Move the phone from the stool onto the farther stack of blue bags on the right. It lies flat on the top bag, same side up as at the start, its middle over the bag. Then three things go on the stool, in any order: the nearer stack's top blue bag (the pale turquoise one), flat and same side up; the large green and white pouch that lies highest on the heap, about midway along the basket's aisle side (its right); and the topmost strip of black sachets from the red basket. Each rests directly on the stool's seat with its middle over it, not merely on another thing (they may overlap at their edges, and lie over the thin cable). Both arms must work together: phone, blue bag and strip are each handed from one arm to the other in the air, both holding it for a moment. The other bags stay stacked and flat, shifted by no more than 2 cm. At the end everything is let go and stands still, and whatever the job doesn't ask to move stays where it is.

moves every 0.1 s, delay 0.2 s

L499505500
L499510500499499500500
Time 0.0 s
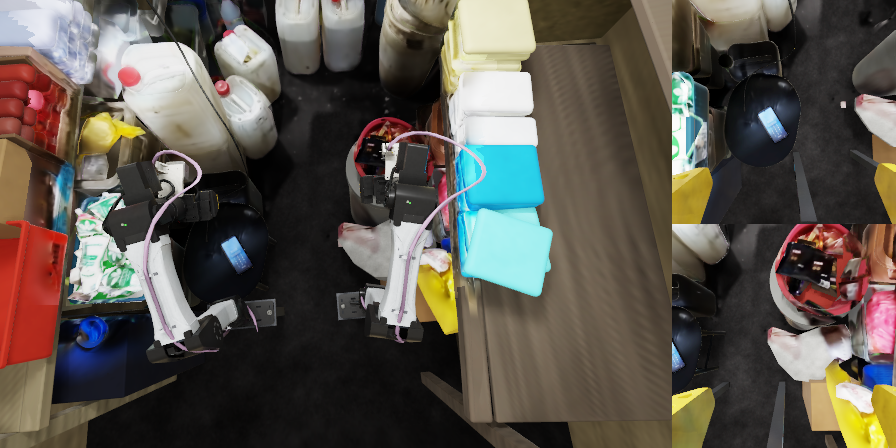C577 R530699322496588547600499509094 L411697312495590543600501509094

L497523500498498499500
L494532500498496499500
L491548500498494499500
L487557502498492499500
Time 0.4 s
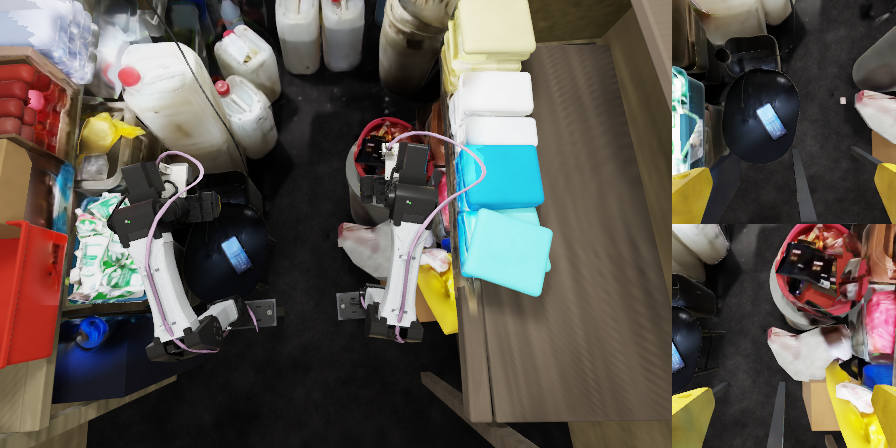C577 R530699322496588548600499509094 L411705312496592539600500510094

L484568505498490500500
L482573509499489500500
L480576511499489501500
L478578513499489501500
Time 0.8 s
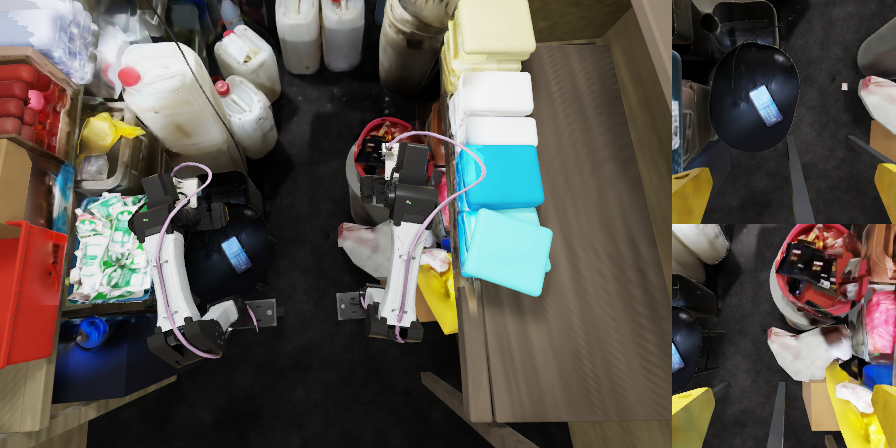C577 R530699322496588548600499509094 L409729309498596529599497517094

L477581515499488501500
L478582515499488501500
L478581515499488501500
L477581516500488501500
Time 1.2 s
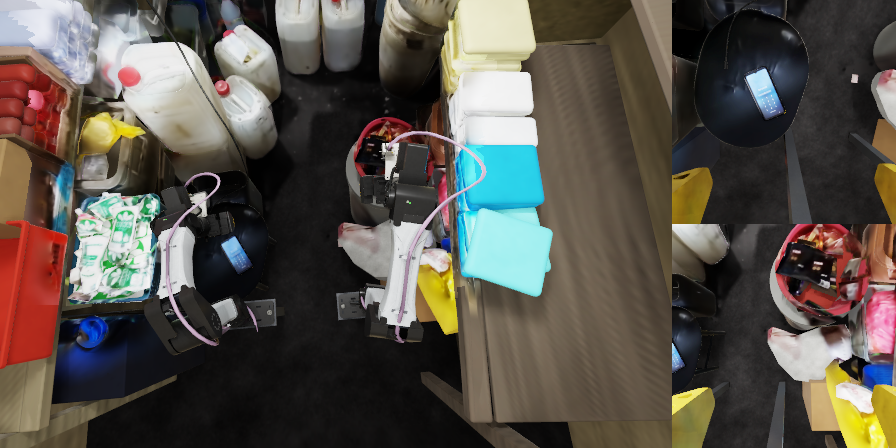C577 R530699322496588548600499509094 L404762308498598518596497528094

L476582515500488501500
L476583514499488502500
L477583514499489502500
L477583514499489502500
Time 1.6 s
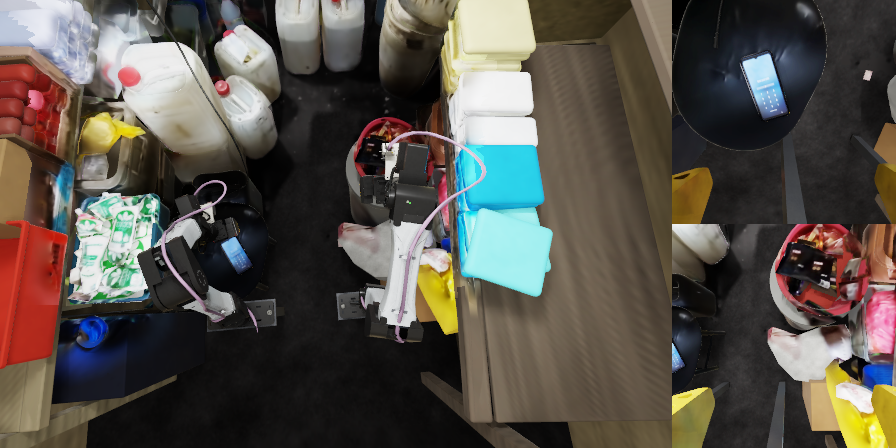C577 R530699322496588548600499509094 L400787309499599511593497537094

L476582517499489502500
L474582518499488502500
L475581516498488502500
L479580510497489501500
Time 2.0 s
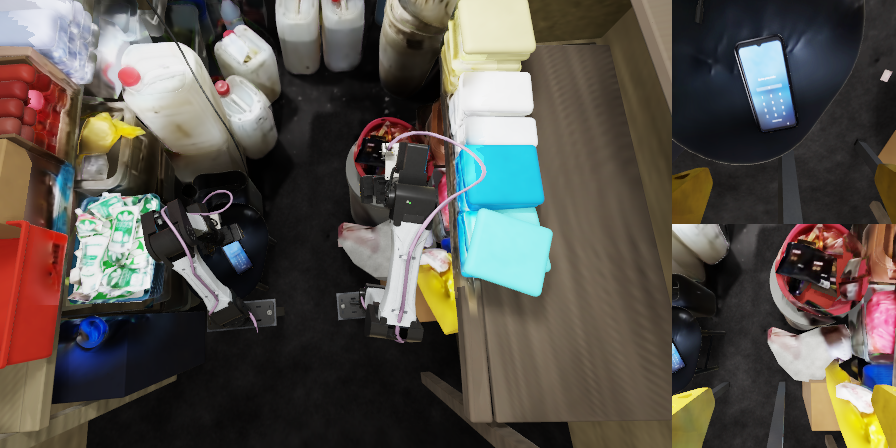C577 R530699322496588548600499509094 L395820311499600504589499546094

L484572504496490501500
L488564499495492500500
L492549497495493500500
L494538495496495500500
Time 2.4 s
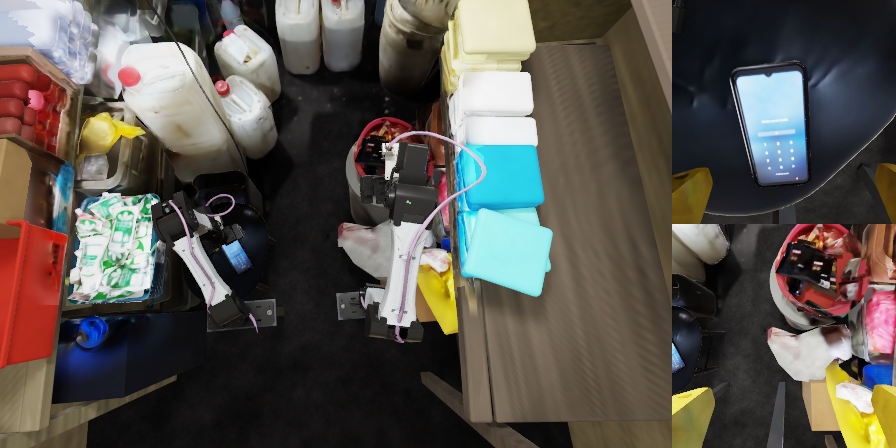C577 R530699322496588548600499509094 L391842314499600502585500553094

L497523493496496500500
L499515491496497500500
L500509490496497499500
L500506490496498499500
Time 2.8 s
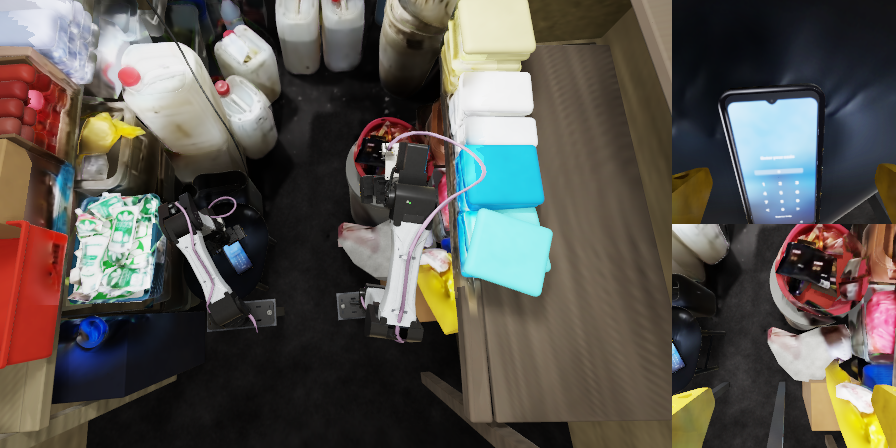C577 R530699322496588548600499509094 L389850315499600502584500555094

L500506489496498499500
L501506488496498499500
L502506488496498499500
L502505488496498499500
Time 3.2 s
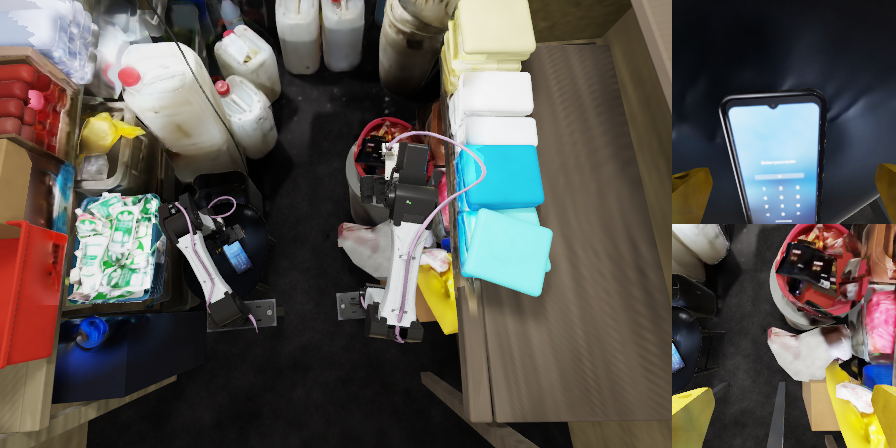C577 R530699322496588548600499509094 L389851315498600502583500555094

L502503491497499499500
L501501495
L500500498
hold
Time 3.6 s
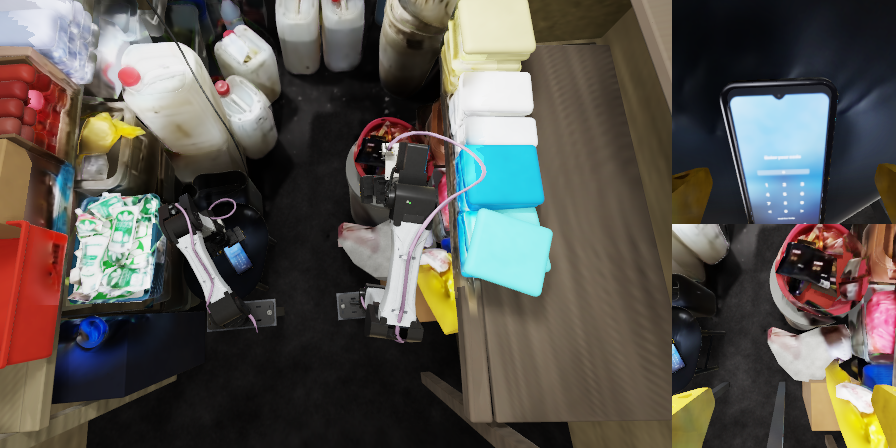C577 R530699322496588548600499509094 L389852313499600499583501556094

hold
L501501499
L500503498
L500507497
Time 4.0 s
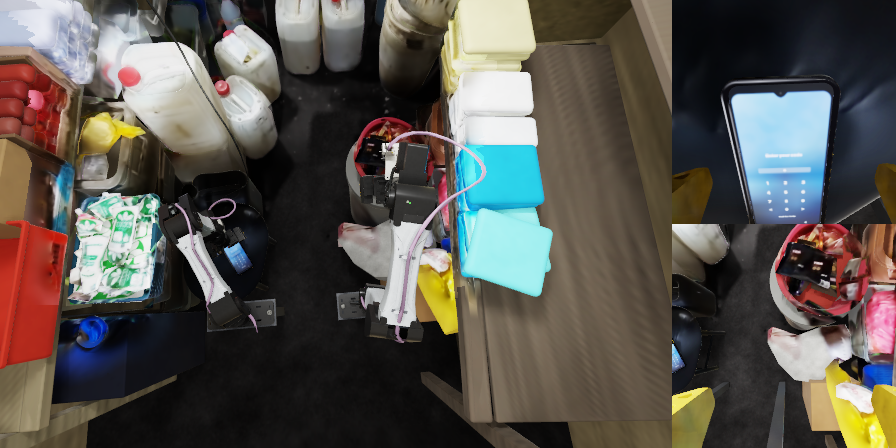C577 R530699322496588548600499509094 L389852312500600498583501556094

L499511496
L499513497
L498514498
L497513501
L497513503
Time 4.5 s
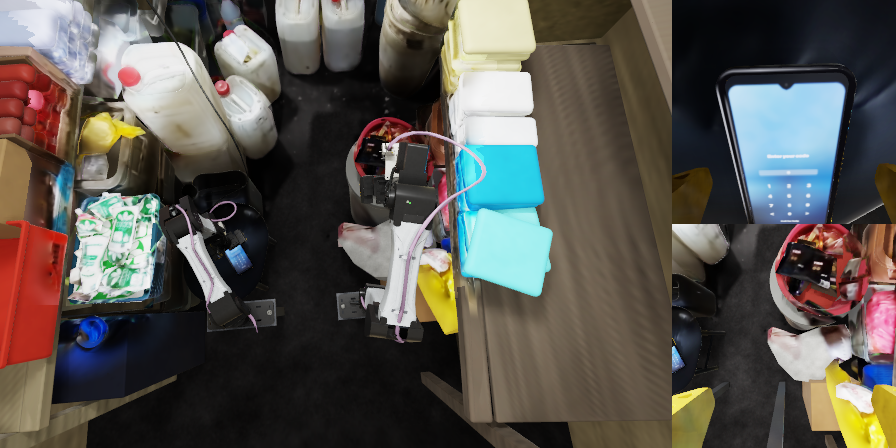C577 R530699322496588548600499509094 L390856309501600497582502557094

L496513505502501502500
L497513505502501502500
L497511505502501502500
L498509504
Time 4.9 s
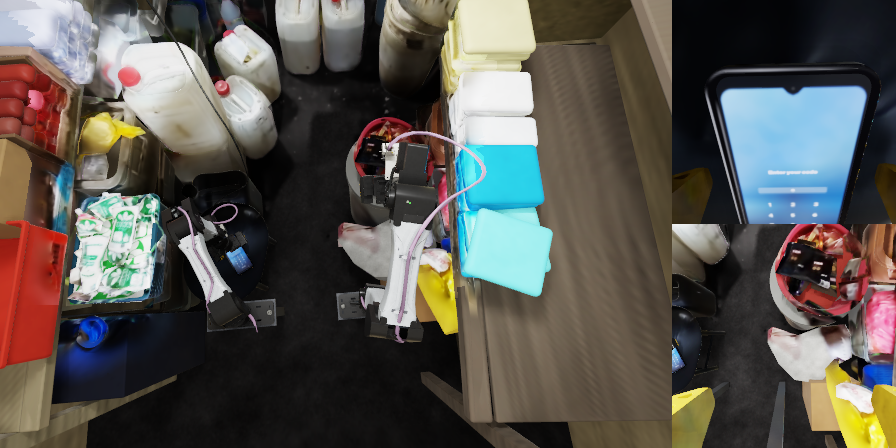C577 R530699322496588548600499509094 L390861309500600497582502558094

L498505505
L498502505
L498500506502502501500
L498500505
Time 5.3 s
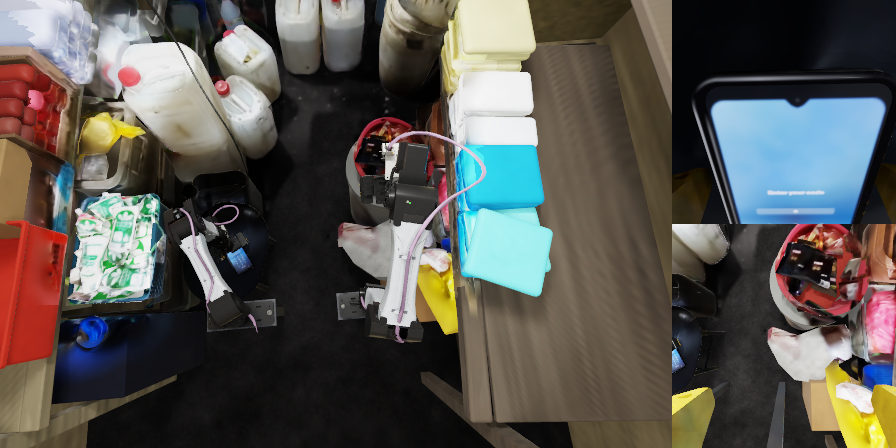C577 R530699322496588548600499509094 L390863309500600496582502558094

L498500505
L499500504
L499500504
L500500503
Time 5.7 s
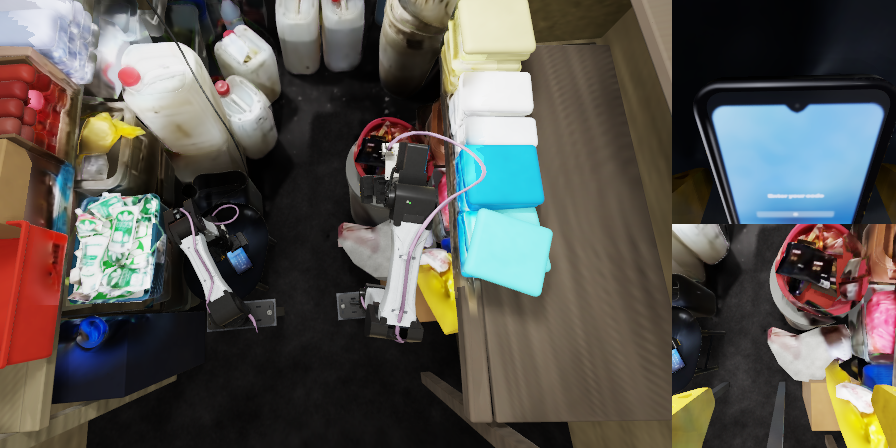C577 R530699322496588548600499509094 L389863309499600497582502558094

L500500502
hold
hold
hold
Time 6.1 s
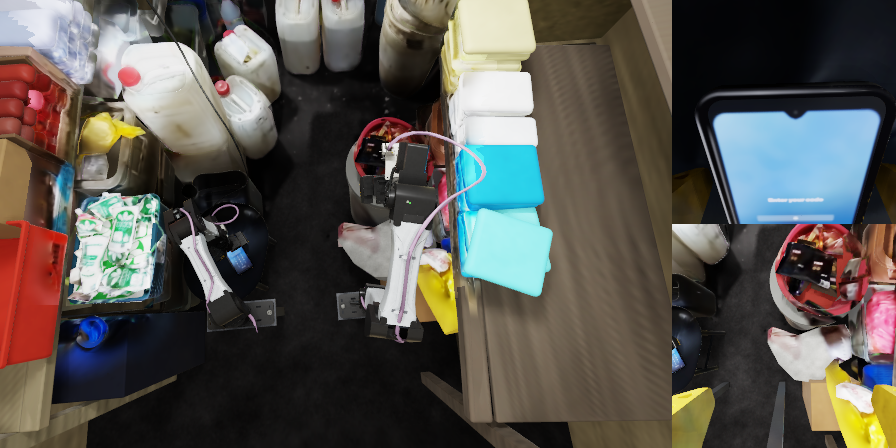C577 R530699322496588548600499509094 L389863310499600498582502557094

hold
L501500500500500500460
L501500500500500500460
L500500499500499500460
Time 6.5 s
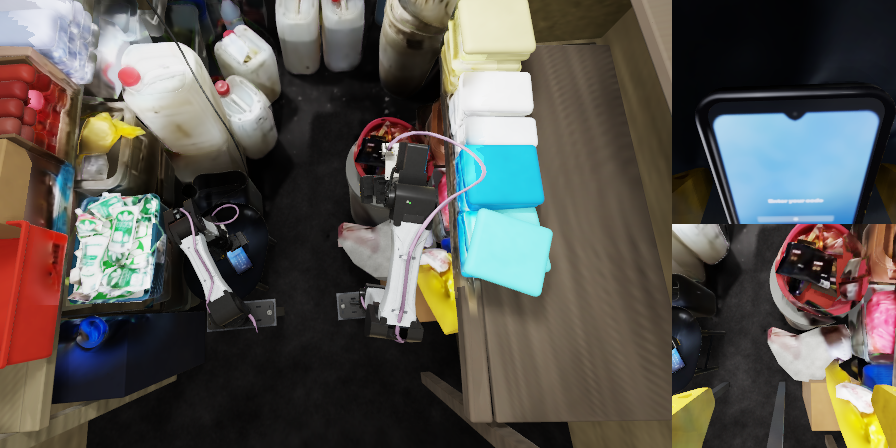C577 R530699322496588548600499509094 L389863310499600498582502557081

L500500499500499500460
L500500499500499500460
hold
hold
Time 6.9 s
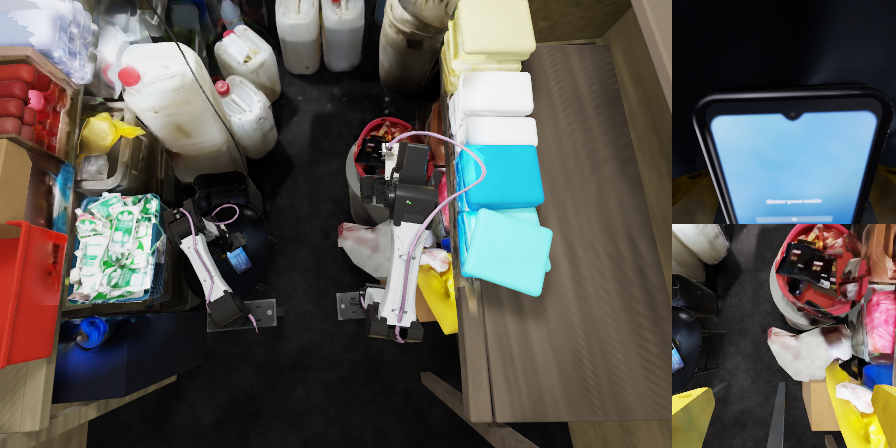C577 R530699322496588548600499509094 L389863310499600499582502557081

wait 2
L500497499
L500495500
L502486500
L504478500
R498501499501499500500 L508460503
R495503497501498501500 L510446511
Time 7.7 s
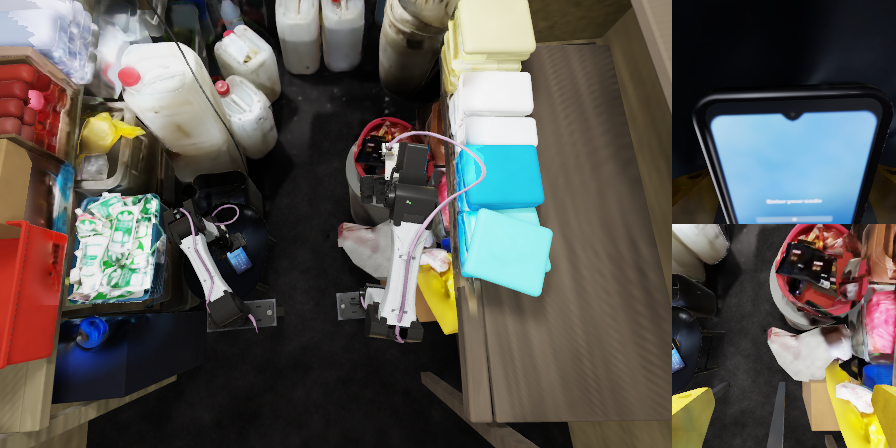C577 R530699322496588548600499509094 L391861306500600496582502557081

R486509492503493502500 L514429525504498502490
R476511487506489503500 L517419532506496503490
R461515481511483504500 L526414529505495502490
R452517479514479506500 L534413521502494501490
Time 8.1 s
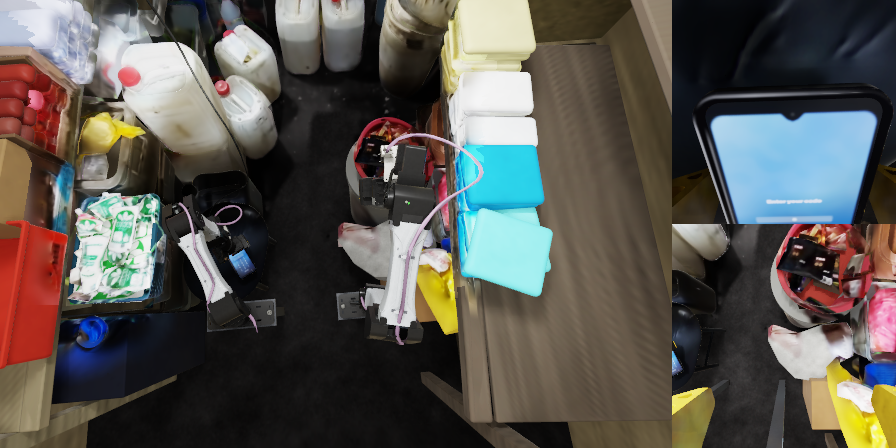C577 R528704320494588546599500513094 L397845307500600496583502556081

R443522477517474508500 L539414514500493500490
R439524477519472509500 L542413509499492499490
R436525478519471509500 L543414507498491499490
R436523481520472510500 L544414505497490499490
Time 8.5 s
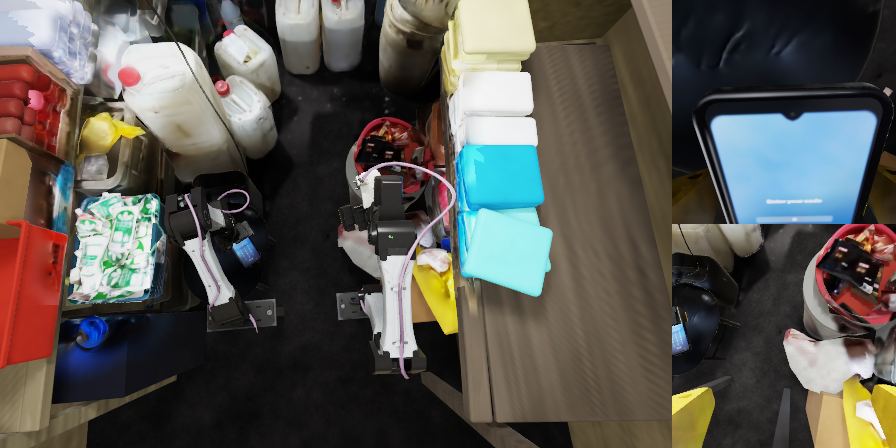C577 R513714309477583552593502537094 L409819314498600500582501558081

R440520489518476510500 L546415503496490499490
R445519496516481510500 L548416499495490499490
R454513505514487510500 L548415499495491499490
R462510510512492508500 L547414502496491499490
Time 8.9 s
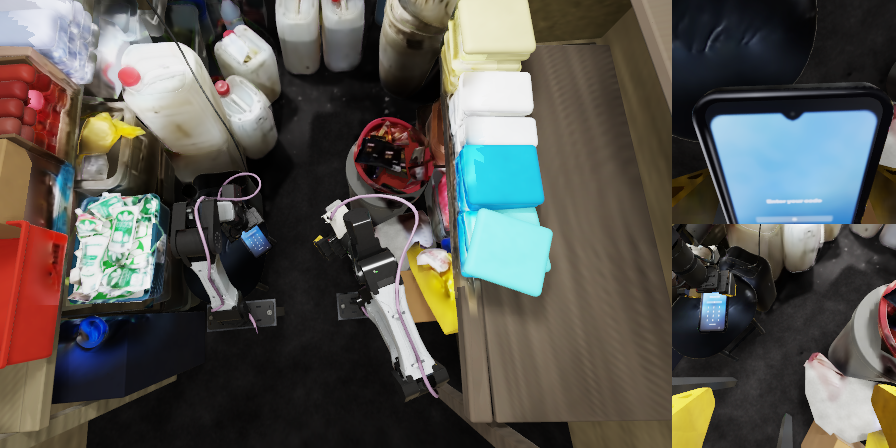C577 R494726299455573551575501566094 L424794319498600502579500561081

R474502515510498507500 L546412503496490500490
R480497517508500506500 L546411502496490500490
R488494516506502505500 L546412499495490500490
R492495512504502504500 L544411497495491500490
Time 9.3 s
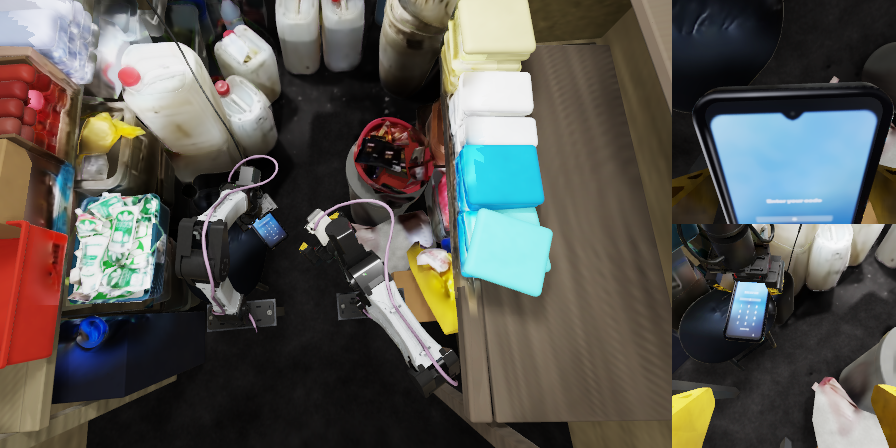C577 R485732301447567552569500572094 L442768326499600502576499565081

R495495507503501503500 L538418494495491501490
R496495504502501503500 L533424492495492501490
R497496502502501503500 L523442487494493501490
R497497502 L516457486493494502490
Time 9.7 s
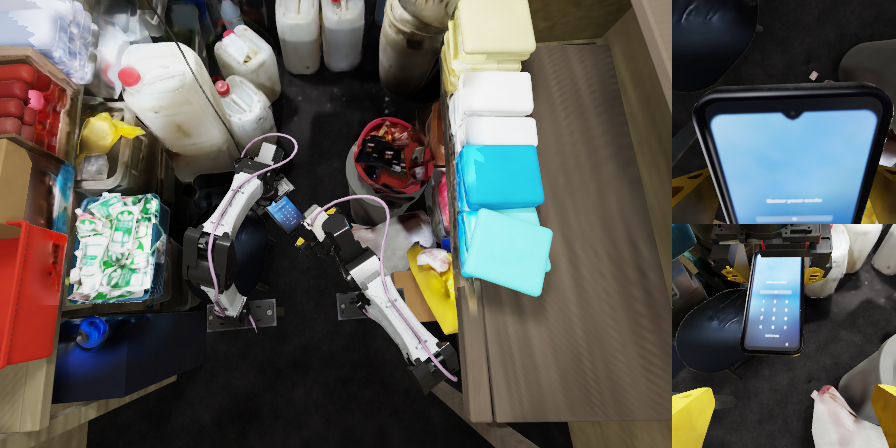C577 R484732303447566553570499571094 L456746331500600504573497568081

R498498502 L507475484492495502490
R498497501 L503483486493496502490
R499497501 L500487489496497501490
R499498500 L500488492
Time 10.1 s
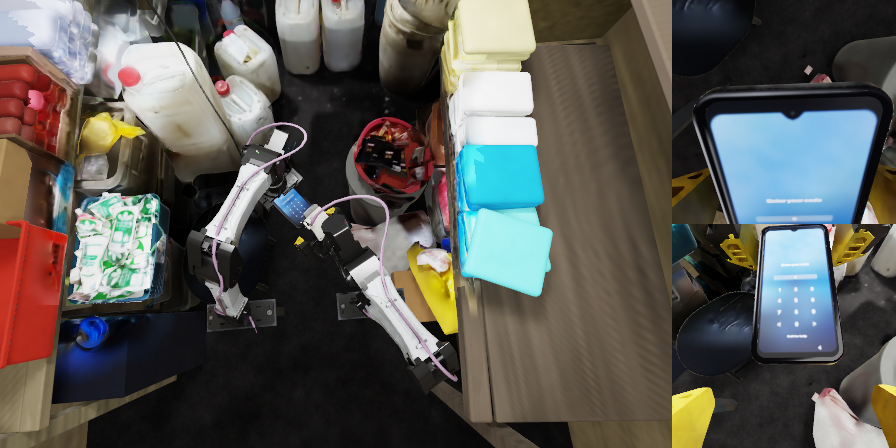C577 R483731303446565554570500571094 L460737329499600499570502571081

L501488494
L501488496
L501488496
L501488496
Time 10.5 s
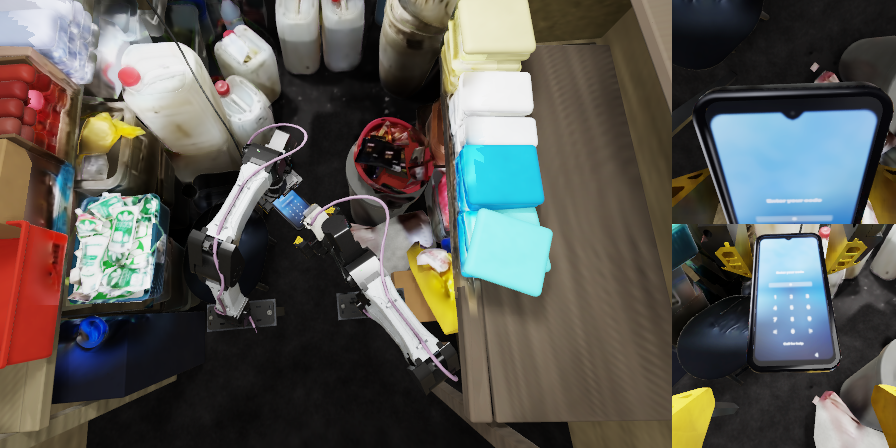C577 R483731303446564554571500571094 L460737328498600497569503572081

L501489497
L501492497
L501494498
L501495498
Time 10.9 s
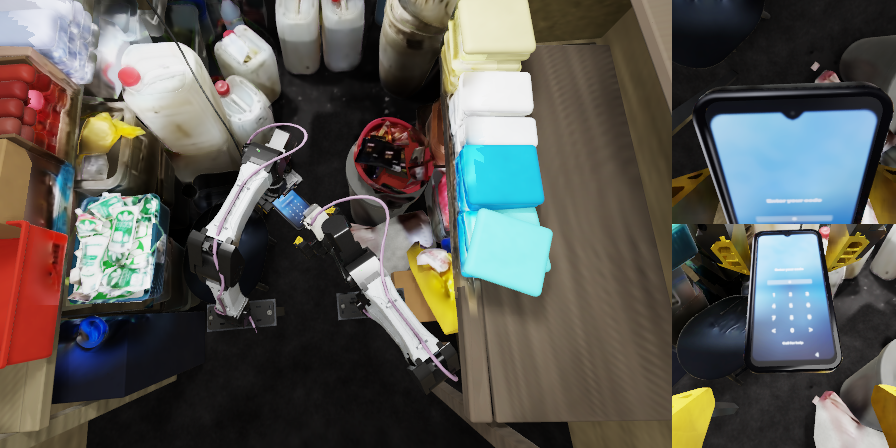C577 R483731303446564554571500571094 L460736328498600497569504572081

L501495499
L501496500
L500496501
L501496501
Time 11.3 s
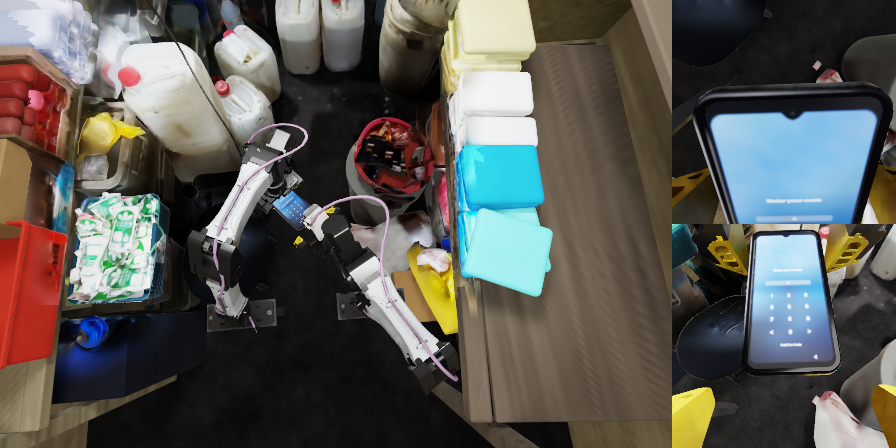C577 R483731303446564554571500571094 L460735327498600497569504572081

L501497501
L500498501
hold
hold
hold
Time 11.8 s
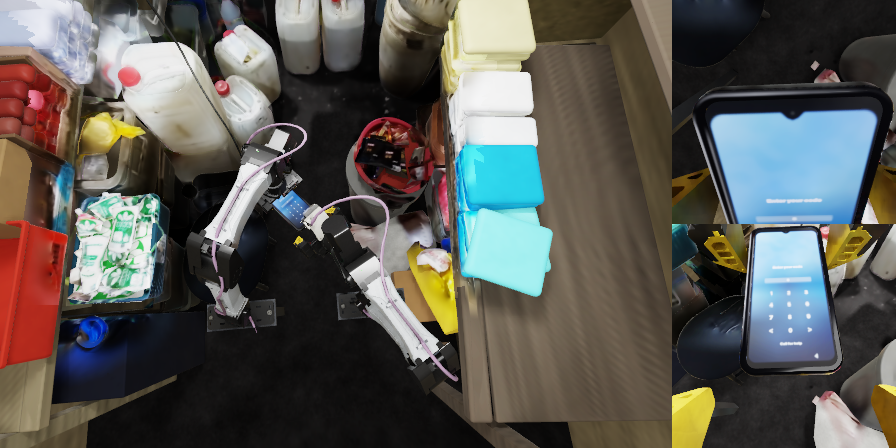C577 R483731303446564554571500571094 L460734327498600497569503572081

R500502501
R499503502
R496506505500499499500
R493508508
R490509512
R488510514
R486506516
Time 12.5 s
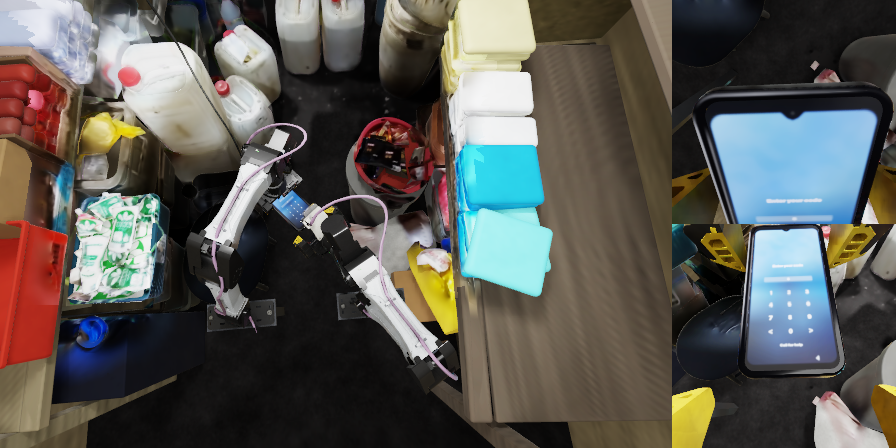C577 R482733304446565554570500571094 L460734327498600497569503572081

R484503517
R483500519503499502500
R483499520502500502500
R484496519503500503500
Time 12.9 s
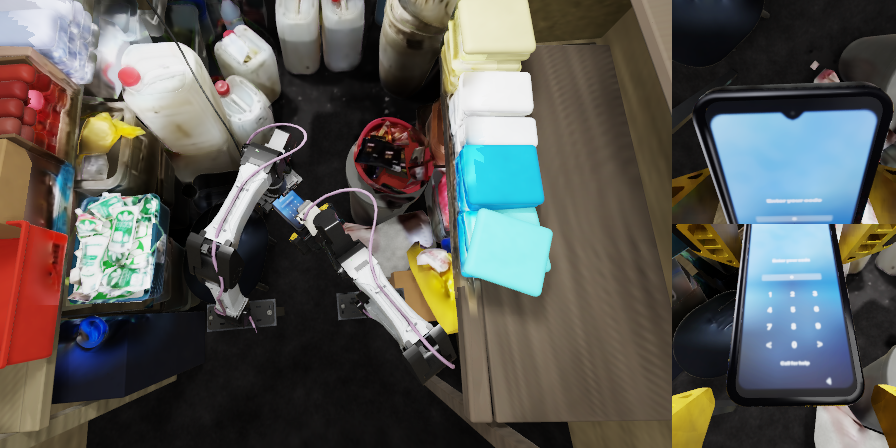C577 R477739308447567552569500572094 L461734327498600498569503572081

R485492517503500503500
R487487514504501503500
R490486512504501503500
R493487510503501503500
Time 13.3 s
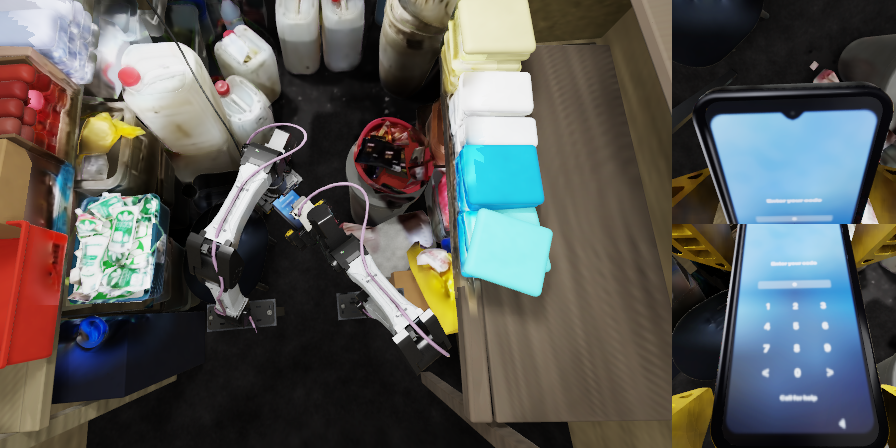C577 R475741311447567551569500572094 L461734327498600498569503572081

R496489508503501503500
R496490507502501502500
R496490507
R497491507
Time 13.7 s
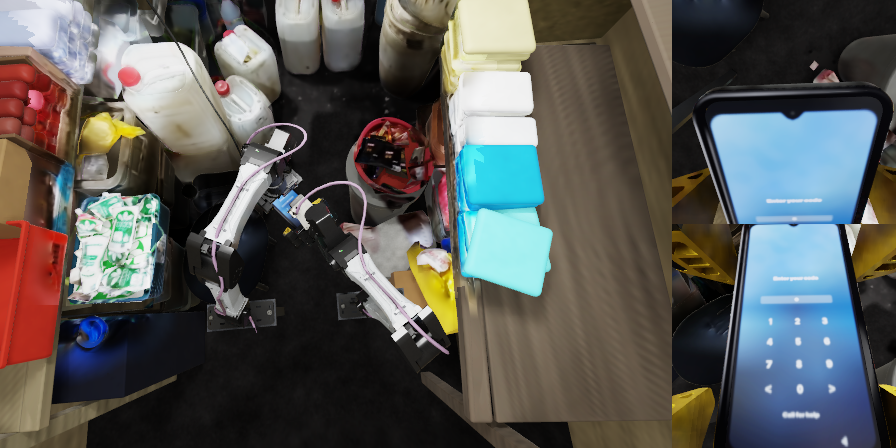C577 R474740312446566552569500572094 L461734327499600498569503572081

R497492506
R499495504
R500498502
hold
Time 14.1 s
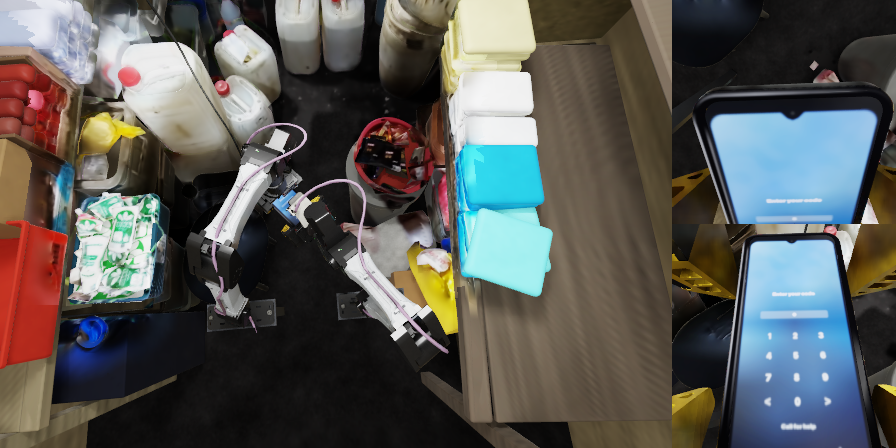C577 R473737313445565553569500572094 L461734327499600498569503572081

hold
hold
R500500500500500500460
R500500500500500500460
R499500499500499500460
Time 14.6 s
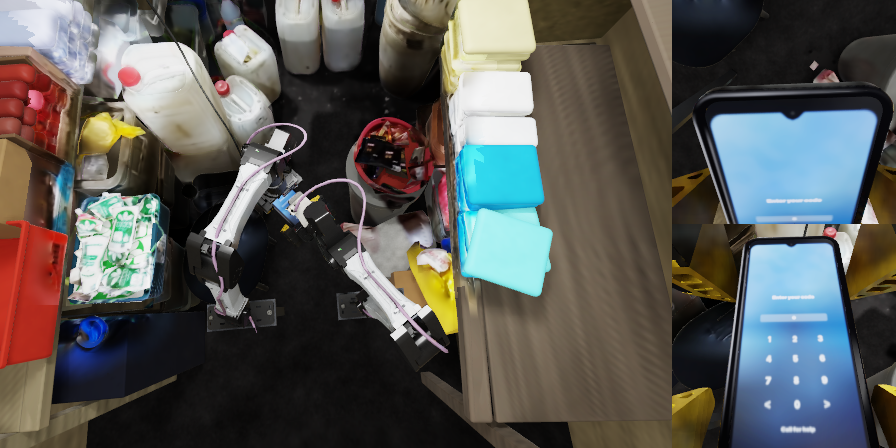C577 R473737313446565554570499572081 L461734327498600498569503572081

R499500500500499500460
R499499500500499500460
R499500500
R499500499
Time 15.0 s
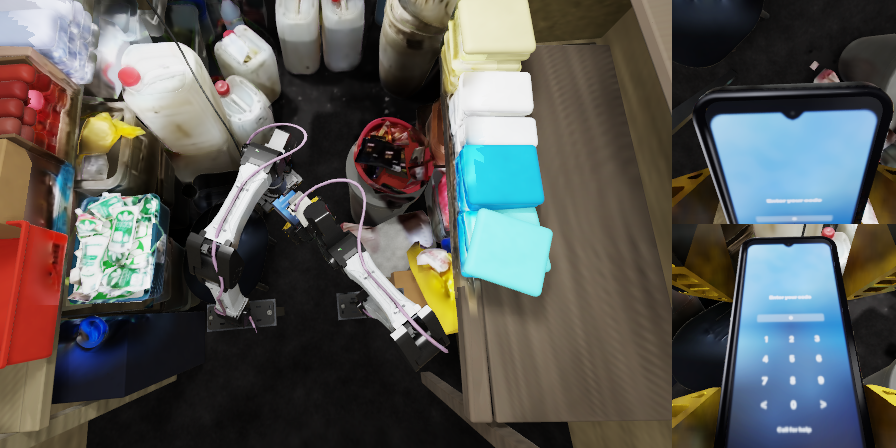C577 R473737313446565554570499572081 L461734327498600498569503572081

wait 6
L500500500500500500514
L501500500500500500514
L500500500500500500513
R499496502
R499493503503501502490 L499502498
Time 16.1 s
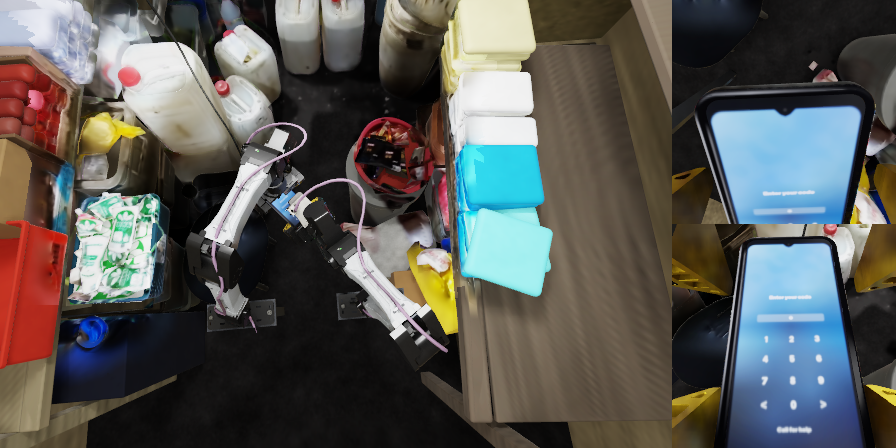C577 R473739312446567552569500572081 L461734328499600498569502572094

R499493503503501502490 L499502498
R499493503503501502490 L499502498
R499493504503501502490 L499502498
R499494504503501502490 L499498498
R500494503502501502490 L499493498
R501495502 L496485498
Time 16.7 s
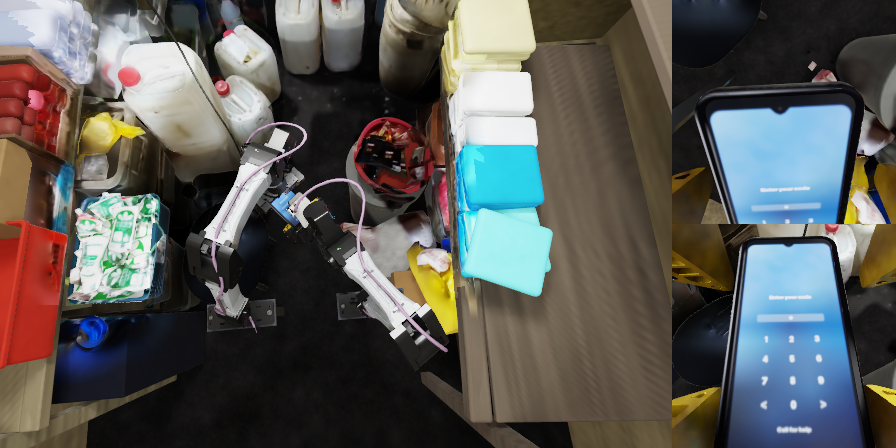C577 R473739313446566552569500572081 L461734328499600498569502572094

R503497501 L493478498499501501500
R511494503500504500490 L479476495499503502500
R519492504500507500490 L466476492499506503500
R535484507499512499490 L445480488499509505500
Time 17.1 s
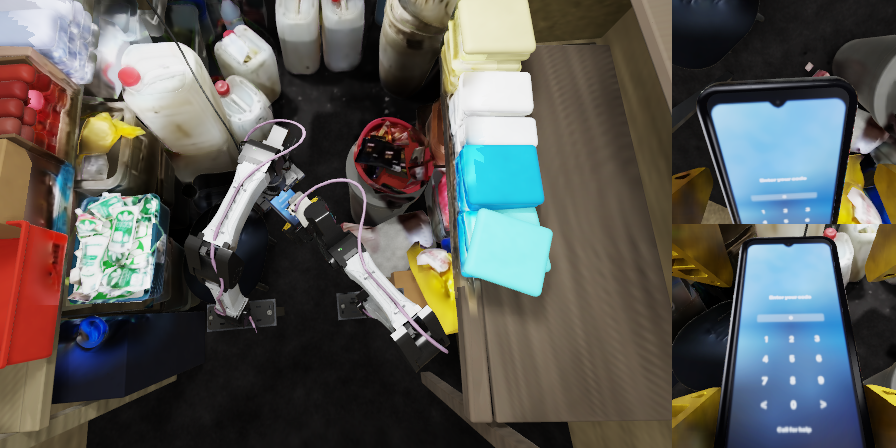C577 R474736314446564555571499571081 L459727328500600501570500572094

R547479509498517499490 L433481487501513506500
R563473511497522498490 L420489485502517507500
R572470511496525498490 L412498483502520508500
R579471510495527498490 L408504485502522509500
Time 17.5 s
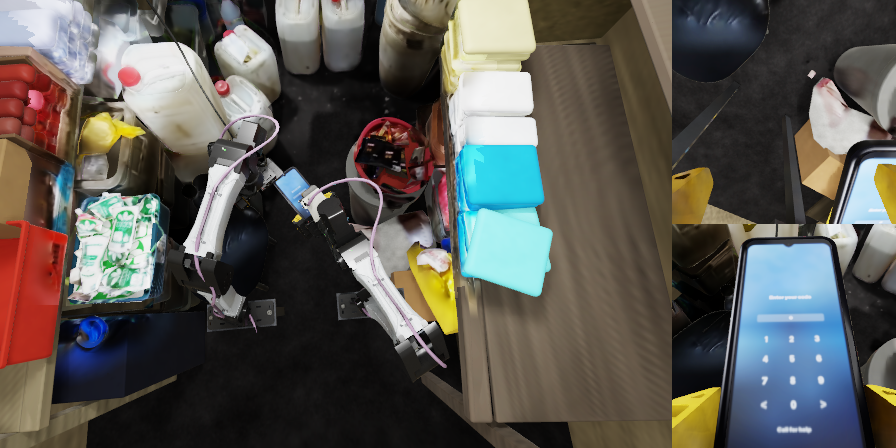C577 R486728319454561565581499559081 L442721326498600505573498568094

R579472508493526498490 L408505491503525508500
R577475505492525499490 L410507494503526508500
R575476505492524500490 L411510495502527507500
R574482505491523501490 L413515494500528506500
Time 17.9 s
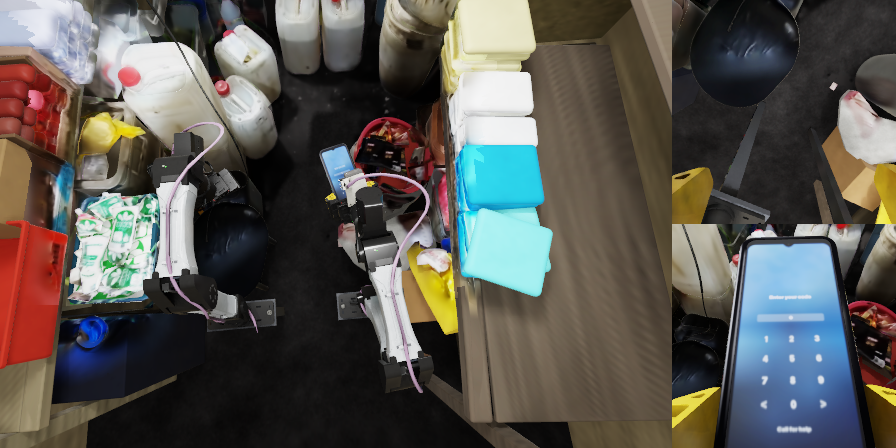C577 R513713327480559578596498527081 L411720320494599508581500559094

R574488505491523502490 L414518495499529504500
R576495503491523502490 L415526497496529502500
R577499501492523503490 L414530500495528501500
R579503500493524503490 L414531501496528500500
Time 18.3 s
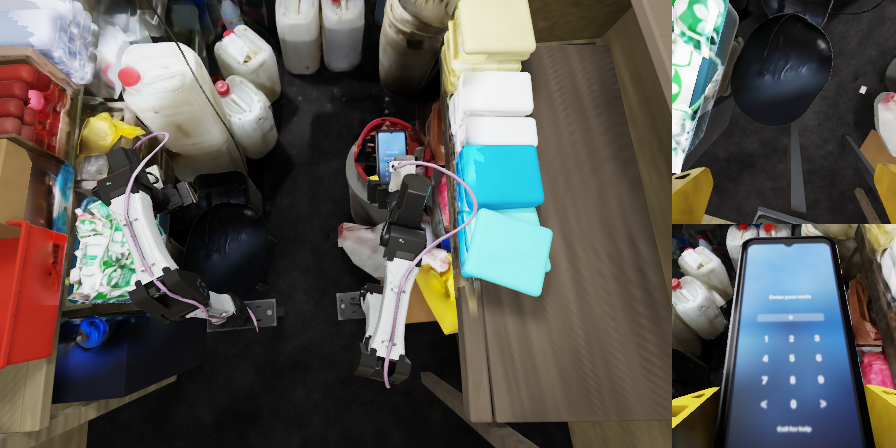C577 R545703331509561579600498491081 L378724313491599508591505542094

R581506500494524504490 L414530499496527500500
R583507500495524503490 L420531498496525499500
R586507501496525503490 L428533497495524498500
R580507502497524502490 L445535497494521495500
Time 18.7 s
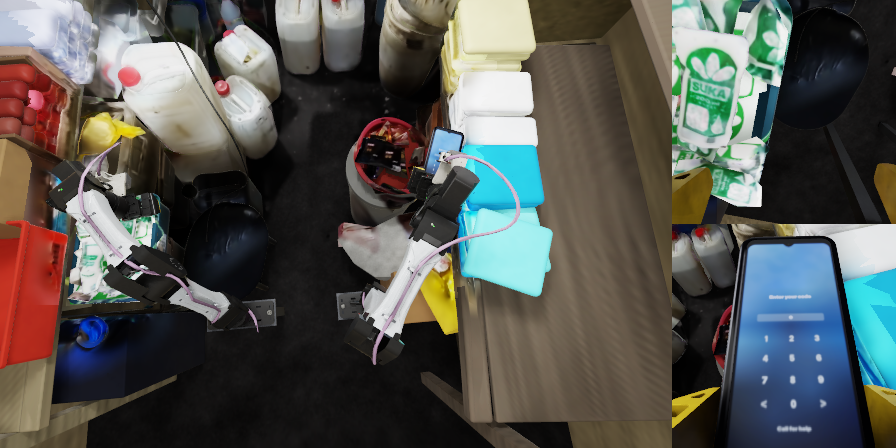C577 R569703332527564572594499466081 L352731312490599506596508526094

R573507502499523501490 L457536496493518494500
R558507502499519501490 L476534495493513492500
R548508501499516501490 L488532494493510492500
R533508501500511501490 L498526494494507492500
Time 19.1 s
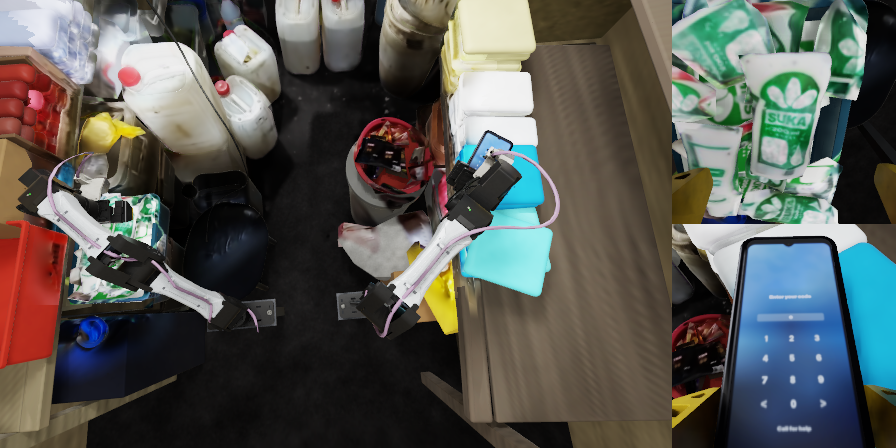C577 R595705333544566561582498443081 L334739312492600504599507510094

R522509500500508501490 L500521495495505493500
R512508500500505501490 L500518496496503495500
R507507501499504501490 L500516496497502495500
R506509501499503502490 L500516496497501496500
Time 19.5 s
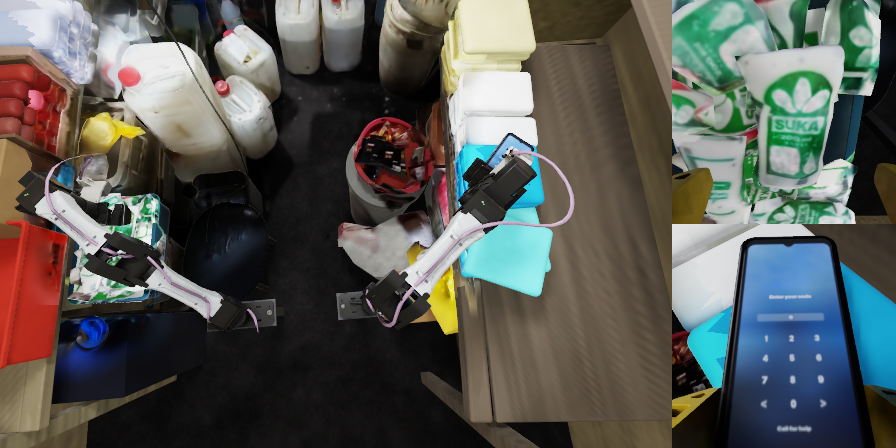C577 R601705333548565559578498438081 L334741312495600502600505506094

R505510501498502502490 L500516496497501496500
R504510501498502502490 L499516497497501496500
R504510501498502503490 L499515497498501496500
R503509501498501502490 L500511498498500497500
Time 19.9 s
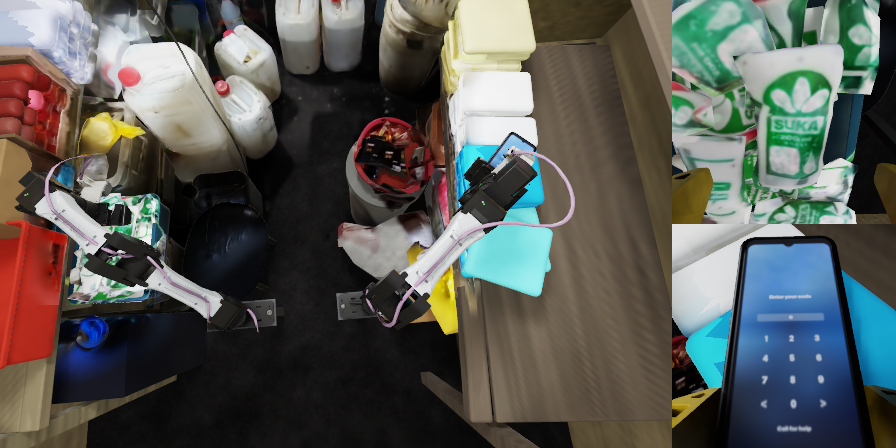C577 R601705333549565558578498437081 L334743311497600500600503505094

R502505500 L500503499
L501498500
L500497501
hold
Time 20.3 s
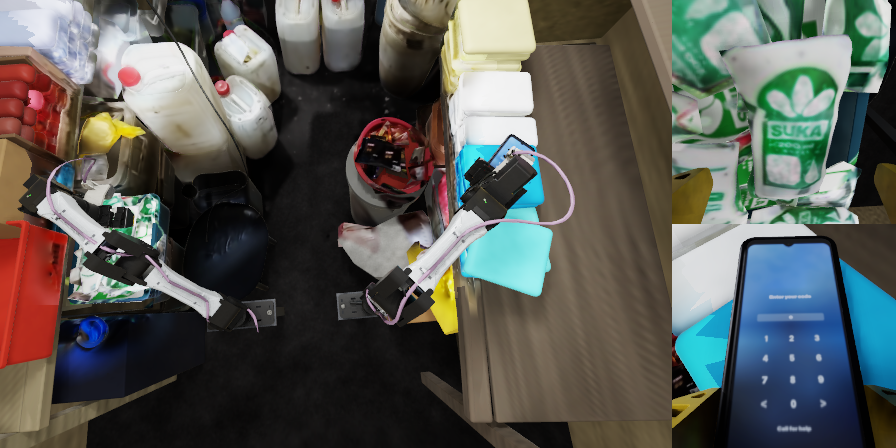C577 R602707334548567557577498437081 L334746310499600499600501505094

hold
hold
hold
hold
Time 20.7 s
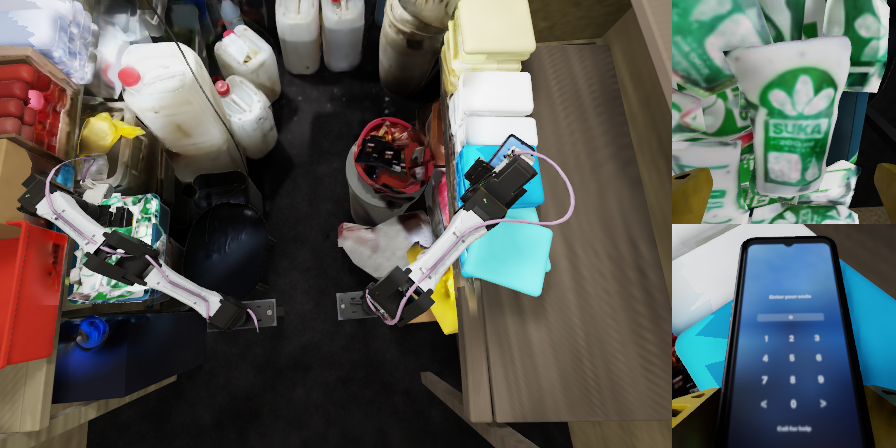C577 R602707334548567557577498437081 L334745310499600499600501505094

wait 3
R499502499 L501503500
R500503499 L500504500
R501508499 L500509499
R502513498 L499513498
R503518498 L499516498501501500500
R503521498 L496513499
R503517499 L495511499503501503500
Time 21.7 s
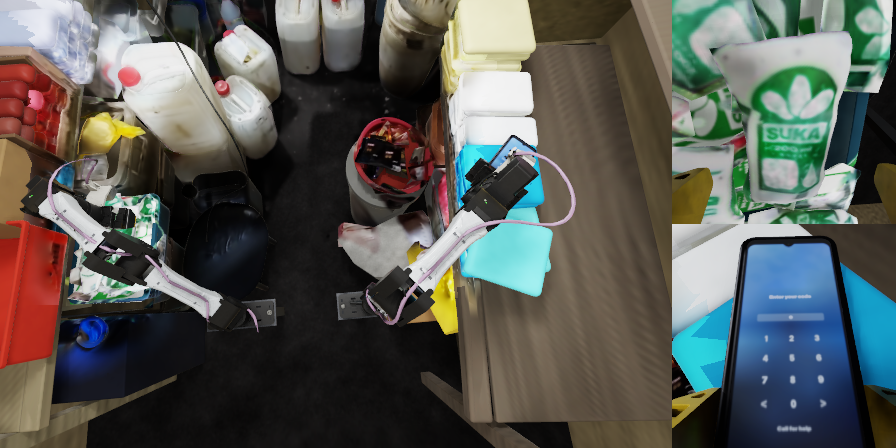C577 R603709333549567556577498436081 L335749310502600497600499505094

R502512501 L494507500503501504500
R501507502501499499514 L494505501503500504500
R500506503501499499514 L493500502504500505500
R499506502501499499513 L494501502504500504500
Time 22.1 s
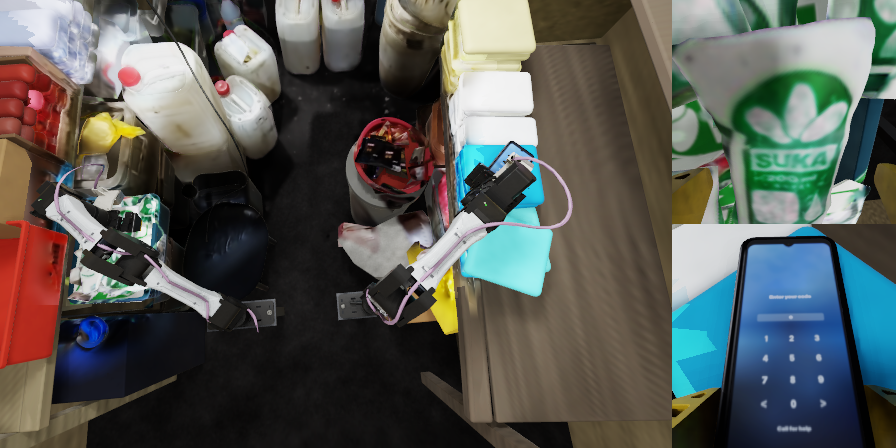C577 R604712332549567555576498435082 L335756309503600496600497504094

R496510499 L496502500503500504500
R492512496497498503500 L496500501503500504500
R490512494496498504500 L496499501503500504500
R487505490497499504500 L495494501503500504500
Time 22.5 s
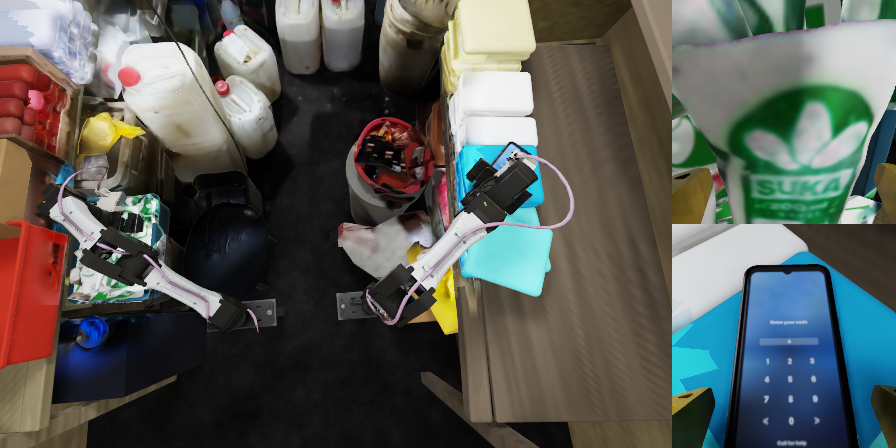C577 R606710334552563558576497435094 L335760309503600496600497504094

R484498487497499504500 L496492501503500504500
R481489483497499504500 L496491500503500504500
R480483482497499504500 L497491500503500503500
R479474480497499504500 L497490500503500503500
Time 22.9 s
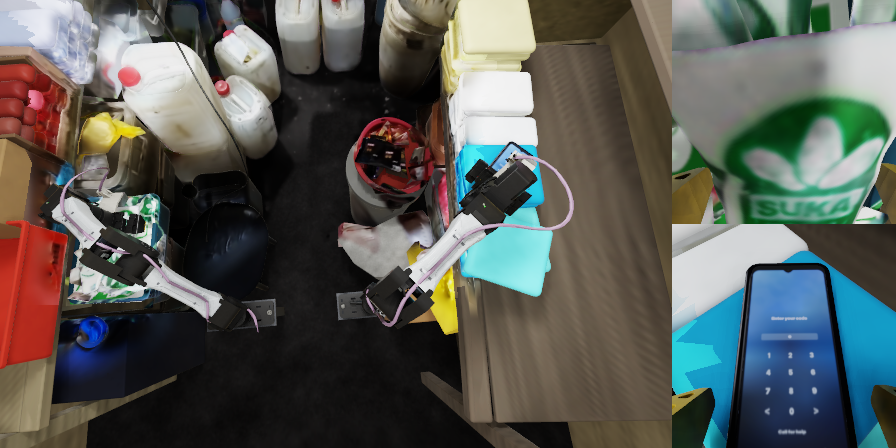C577 R604708332552563558576497435094 L334761309502600497600498504094

R477469478497498504500 L497489500503500503500
R477473479496498505500 L498489500503500503500
R478481480495498506500 L498489501502500503500
R482497486494498507500 L499492502
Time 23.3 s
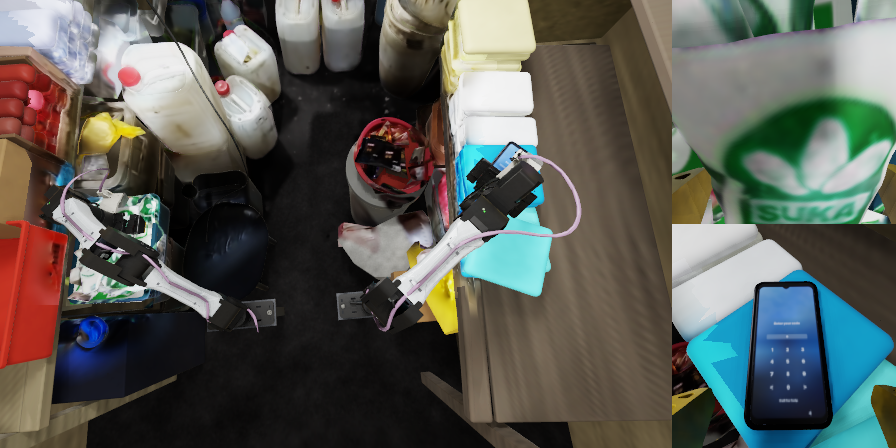C577 R601693327553561559576497435094 L334761309501600498600499504094

R486510490494499507500 L499498501
R489516493494499507500
R491515495495499506500 L501502500
R492513496496499505500 L501502500
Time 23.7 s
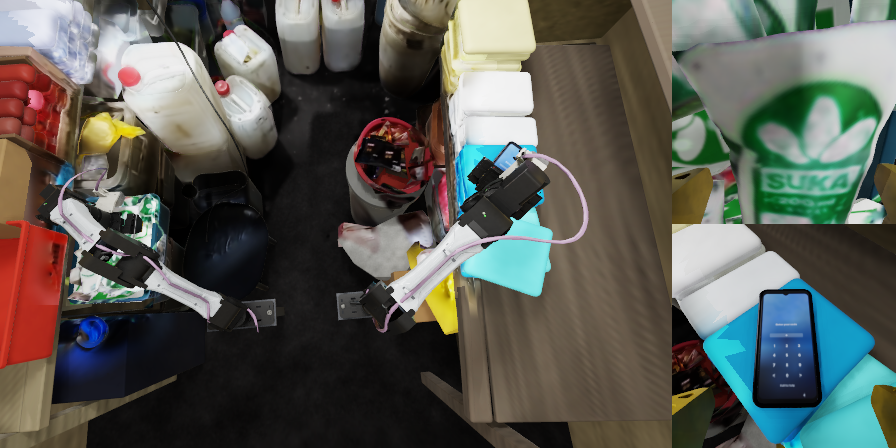C577 R598690325552562558576497435094 L333758309498600500600502504094

R493512496497499505500 L501502500
R494510497497499504500 L501502500
R495508498498499503500 L501502500
R497506499 L501502500
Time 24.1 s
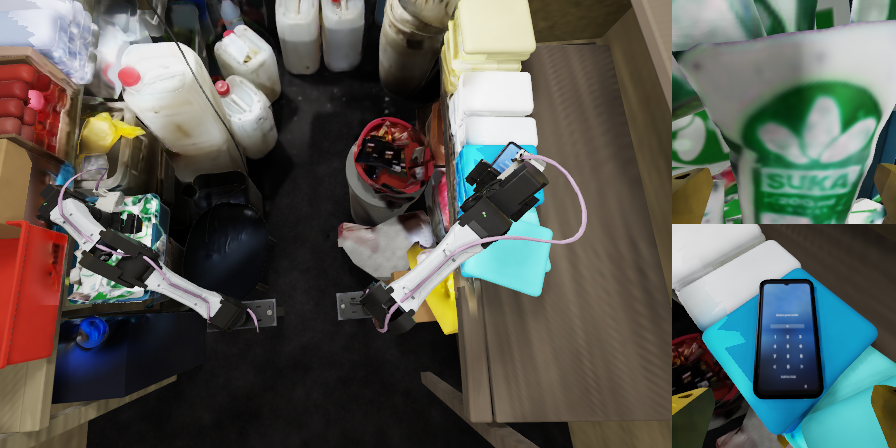C577 R597691324550565557576498435094 L333758309498600500600502504094

R498504500 L501502500
R499503500
L501502500
L501502500
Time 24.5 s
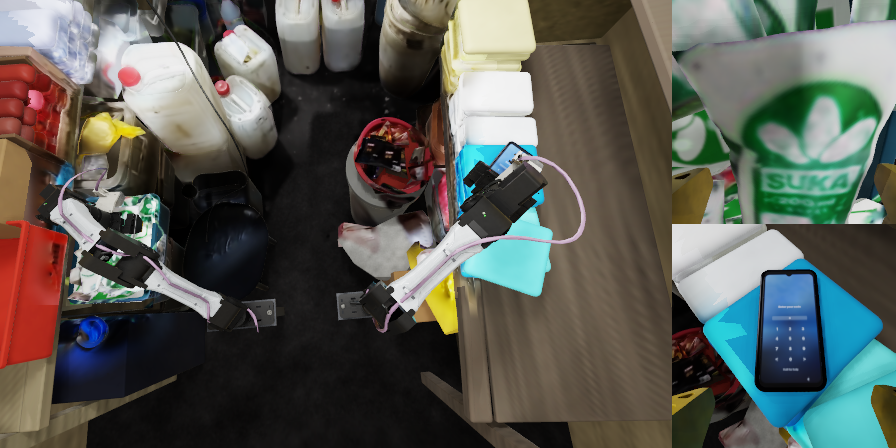C577 R596693323549567556577498436094 L333758309498600500600502504094

hold
R500498500
hold
hold
hold
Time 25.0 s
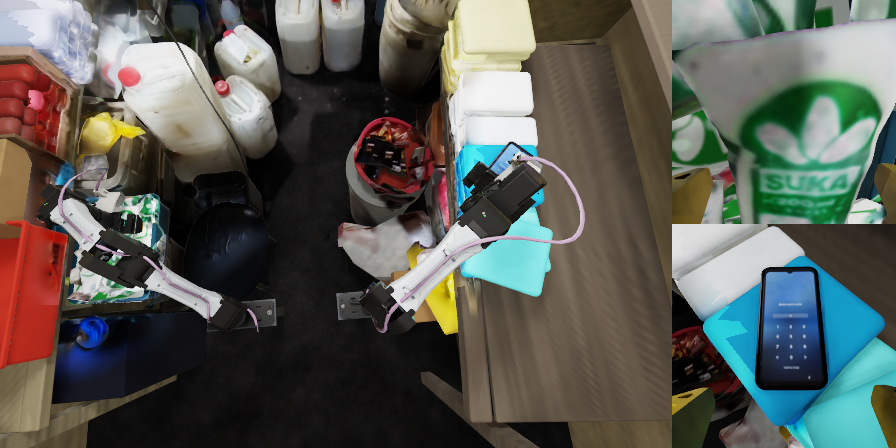C577 R596693323549567556577498436094 L333758309499600499600501504094

hold
R497500503500499499500 L500501500500500500460
R493500505 L500501500500500500460
R484501511498498497500 L500501500500500500460
R475500517496497495500 L500501500500500500460
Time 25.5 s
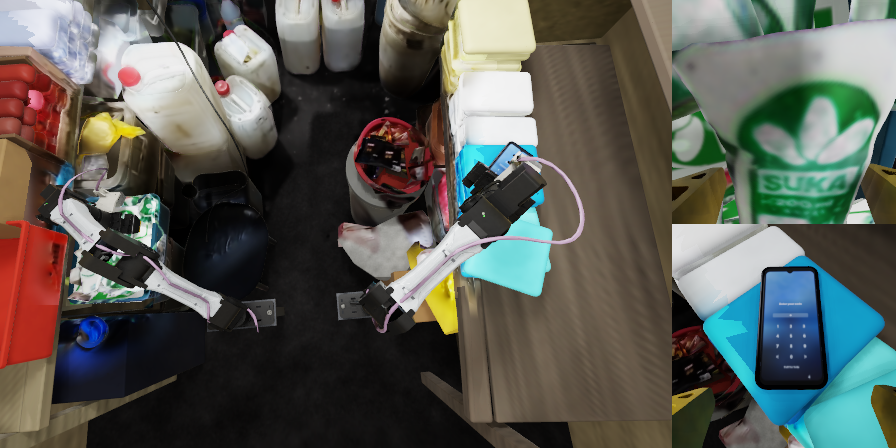C577 R596693323548567556577498436094 L333759309499600500600501504077

R463502524494496492500 L499501500500500500460
R457503526493497490500
R450505529492498488500 L500499500
R449504531492499487500 L500498500
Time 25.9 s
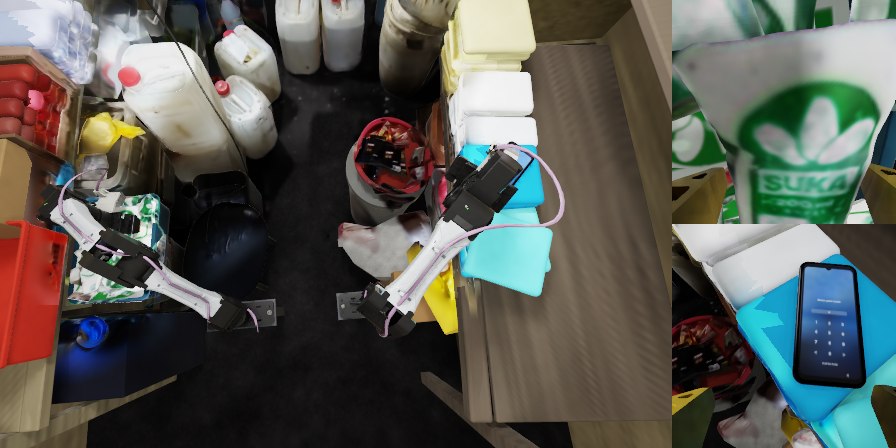C577 R582695331545568558584491446094 L333759309499600500600501504077

R449505532492500486500 L500492500
R451507532491501486500 L500486500
R456517532489502485488 L505479499
R460522531488501484488 L509471499
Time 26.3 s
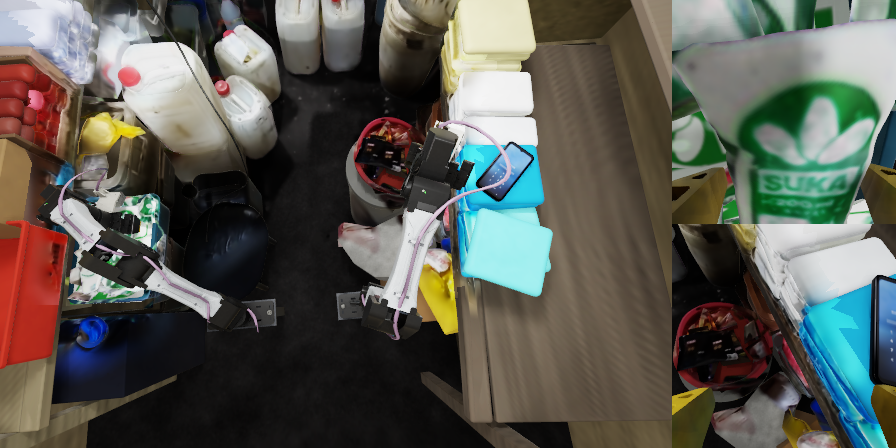C577 R559696343546566560588476459094 L334758309499600499600501504076

R465531527488500482485 L522467497500502500490
R469536526489498481491 L532460496501503501490
R473546525489496480487 L552460494502504502490
R475558525488495479491 L564463493503505503490
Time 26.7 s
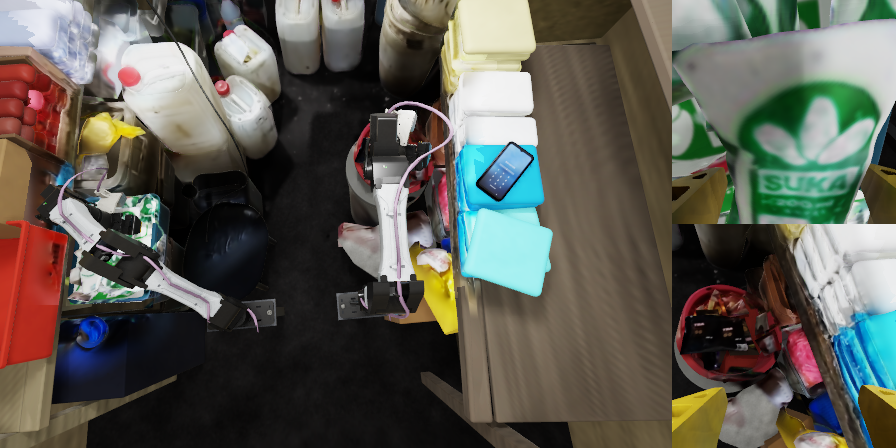C577 R542706352550567555587459471074 L338756307502600497600498503076

R475564526487493478487 L574473493503505504490
R475565528487491478491 L574481495504505504490
R474563529488490478487 L570491495505505505490
R473562529489489478491 L566498494505505505490
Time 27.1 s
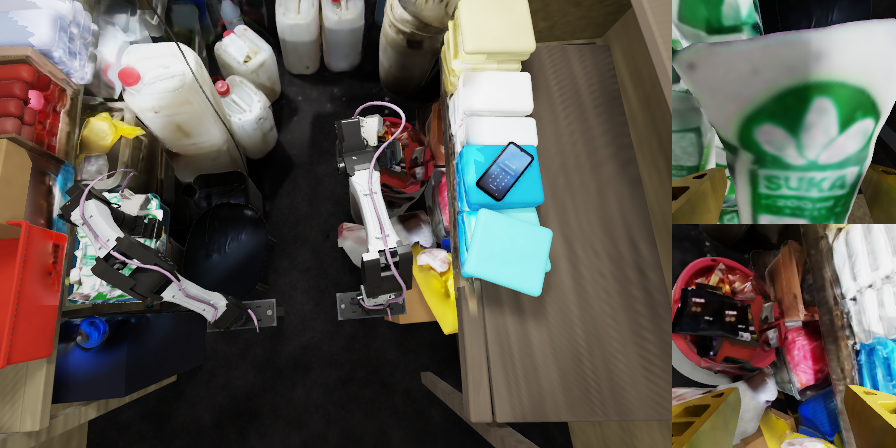C577 R532727358555566551580441489058 L364749303503600495600497495076

R472563529489489478487 L556512491505505504490
R472564527488489478492 L548523491505506504490
R472564527488489478491 L535541488504507504490
R472561528489488478495 L527553488504509504490
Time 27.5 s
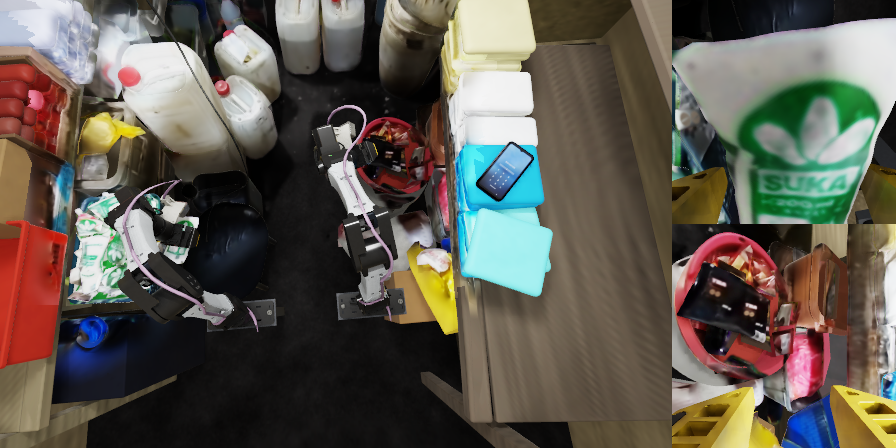C577 R522749365559563550568428510041 L387754298502600495599497485076

R474550528491489480500 L515565489505509505490
R477543525493490482500 L505571493507510505490
R483532520494493484500 L494576498508510506490
R488526515495495486500 L488581501508510506490
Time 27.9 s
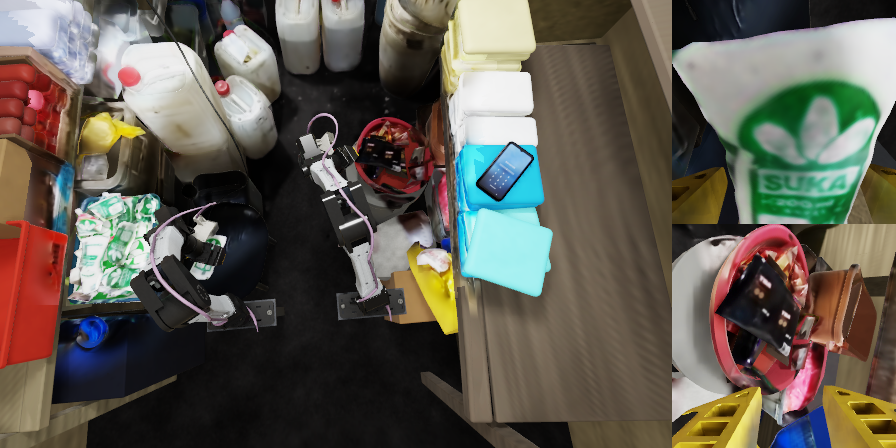C577 R512771373562559551552420530037 L399779286504600491597494476076

R494517509497497489500 L480583505508508507490
R499511504498499491500 L473584508510505508490
R502506501498500492500 L467585511510504509490
R503505500499501493500 L464585511510503509490
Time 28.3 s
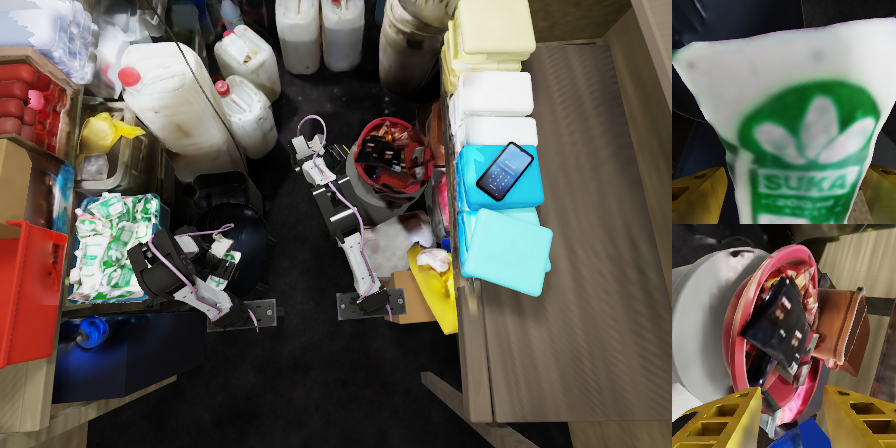C577 R509775376563557553546418534037 L400807280506599490595491470076

R503506499499501494500 L463584511510503509490
R503507498499501494500 L462582512510503509490
R503507498499501494500 L467574509508503508490
R502506498499501495500 L474567505506503507490
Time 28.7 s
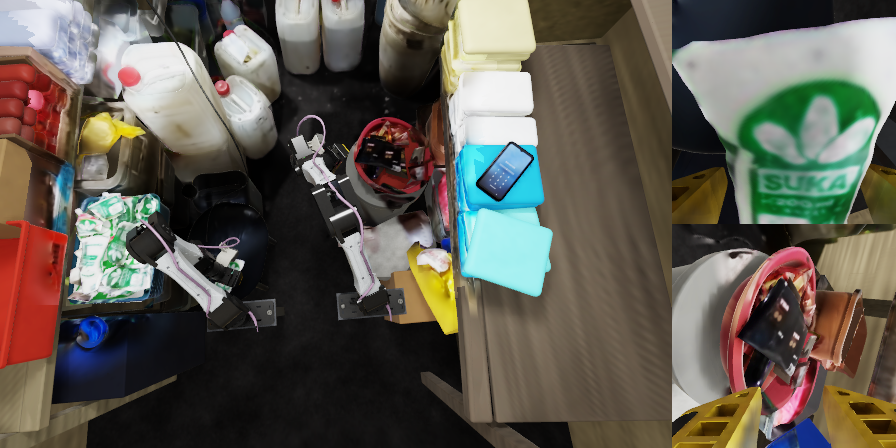C577 R510775376564556553544417534037 L393835279503600494595495470076

R501503499499500496500 L480552503504503505490
L487542499502502503490
R500498500 L492527498
L496518498
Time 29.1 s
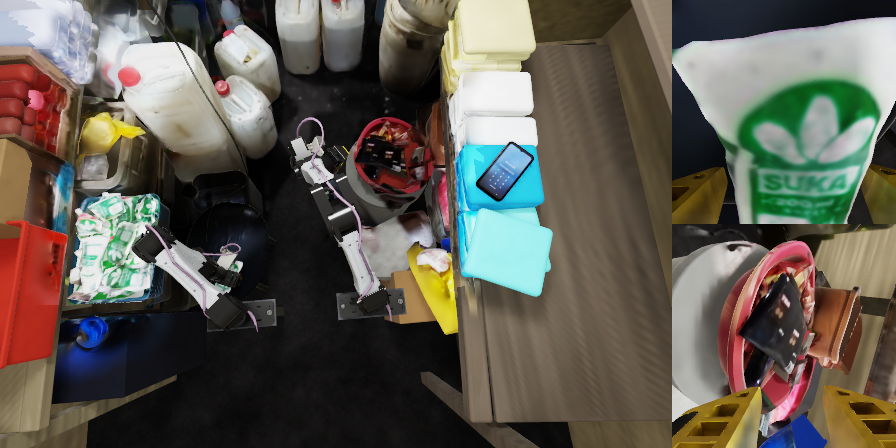C577 R510776376566554552541416534037 L388851280499600499595500469076

L499509497
L500505497
L501504496
L501504496
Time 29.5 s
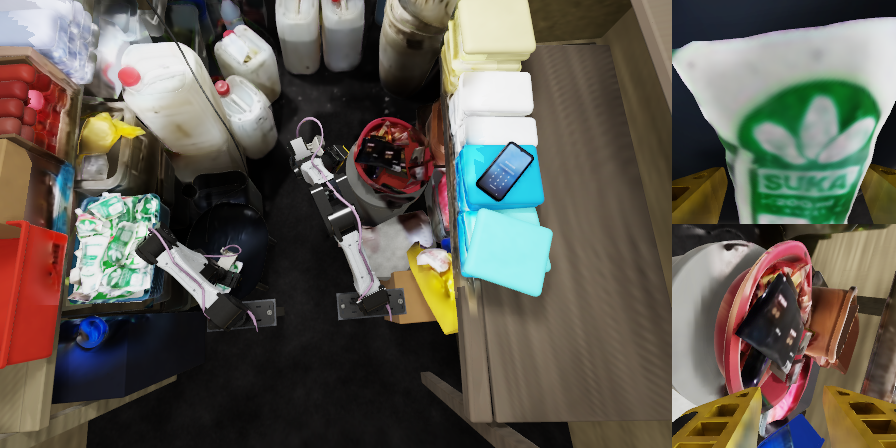C577 R510776376567553552541415534037 L387855280498600500595502468076

L501504496
L501504496
L502503495
L501502496
L500501497
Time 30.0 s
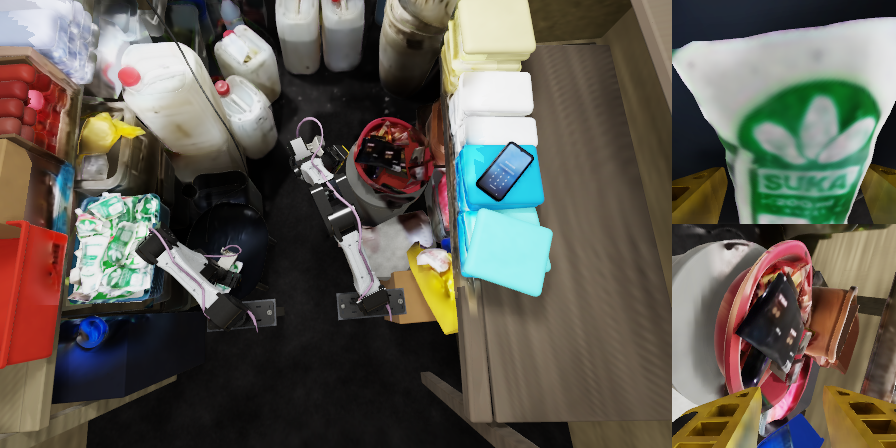C577 R510776376567553552540415535037 L387856280498600500595502468076

hold
hold
hold
hold
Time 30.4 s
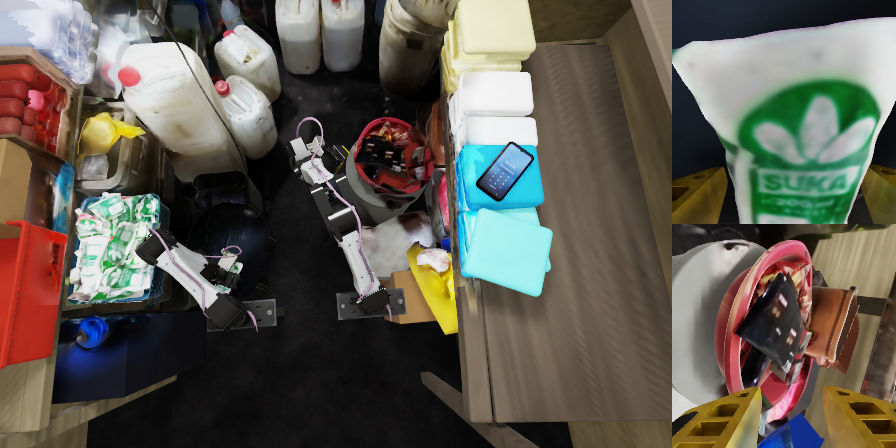C577 R510776376567553552540415535037 L387856280498600499595502468076

R501504500501500500500 L501501499
R501506500501500499500 L501502499
R502516500504500495500 L502506499
R504525500506500492500 L502510499
R507535499508501488500 L501513499
R508538499510501486500 L501514500
R509535501513501485500 L500512501
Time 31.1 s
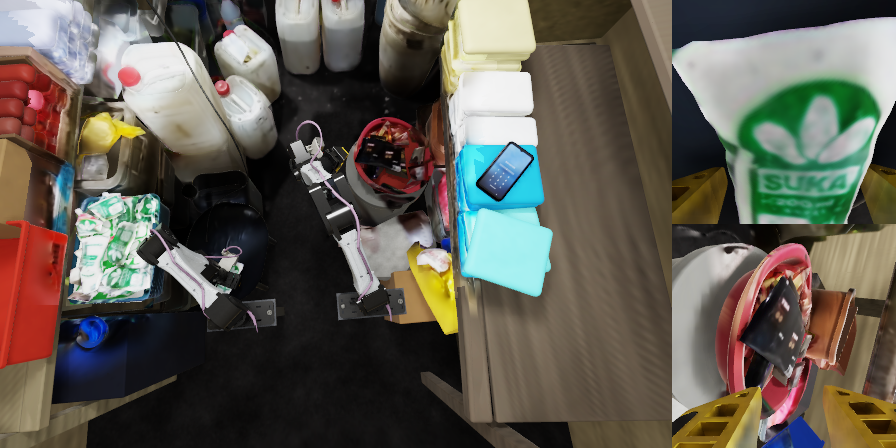C577 R511785376570546555534411532037 L387859279498600499595501468076

R509530503515501485500 L499510501
R509520506514501488500 L499506501500500501519
R509512508513501490500 L500503501500500501519
R510502509511501494500 L500503501500500501517
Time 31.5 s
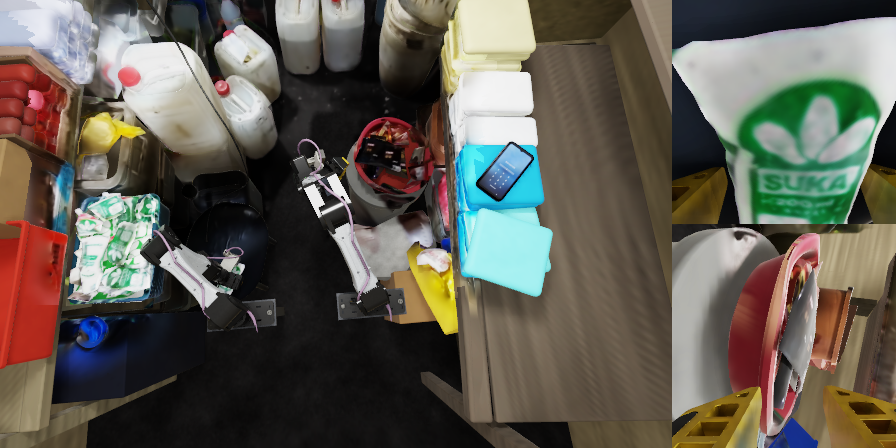C577 R513798376574532559521406525037 L387862279498600499595501468085

R512497510509502496500
R514496509506502498500 L500500502
R517498508504503499500 L500499502
R516499507503502499500 L500494502
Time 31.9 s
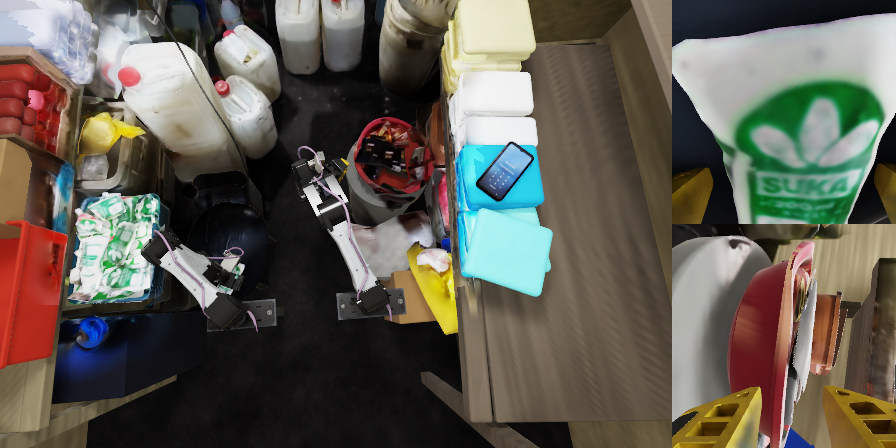C577 R514799379574526562517404520037 L387863279498600498595501468094

R514500506503502500500 L499490501
R509500504503501500500 L501479502
R507500503 L499469506
R505500502 L498454513
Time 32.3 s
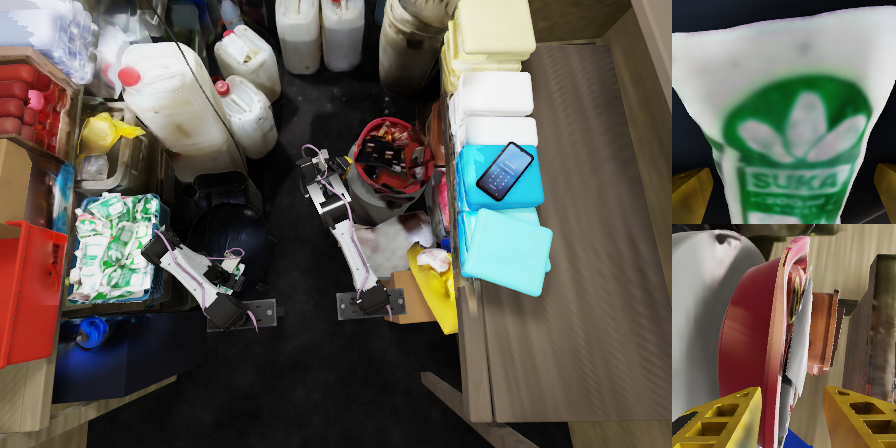C577 R517799380576525561516403519037 L389862277499600497595500468094

R506501501 L500446517503500502500
R506501501 L504444518
R506501501 L506446516
R505501500 L506459513
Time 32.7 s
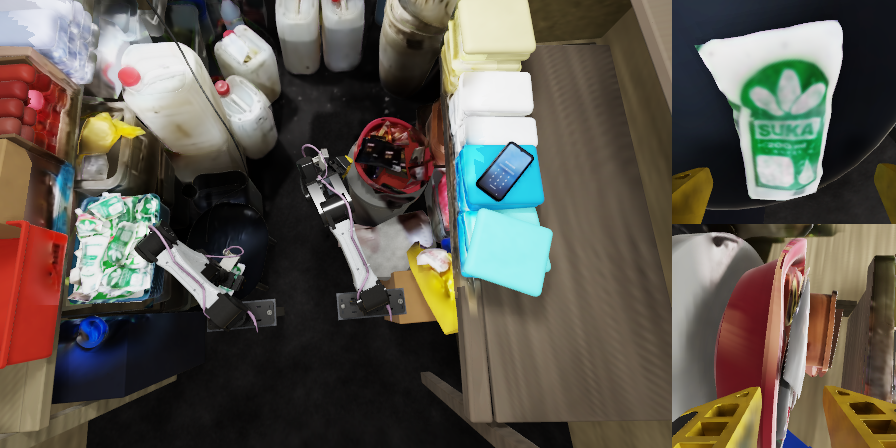C577 R517798381575524561516403518037 L391845280498600498594502466094

R504501500 L506470508
L504484505
L503490503
R500501498 L501493504
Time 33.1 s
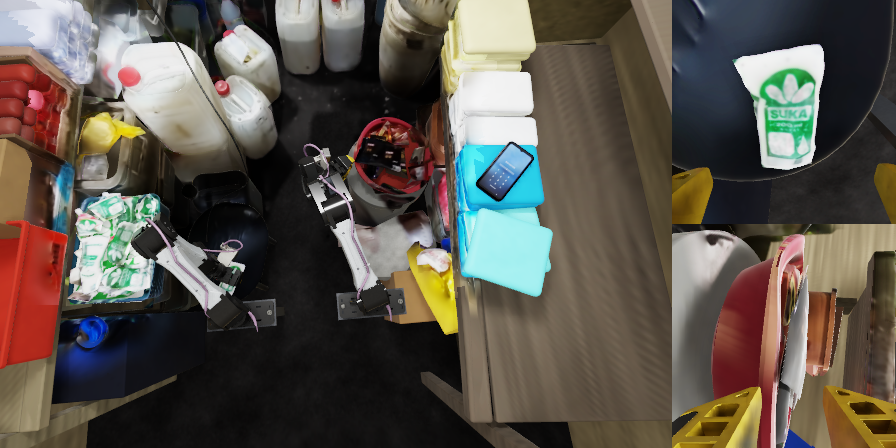C577 R518798381576523561517403516037 L392837282497600498594502467094

R500501498 L500493505
R500501498 L499493506
L499493506
L499494506
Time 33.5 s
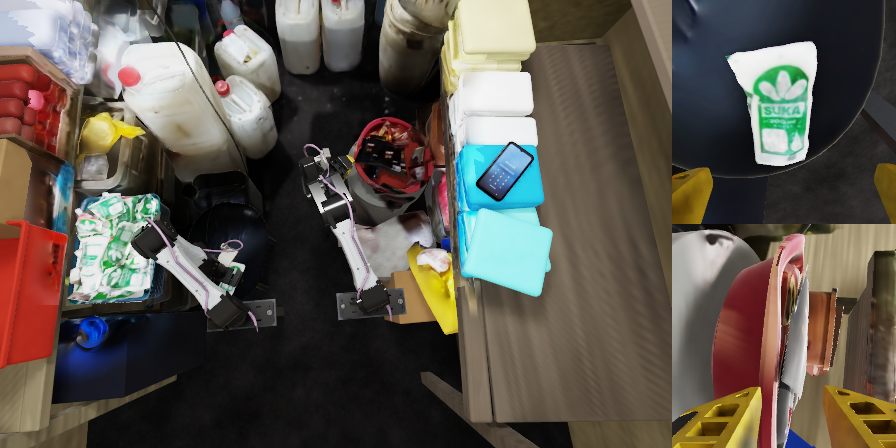C577 R518799381576523561517403517037 L392837281498600498594501467094

L499497504
hold
hold
hold
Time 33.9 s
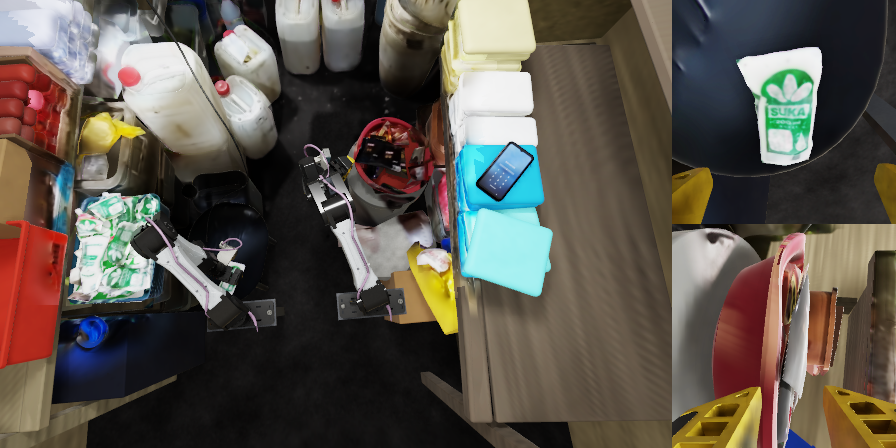C577 R519799381576524561517403517037 L392835283497600499595502468094

hold
hold
hold
R501500501
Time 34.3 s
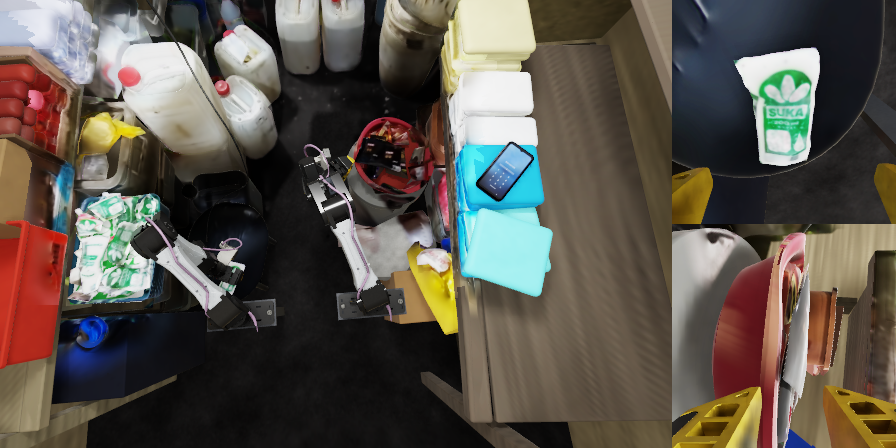C577 R519799381576524561516403517037 L392835283498600499595502468094

R502499502
R504499503
R505499505
R507499507
R508499508
R507499509
R506499510
R505499510
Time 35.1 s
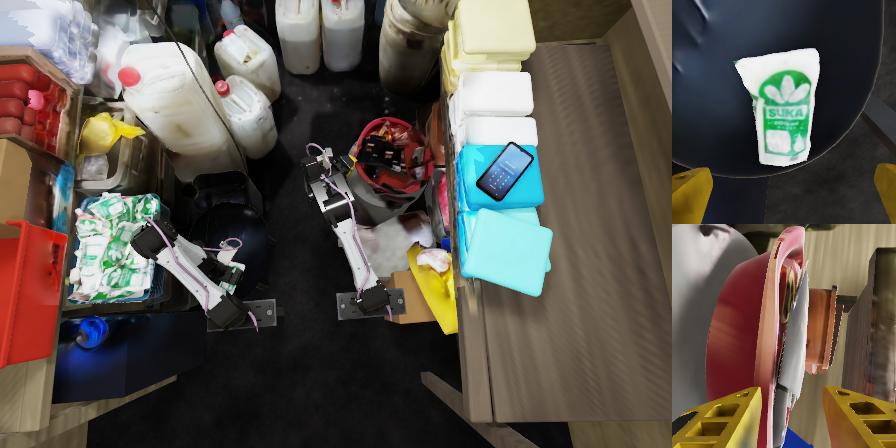C577 R522798382577523560516403517037 L392835283498600499595502468094

R505499510
R505499510
R504499511
R503499510
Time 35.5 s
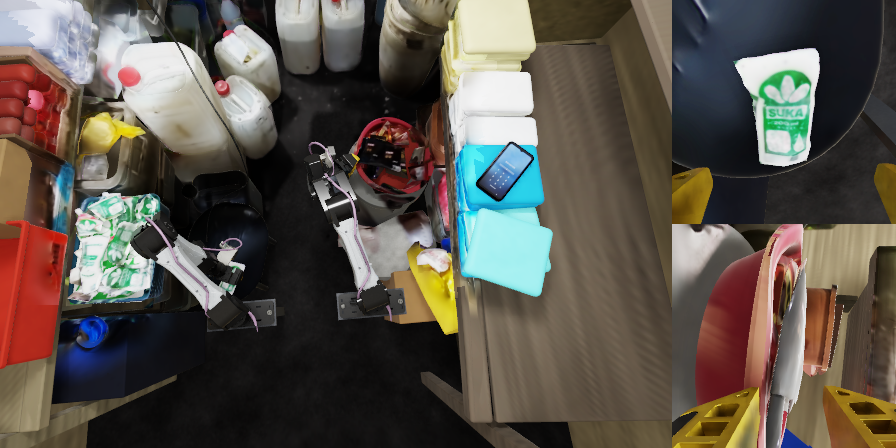C577 R523798383577523559516403518037 L392835283498600499595502468094

R502499510
R500498509
R499498509
R498498508
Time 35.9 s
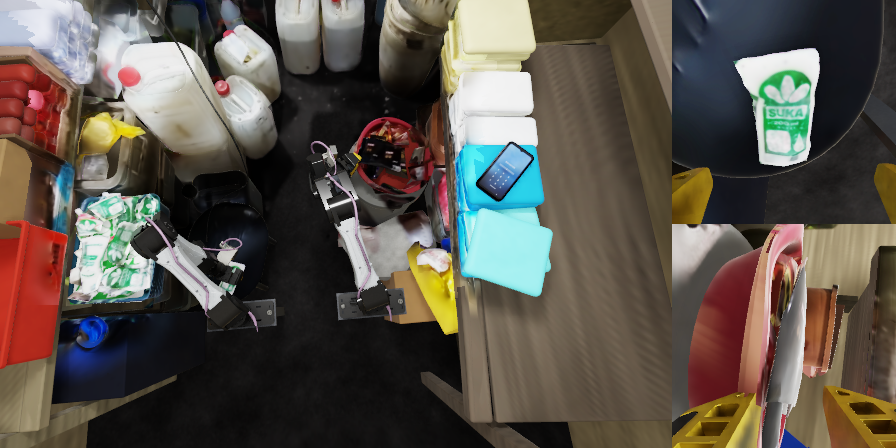C577 R525798384577524559516403518037 L392835283498600499595502468094

R498498508
R498498508
R498498508
R499498506
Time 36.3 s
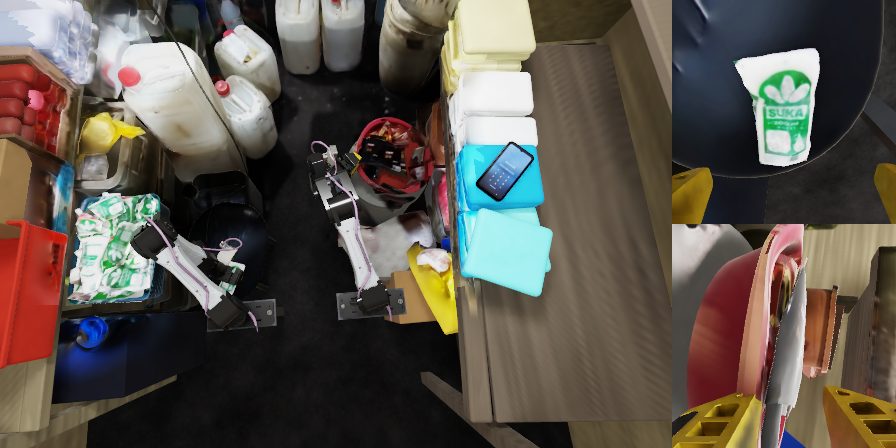C577 R525798384577524560516403518037 L392835283498600499595502468094

R500499504
hold
hold
hold
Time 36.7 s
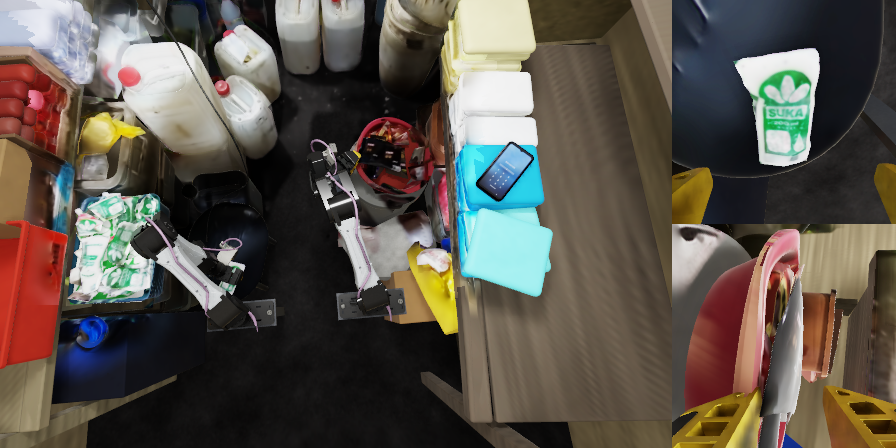C577 R524798386576524561517403517037 L392835283498600499595502468094

hold
hold
R500500499500500500463
R500500499500500500463
R500500499500500500485
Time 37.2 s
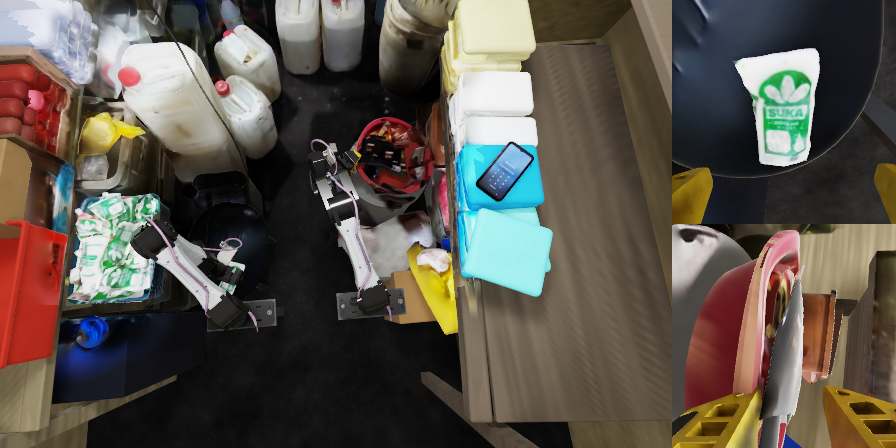C577 R524798386576524561517403517015 L392835283498600499595502468094

R500500499500500500494
R500500499500500500495
R500500499500500500495
hold
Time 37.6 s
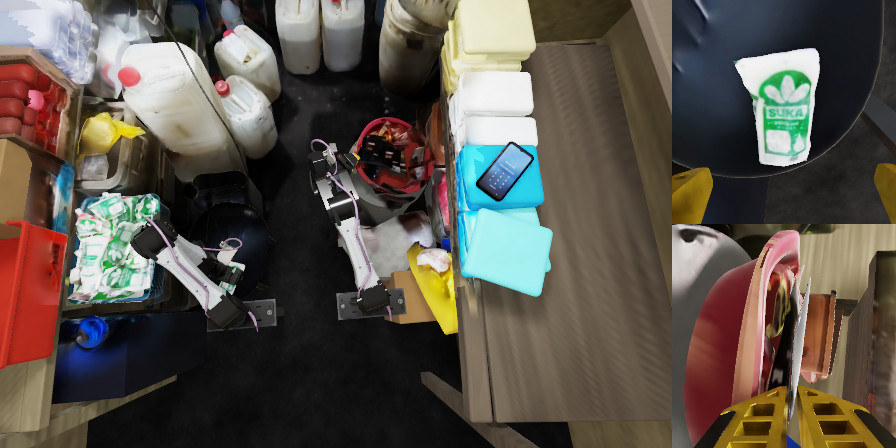C577 R524798386576524561517403517005 L392835283498600499595502468094

R500500499
R500498499501500498496 L500499501
R500497499502500497496 L500499502
R500495499502501496496 L499495511504501500495
R501493498503501495496 L498491520507503499495
R501488497503502494496 L497481537514506499493
R501484496504502494496 L496472552520508499500
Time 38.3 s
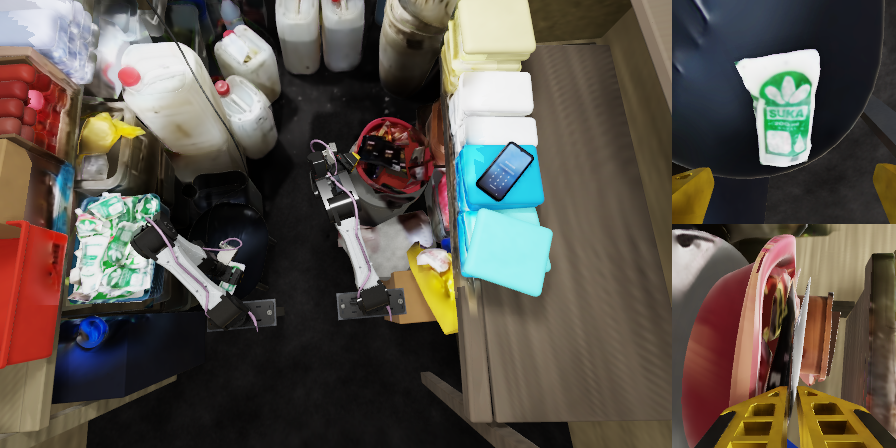C577 R524797387575522562515402515005 L392835284498600500595502468090

R500478495504501494496 L497461566526512498494
R499472495504500495496 L500454574530514497500
R496461495504497496496 L505446577532517496495
R492447498506493497496 L510441577533519496500
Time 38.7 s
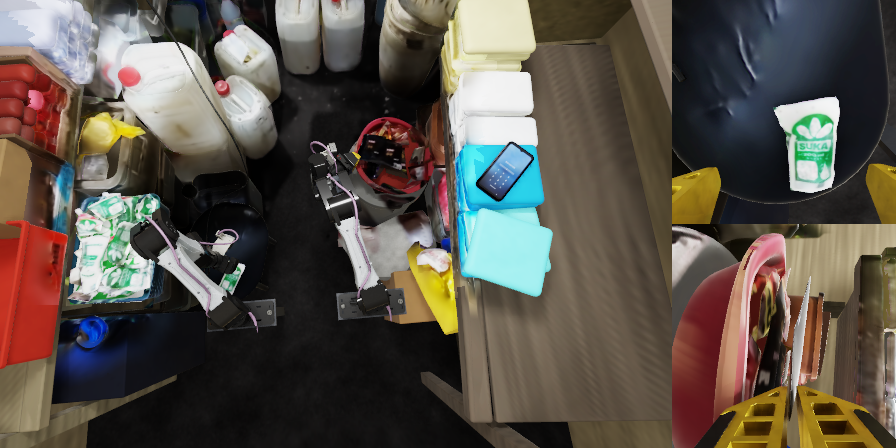C577 R525795385576517563510402515005 L389825300499598522591510461083

R485427500508485499496 L515434574534521496494
R478414504511477501496 L517430571535522496500
R473408503512468502496 L521424566535524497494
R469408502512462503496 L525419562535525498500
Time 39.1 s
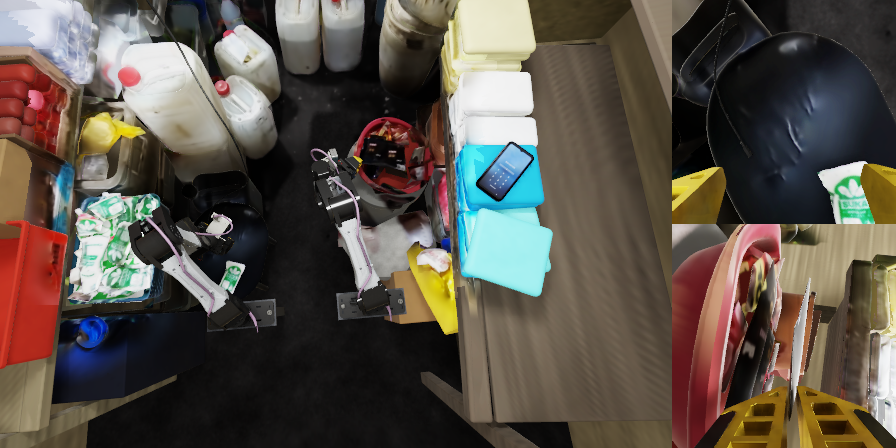C577 R526786380569517570504402519005 L391808322508586551584522450076

R465414497511456503496 L529413556536526499494
R462417493511452503496 L532409551536527499500
R459424487511449503496 L535406542536528500494
R456430482511448503496 L538404535536529501500
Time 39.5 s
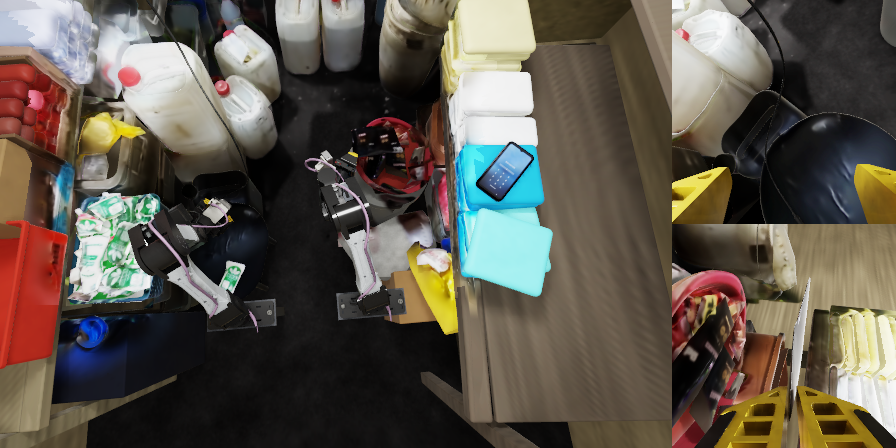C577 R518766376538517591501402518005 L398785338523566572572538442069

R450440475511446504496 L542402526536530502494
R444446468510445504496 L545402518536531503500
R441452462510445504496 L547402508536531503494
R441454456510444504496 L548402500536532504500
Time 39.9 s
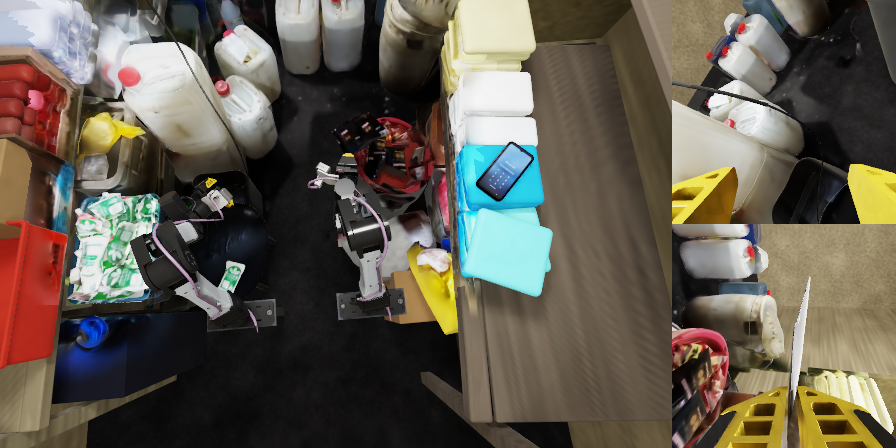C577 R508753368486515598498401515005 L411756346545538581554561441061

R441455453510444504496 L549405490536532505500
R443457448510444504496 L549408482535532505500
R445460446509445504496 L545418478532530506500
R448466443507446503496 L541428476529528506500
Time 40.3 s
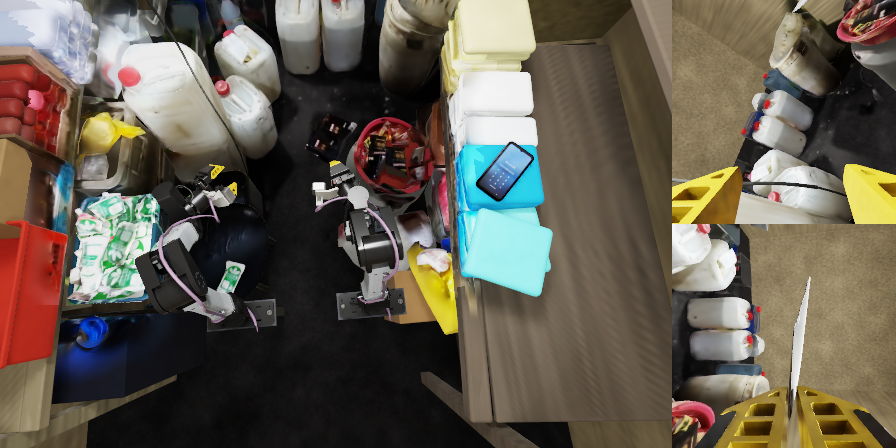C577 R493743357440508580498400508005 L424730344567515573535580451058

R455472446505451502496 L532443479524522505500
R461474451505456501496 L525456481519518504500
R470475462505465501496 L516471488513512503500
R477477469505472501496 L509479493510508502500
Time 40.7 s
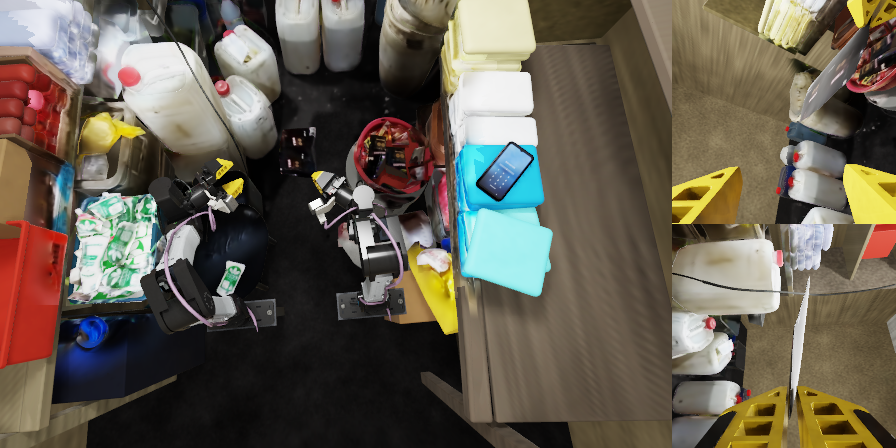C577 R480738345413504550499400506005 L433716339580505560524589461058

R486481478504482501496 L505484497508504502500
R491485485504489501496 L503486498506503502500
R494486490504493501496 L503488499505502501500
R495486493504495501496 L503489499504502501500
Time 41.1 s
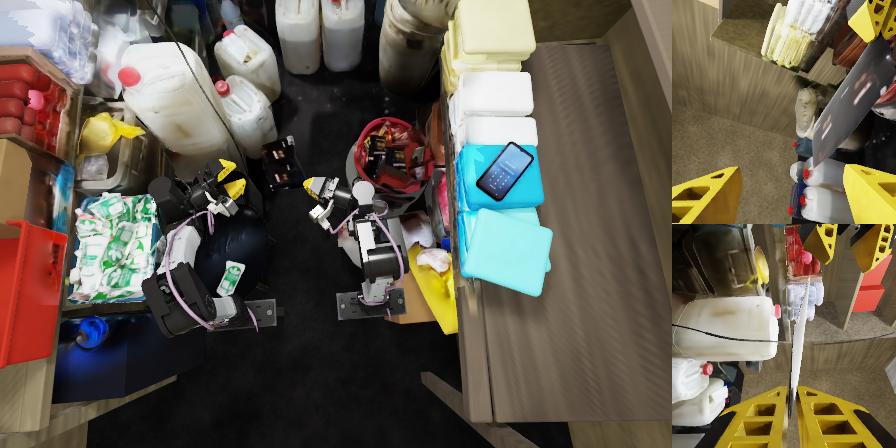C577 R476736339405502532499400505005 L435713338583503556521591465058

R495486495504496501496 L503489500504501501500
R496486496504497501496 L502490500503501501500
R496487497504497501496 L502490500503501501500
R498490499503498500496 L501492500
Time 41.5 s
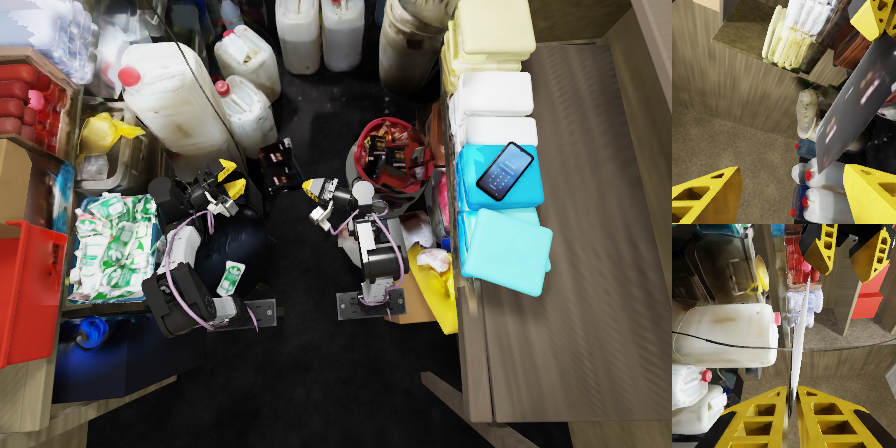C577 R475735338404502529499400503005 L435712338583502556520592466058

R499495500 L501495500
hold
R500502500
R500503500
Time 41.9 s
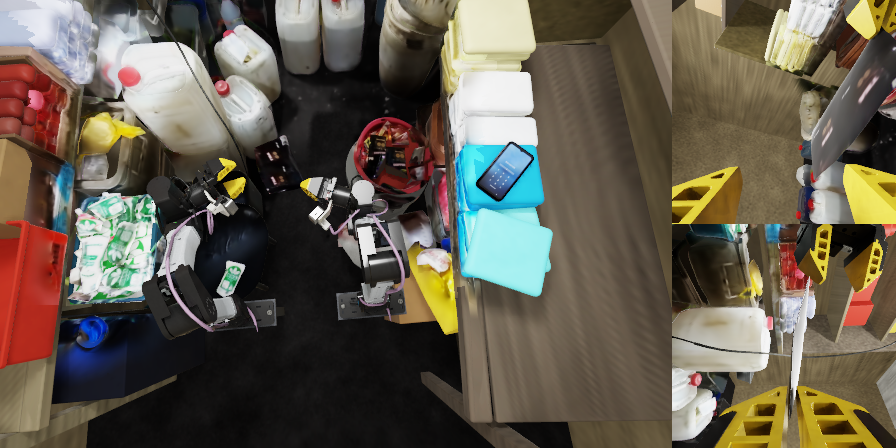C577 R475731338404500527500400500005 L435710338583502555519593468058

R500503500
R500501500
hold
hold
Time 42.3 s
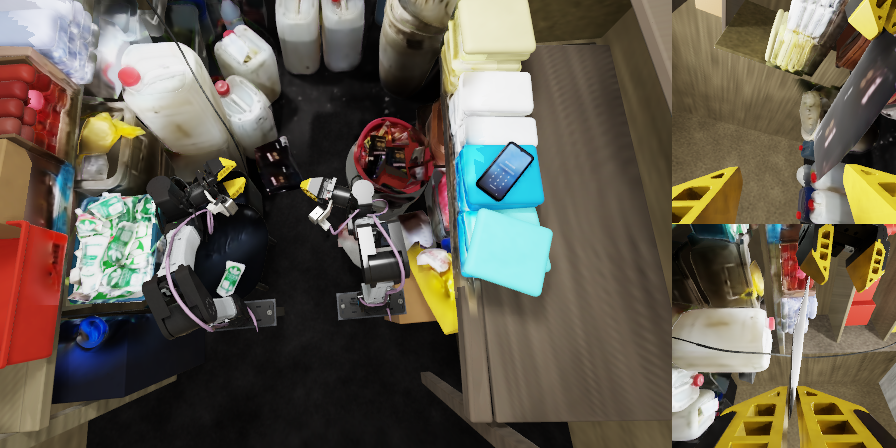C577 R474732337404501527499400501005 L435710338583502555519593468058

hold
hold
L501504501502501501500
L502507501504502503500
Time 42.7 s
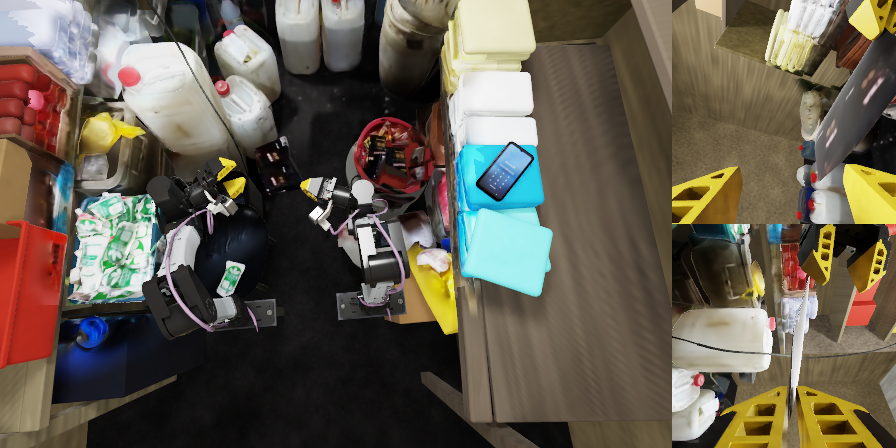C577 R474732337404501527499400501005 L435710338583502555519593468058

L505518504511504507500
L508529506517506511500
L512539509520508513500
L514541509522508514500
L517533510520507512500
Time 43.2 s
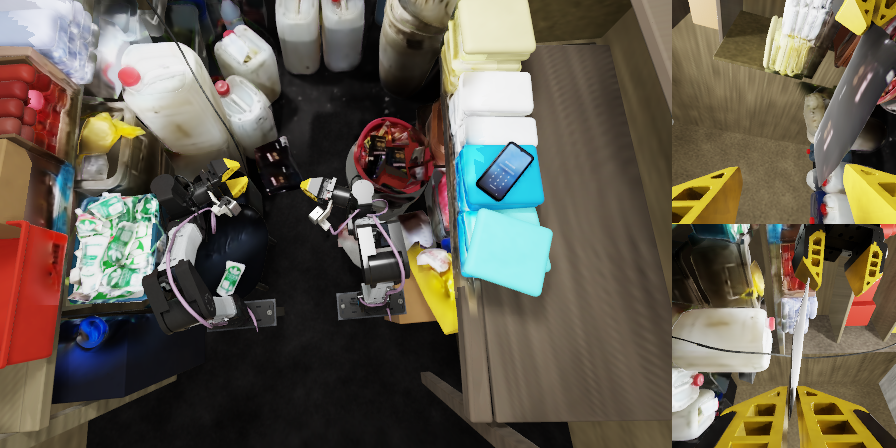C577 R474732337404501527499400501005 L438715339586502551511597478058

L519525511517505509500
L521517513512502506500
L521514516508499504500
L518512516505498503500
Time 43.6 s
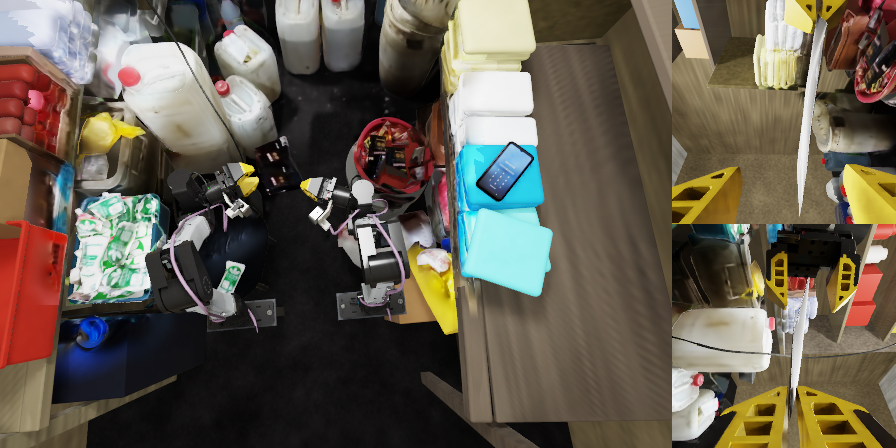C577 R474732337404501527499400501005 L446723342590503543500600493058

L514512515502497502500
L507511513500496501460
L502510510499496500460
L499510508499496500461
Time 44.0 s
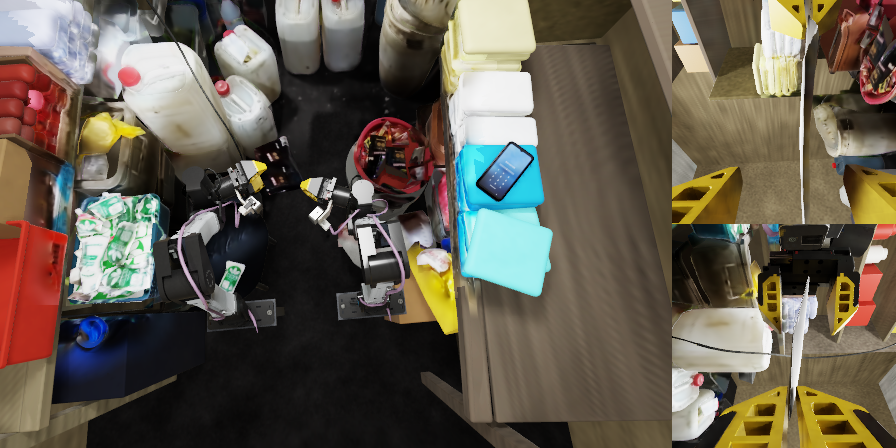C577 R474732337404501527499400501005 L452724344590503543498600497039

L498510507499497500481
R500505500 L498508505499497500494
R500505500497500500496 L498509505499497500495
R500505500497500500496 L498509505498497500500
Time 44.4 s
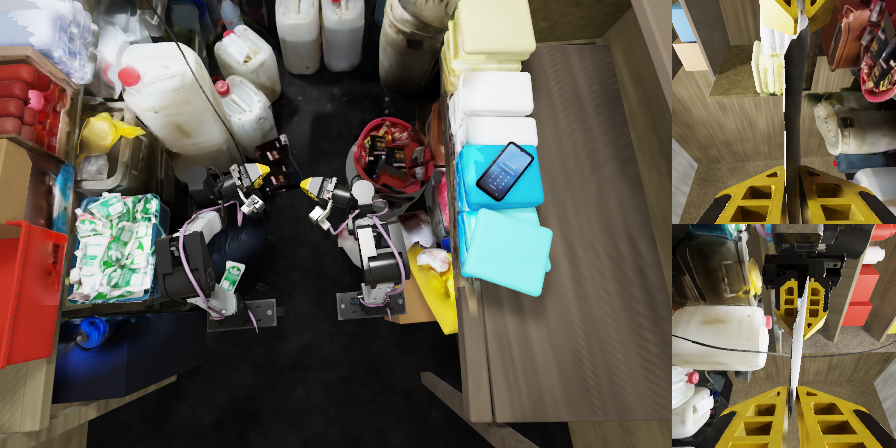C577 R475731338404500528499400498005 L452724345590503543498600497005

R500505500497500500496 L498508504
R500504500 L498507504
R500503499 L498505503
R500502499 L498505503
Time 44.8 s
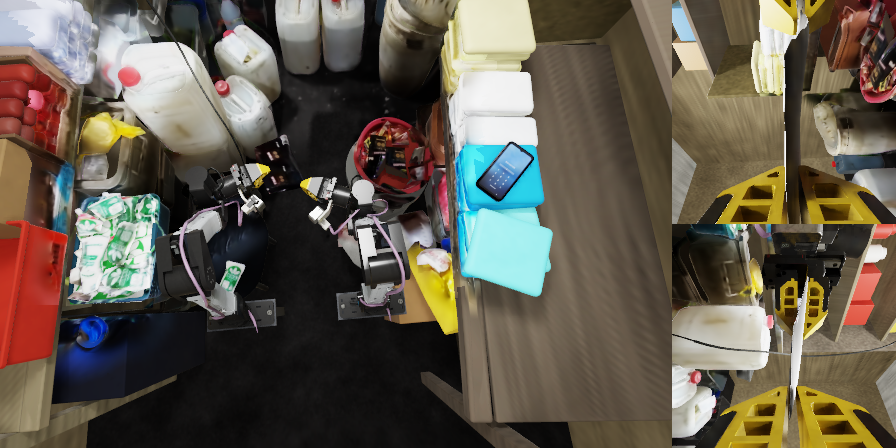C577 R475731338404501528499400500005 L452725345590503543499600496005

L498504503
L498503503
L498503502
L498502502
L498502502
L498501503
L498501503
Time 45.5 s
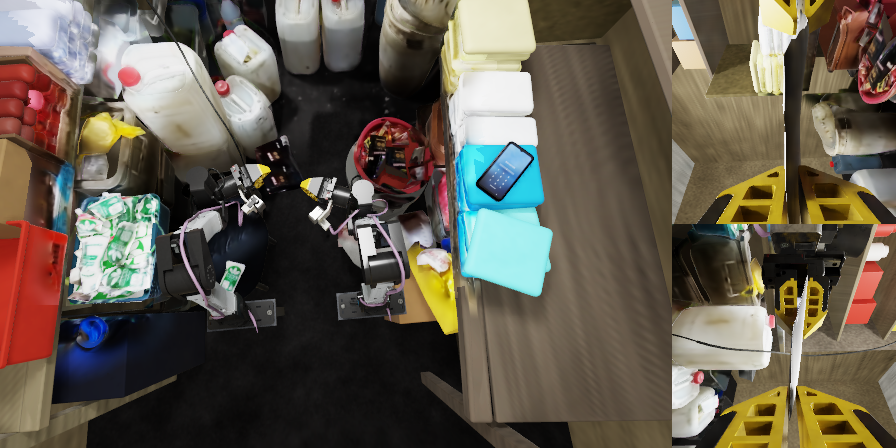C577 R475732338404501529499400501005 L452726345590503543499600495005

L498501503
L498501502
L498501502
L498500502
L499500502
hold
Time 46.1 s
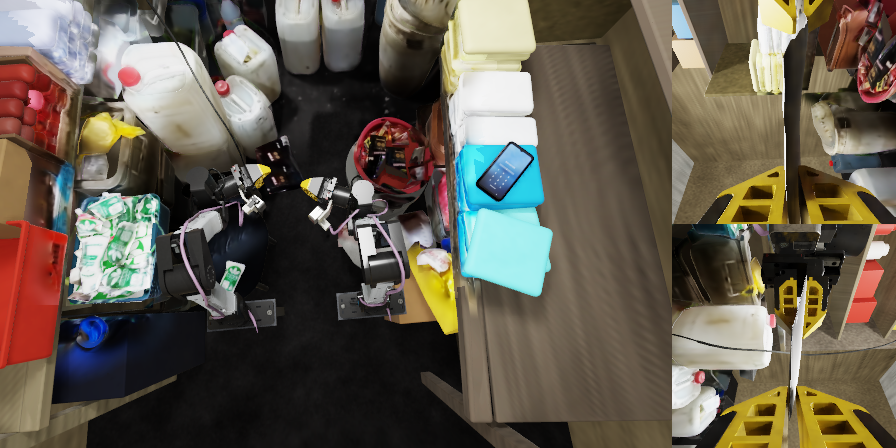C577 R475732338404501529499400501005 L452726345590503544498600495005

R499499499501499500540
R499499499501499500540
R499499500501499500528 L501499498
R501501503 L506498489500508498496
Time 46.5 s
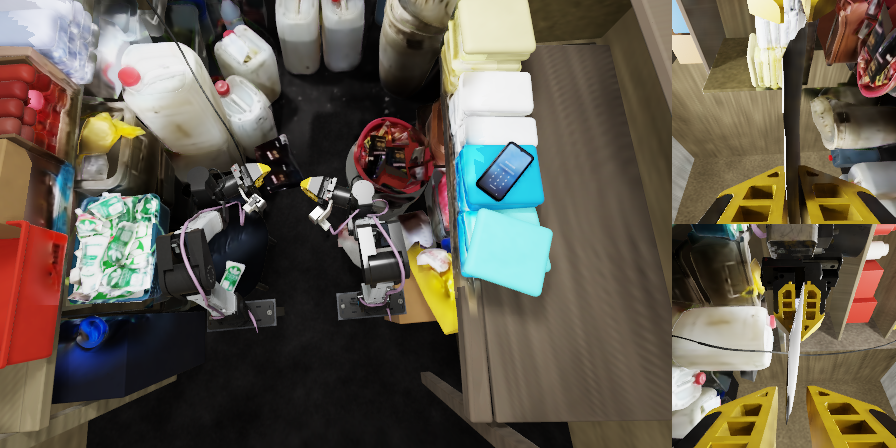C577 R474731337403500526500400501043 L451727349585505552496600496005

R501502505 L507497487500510498496
R501502505 L507497487500510498496
R501502505 L507496487500510498496
R501502504 L506497489500509498496
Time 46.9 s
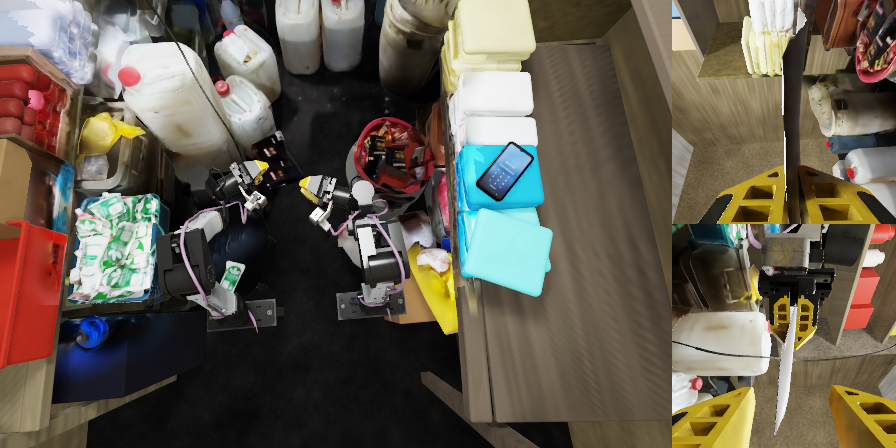C577 R474731336403500526500400501045 L451727348586505551496600496005

R501502504 L505497491500507498496
R501501504 L503498494500505499496
R505501501 L501498497
R509500499 L500498499
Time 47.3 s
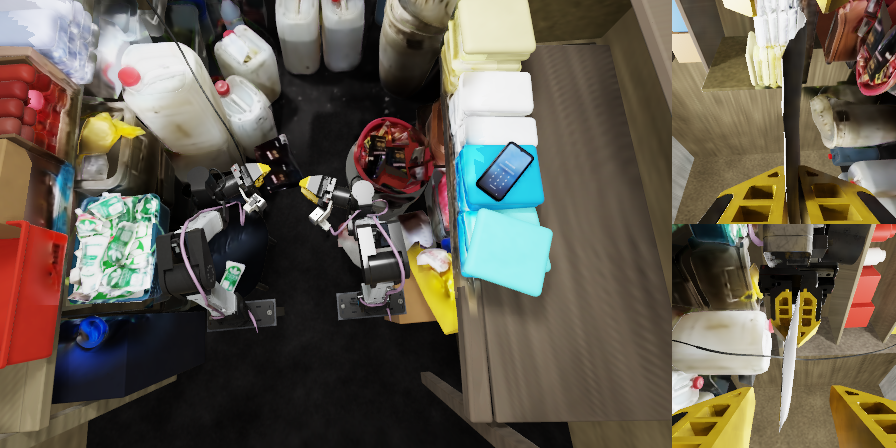C577 R474732337404501527500400501045 L452727346589504545498600496005

R518498499500502500500 L499499501500499500497
R526497497500503500500 L498499501
R539492500499508500500 L496503500499493501496
R547485502499512500500 L494506497498489502497
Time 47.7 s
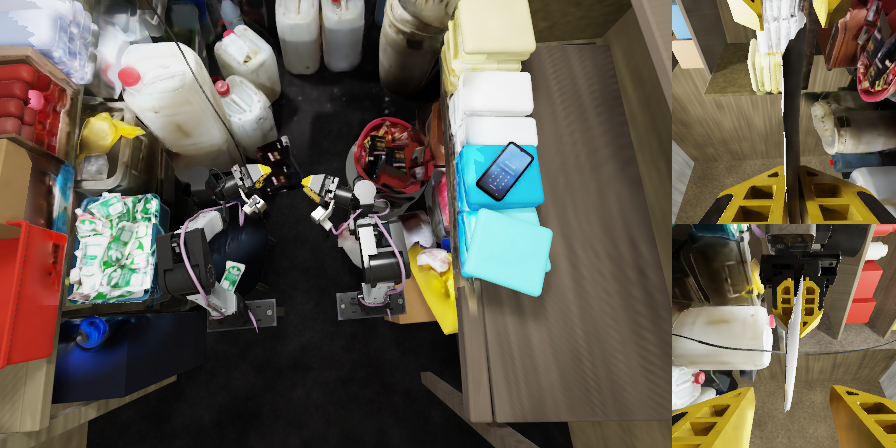C577 R479733339405501531500400503045 L452727345590504544498600496005

R556476509499518500505 L490512493496480503497
R560474514497523500505 L487512490496473505497
R565474517494528500500 L482515488496464507497
R570474520493533501500 L478517488496458508497
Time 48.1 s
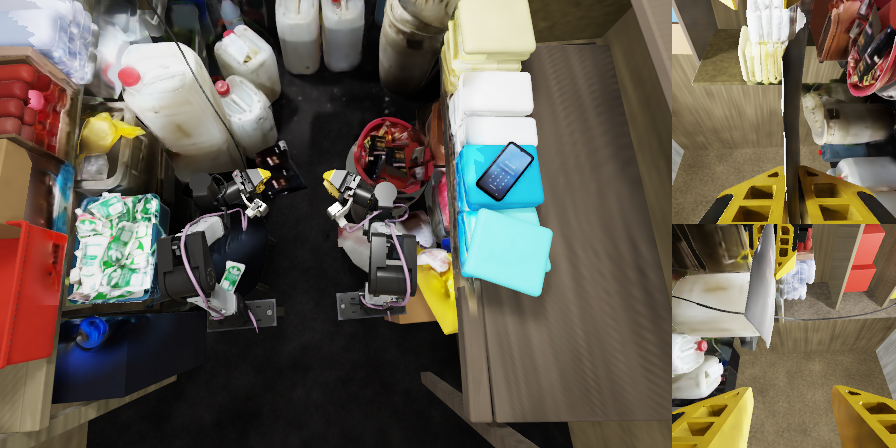C577 R497727343412501548500400503050 L451732342583509555497599488004

R575472517492537501500 L475523488495454509497
R578472513492539501500 L471525490495451509497
R579473503491539501505 L465528491494448508497
R579475495491540502505 L460531491495446507497
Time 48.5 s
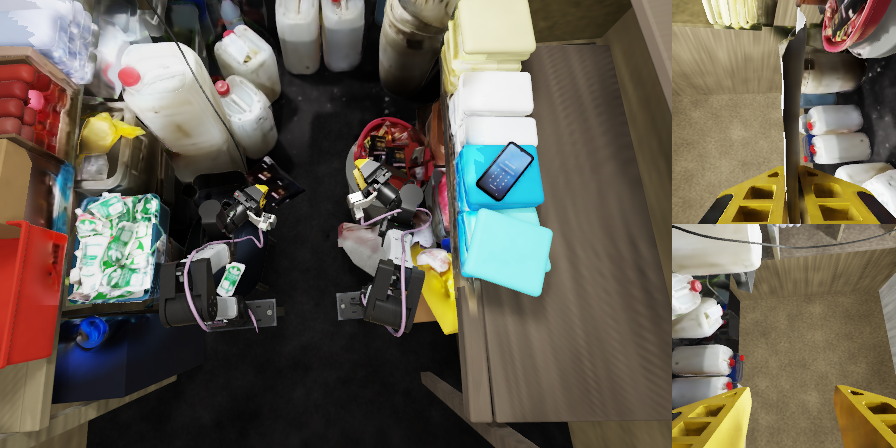C577 R524716348440505580502400508051 L447744333551525582495596474004

R577478484490540502505 L455535491495445506497
R574480475490540502500 L451537491496444504497
R570481465490540502500 L448541489496443502497
R567482457490540502500 L448539487498442501497
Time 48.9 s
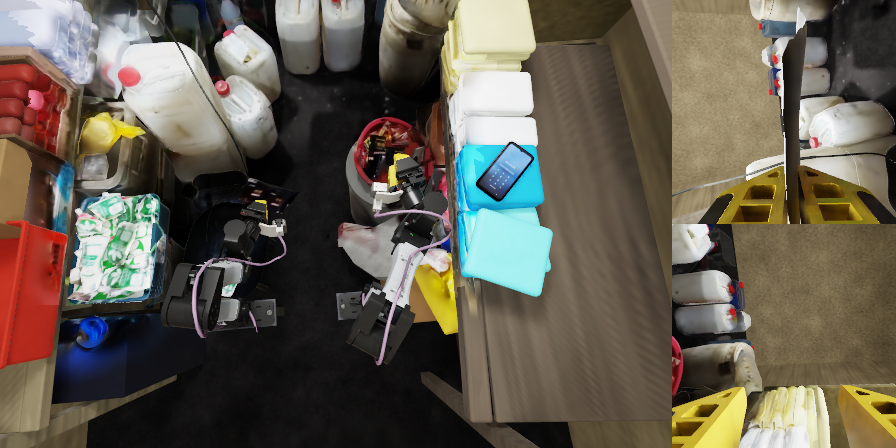C577 R546709345473511596506401513056 L442759329515540590499591459004

R560485448490540503500 L448537487501442500497
R554487441490540503500 L449536489504443500497
R544490433490539503505 L447539491506445500497
R537492428490539503505 L445547486504447501497
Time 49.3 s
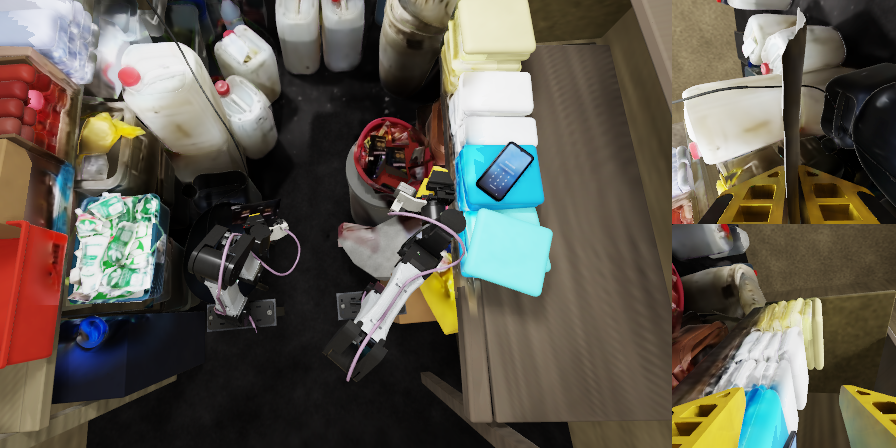C577 R567703329515519597513402517056 L431778324469551580518586452004

R527496422490540503505 L441555483503450502497
R519498419490540503500 L437558482503452504497
R508502417490539504500 L432561482503455505497
R501503416490539504500 L433561482502458507497
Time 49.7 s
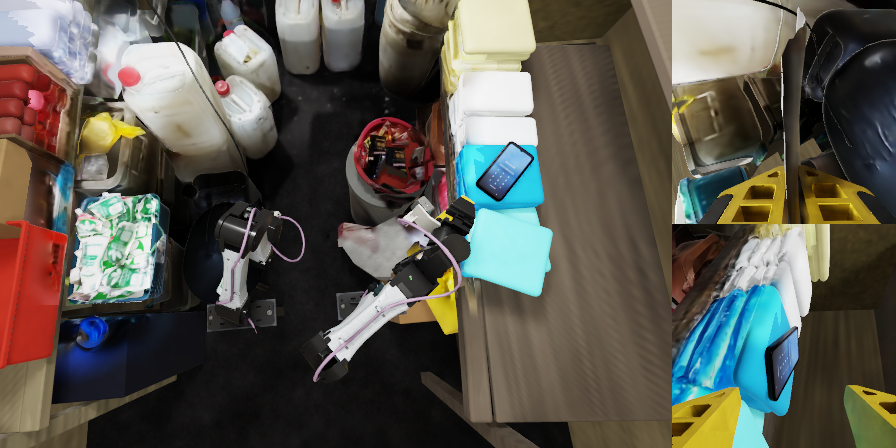C577 R578700306553527581521404518063 L417797324437552557540585466004

R494505424491535504500 L435557483502463508497
R490508431492532505500 L438553483501466508497
R489507446494525504500 L439547481499471509497
R489505457496520503500 L441544480497475509497
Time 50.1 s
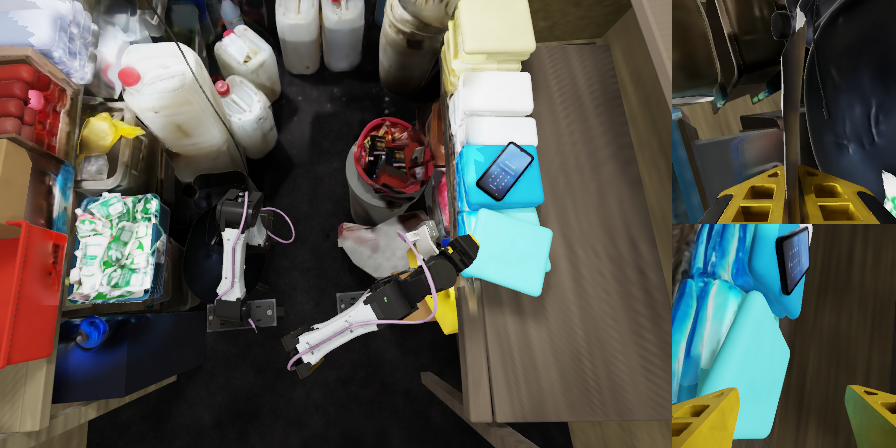C577 R578700281578535553530406517063 L398820323419551529549586486004

R491501474498512501500 L443538479496481510497
R493497484499507499500 L445535479495485510497
R495493493501503497500 L451528481494489510497
R497490496502501496500 L457522486494491509497
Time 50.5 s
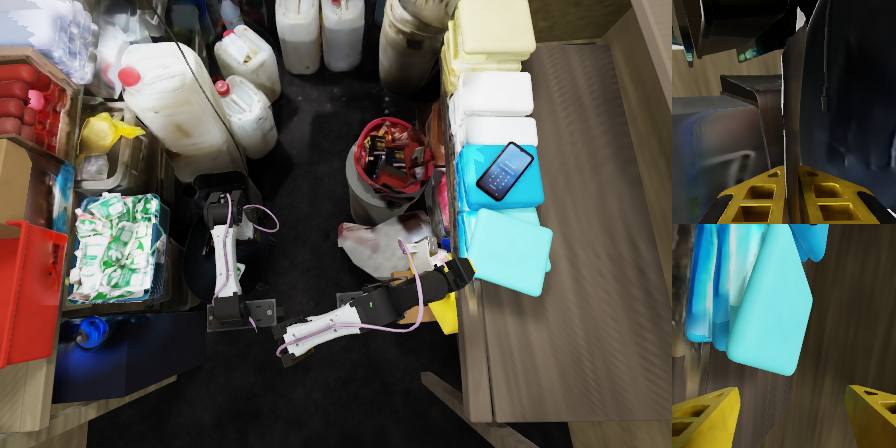C577 R575704270583542537538409517063 L378839319413549507549587500004

R497489497502501495500 L467512491495494508497
R498488498502500495500 L473507493495496508497
R497488501502499495500 L483502492495497507497
R497488502503499495500 L490500491495498506497
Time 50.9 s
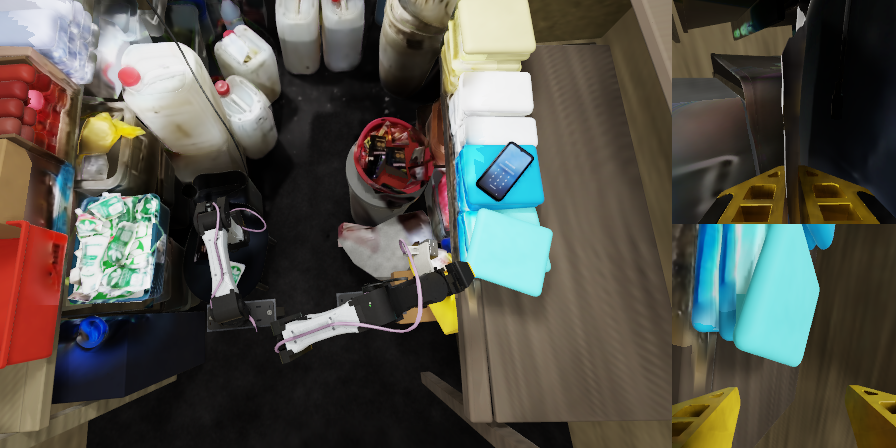C577 R575704268584543534539410517063 L368845318411546502546589502004

R497489502502499496500 L496497491495498505497
R499491500502500497500 L497496491495498505497
R501494500 L498496491496498505497
R501497499 L498496490495498505497
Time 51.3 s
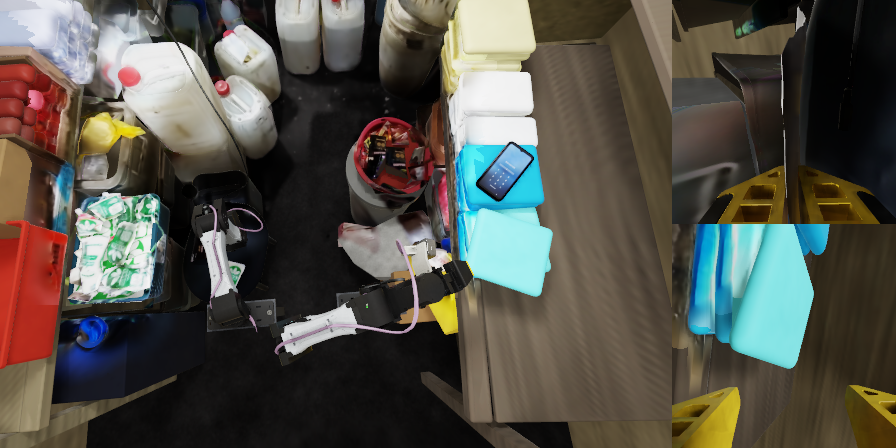C577 R574702269584540536536408517063 L366847318411545501545589502004

L498496489495498505497
L498497490496498504497
L499497493497498503497
L499497495
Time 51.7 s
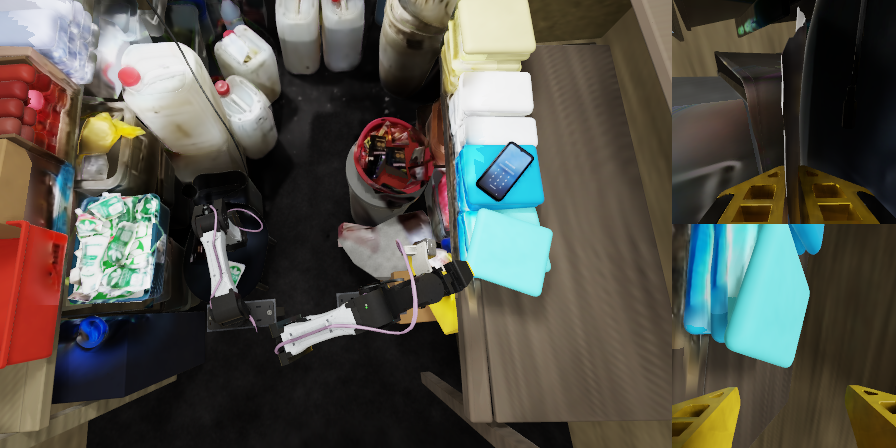C577 R575701269585539536536408516063 L365846317410543499543590499004

L500498497
hold
hold
hold
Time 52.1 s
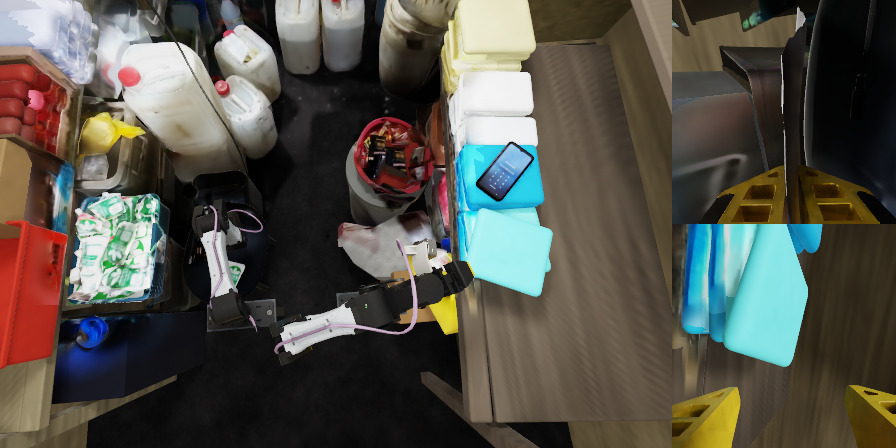C577 R575701269585539536535408515063 L365845316409541498541591498004

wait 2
R502501501500500499500 L500502501
R504502502499500498500 L500503501
R509506503499501495500 L500508502
R513512504497503494500 L500512502
R517517504497505492500 L500517501
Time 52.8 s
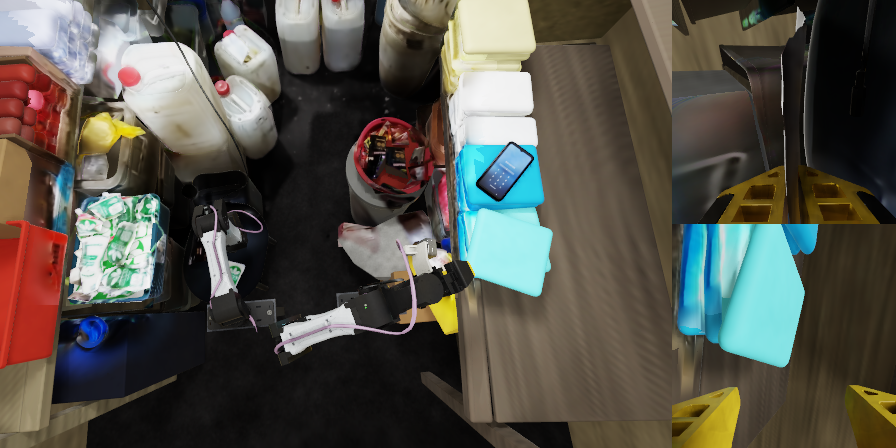C577 R575700270586535537532407515063 L365846316409541498541591498004

R520515503497507490500 L501519499
R521513501499510488500 L501518498500500500532
R519510502500511487500 L501515499500500500532
R516509503501511486500 L501509500500500500540
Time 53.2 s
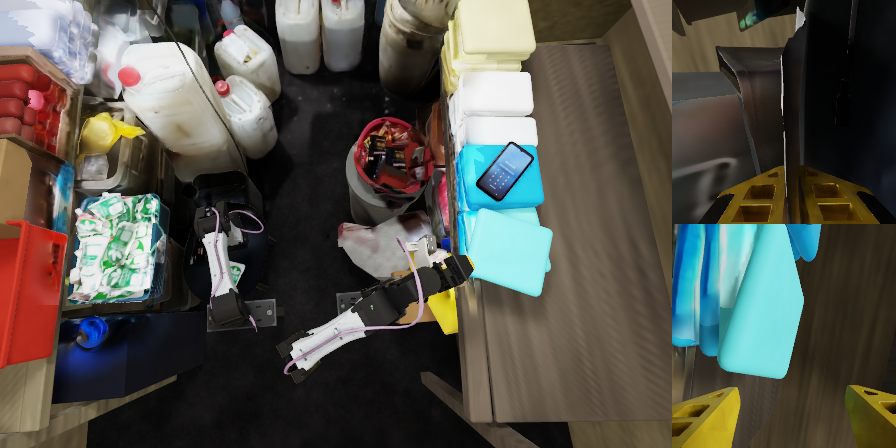C577 R579706273588531536526405518063 L365851316409541498541591499014

R513508502503512486500 L500506501500500500536
R510509500505513487500 L500503501500500499526
R507509499506513488500 L501503501500501499509
R504511498508514489500 L504506501
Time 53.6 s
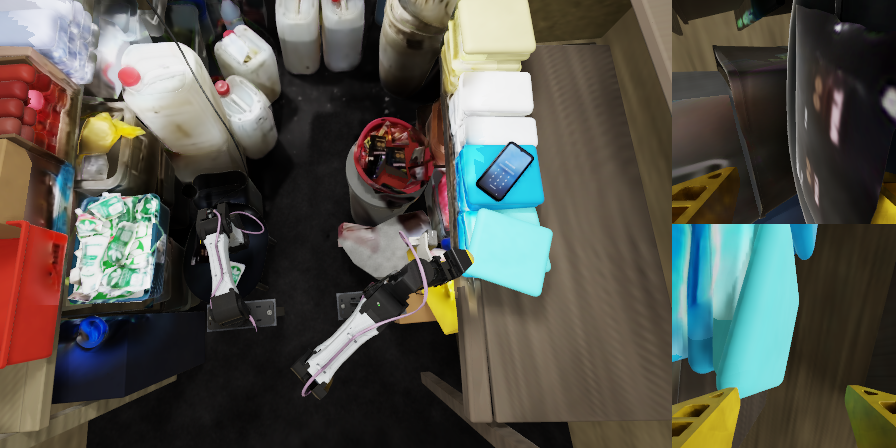C577 R582711277592520533515402516063 L365852316408539497539592499069

R502512496508514490500 L507506501
R500513495509513491500 L515506501
R500512493509513492500 L523505500
R502510492508511494500 L532504500500501497500
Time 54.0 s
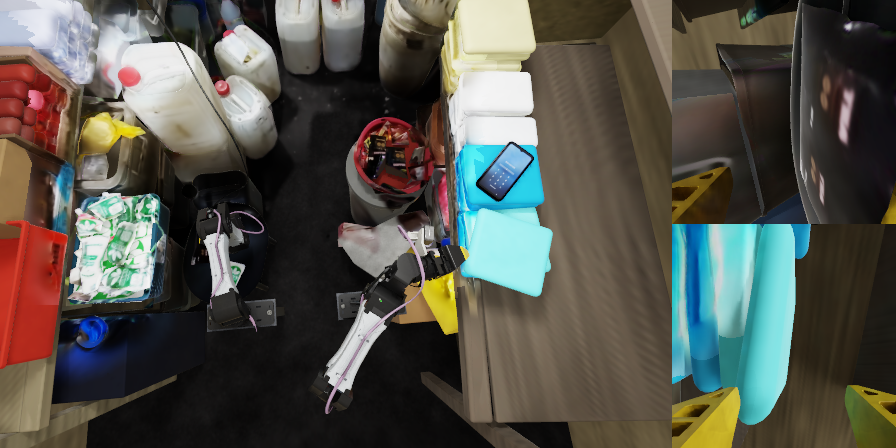C577 R582717280596508528506401509063 L366851315408539496539592500070

R503508493506510496500 L539504501499502496500
R505506493504507497500 L542496502498502495500
R506506495502505499500 L543487502498502495500
R505508498500503500500 L541471502499501495500
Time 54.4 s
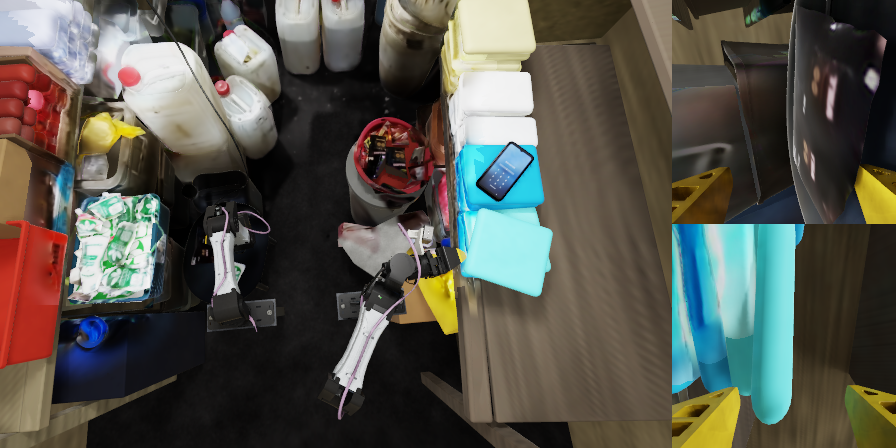C577 R582718279597502522502400502063 L374851315407537497537593501070

R504509500 L538456506502499497500
R503511502 L530453509504498498500
R502511502497501501500 L524458510505497499500
R501511502497501502500 L515474503503497499500
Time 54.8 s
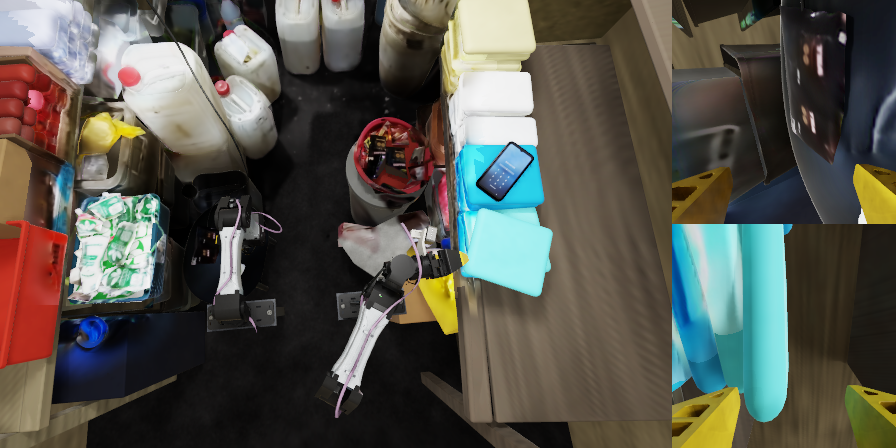C577 R584717278598500520501400499063 L386842315408540499540591496070

R501511502497500502500 L508486497
R501511501497501502500 L504493496
R501510500497501501500 L503494500
R500507501 L504494503
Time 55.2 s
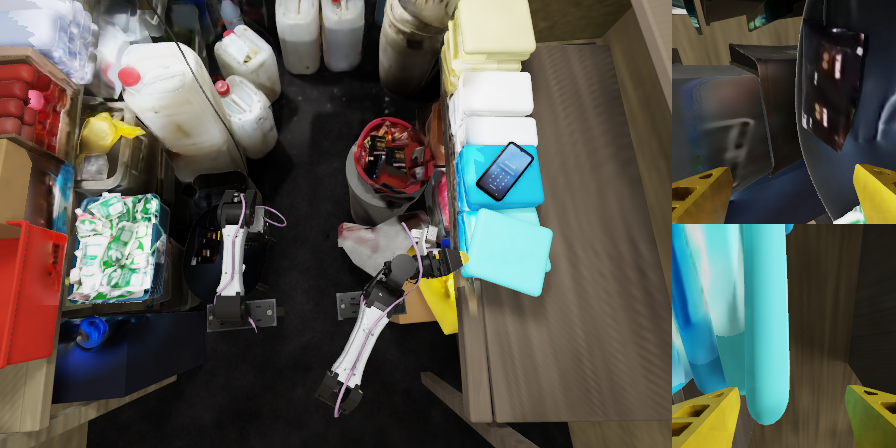C577 R584718278598501520501400500063 L389836315408540498540592500070

R500502499 L504494504
L503494505
L503495506
L502497505
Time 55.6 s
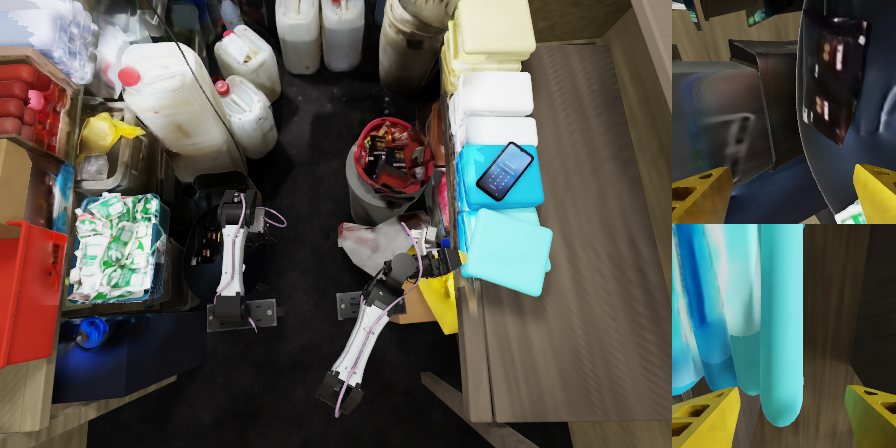C577 R584720278598502519502400502063 L390835315408540497540592499070

L501500502
hold
L500502499
hold
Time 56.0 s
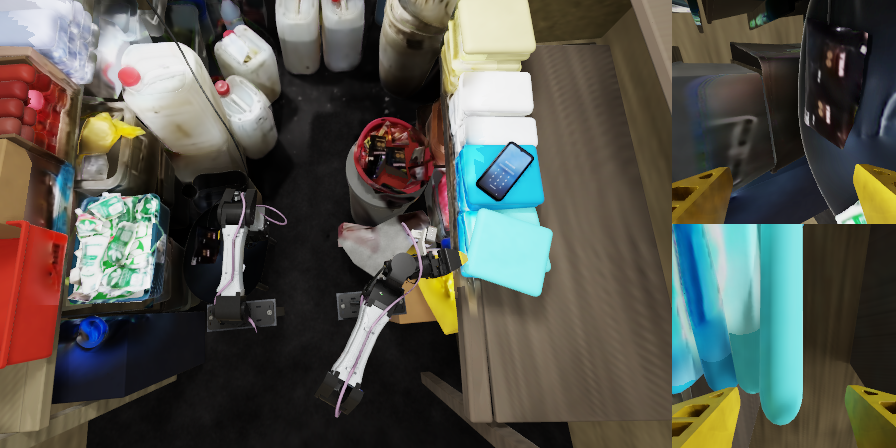C577 R584720278598502519502400502063 L390835316409541497541591500070

hold
R501499500 L503494500
R502499501 L506488500
R505499501 L514473502500500498500
R508500503 L521461506500500496500
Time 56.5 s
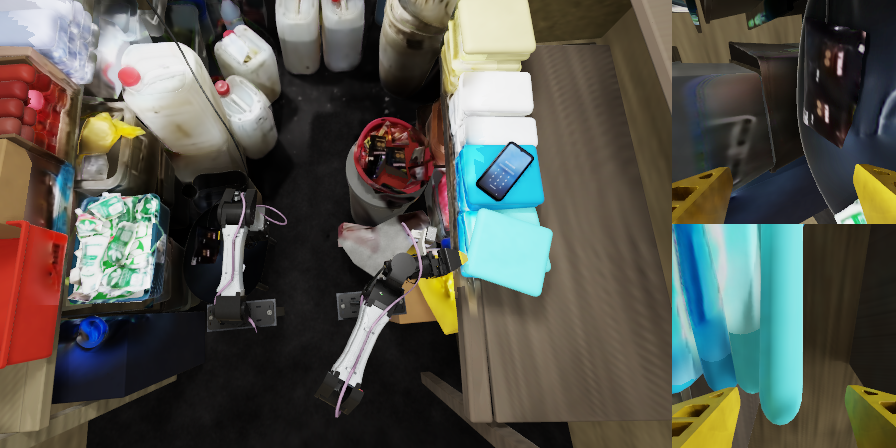C577 R584720278598502518501400502063 L391833316409541497541591499070

R512501503 L523459512501499488500
R513500506 L522465515501499482500
R513499507500497500500 L518479516500499473500
R513497508501496500500 L517491518498502467500
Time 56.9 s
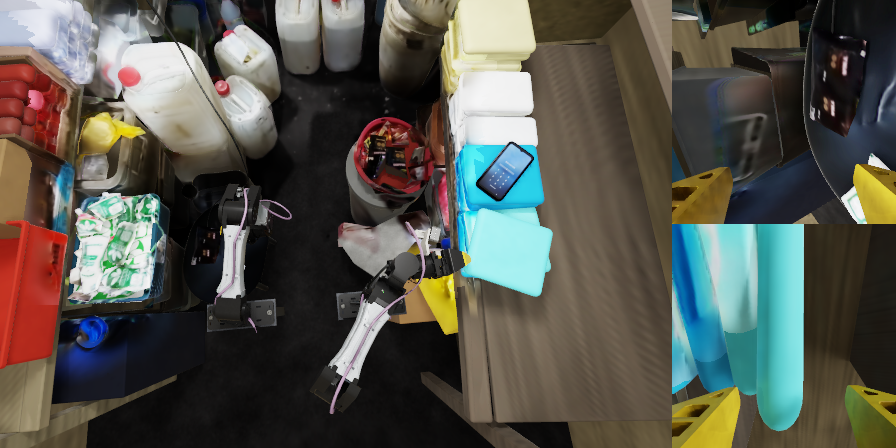C577 R587721277599503516502400503063 L398821321413549500549587501070

R513496508502496499500 L517496521498506464500
R514494508502496499500 L517495526500510463500
R513493508503496498500 L521488532505515464500
R512492508503496498500 L524482539509519464500
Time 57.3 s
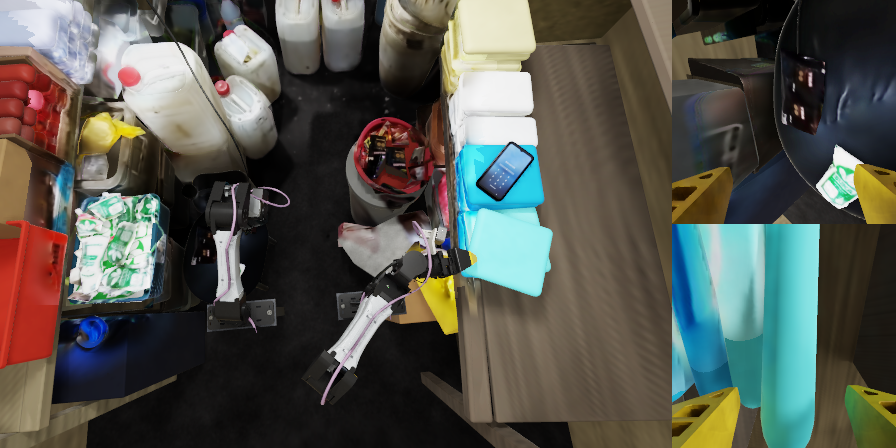C577 R591722278599505516504400504063 L401815327433574502574567501070

R509490507503496497480 L526474542512523467500
R507489507503497497480 L526469545515525469500
R505489505503497498460 L525463544518527472500
R503490504502498498460 L525458543520529475500
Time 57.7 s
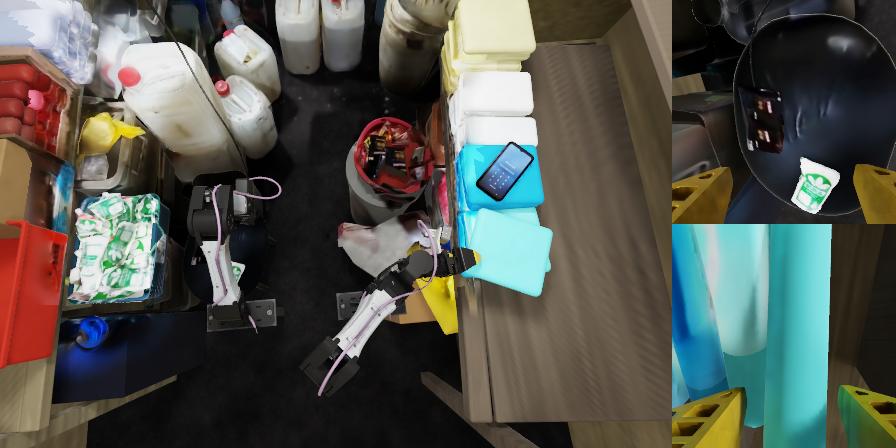C577 R594723279598504517504400504044 L407808336462591518591540493070

R503490503502498498470 L524451540523531478500
R502489503502499498474 L524445539525532481500
R502490503502499498474 L523439535528532484500
R502490503502499498474 L522435533530533487500
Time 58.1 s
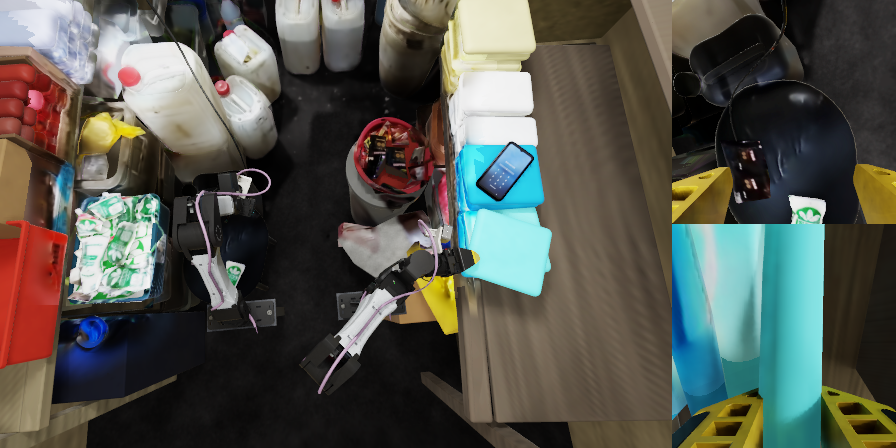C577 R595723280598505518504400504027 L412793346493590543594520473070

R502489503503499498490 L521432527532533490500
R502489502503499497490 L520430524533533492500
R501487502503499496490 L520428518534533495505
R500485502503499494490 L519426514535532497505
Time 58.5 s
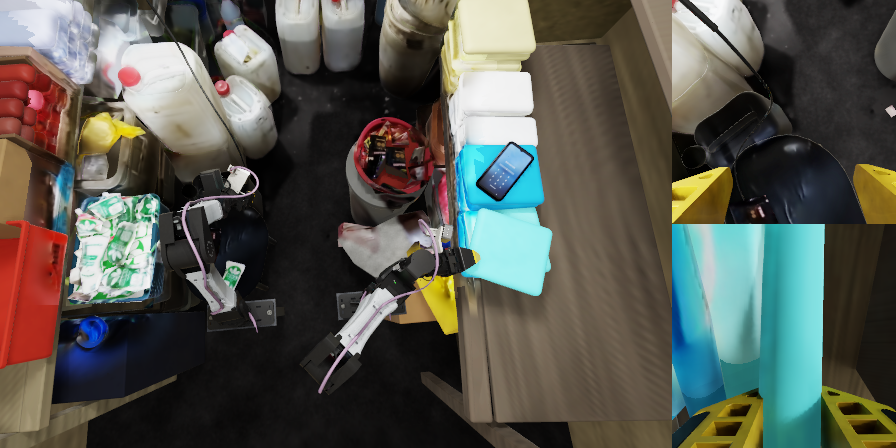C577 R595723280598505518504400504027 L417777351515578561588518456070

R500479502503499492490 L519425507536532499500
R499473501504499490490 L518424502537532501500
R498464501505499490490 L518426496538531503500
R498455501505499489490 L518427491539531505500
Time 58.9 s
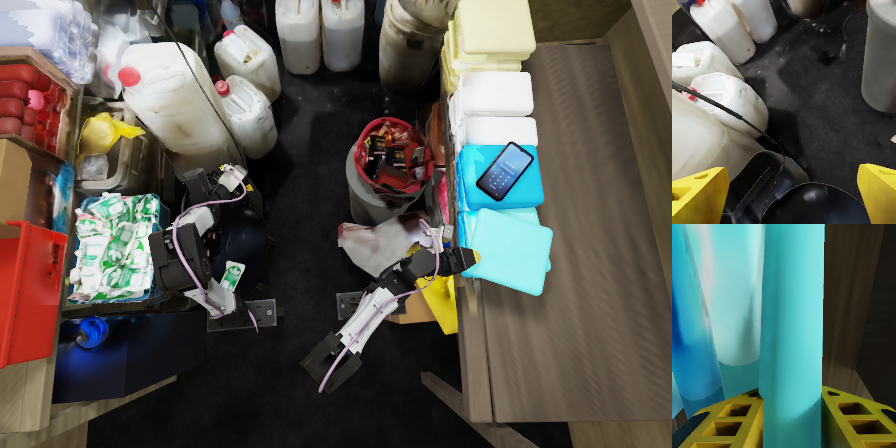C577 R595722280598505518504400505027 L421758353535558574575530441074

R497446501505499488490 L518429484539530506500
R496438500506499487490 L517430480539529508500
R495431498509499486490 L517433475540529509500
R494425497512500484490 L517436471540528510500
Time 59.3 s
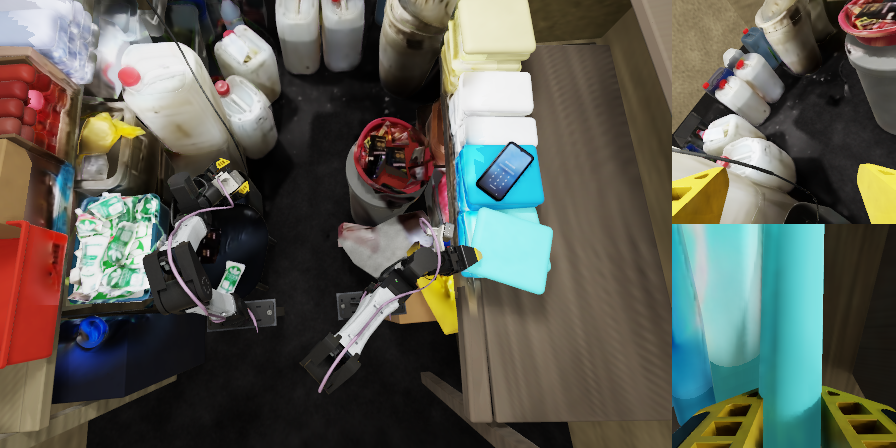C577 R596720281598508519506401512027 L425739349552535578558552437074

R494425496515501483490 L517442465539528511500
R494427494516502482490 L517446461539527512500
R495435493517502483490 L516452462536525512500
R495440491517503483490 L515458464533522511500
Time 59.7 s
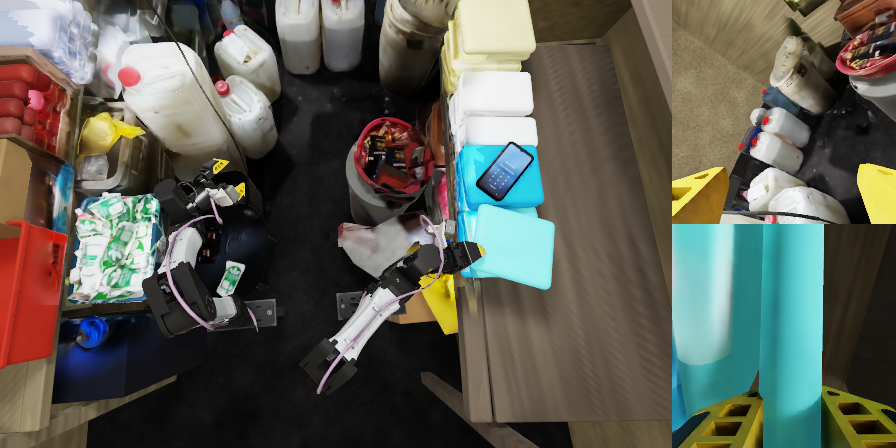C577 R595713282597509522505401516027 L429720339570513571536578449074

R495444491517503484490 L511470473526517509500
R495444491517503484490 L507480479520513507500
R495442491518503483490 L503489488513509505500
R495440491519503482490 L500493492509506503500
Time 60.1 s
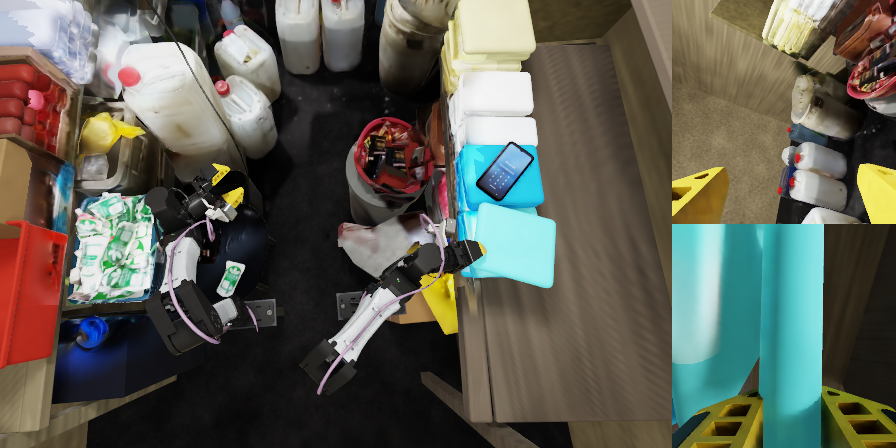C577 R595714282597510522507402518027 L433712332578504562525589462074

R496442492519503482490 L499495495507504502500
R497451493517503484490 L498495497506503502500
R498463495514502487490 L498496497505502502500
R499474498510500491490 L498497498505502502500
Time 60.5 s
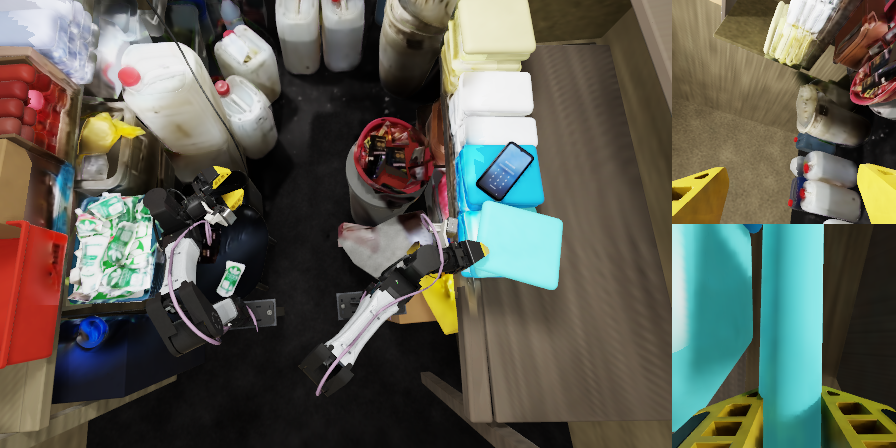C577 R595704280598500519499400509027 L433711331581503559522591465074

R499482500508499493490 L498497499504501501500
R499486502506498494490 L499498499503501501500
R499488502505498495490
R499491502504498496490
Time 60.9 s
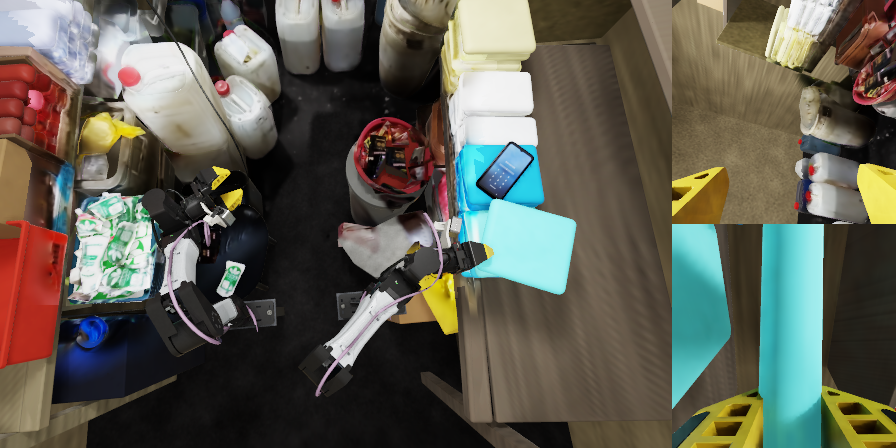C577 R595701280598496518495400505027 L433710330581502558520593469074

R500494502503499498490 L500502501
R500496502 L500502501
R500497502 L500502501
R500497502 L500502501
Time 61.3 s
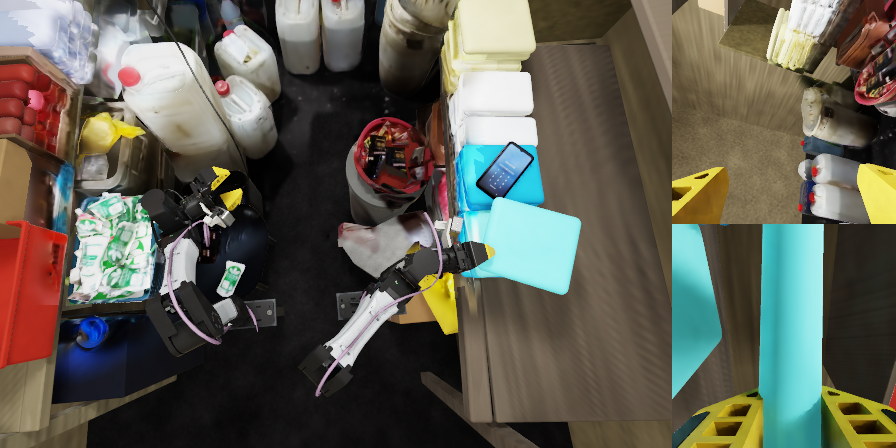C577 R595700280598493518493400503027 L433709330582502558520593469074

R500497501 L500502501
R500497501 L500502501
R500497501 L500502501
R500497500 L500502501
R500497500
R496496502501498498490
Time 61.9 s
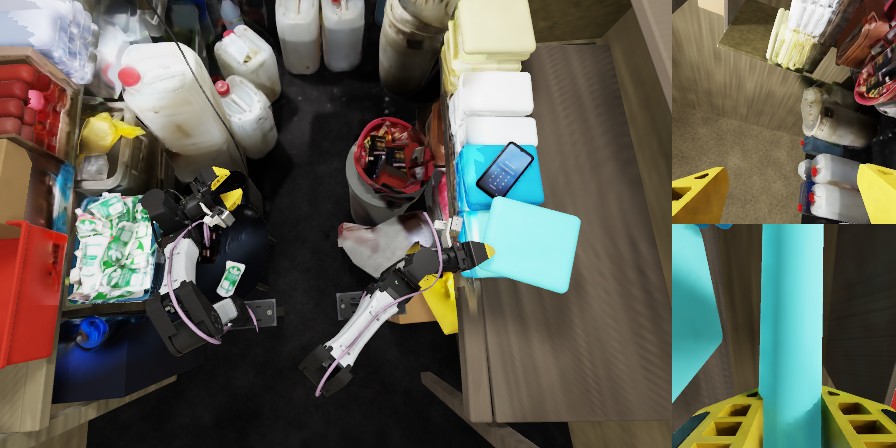C577 R595700280598494519493400502027 L433710330582502558520593469074

R493496505501497498490
R483495513501491499490
R474495519501487499490
R462496527500482500490
R455498533499479501490
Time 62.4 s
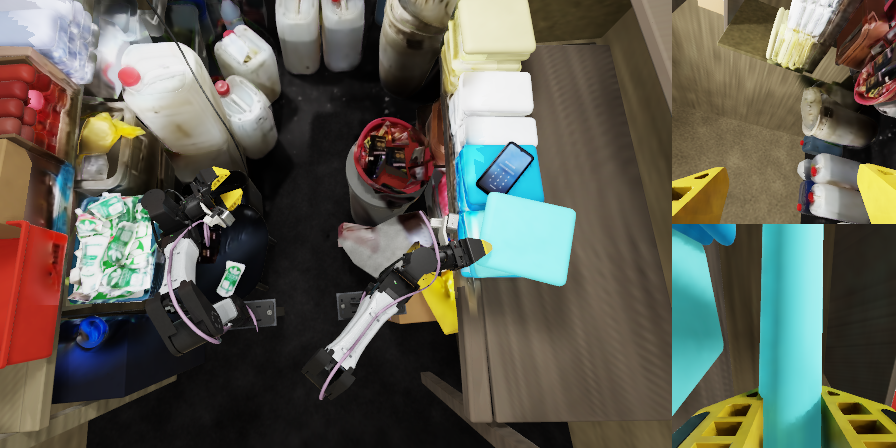C577 R589698286595491530491400499027 L433710330581502558520593469074

R448502539496476502490
R445503541495474502490
R445505538494474502490
R447506534494475501490
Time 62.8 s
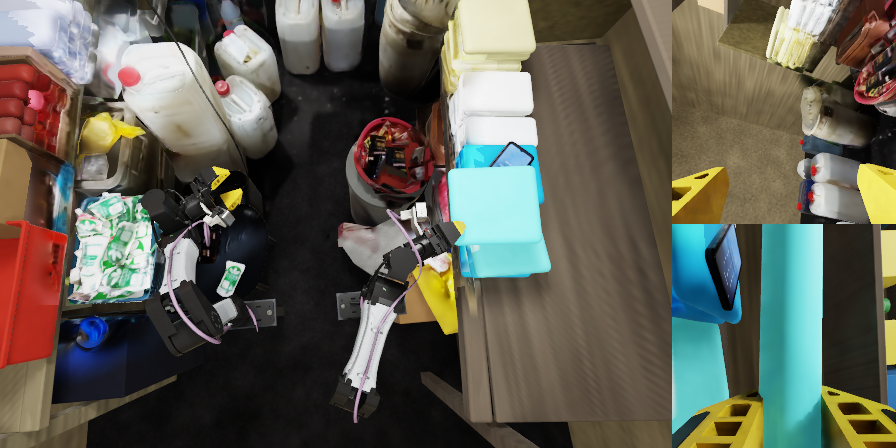C577 R572696301581491557493400494027 L433710330581502558520593469074

R450509528494475500490
R451513527494473500490
R451518524494471500490
R448523524494467499490
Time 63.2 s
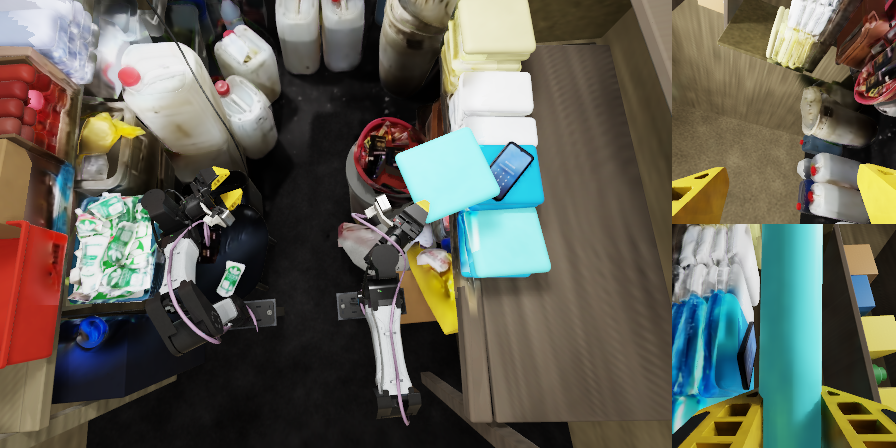C577 R553697313558492581495400494027 L433710330581502558520593469074

R444528524494464499490
R440534524494461499490
R438538523494460499490
R437537523495459499490
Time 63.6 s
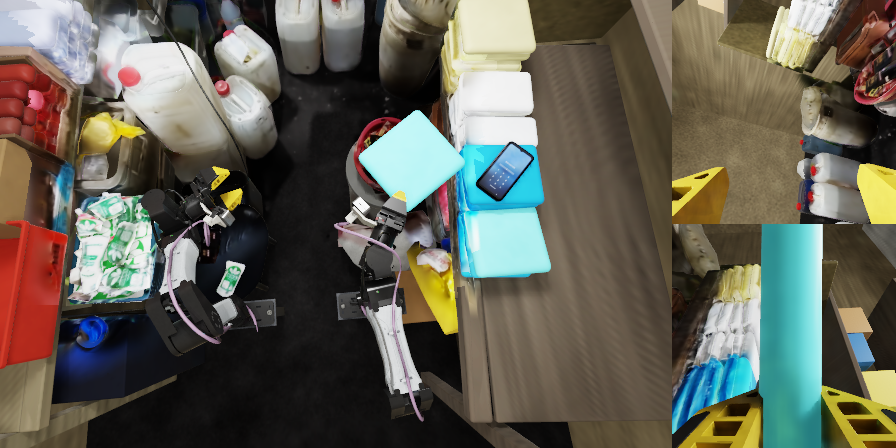C577 R536702321524495597498400496027 L433710330581502558520593469074

R437532522497458499490
R438525520501458501490
R442517517504459502490
R444510515508459503490
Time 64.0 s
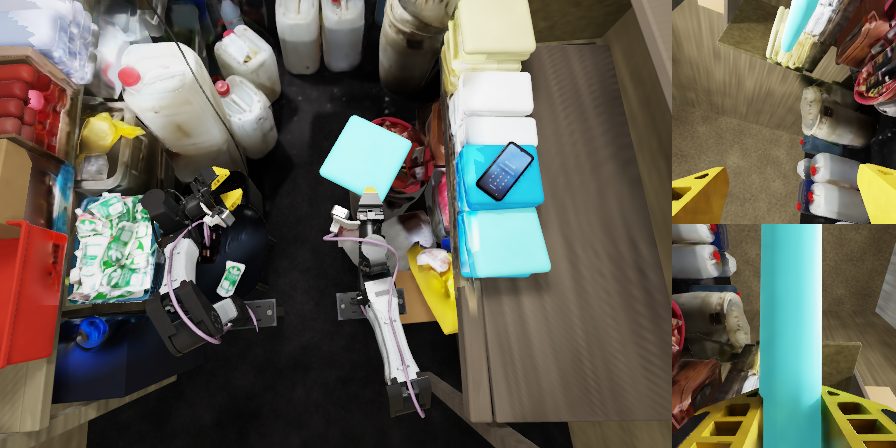C577 R520716329488508599497400508027 L433710330581502558521593469074

R445504514511458504490
R446500512513457504490
R446498509514457504490
R445494507515457504490
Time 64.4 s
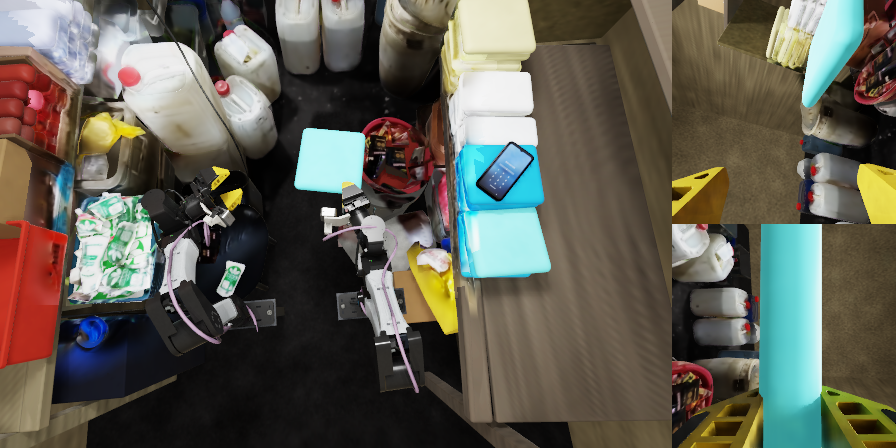C577 R504729337452514587498401515027 L433710330581502558521593469074

R449487507516459504490
R454483506517462504490
R463485501515468503490
R469494496511473502490
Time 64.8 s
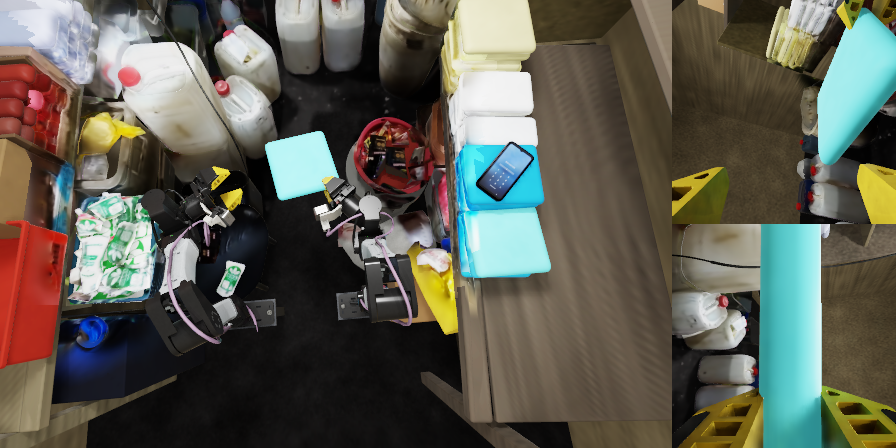C577 R487733344420506560499400509027 L433710330581502558521593469074

R478503491505480501490
R485509490500486500490
R493511491496493499490
R497511494495497499490
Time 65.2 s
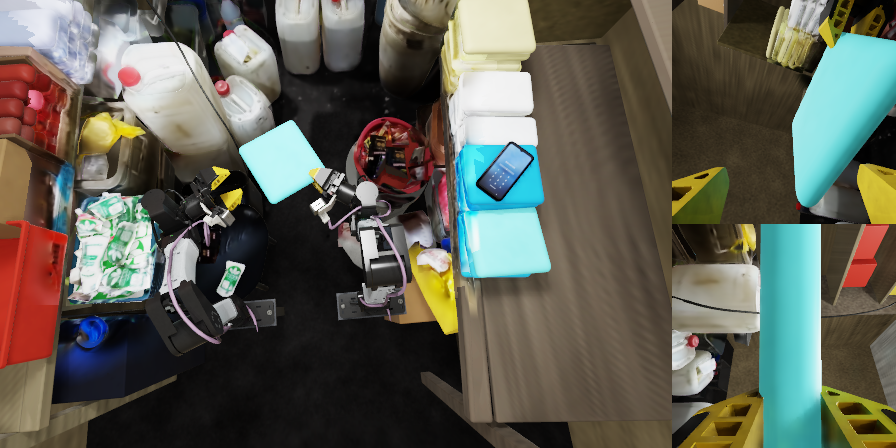C577 R480730345410499544500400498027 L433710330581502558521593469074

R499512496494500499490
R500513498493501499490
R500514499493501499490
R500514499493501499490
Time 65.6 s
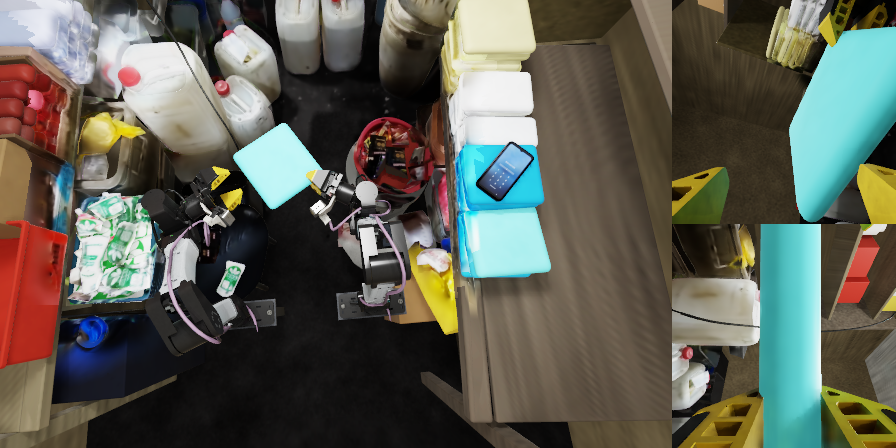C577 R479729343409498540501400495027 L433710330581502558521593469074

R500514499493501499490
R500514499493501499490
R501513499493501499490
R501511499494502499490
R502509499496502499490
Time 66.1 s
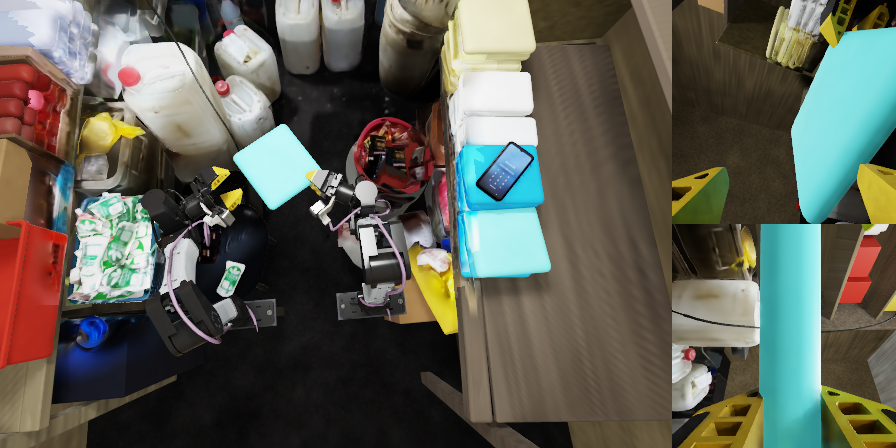C577 R479730343408500540500400499027 L433710330581502558521593469074

R501506499
R500502498
R500498498
R499497498
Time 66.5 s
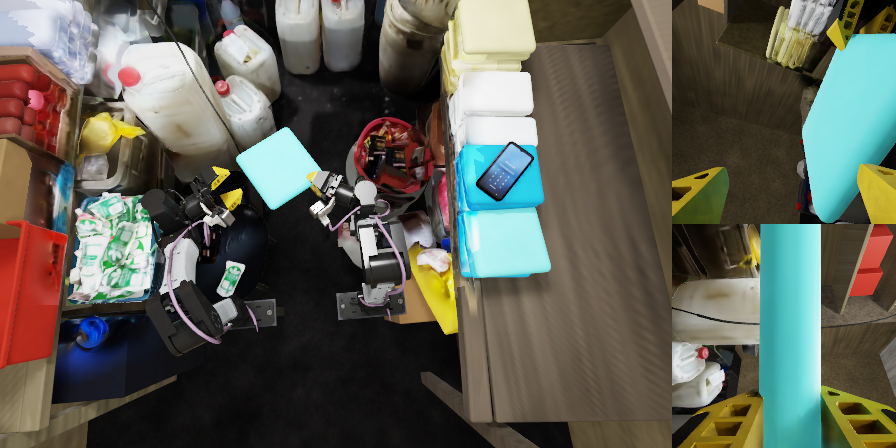C577 R479733343410502543499400504027 L433710330581502558521593468074

R499497498
R499497498 L500503500502500501500
R499497498 L500507500504500502500
R500497499 L501517502509500506500
R500497499 L502524503515500509500
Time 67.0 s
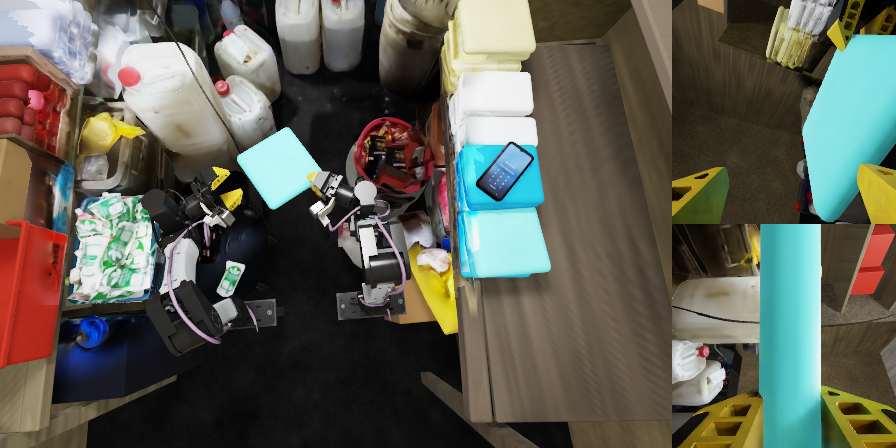C577 R479733343410502543499400503027 L433712330581502558521593468074

R500497499 L503530505521500513500
R500497499 L505533506525500516500
R500497499 L509524509526501516500
R500497499 L512516511525500515500
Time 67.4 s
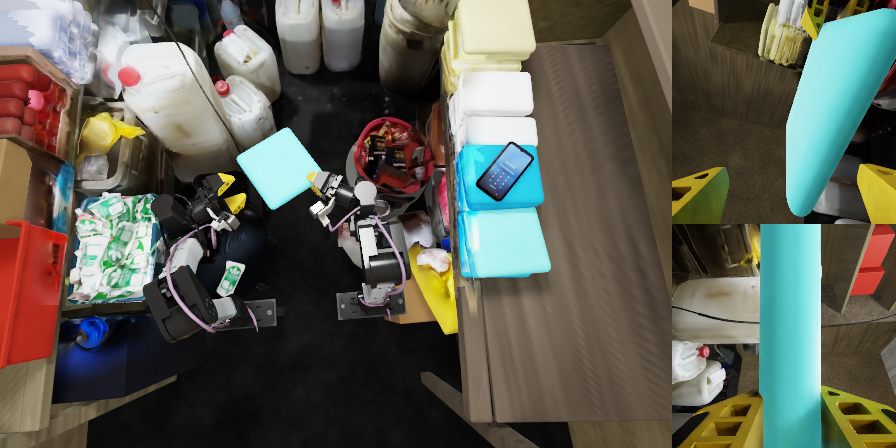C577 R479733343410502543499400503027 L434724331581502558515596475074

R500497500 L516505515520500512500
R500497500 L519499517516499509500
L520496519512499506500
L519496520509498504500
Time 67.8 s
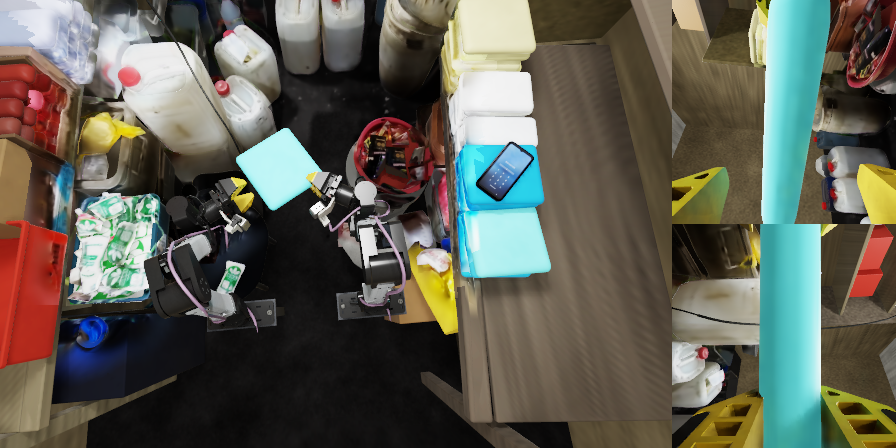C577 R479733343409502542499400503027 L439730333582502557505599488074

L513494519508497503500
L509491518507497503500
L503490514507497502460
L501491511506498502460
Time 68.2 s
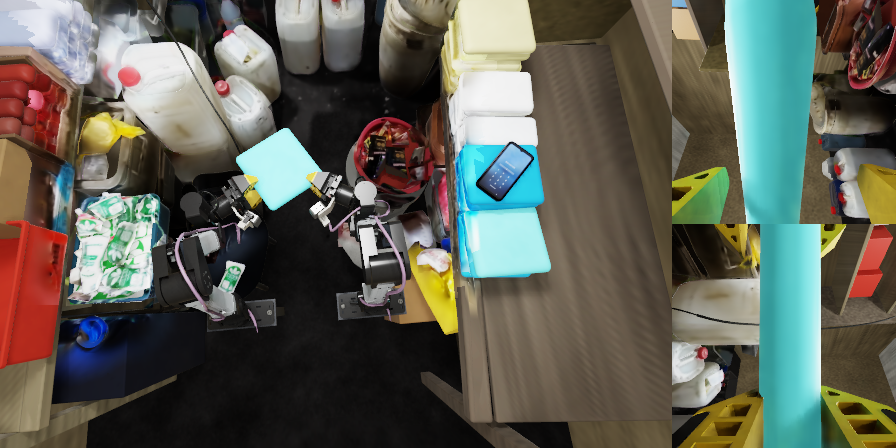C577 R479733343409502542499400502027 L445732337583503556503600491074

L500493508505498501460
R500498501 L500495506503499501465
R500498501 L500497505501499500474
R500498501500500501476 L500497505501499500476
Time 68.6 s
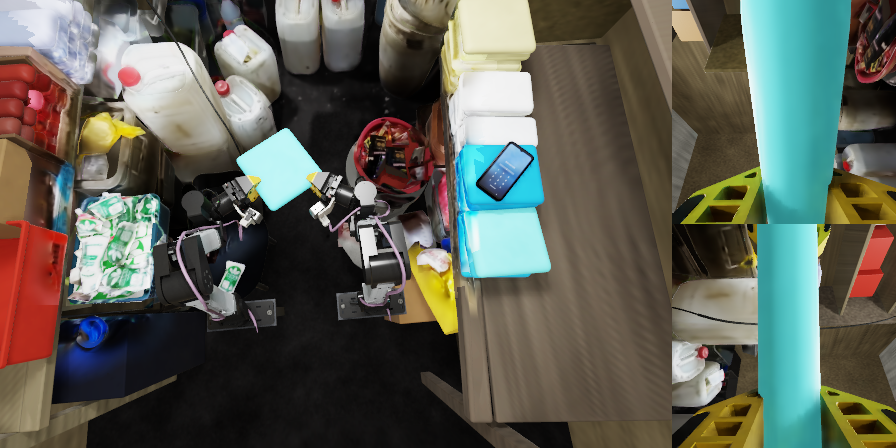C577 R479733343409502542499400502025 L446730338582501557502600495025

R500498500500500501476 L500497505501499500476
R500498500500500501476 L500497505501499500476
L499498504
L499499503
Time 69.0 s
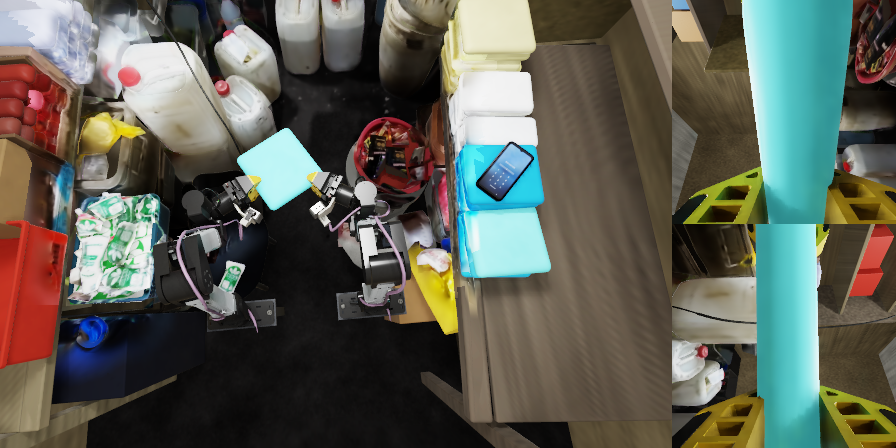C577 R480733343410502543499400502025 L446730339582501557502600495025

L499499502
L499500502
L499500502
L499500502
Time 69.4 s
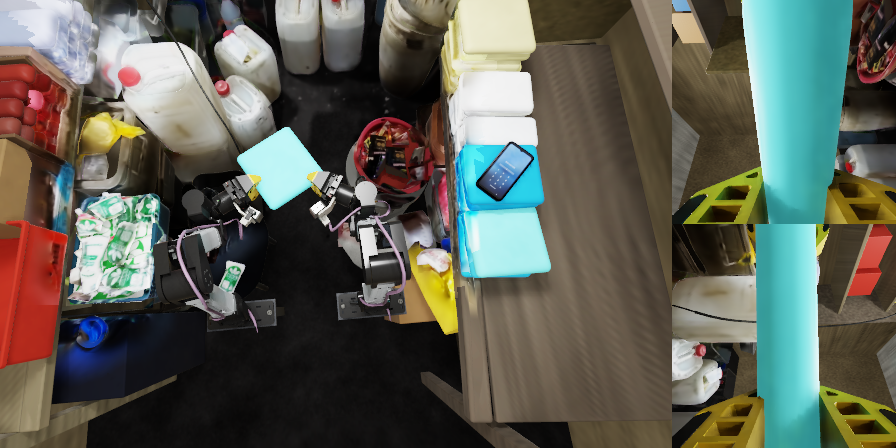C577 R480732343410501543499400501025 L446729339583501556502600496025

L499500502
L499500502
L499500502
L499500502
L498500502
L499501501
R499501499 L499501501
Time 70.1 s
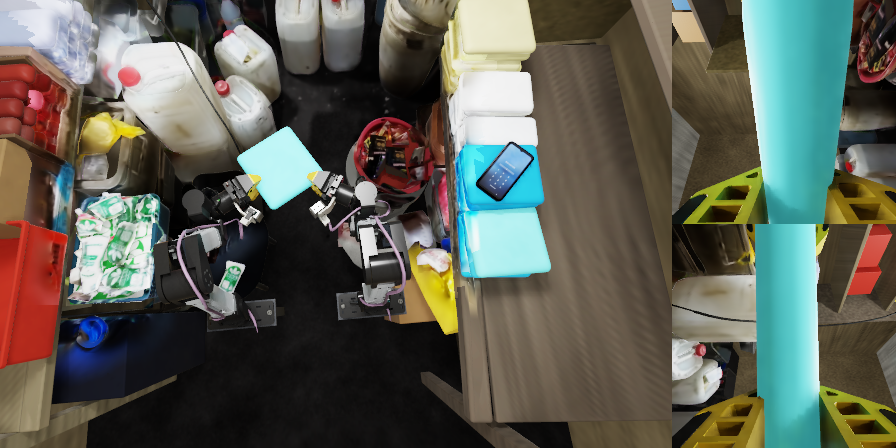C577 R480732344410501543500400502029 L446729339582501557502600495025

R499501499
R499501499
R499501499
hold
R499501499500498500540
R499501499500498500540
R499502499500499499540
R501511501496501498521 L500492498507501503490
R501512501496501498515 L500489498509502503490
R502515503494503497506 L501488496509503503490
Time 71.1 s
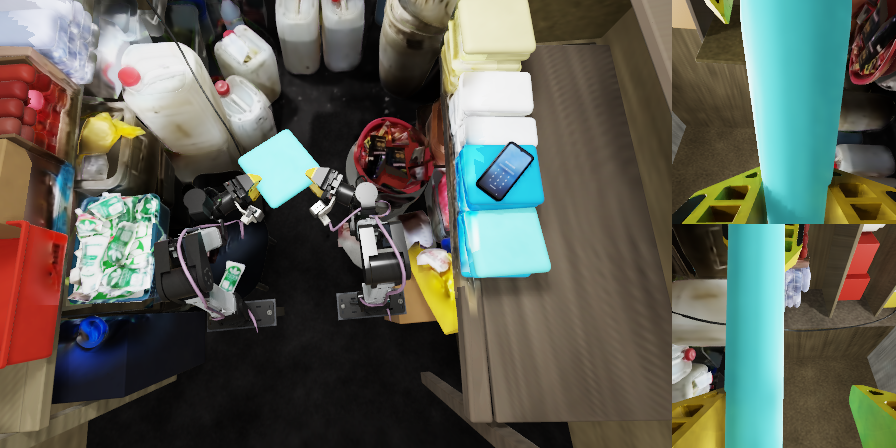C577 R478728342408497539502400496081 L445733340580504560504599488026

R503516504493504497500 L503487494509504502490
R504516505493504498500 L504487494509505502490
R504515505492504498500 L504488495507504502490
R503515504492503499500 L503489495506504501490
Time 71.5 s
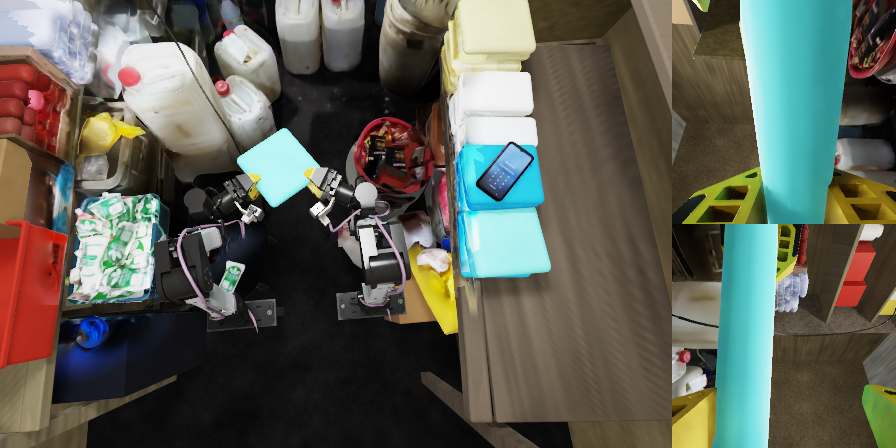C577 R478728342408497539501400494084 L445732341579504561503599490026

R503514504492503499500 L504490495504504500490
R504512503493503499500 L503490495503504500490
R504510502494502500500 L503492496502503500490
R508507498496501500500 L502494498
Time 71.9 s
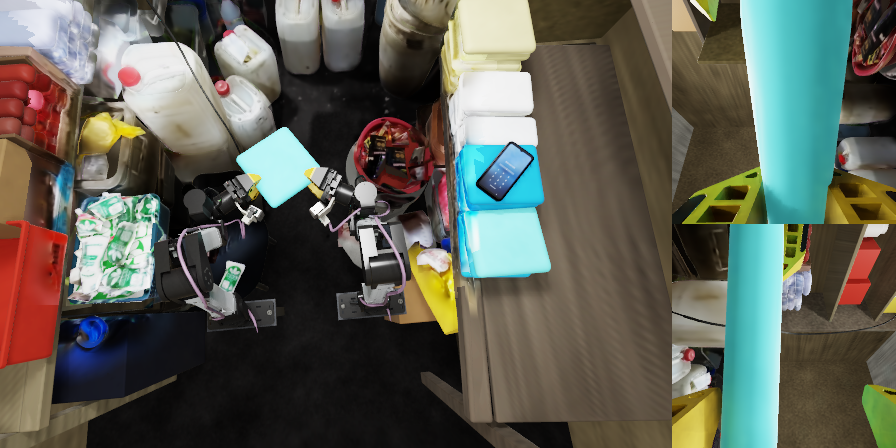C577 R479730343408499540500400498084 L445731340581502559501600494026

R511505494 L501495499
R520504490498501500500 L500497501
R525501485499502500500 L499499501
R532495482499506499500 L499501501498496499490
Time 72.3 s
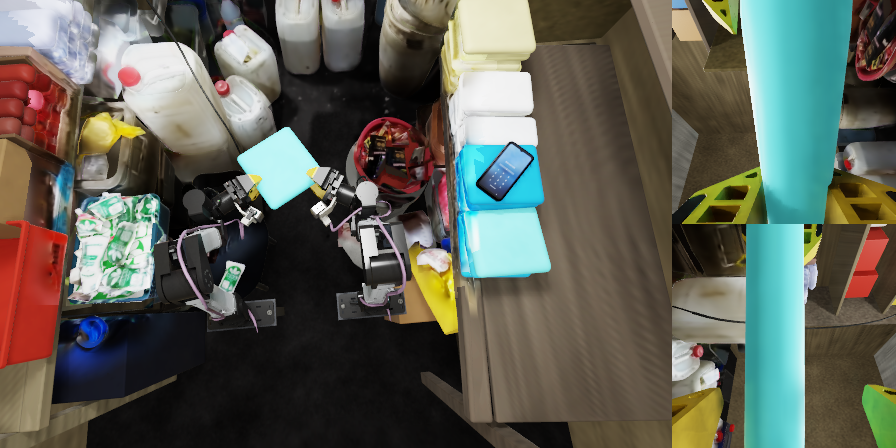C577 R483732343410501544499400501084 L446730339582501557501600497026

R537492480499510499500 L499503501498493499490
R540490481498517498500 L500505501497487500490
R541491483496522498500 L500507502497481501490
R537494488494525498500 L501508502497474501490
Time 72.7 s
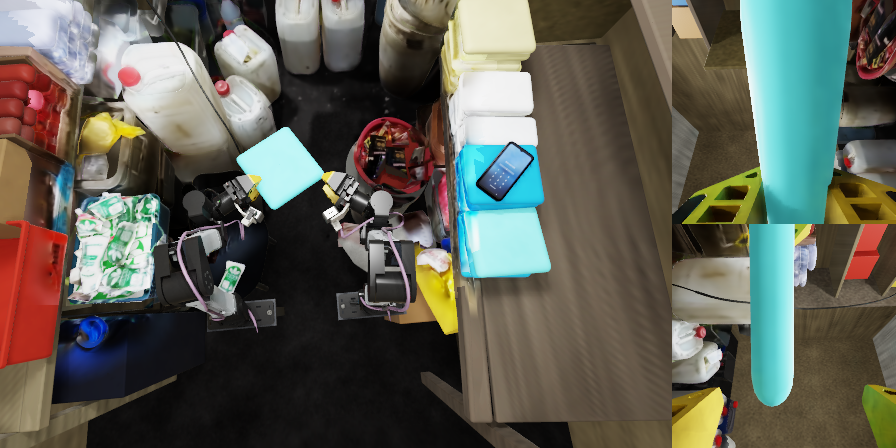C577 R495728338416501555498400500084 L446730338579502561501600495026

R535498493493527498500 L498509504497468502490
R529506498491523499500 L495510506497461502490
R525512500490520500500 L490508508498457503490
R517516503490513500500 L486505509500454503490
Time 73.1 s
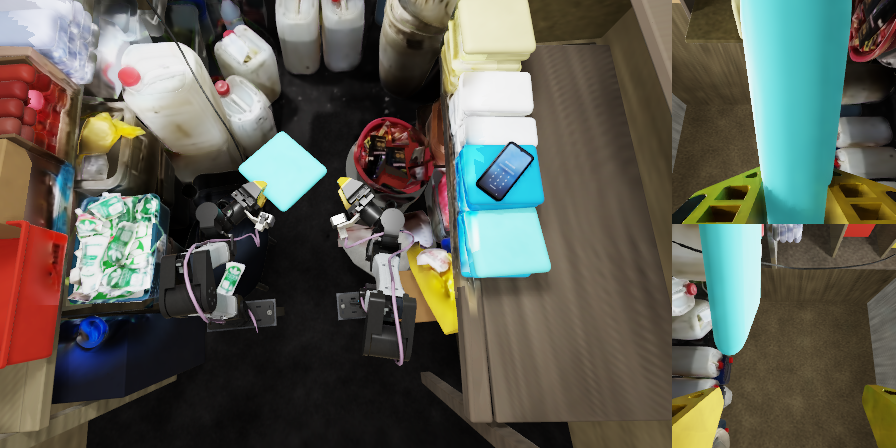C577 R506721334434502575495400498084 L451735335561510578500599488026

R510516502492508501500 L481503510501452504490
R506513502494504501500 L476502509502450503490
R503509501496502501500 L473501507503448502490
R502506500 L469503504504447501490
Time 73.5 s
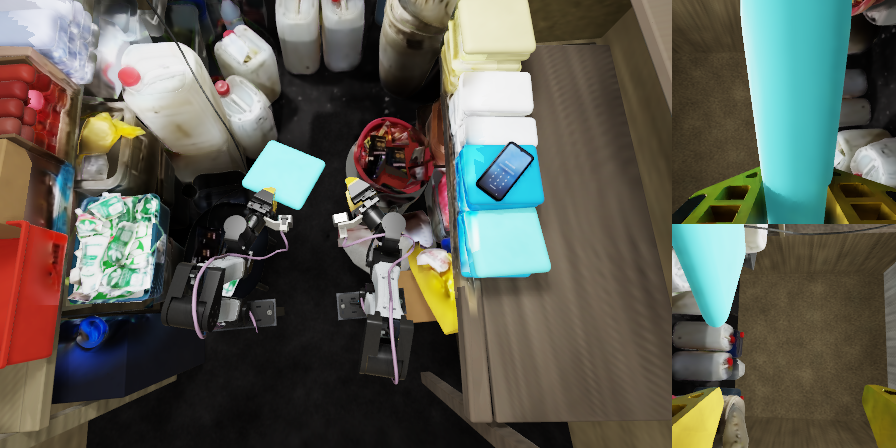C577 R509723334441507580495400505084 L455742334535520592497598480026

R501505499 L466508502504447500490
R501504499 L464515500504446498490
R500503499 L464514500506445497490
L466515497508445496490
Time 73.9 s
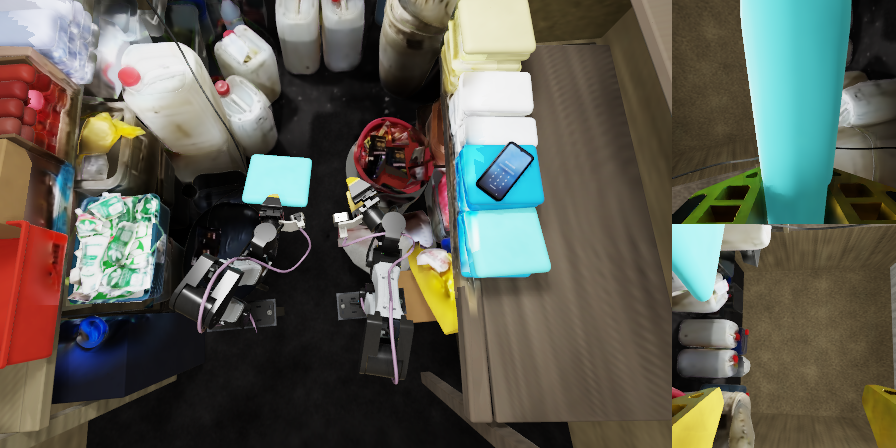C577 R510724334441508581495400507084 L453751331497528596497596472026

L466521491507446497490
L463533484505449499490
L459545477502452503490
L453558471500458508490
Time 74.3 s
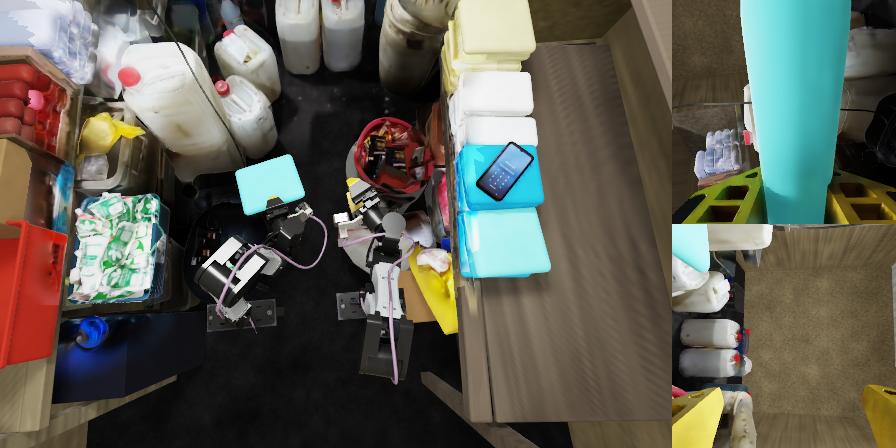C577 R510725334441508581496400507084 L452758333462529588517595475026

L450563466500463513490
L446565463501469517490
L444562463504474521490
L445558466507478523490
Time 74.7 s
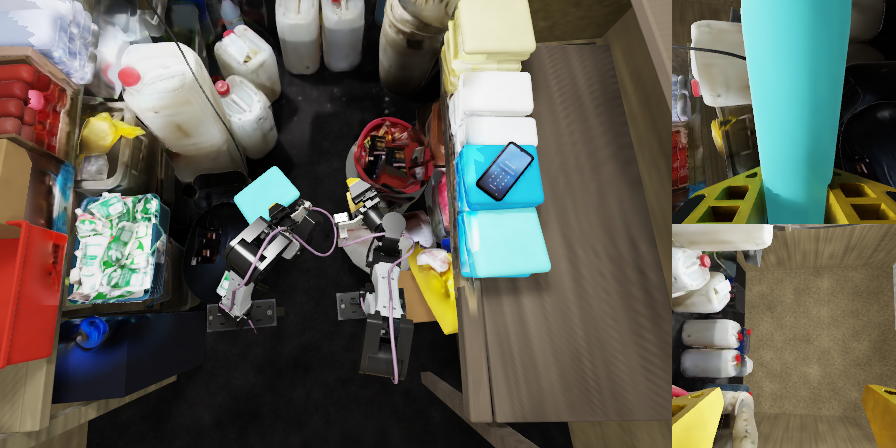C577 R510725334441508581496400508084 L446786328441543568535590475026

L444554469508481525490
L445550471508483527490
L445547471508485528490
L447541471507488530490
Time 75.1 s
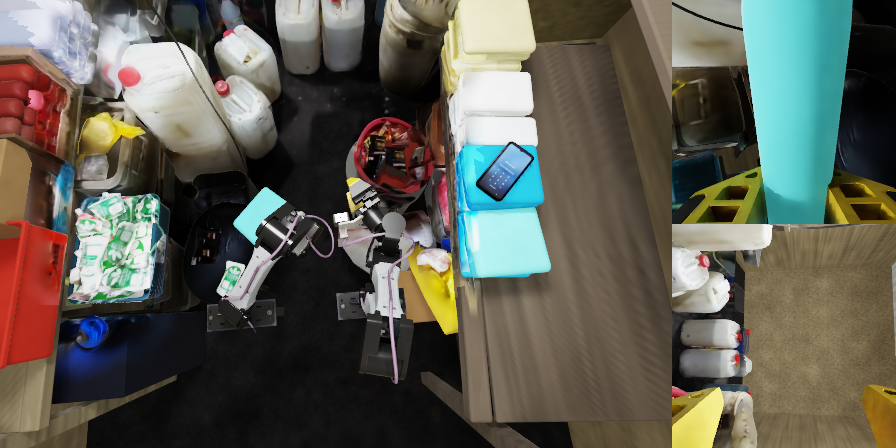C577 R510725334441508581496400507084 L440811324432545558541589479026

L448536469504490531490
L450526469502493533490
L453518469501495534490
L456504470499497535490
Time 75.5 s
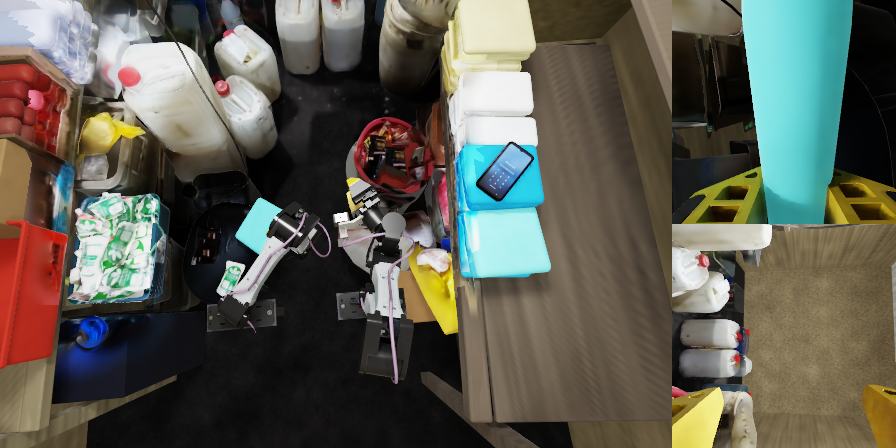C577 R510725334441508581496400507084 L435834322427545551547588490026

L457495469497499536490
L459490468495499533490
L461489466494500531490
L462487466492500529490
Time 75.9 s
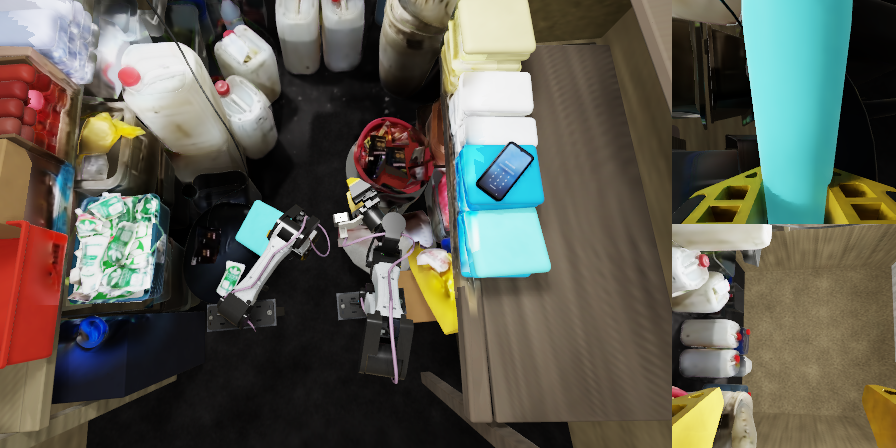C577 R510725334441508581496400507084 L433841323423538551543590496026

L462486465492500528490
L462486465492500528490
L462486465492500529490
L462486465491500529490
L462486465491500529490
L464485467491500527490
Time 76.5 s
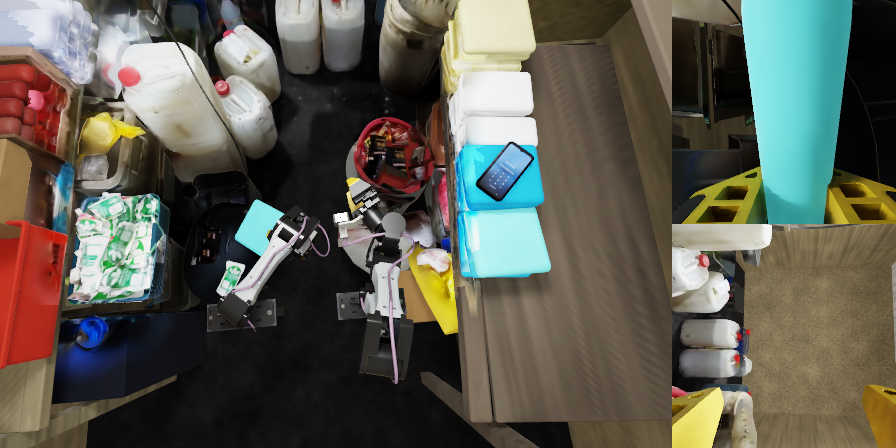C577 R510725334441508581496400507084 L432842322422537551541591497026

L470483474493500525490
L478480481494501523490
L487477492497502520490
L495474501500503518490
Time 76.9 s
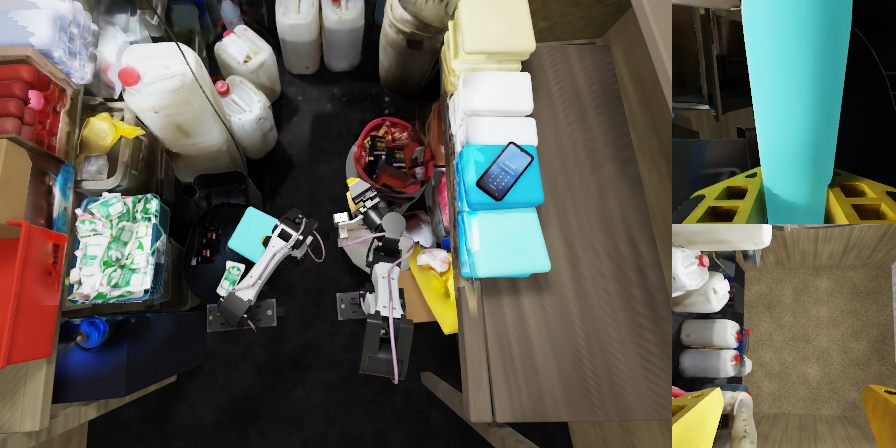C577 R510725334441508581496400507084 L426845315418535546534593491026

L498473506503503516490
L499475507504503514490
L499478507504503512490
L500481507504503509490
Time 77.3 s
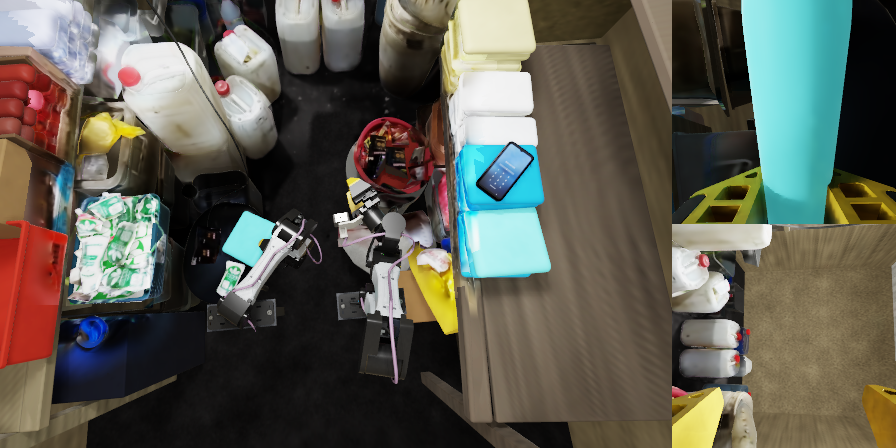C577 R510725334441508581496400507084 L424843313416530545528595488026

L501485507504502507490
L502488506503502505490
L503491506502502503490
L503493506502501502490
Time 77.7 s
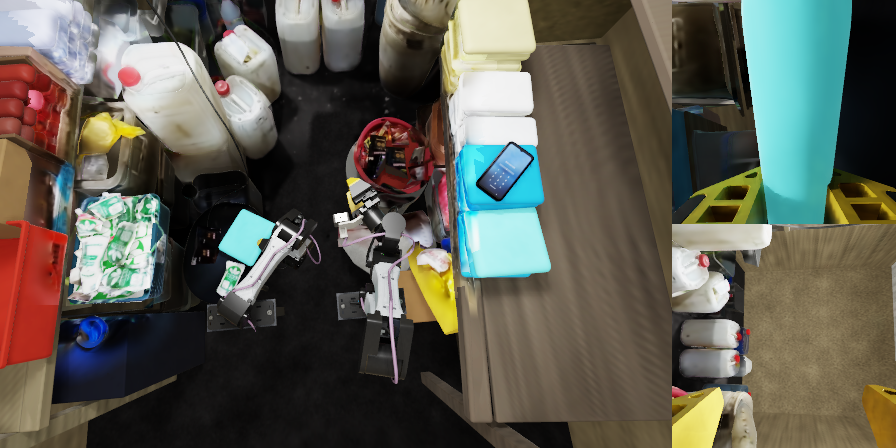C577 R510725334441508581496400507084 L423840313415524547521597489026

L503495505
L502496503
L501497502
L500497501
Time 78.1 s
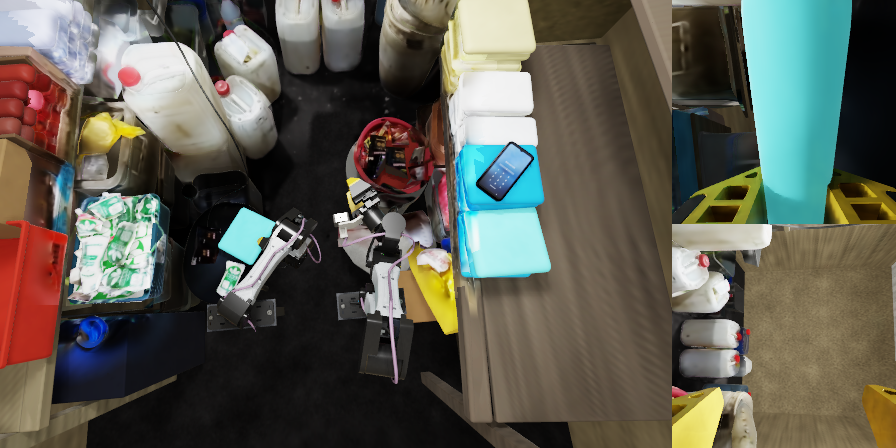C577 R510725334441508581496400507084 L424839315415524547521597489026

L500499501
L500501501
L500506501
L498511499
L496517495
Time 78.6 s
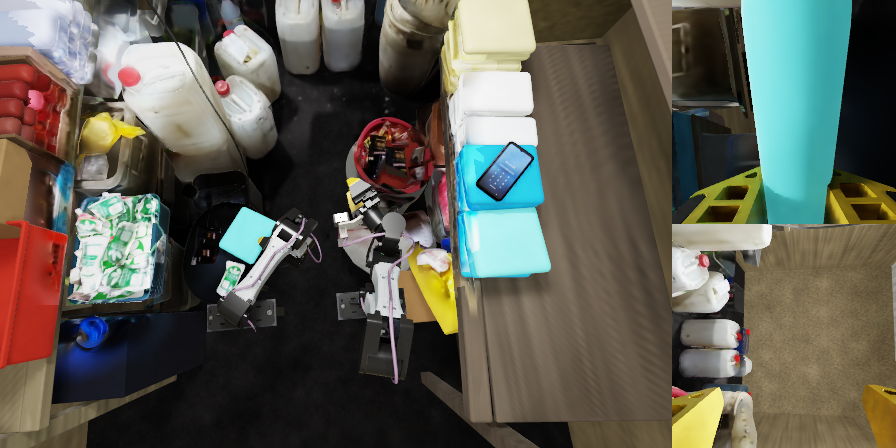C577 R510725334441508581496400507084 L425839316415524548521597490026

L493524491
L490528485498500504490
L488529483497500504490
L488526484496500503508
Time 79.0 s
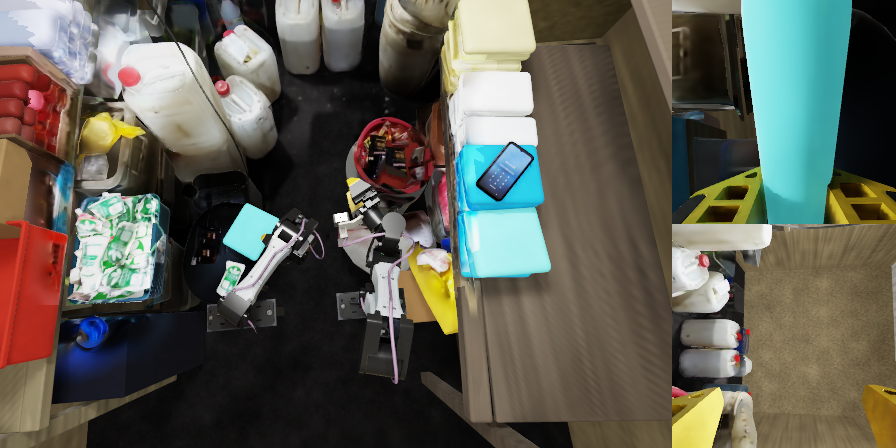C577 R510725334441508581496400507084 L426845318416523548523597493026

L489524486497500502500
L490521488496500501518
L490521490496500499515
L490522490495500496529
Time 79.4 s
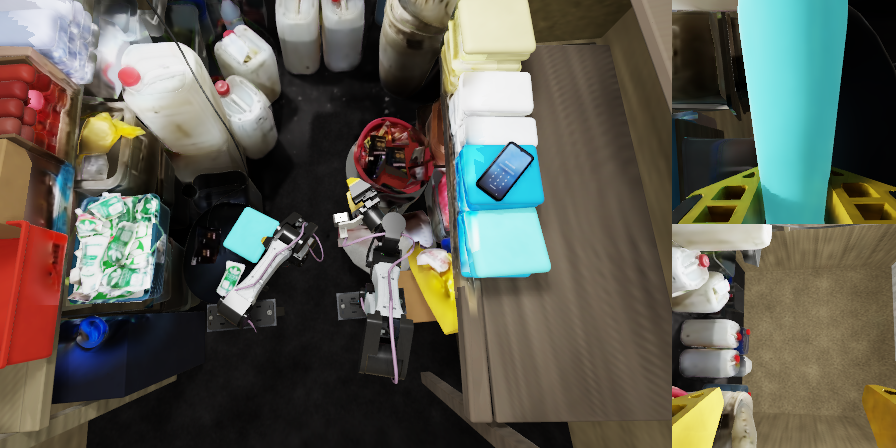C577 R510725334441508581496400507084 L426848318415521549519598492038

L491529488493499491520
L490533487492499488531
L489536486491498486521
L489539486489498485518
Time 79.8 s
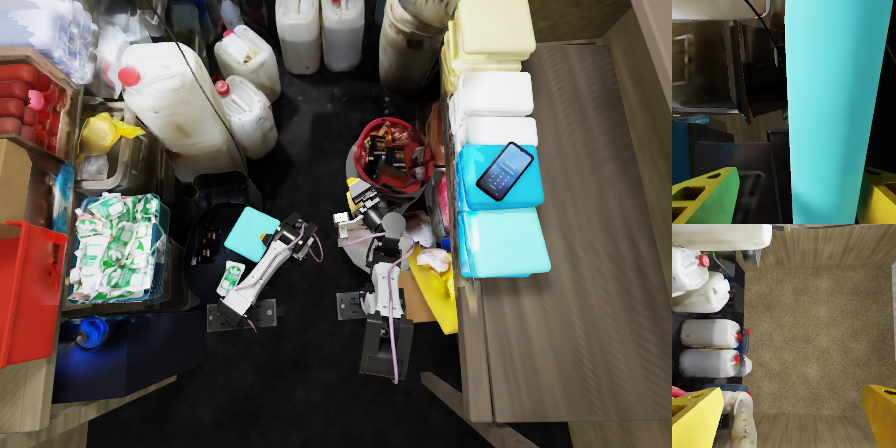C577 R510725334441508581496400507084 L426847319416518551517598493078

L490541486488498484507
L491542485488498483500
L492541484489499483500
L493540483489499484500
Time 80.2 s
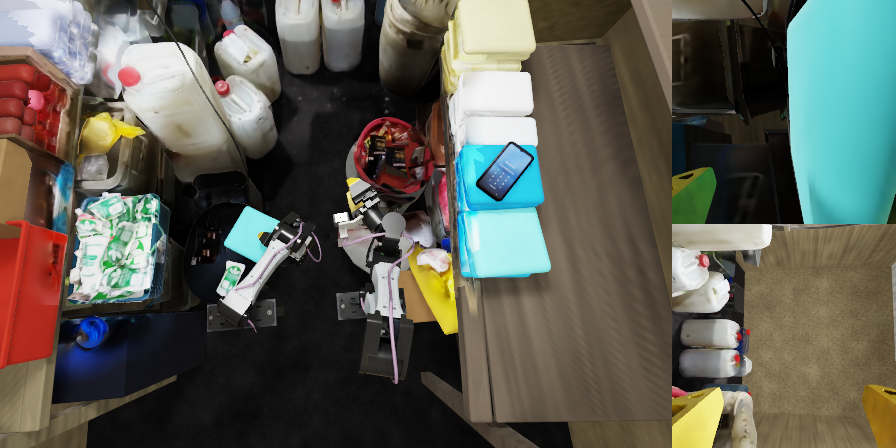C577 R510725334441508581496400507084 L425848320416520550518598491090

L494538483490499485500
L494538483490499485500
L494537483490499486500
L494537483490499486500
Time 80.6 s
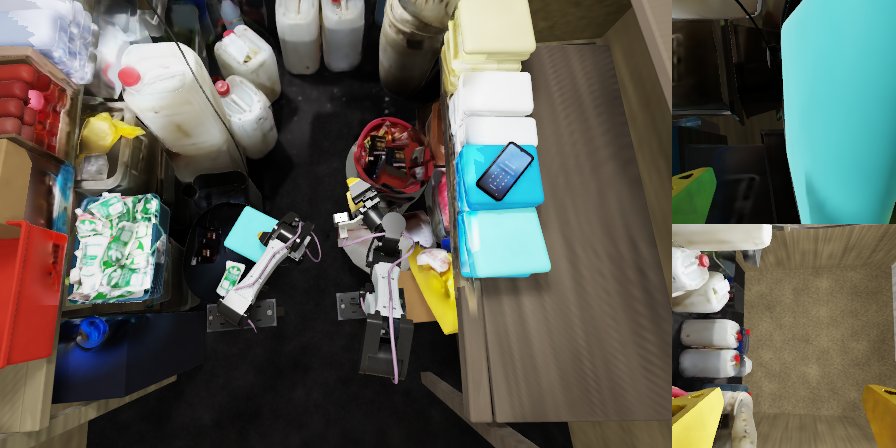C577 R510725334441508581496400507084 L425849320416522550520598491090

L495534484490499487500
L499529488491500488500
L503522494493500489500
L506517498495500490500
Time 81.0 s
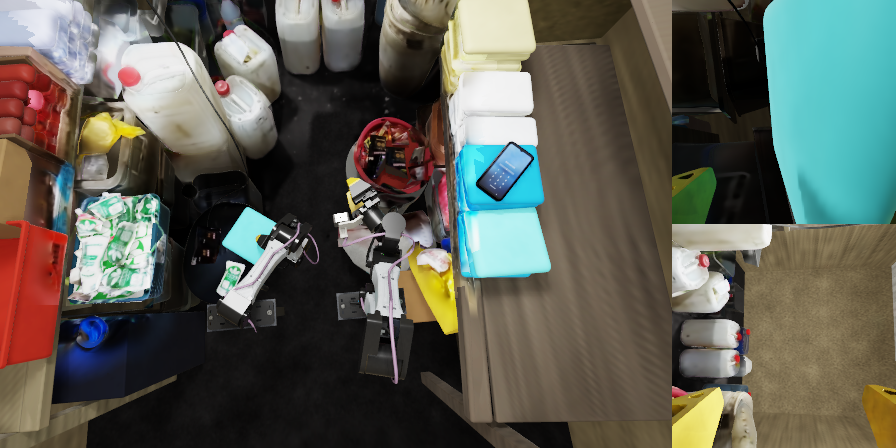C577 R510725334441508581496400507084 L422854316416527548524596487090

L506516498495500490500
L505514497495500491500
L504512497496500493500
L503509499497500495500
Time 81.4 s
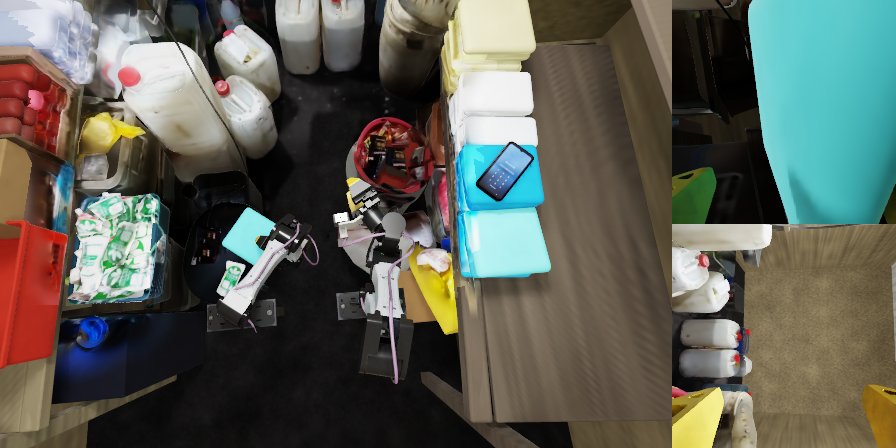C577 R510725334441508581496400507084 L422856316418532547528595484090

L502505499499500496500
L501503499
hold
hold
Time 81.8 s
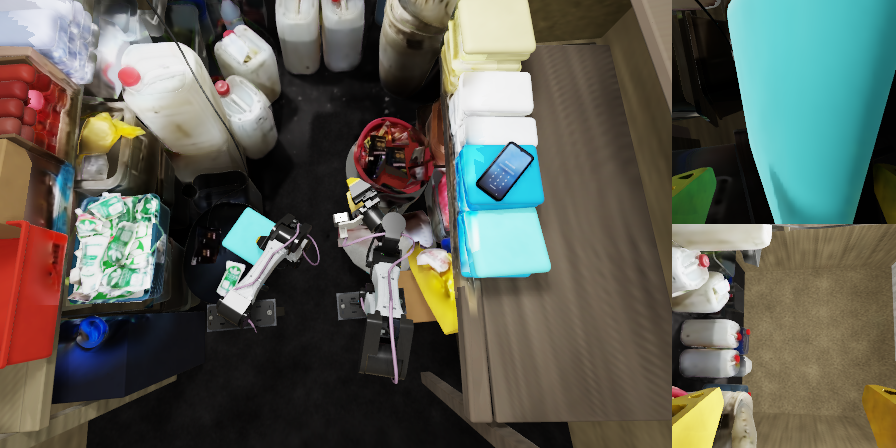C577 R510725334441508581496400507084 L423858316419536547532593482090

hold
L502499499
L505499498
L512499494
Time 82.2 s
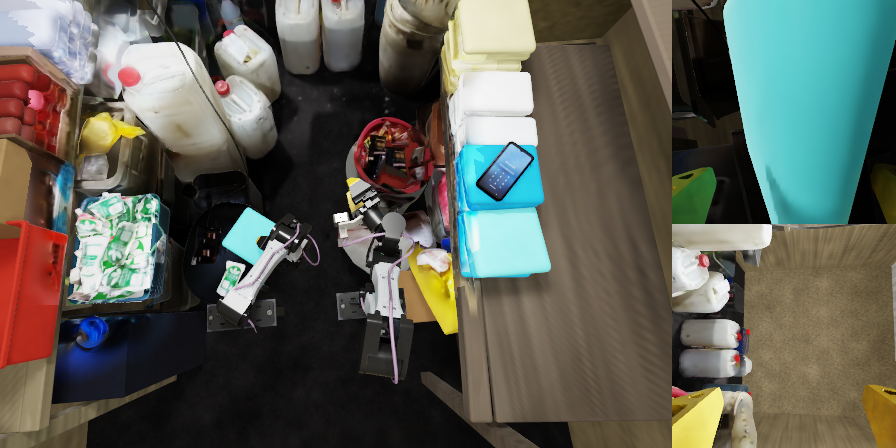C577 R510725334441508581496400507084 L423858316419537546532593483090

L517500489
L523495486
L522490482498501501500
L515475480496502501500
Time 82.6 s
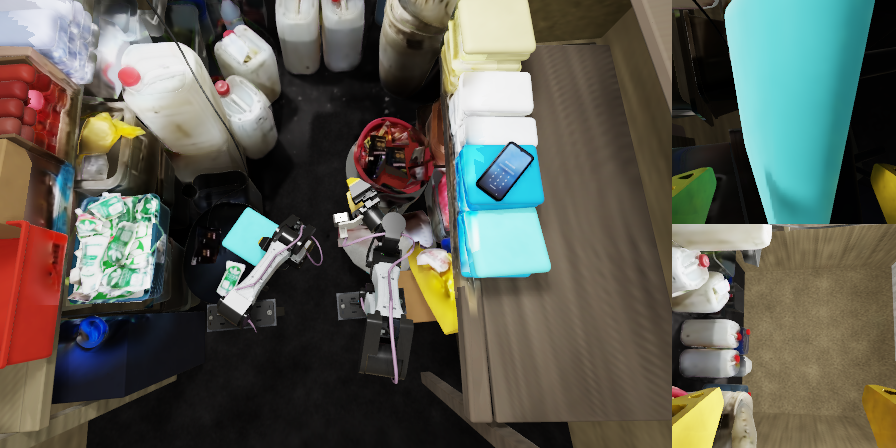C577 R510725334441508581496400507084 L428858315420537548534593485090

L513461485496503500500
L513448494497504498500
L519444505499506495500
L520453510501506494500
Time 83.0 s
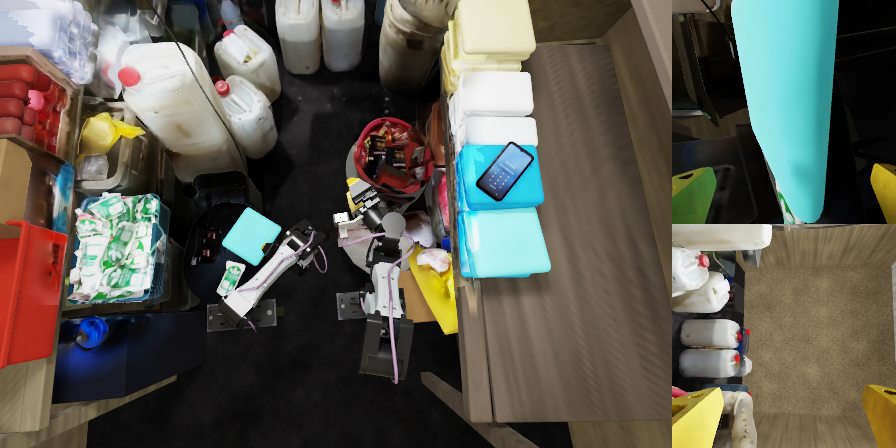C577 R510725334441508581496400507084 L430849306421538548531592478090

L519464510501506494500
L516481509501505496500
L512491507500504498500
L510496507500503499500
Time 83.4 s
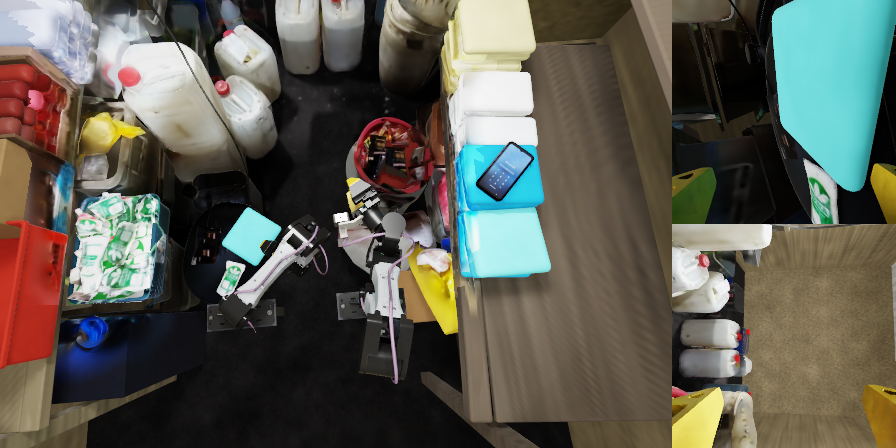C577 R510725334441508581496400507084 L433837307425542551535591477090

L509496506
L508495506
L508495506
L507495506
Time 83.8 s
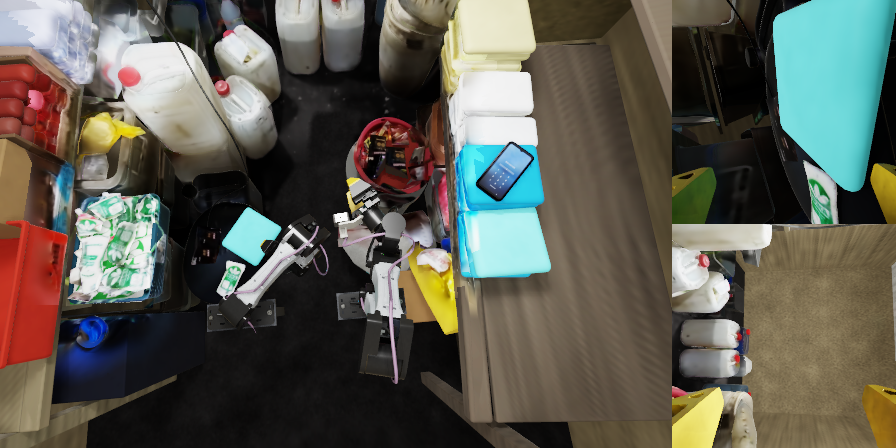C577 R510725334441508581496400507084 L433837308425542552535591477090

L506495505
L504497503
hold
hold
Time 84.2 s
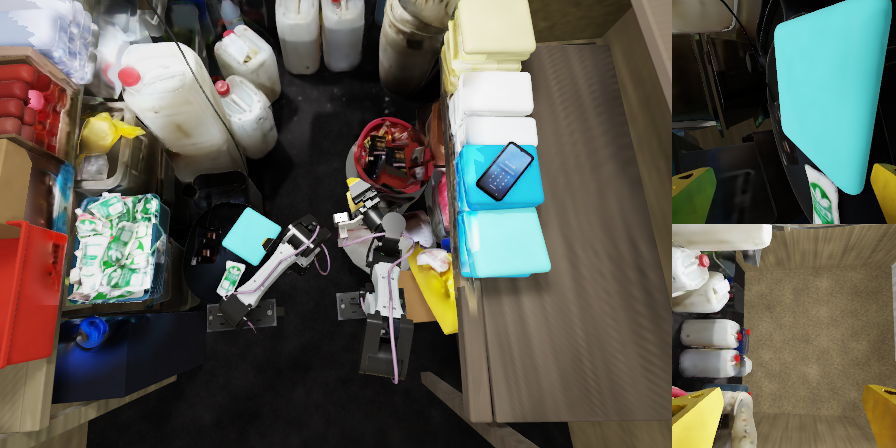C577 R510725334441508581496400507084 L435836309427542553535591477090

L498500499
L498500499
L498500499
hold
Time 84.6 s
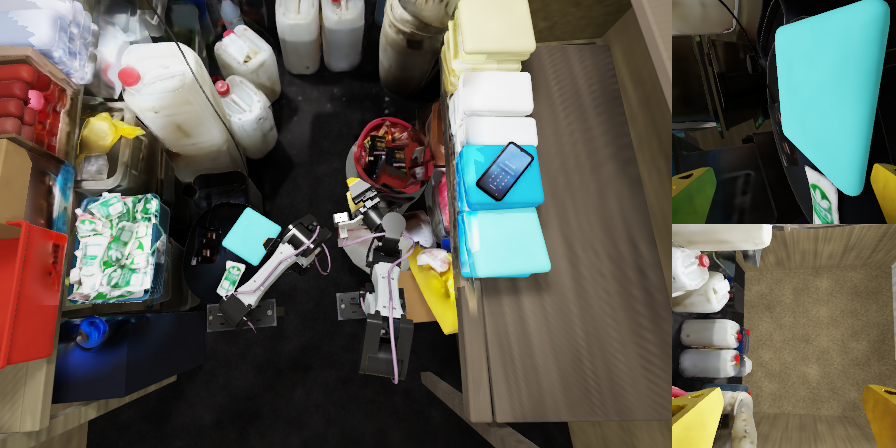C577 R510725334441508581496400507084 L435836309427542553535591476090

hold
hold
hold
hold
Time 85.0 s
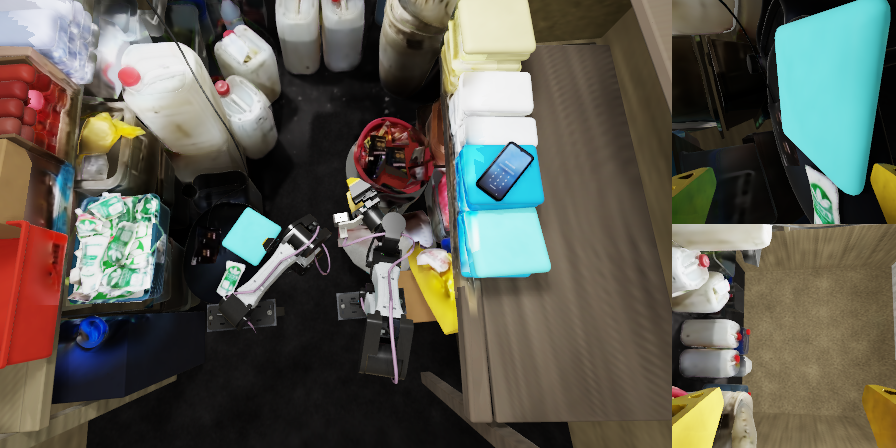C577 R510725334441508581496400507084 L435836309427542553535591476090

hold
hold
hold
hold
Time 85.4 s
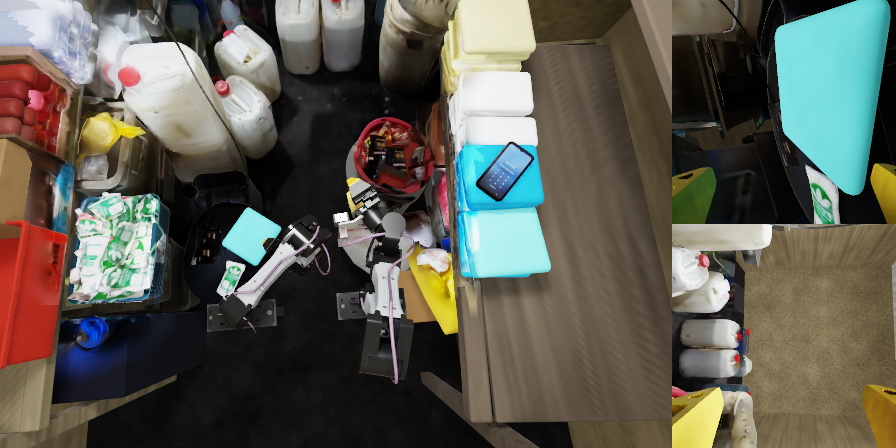C577 R510725334441508581496400507084 L435836309427542553535591476090

done
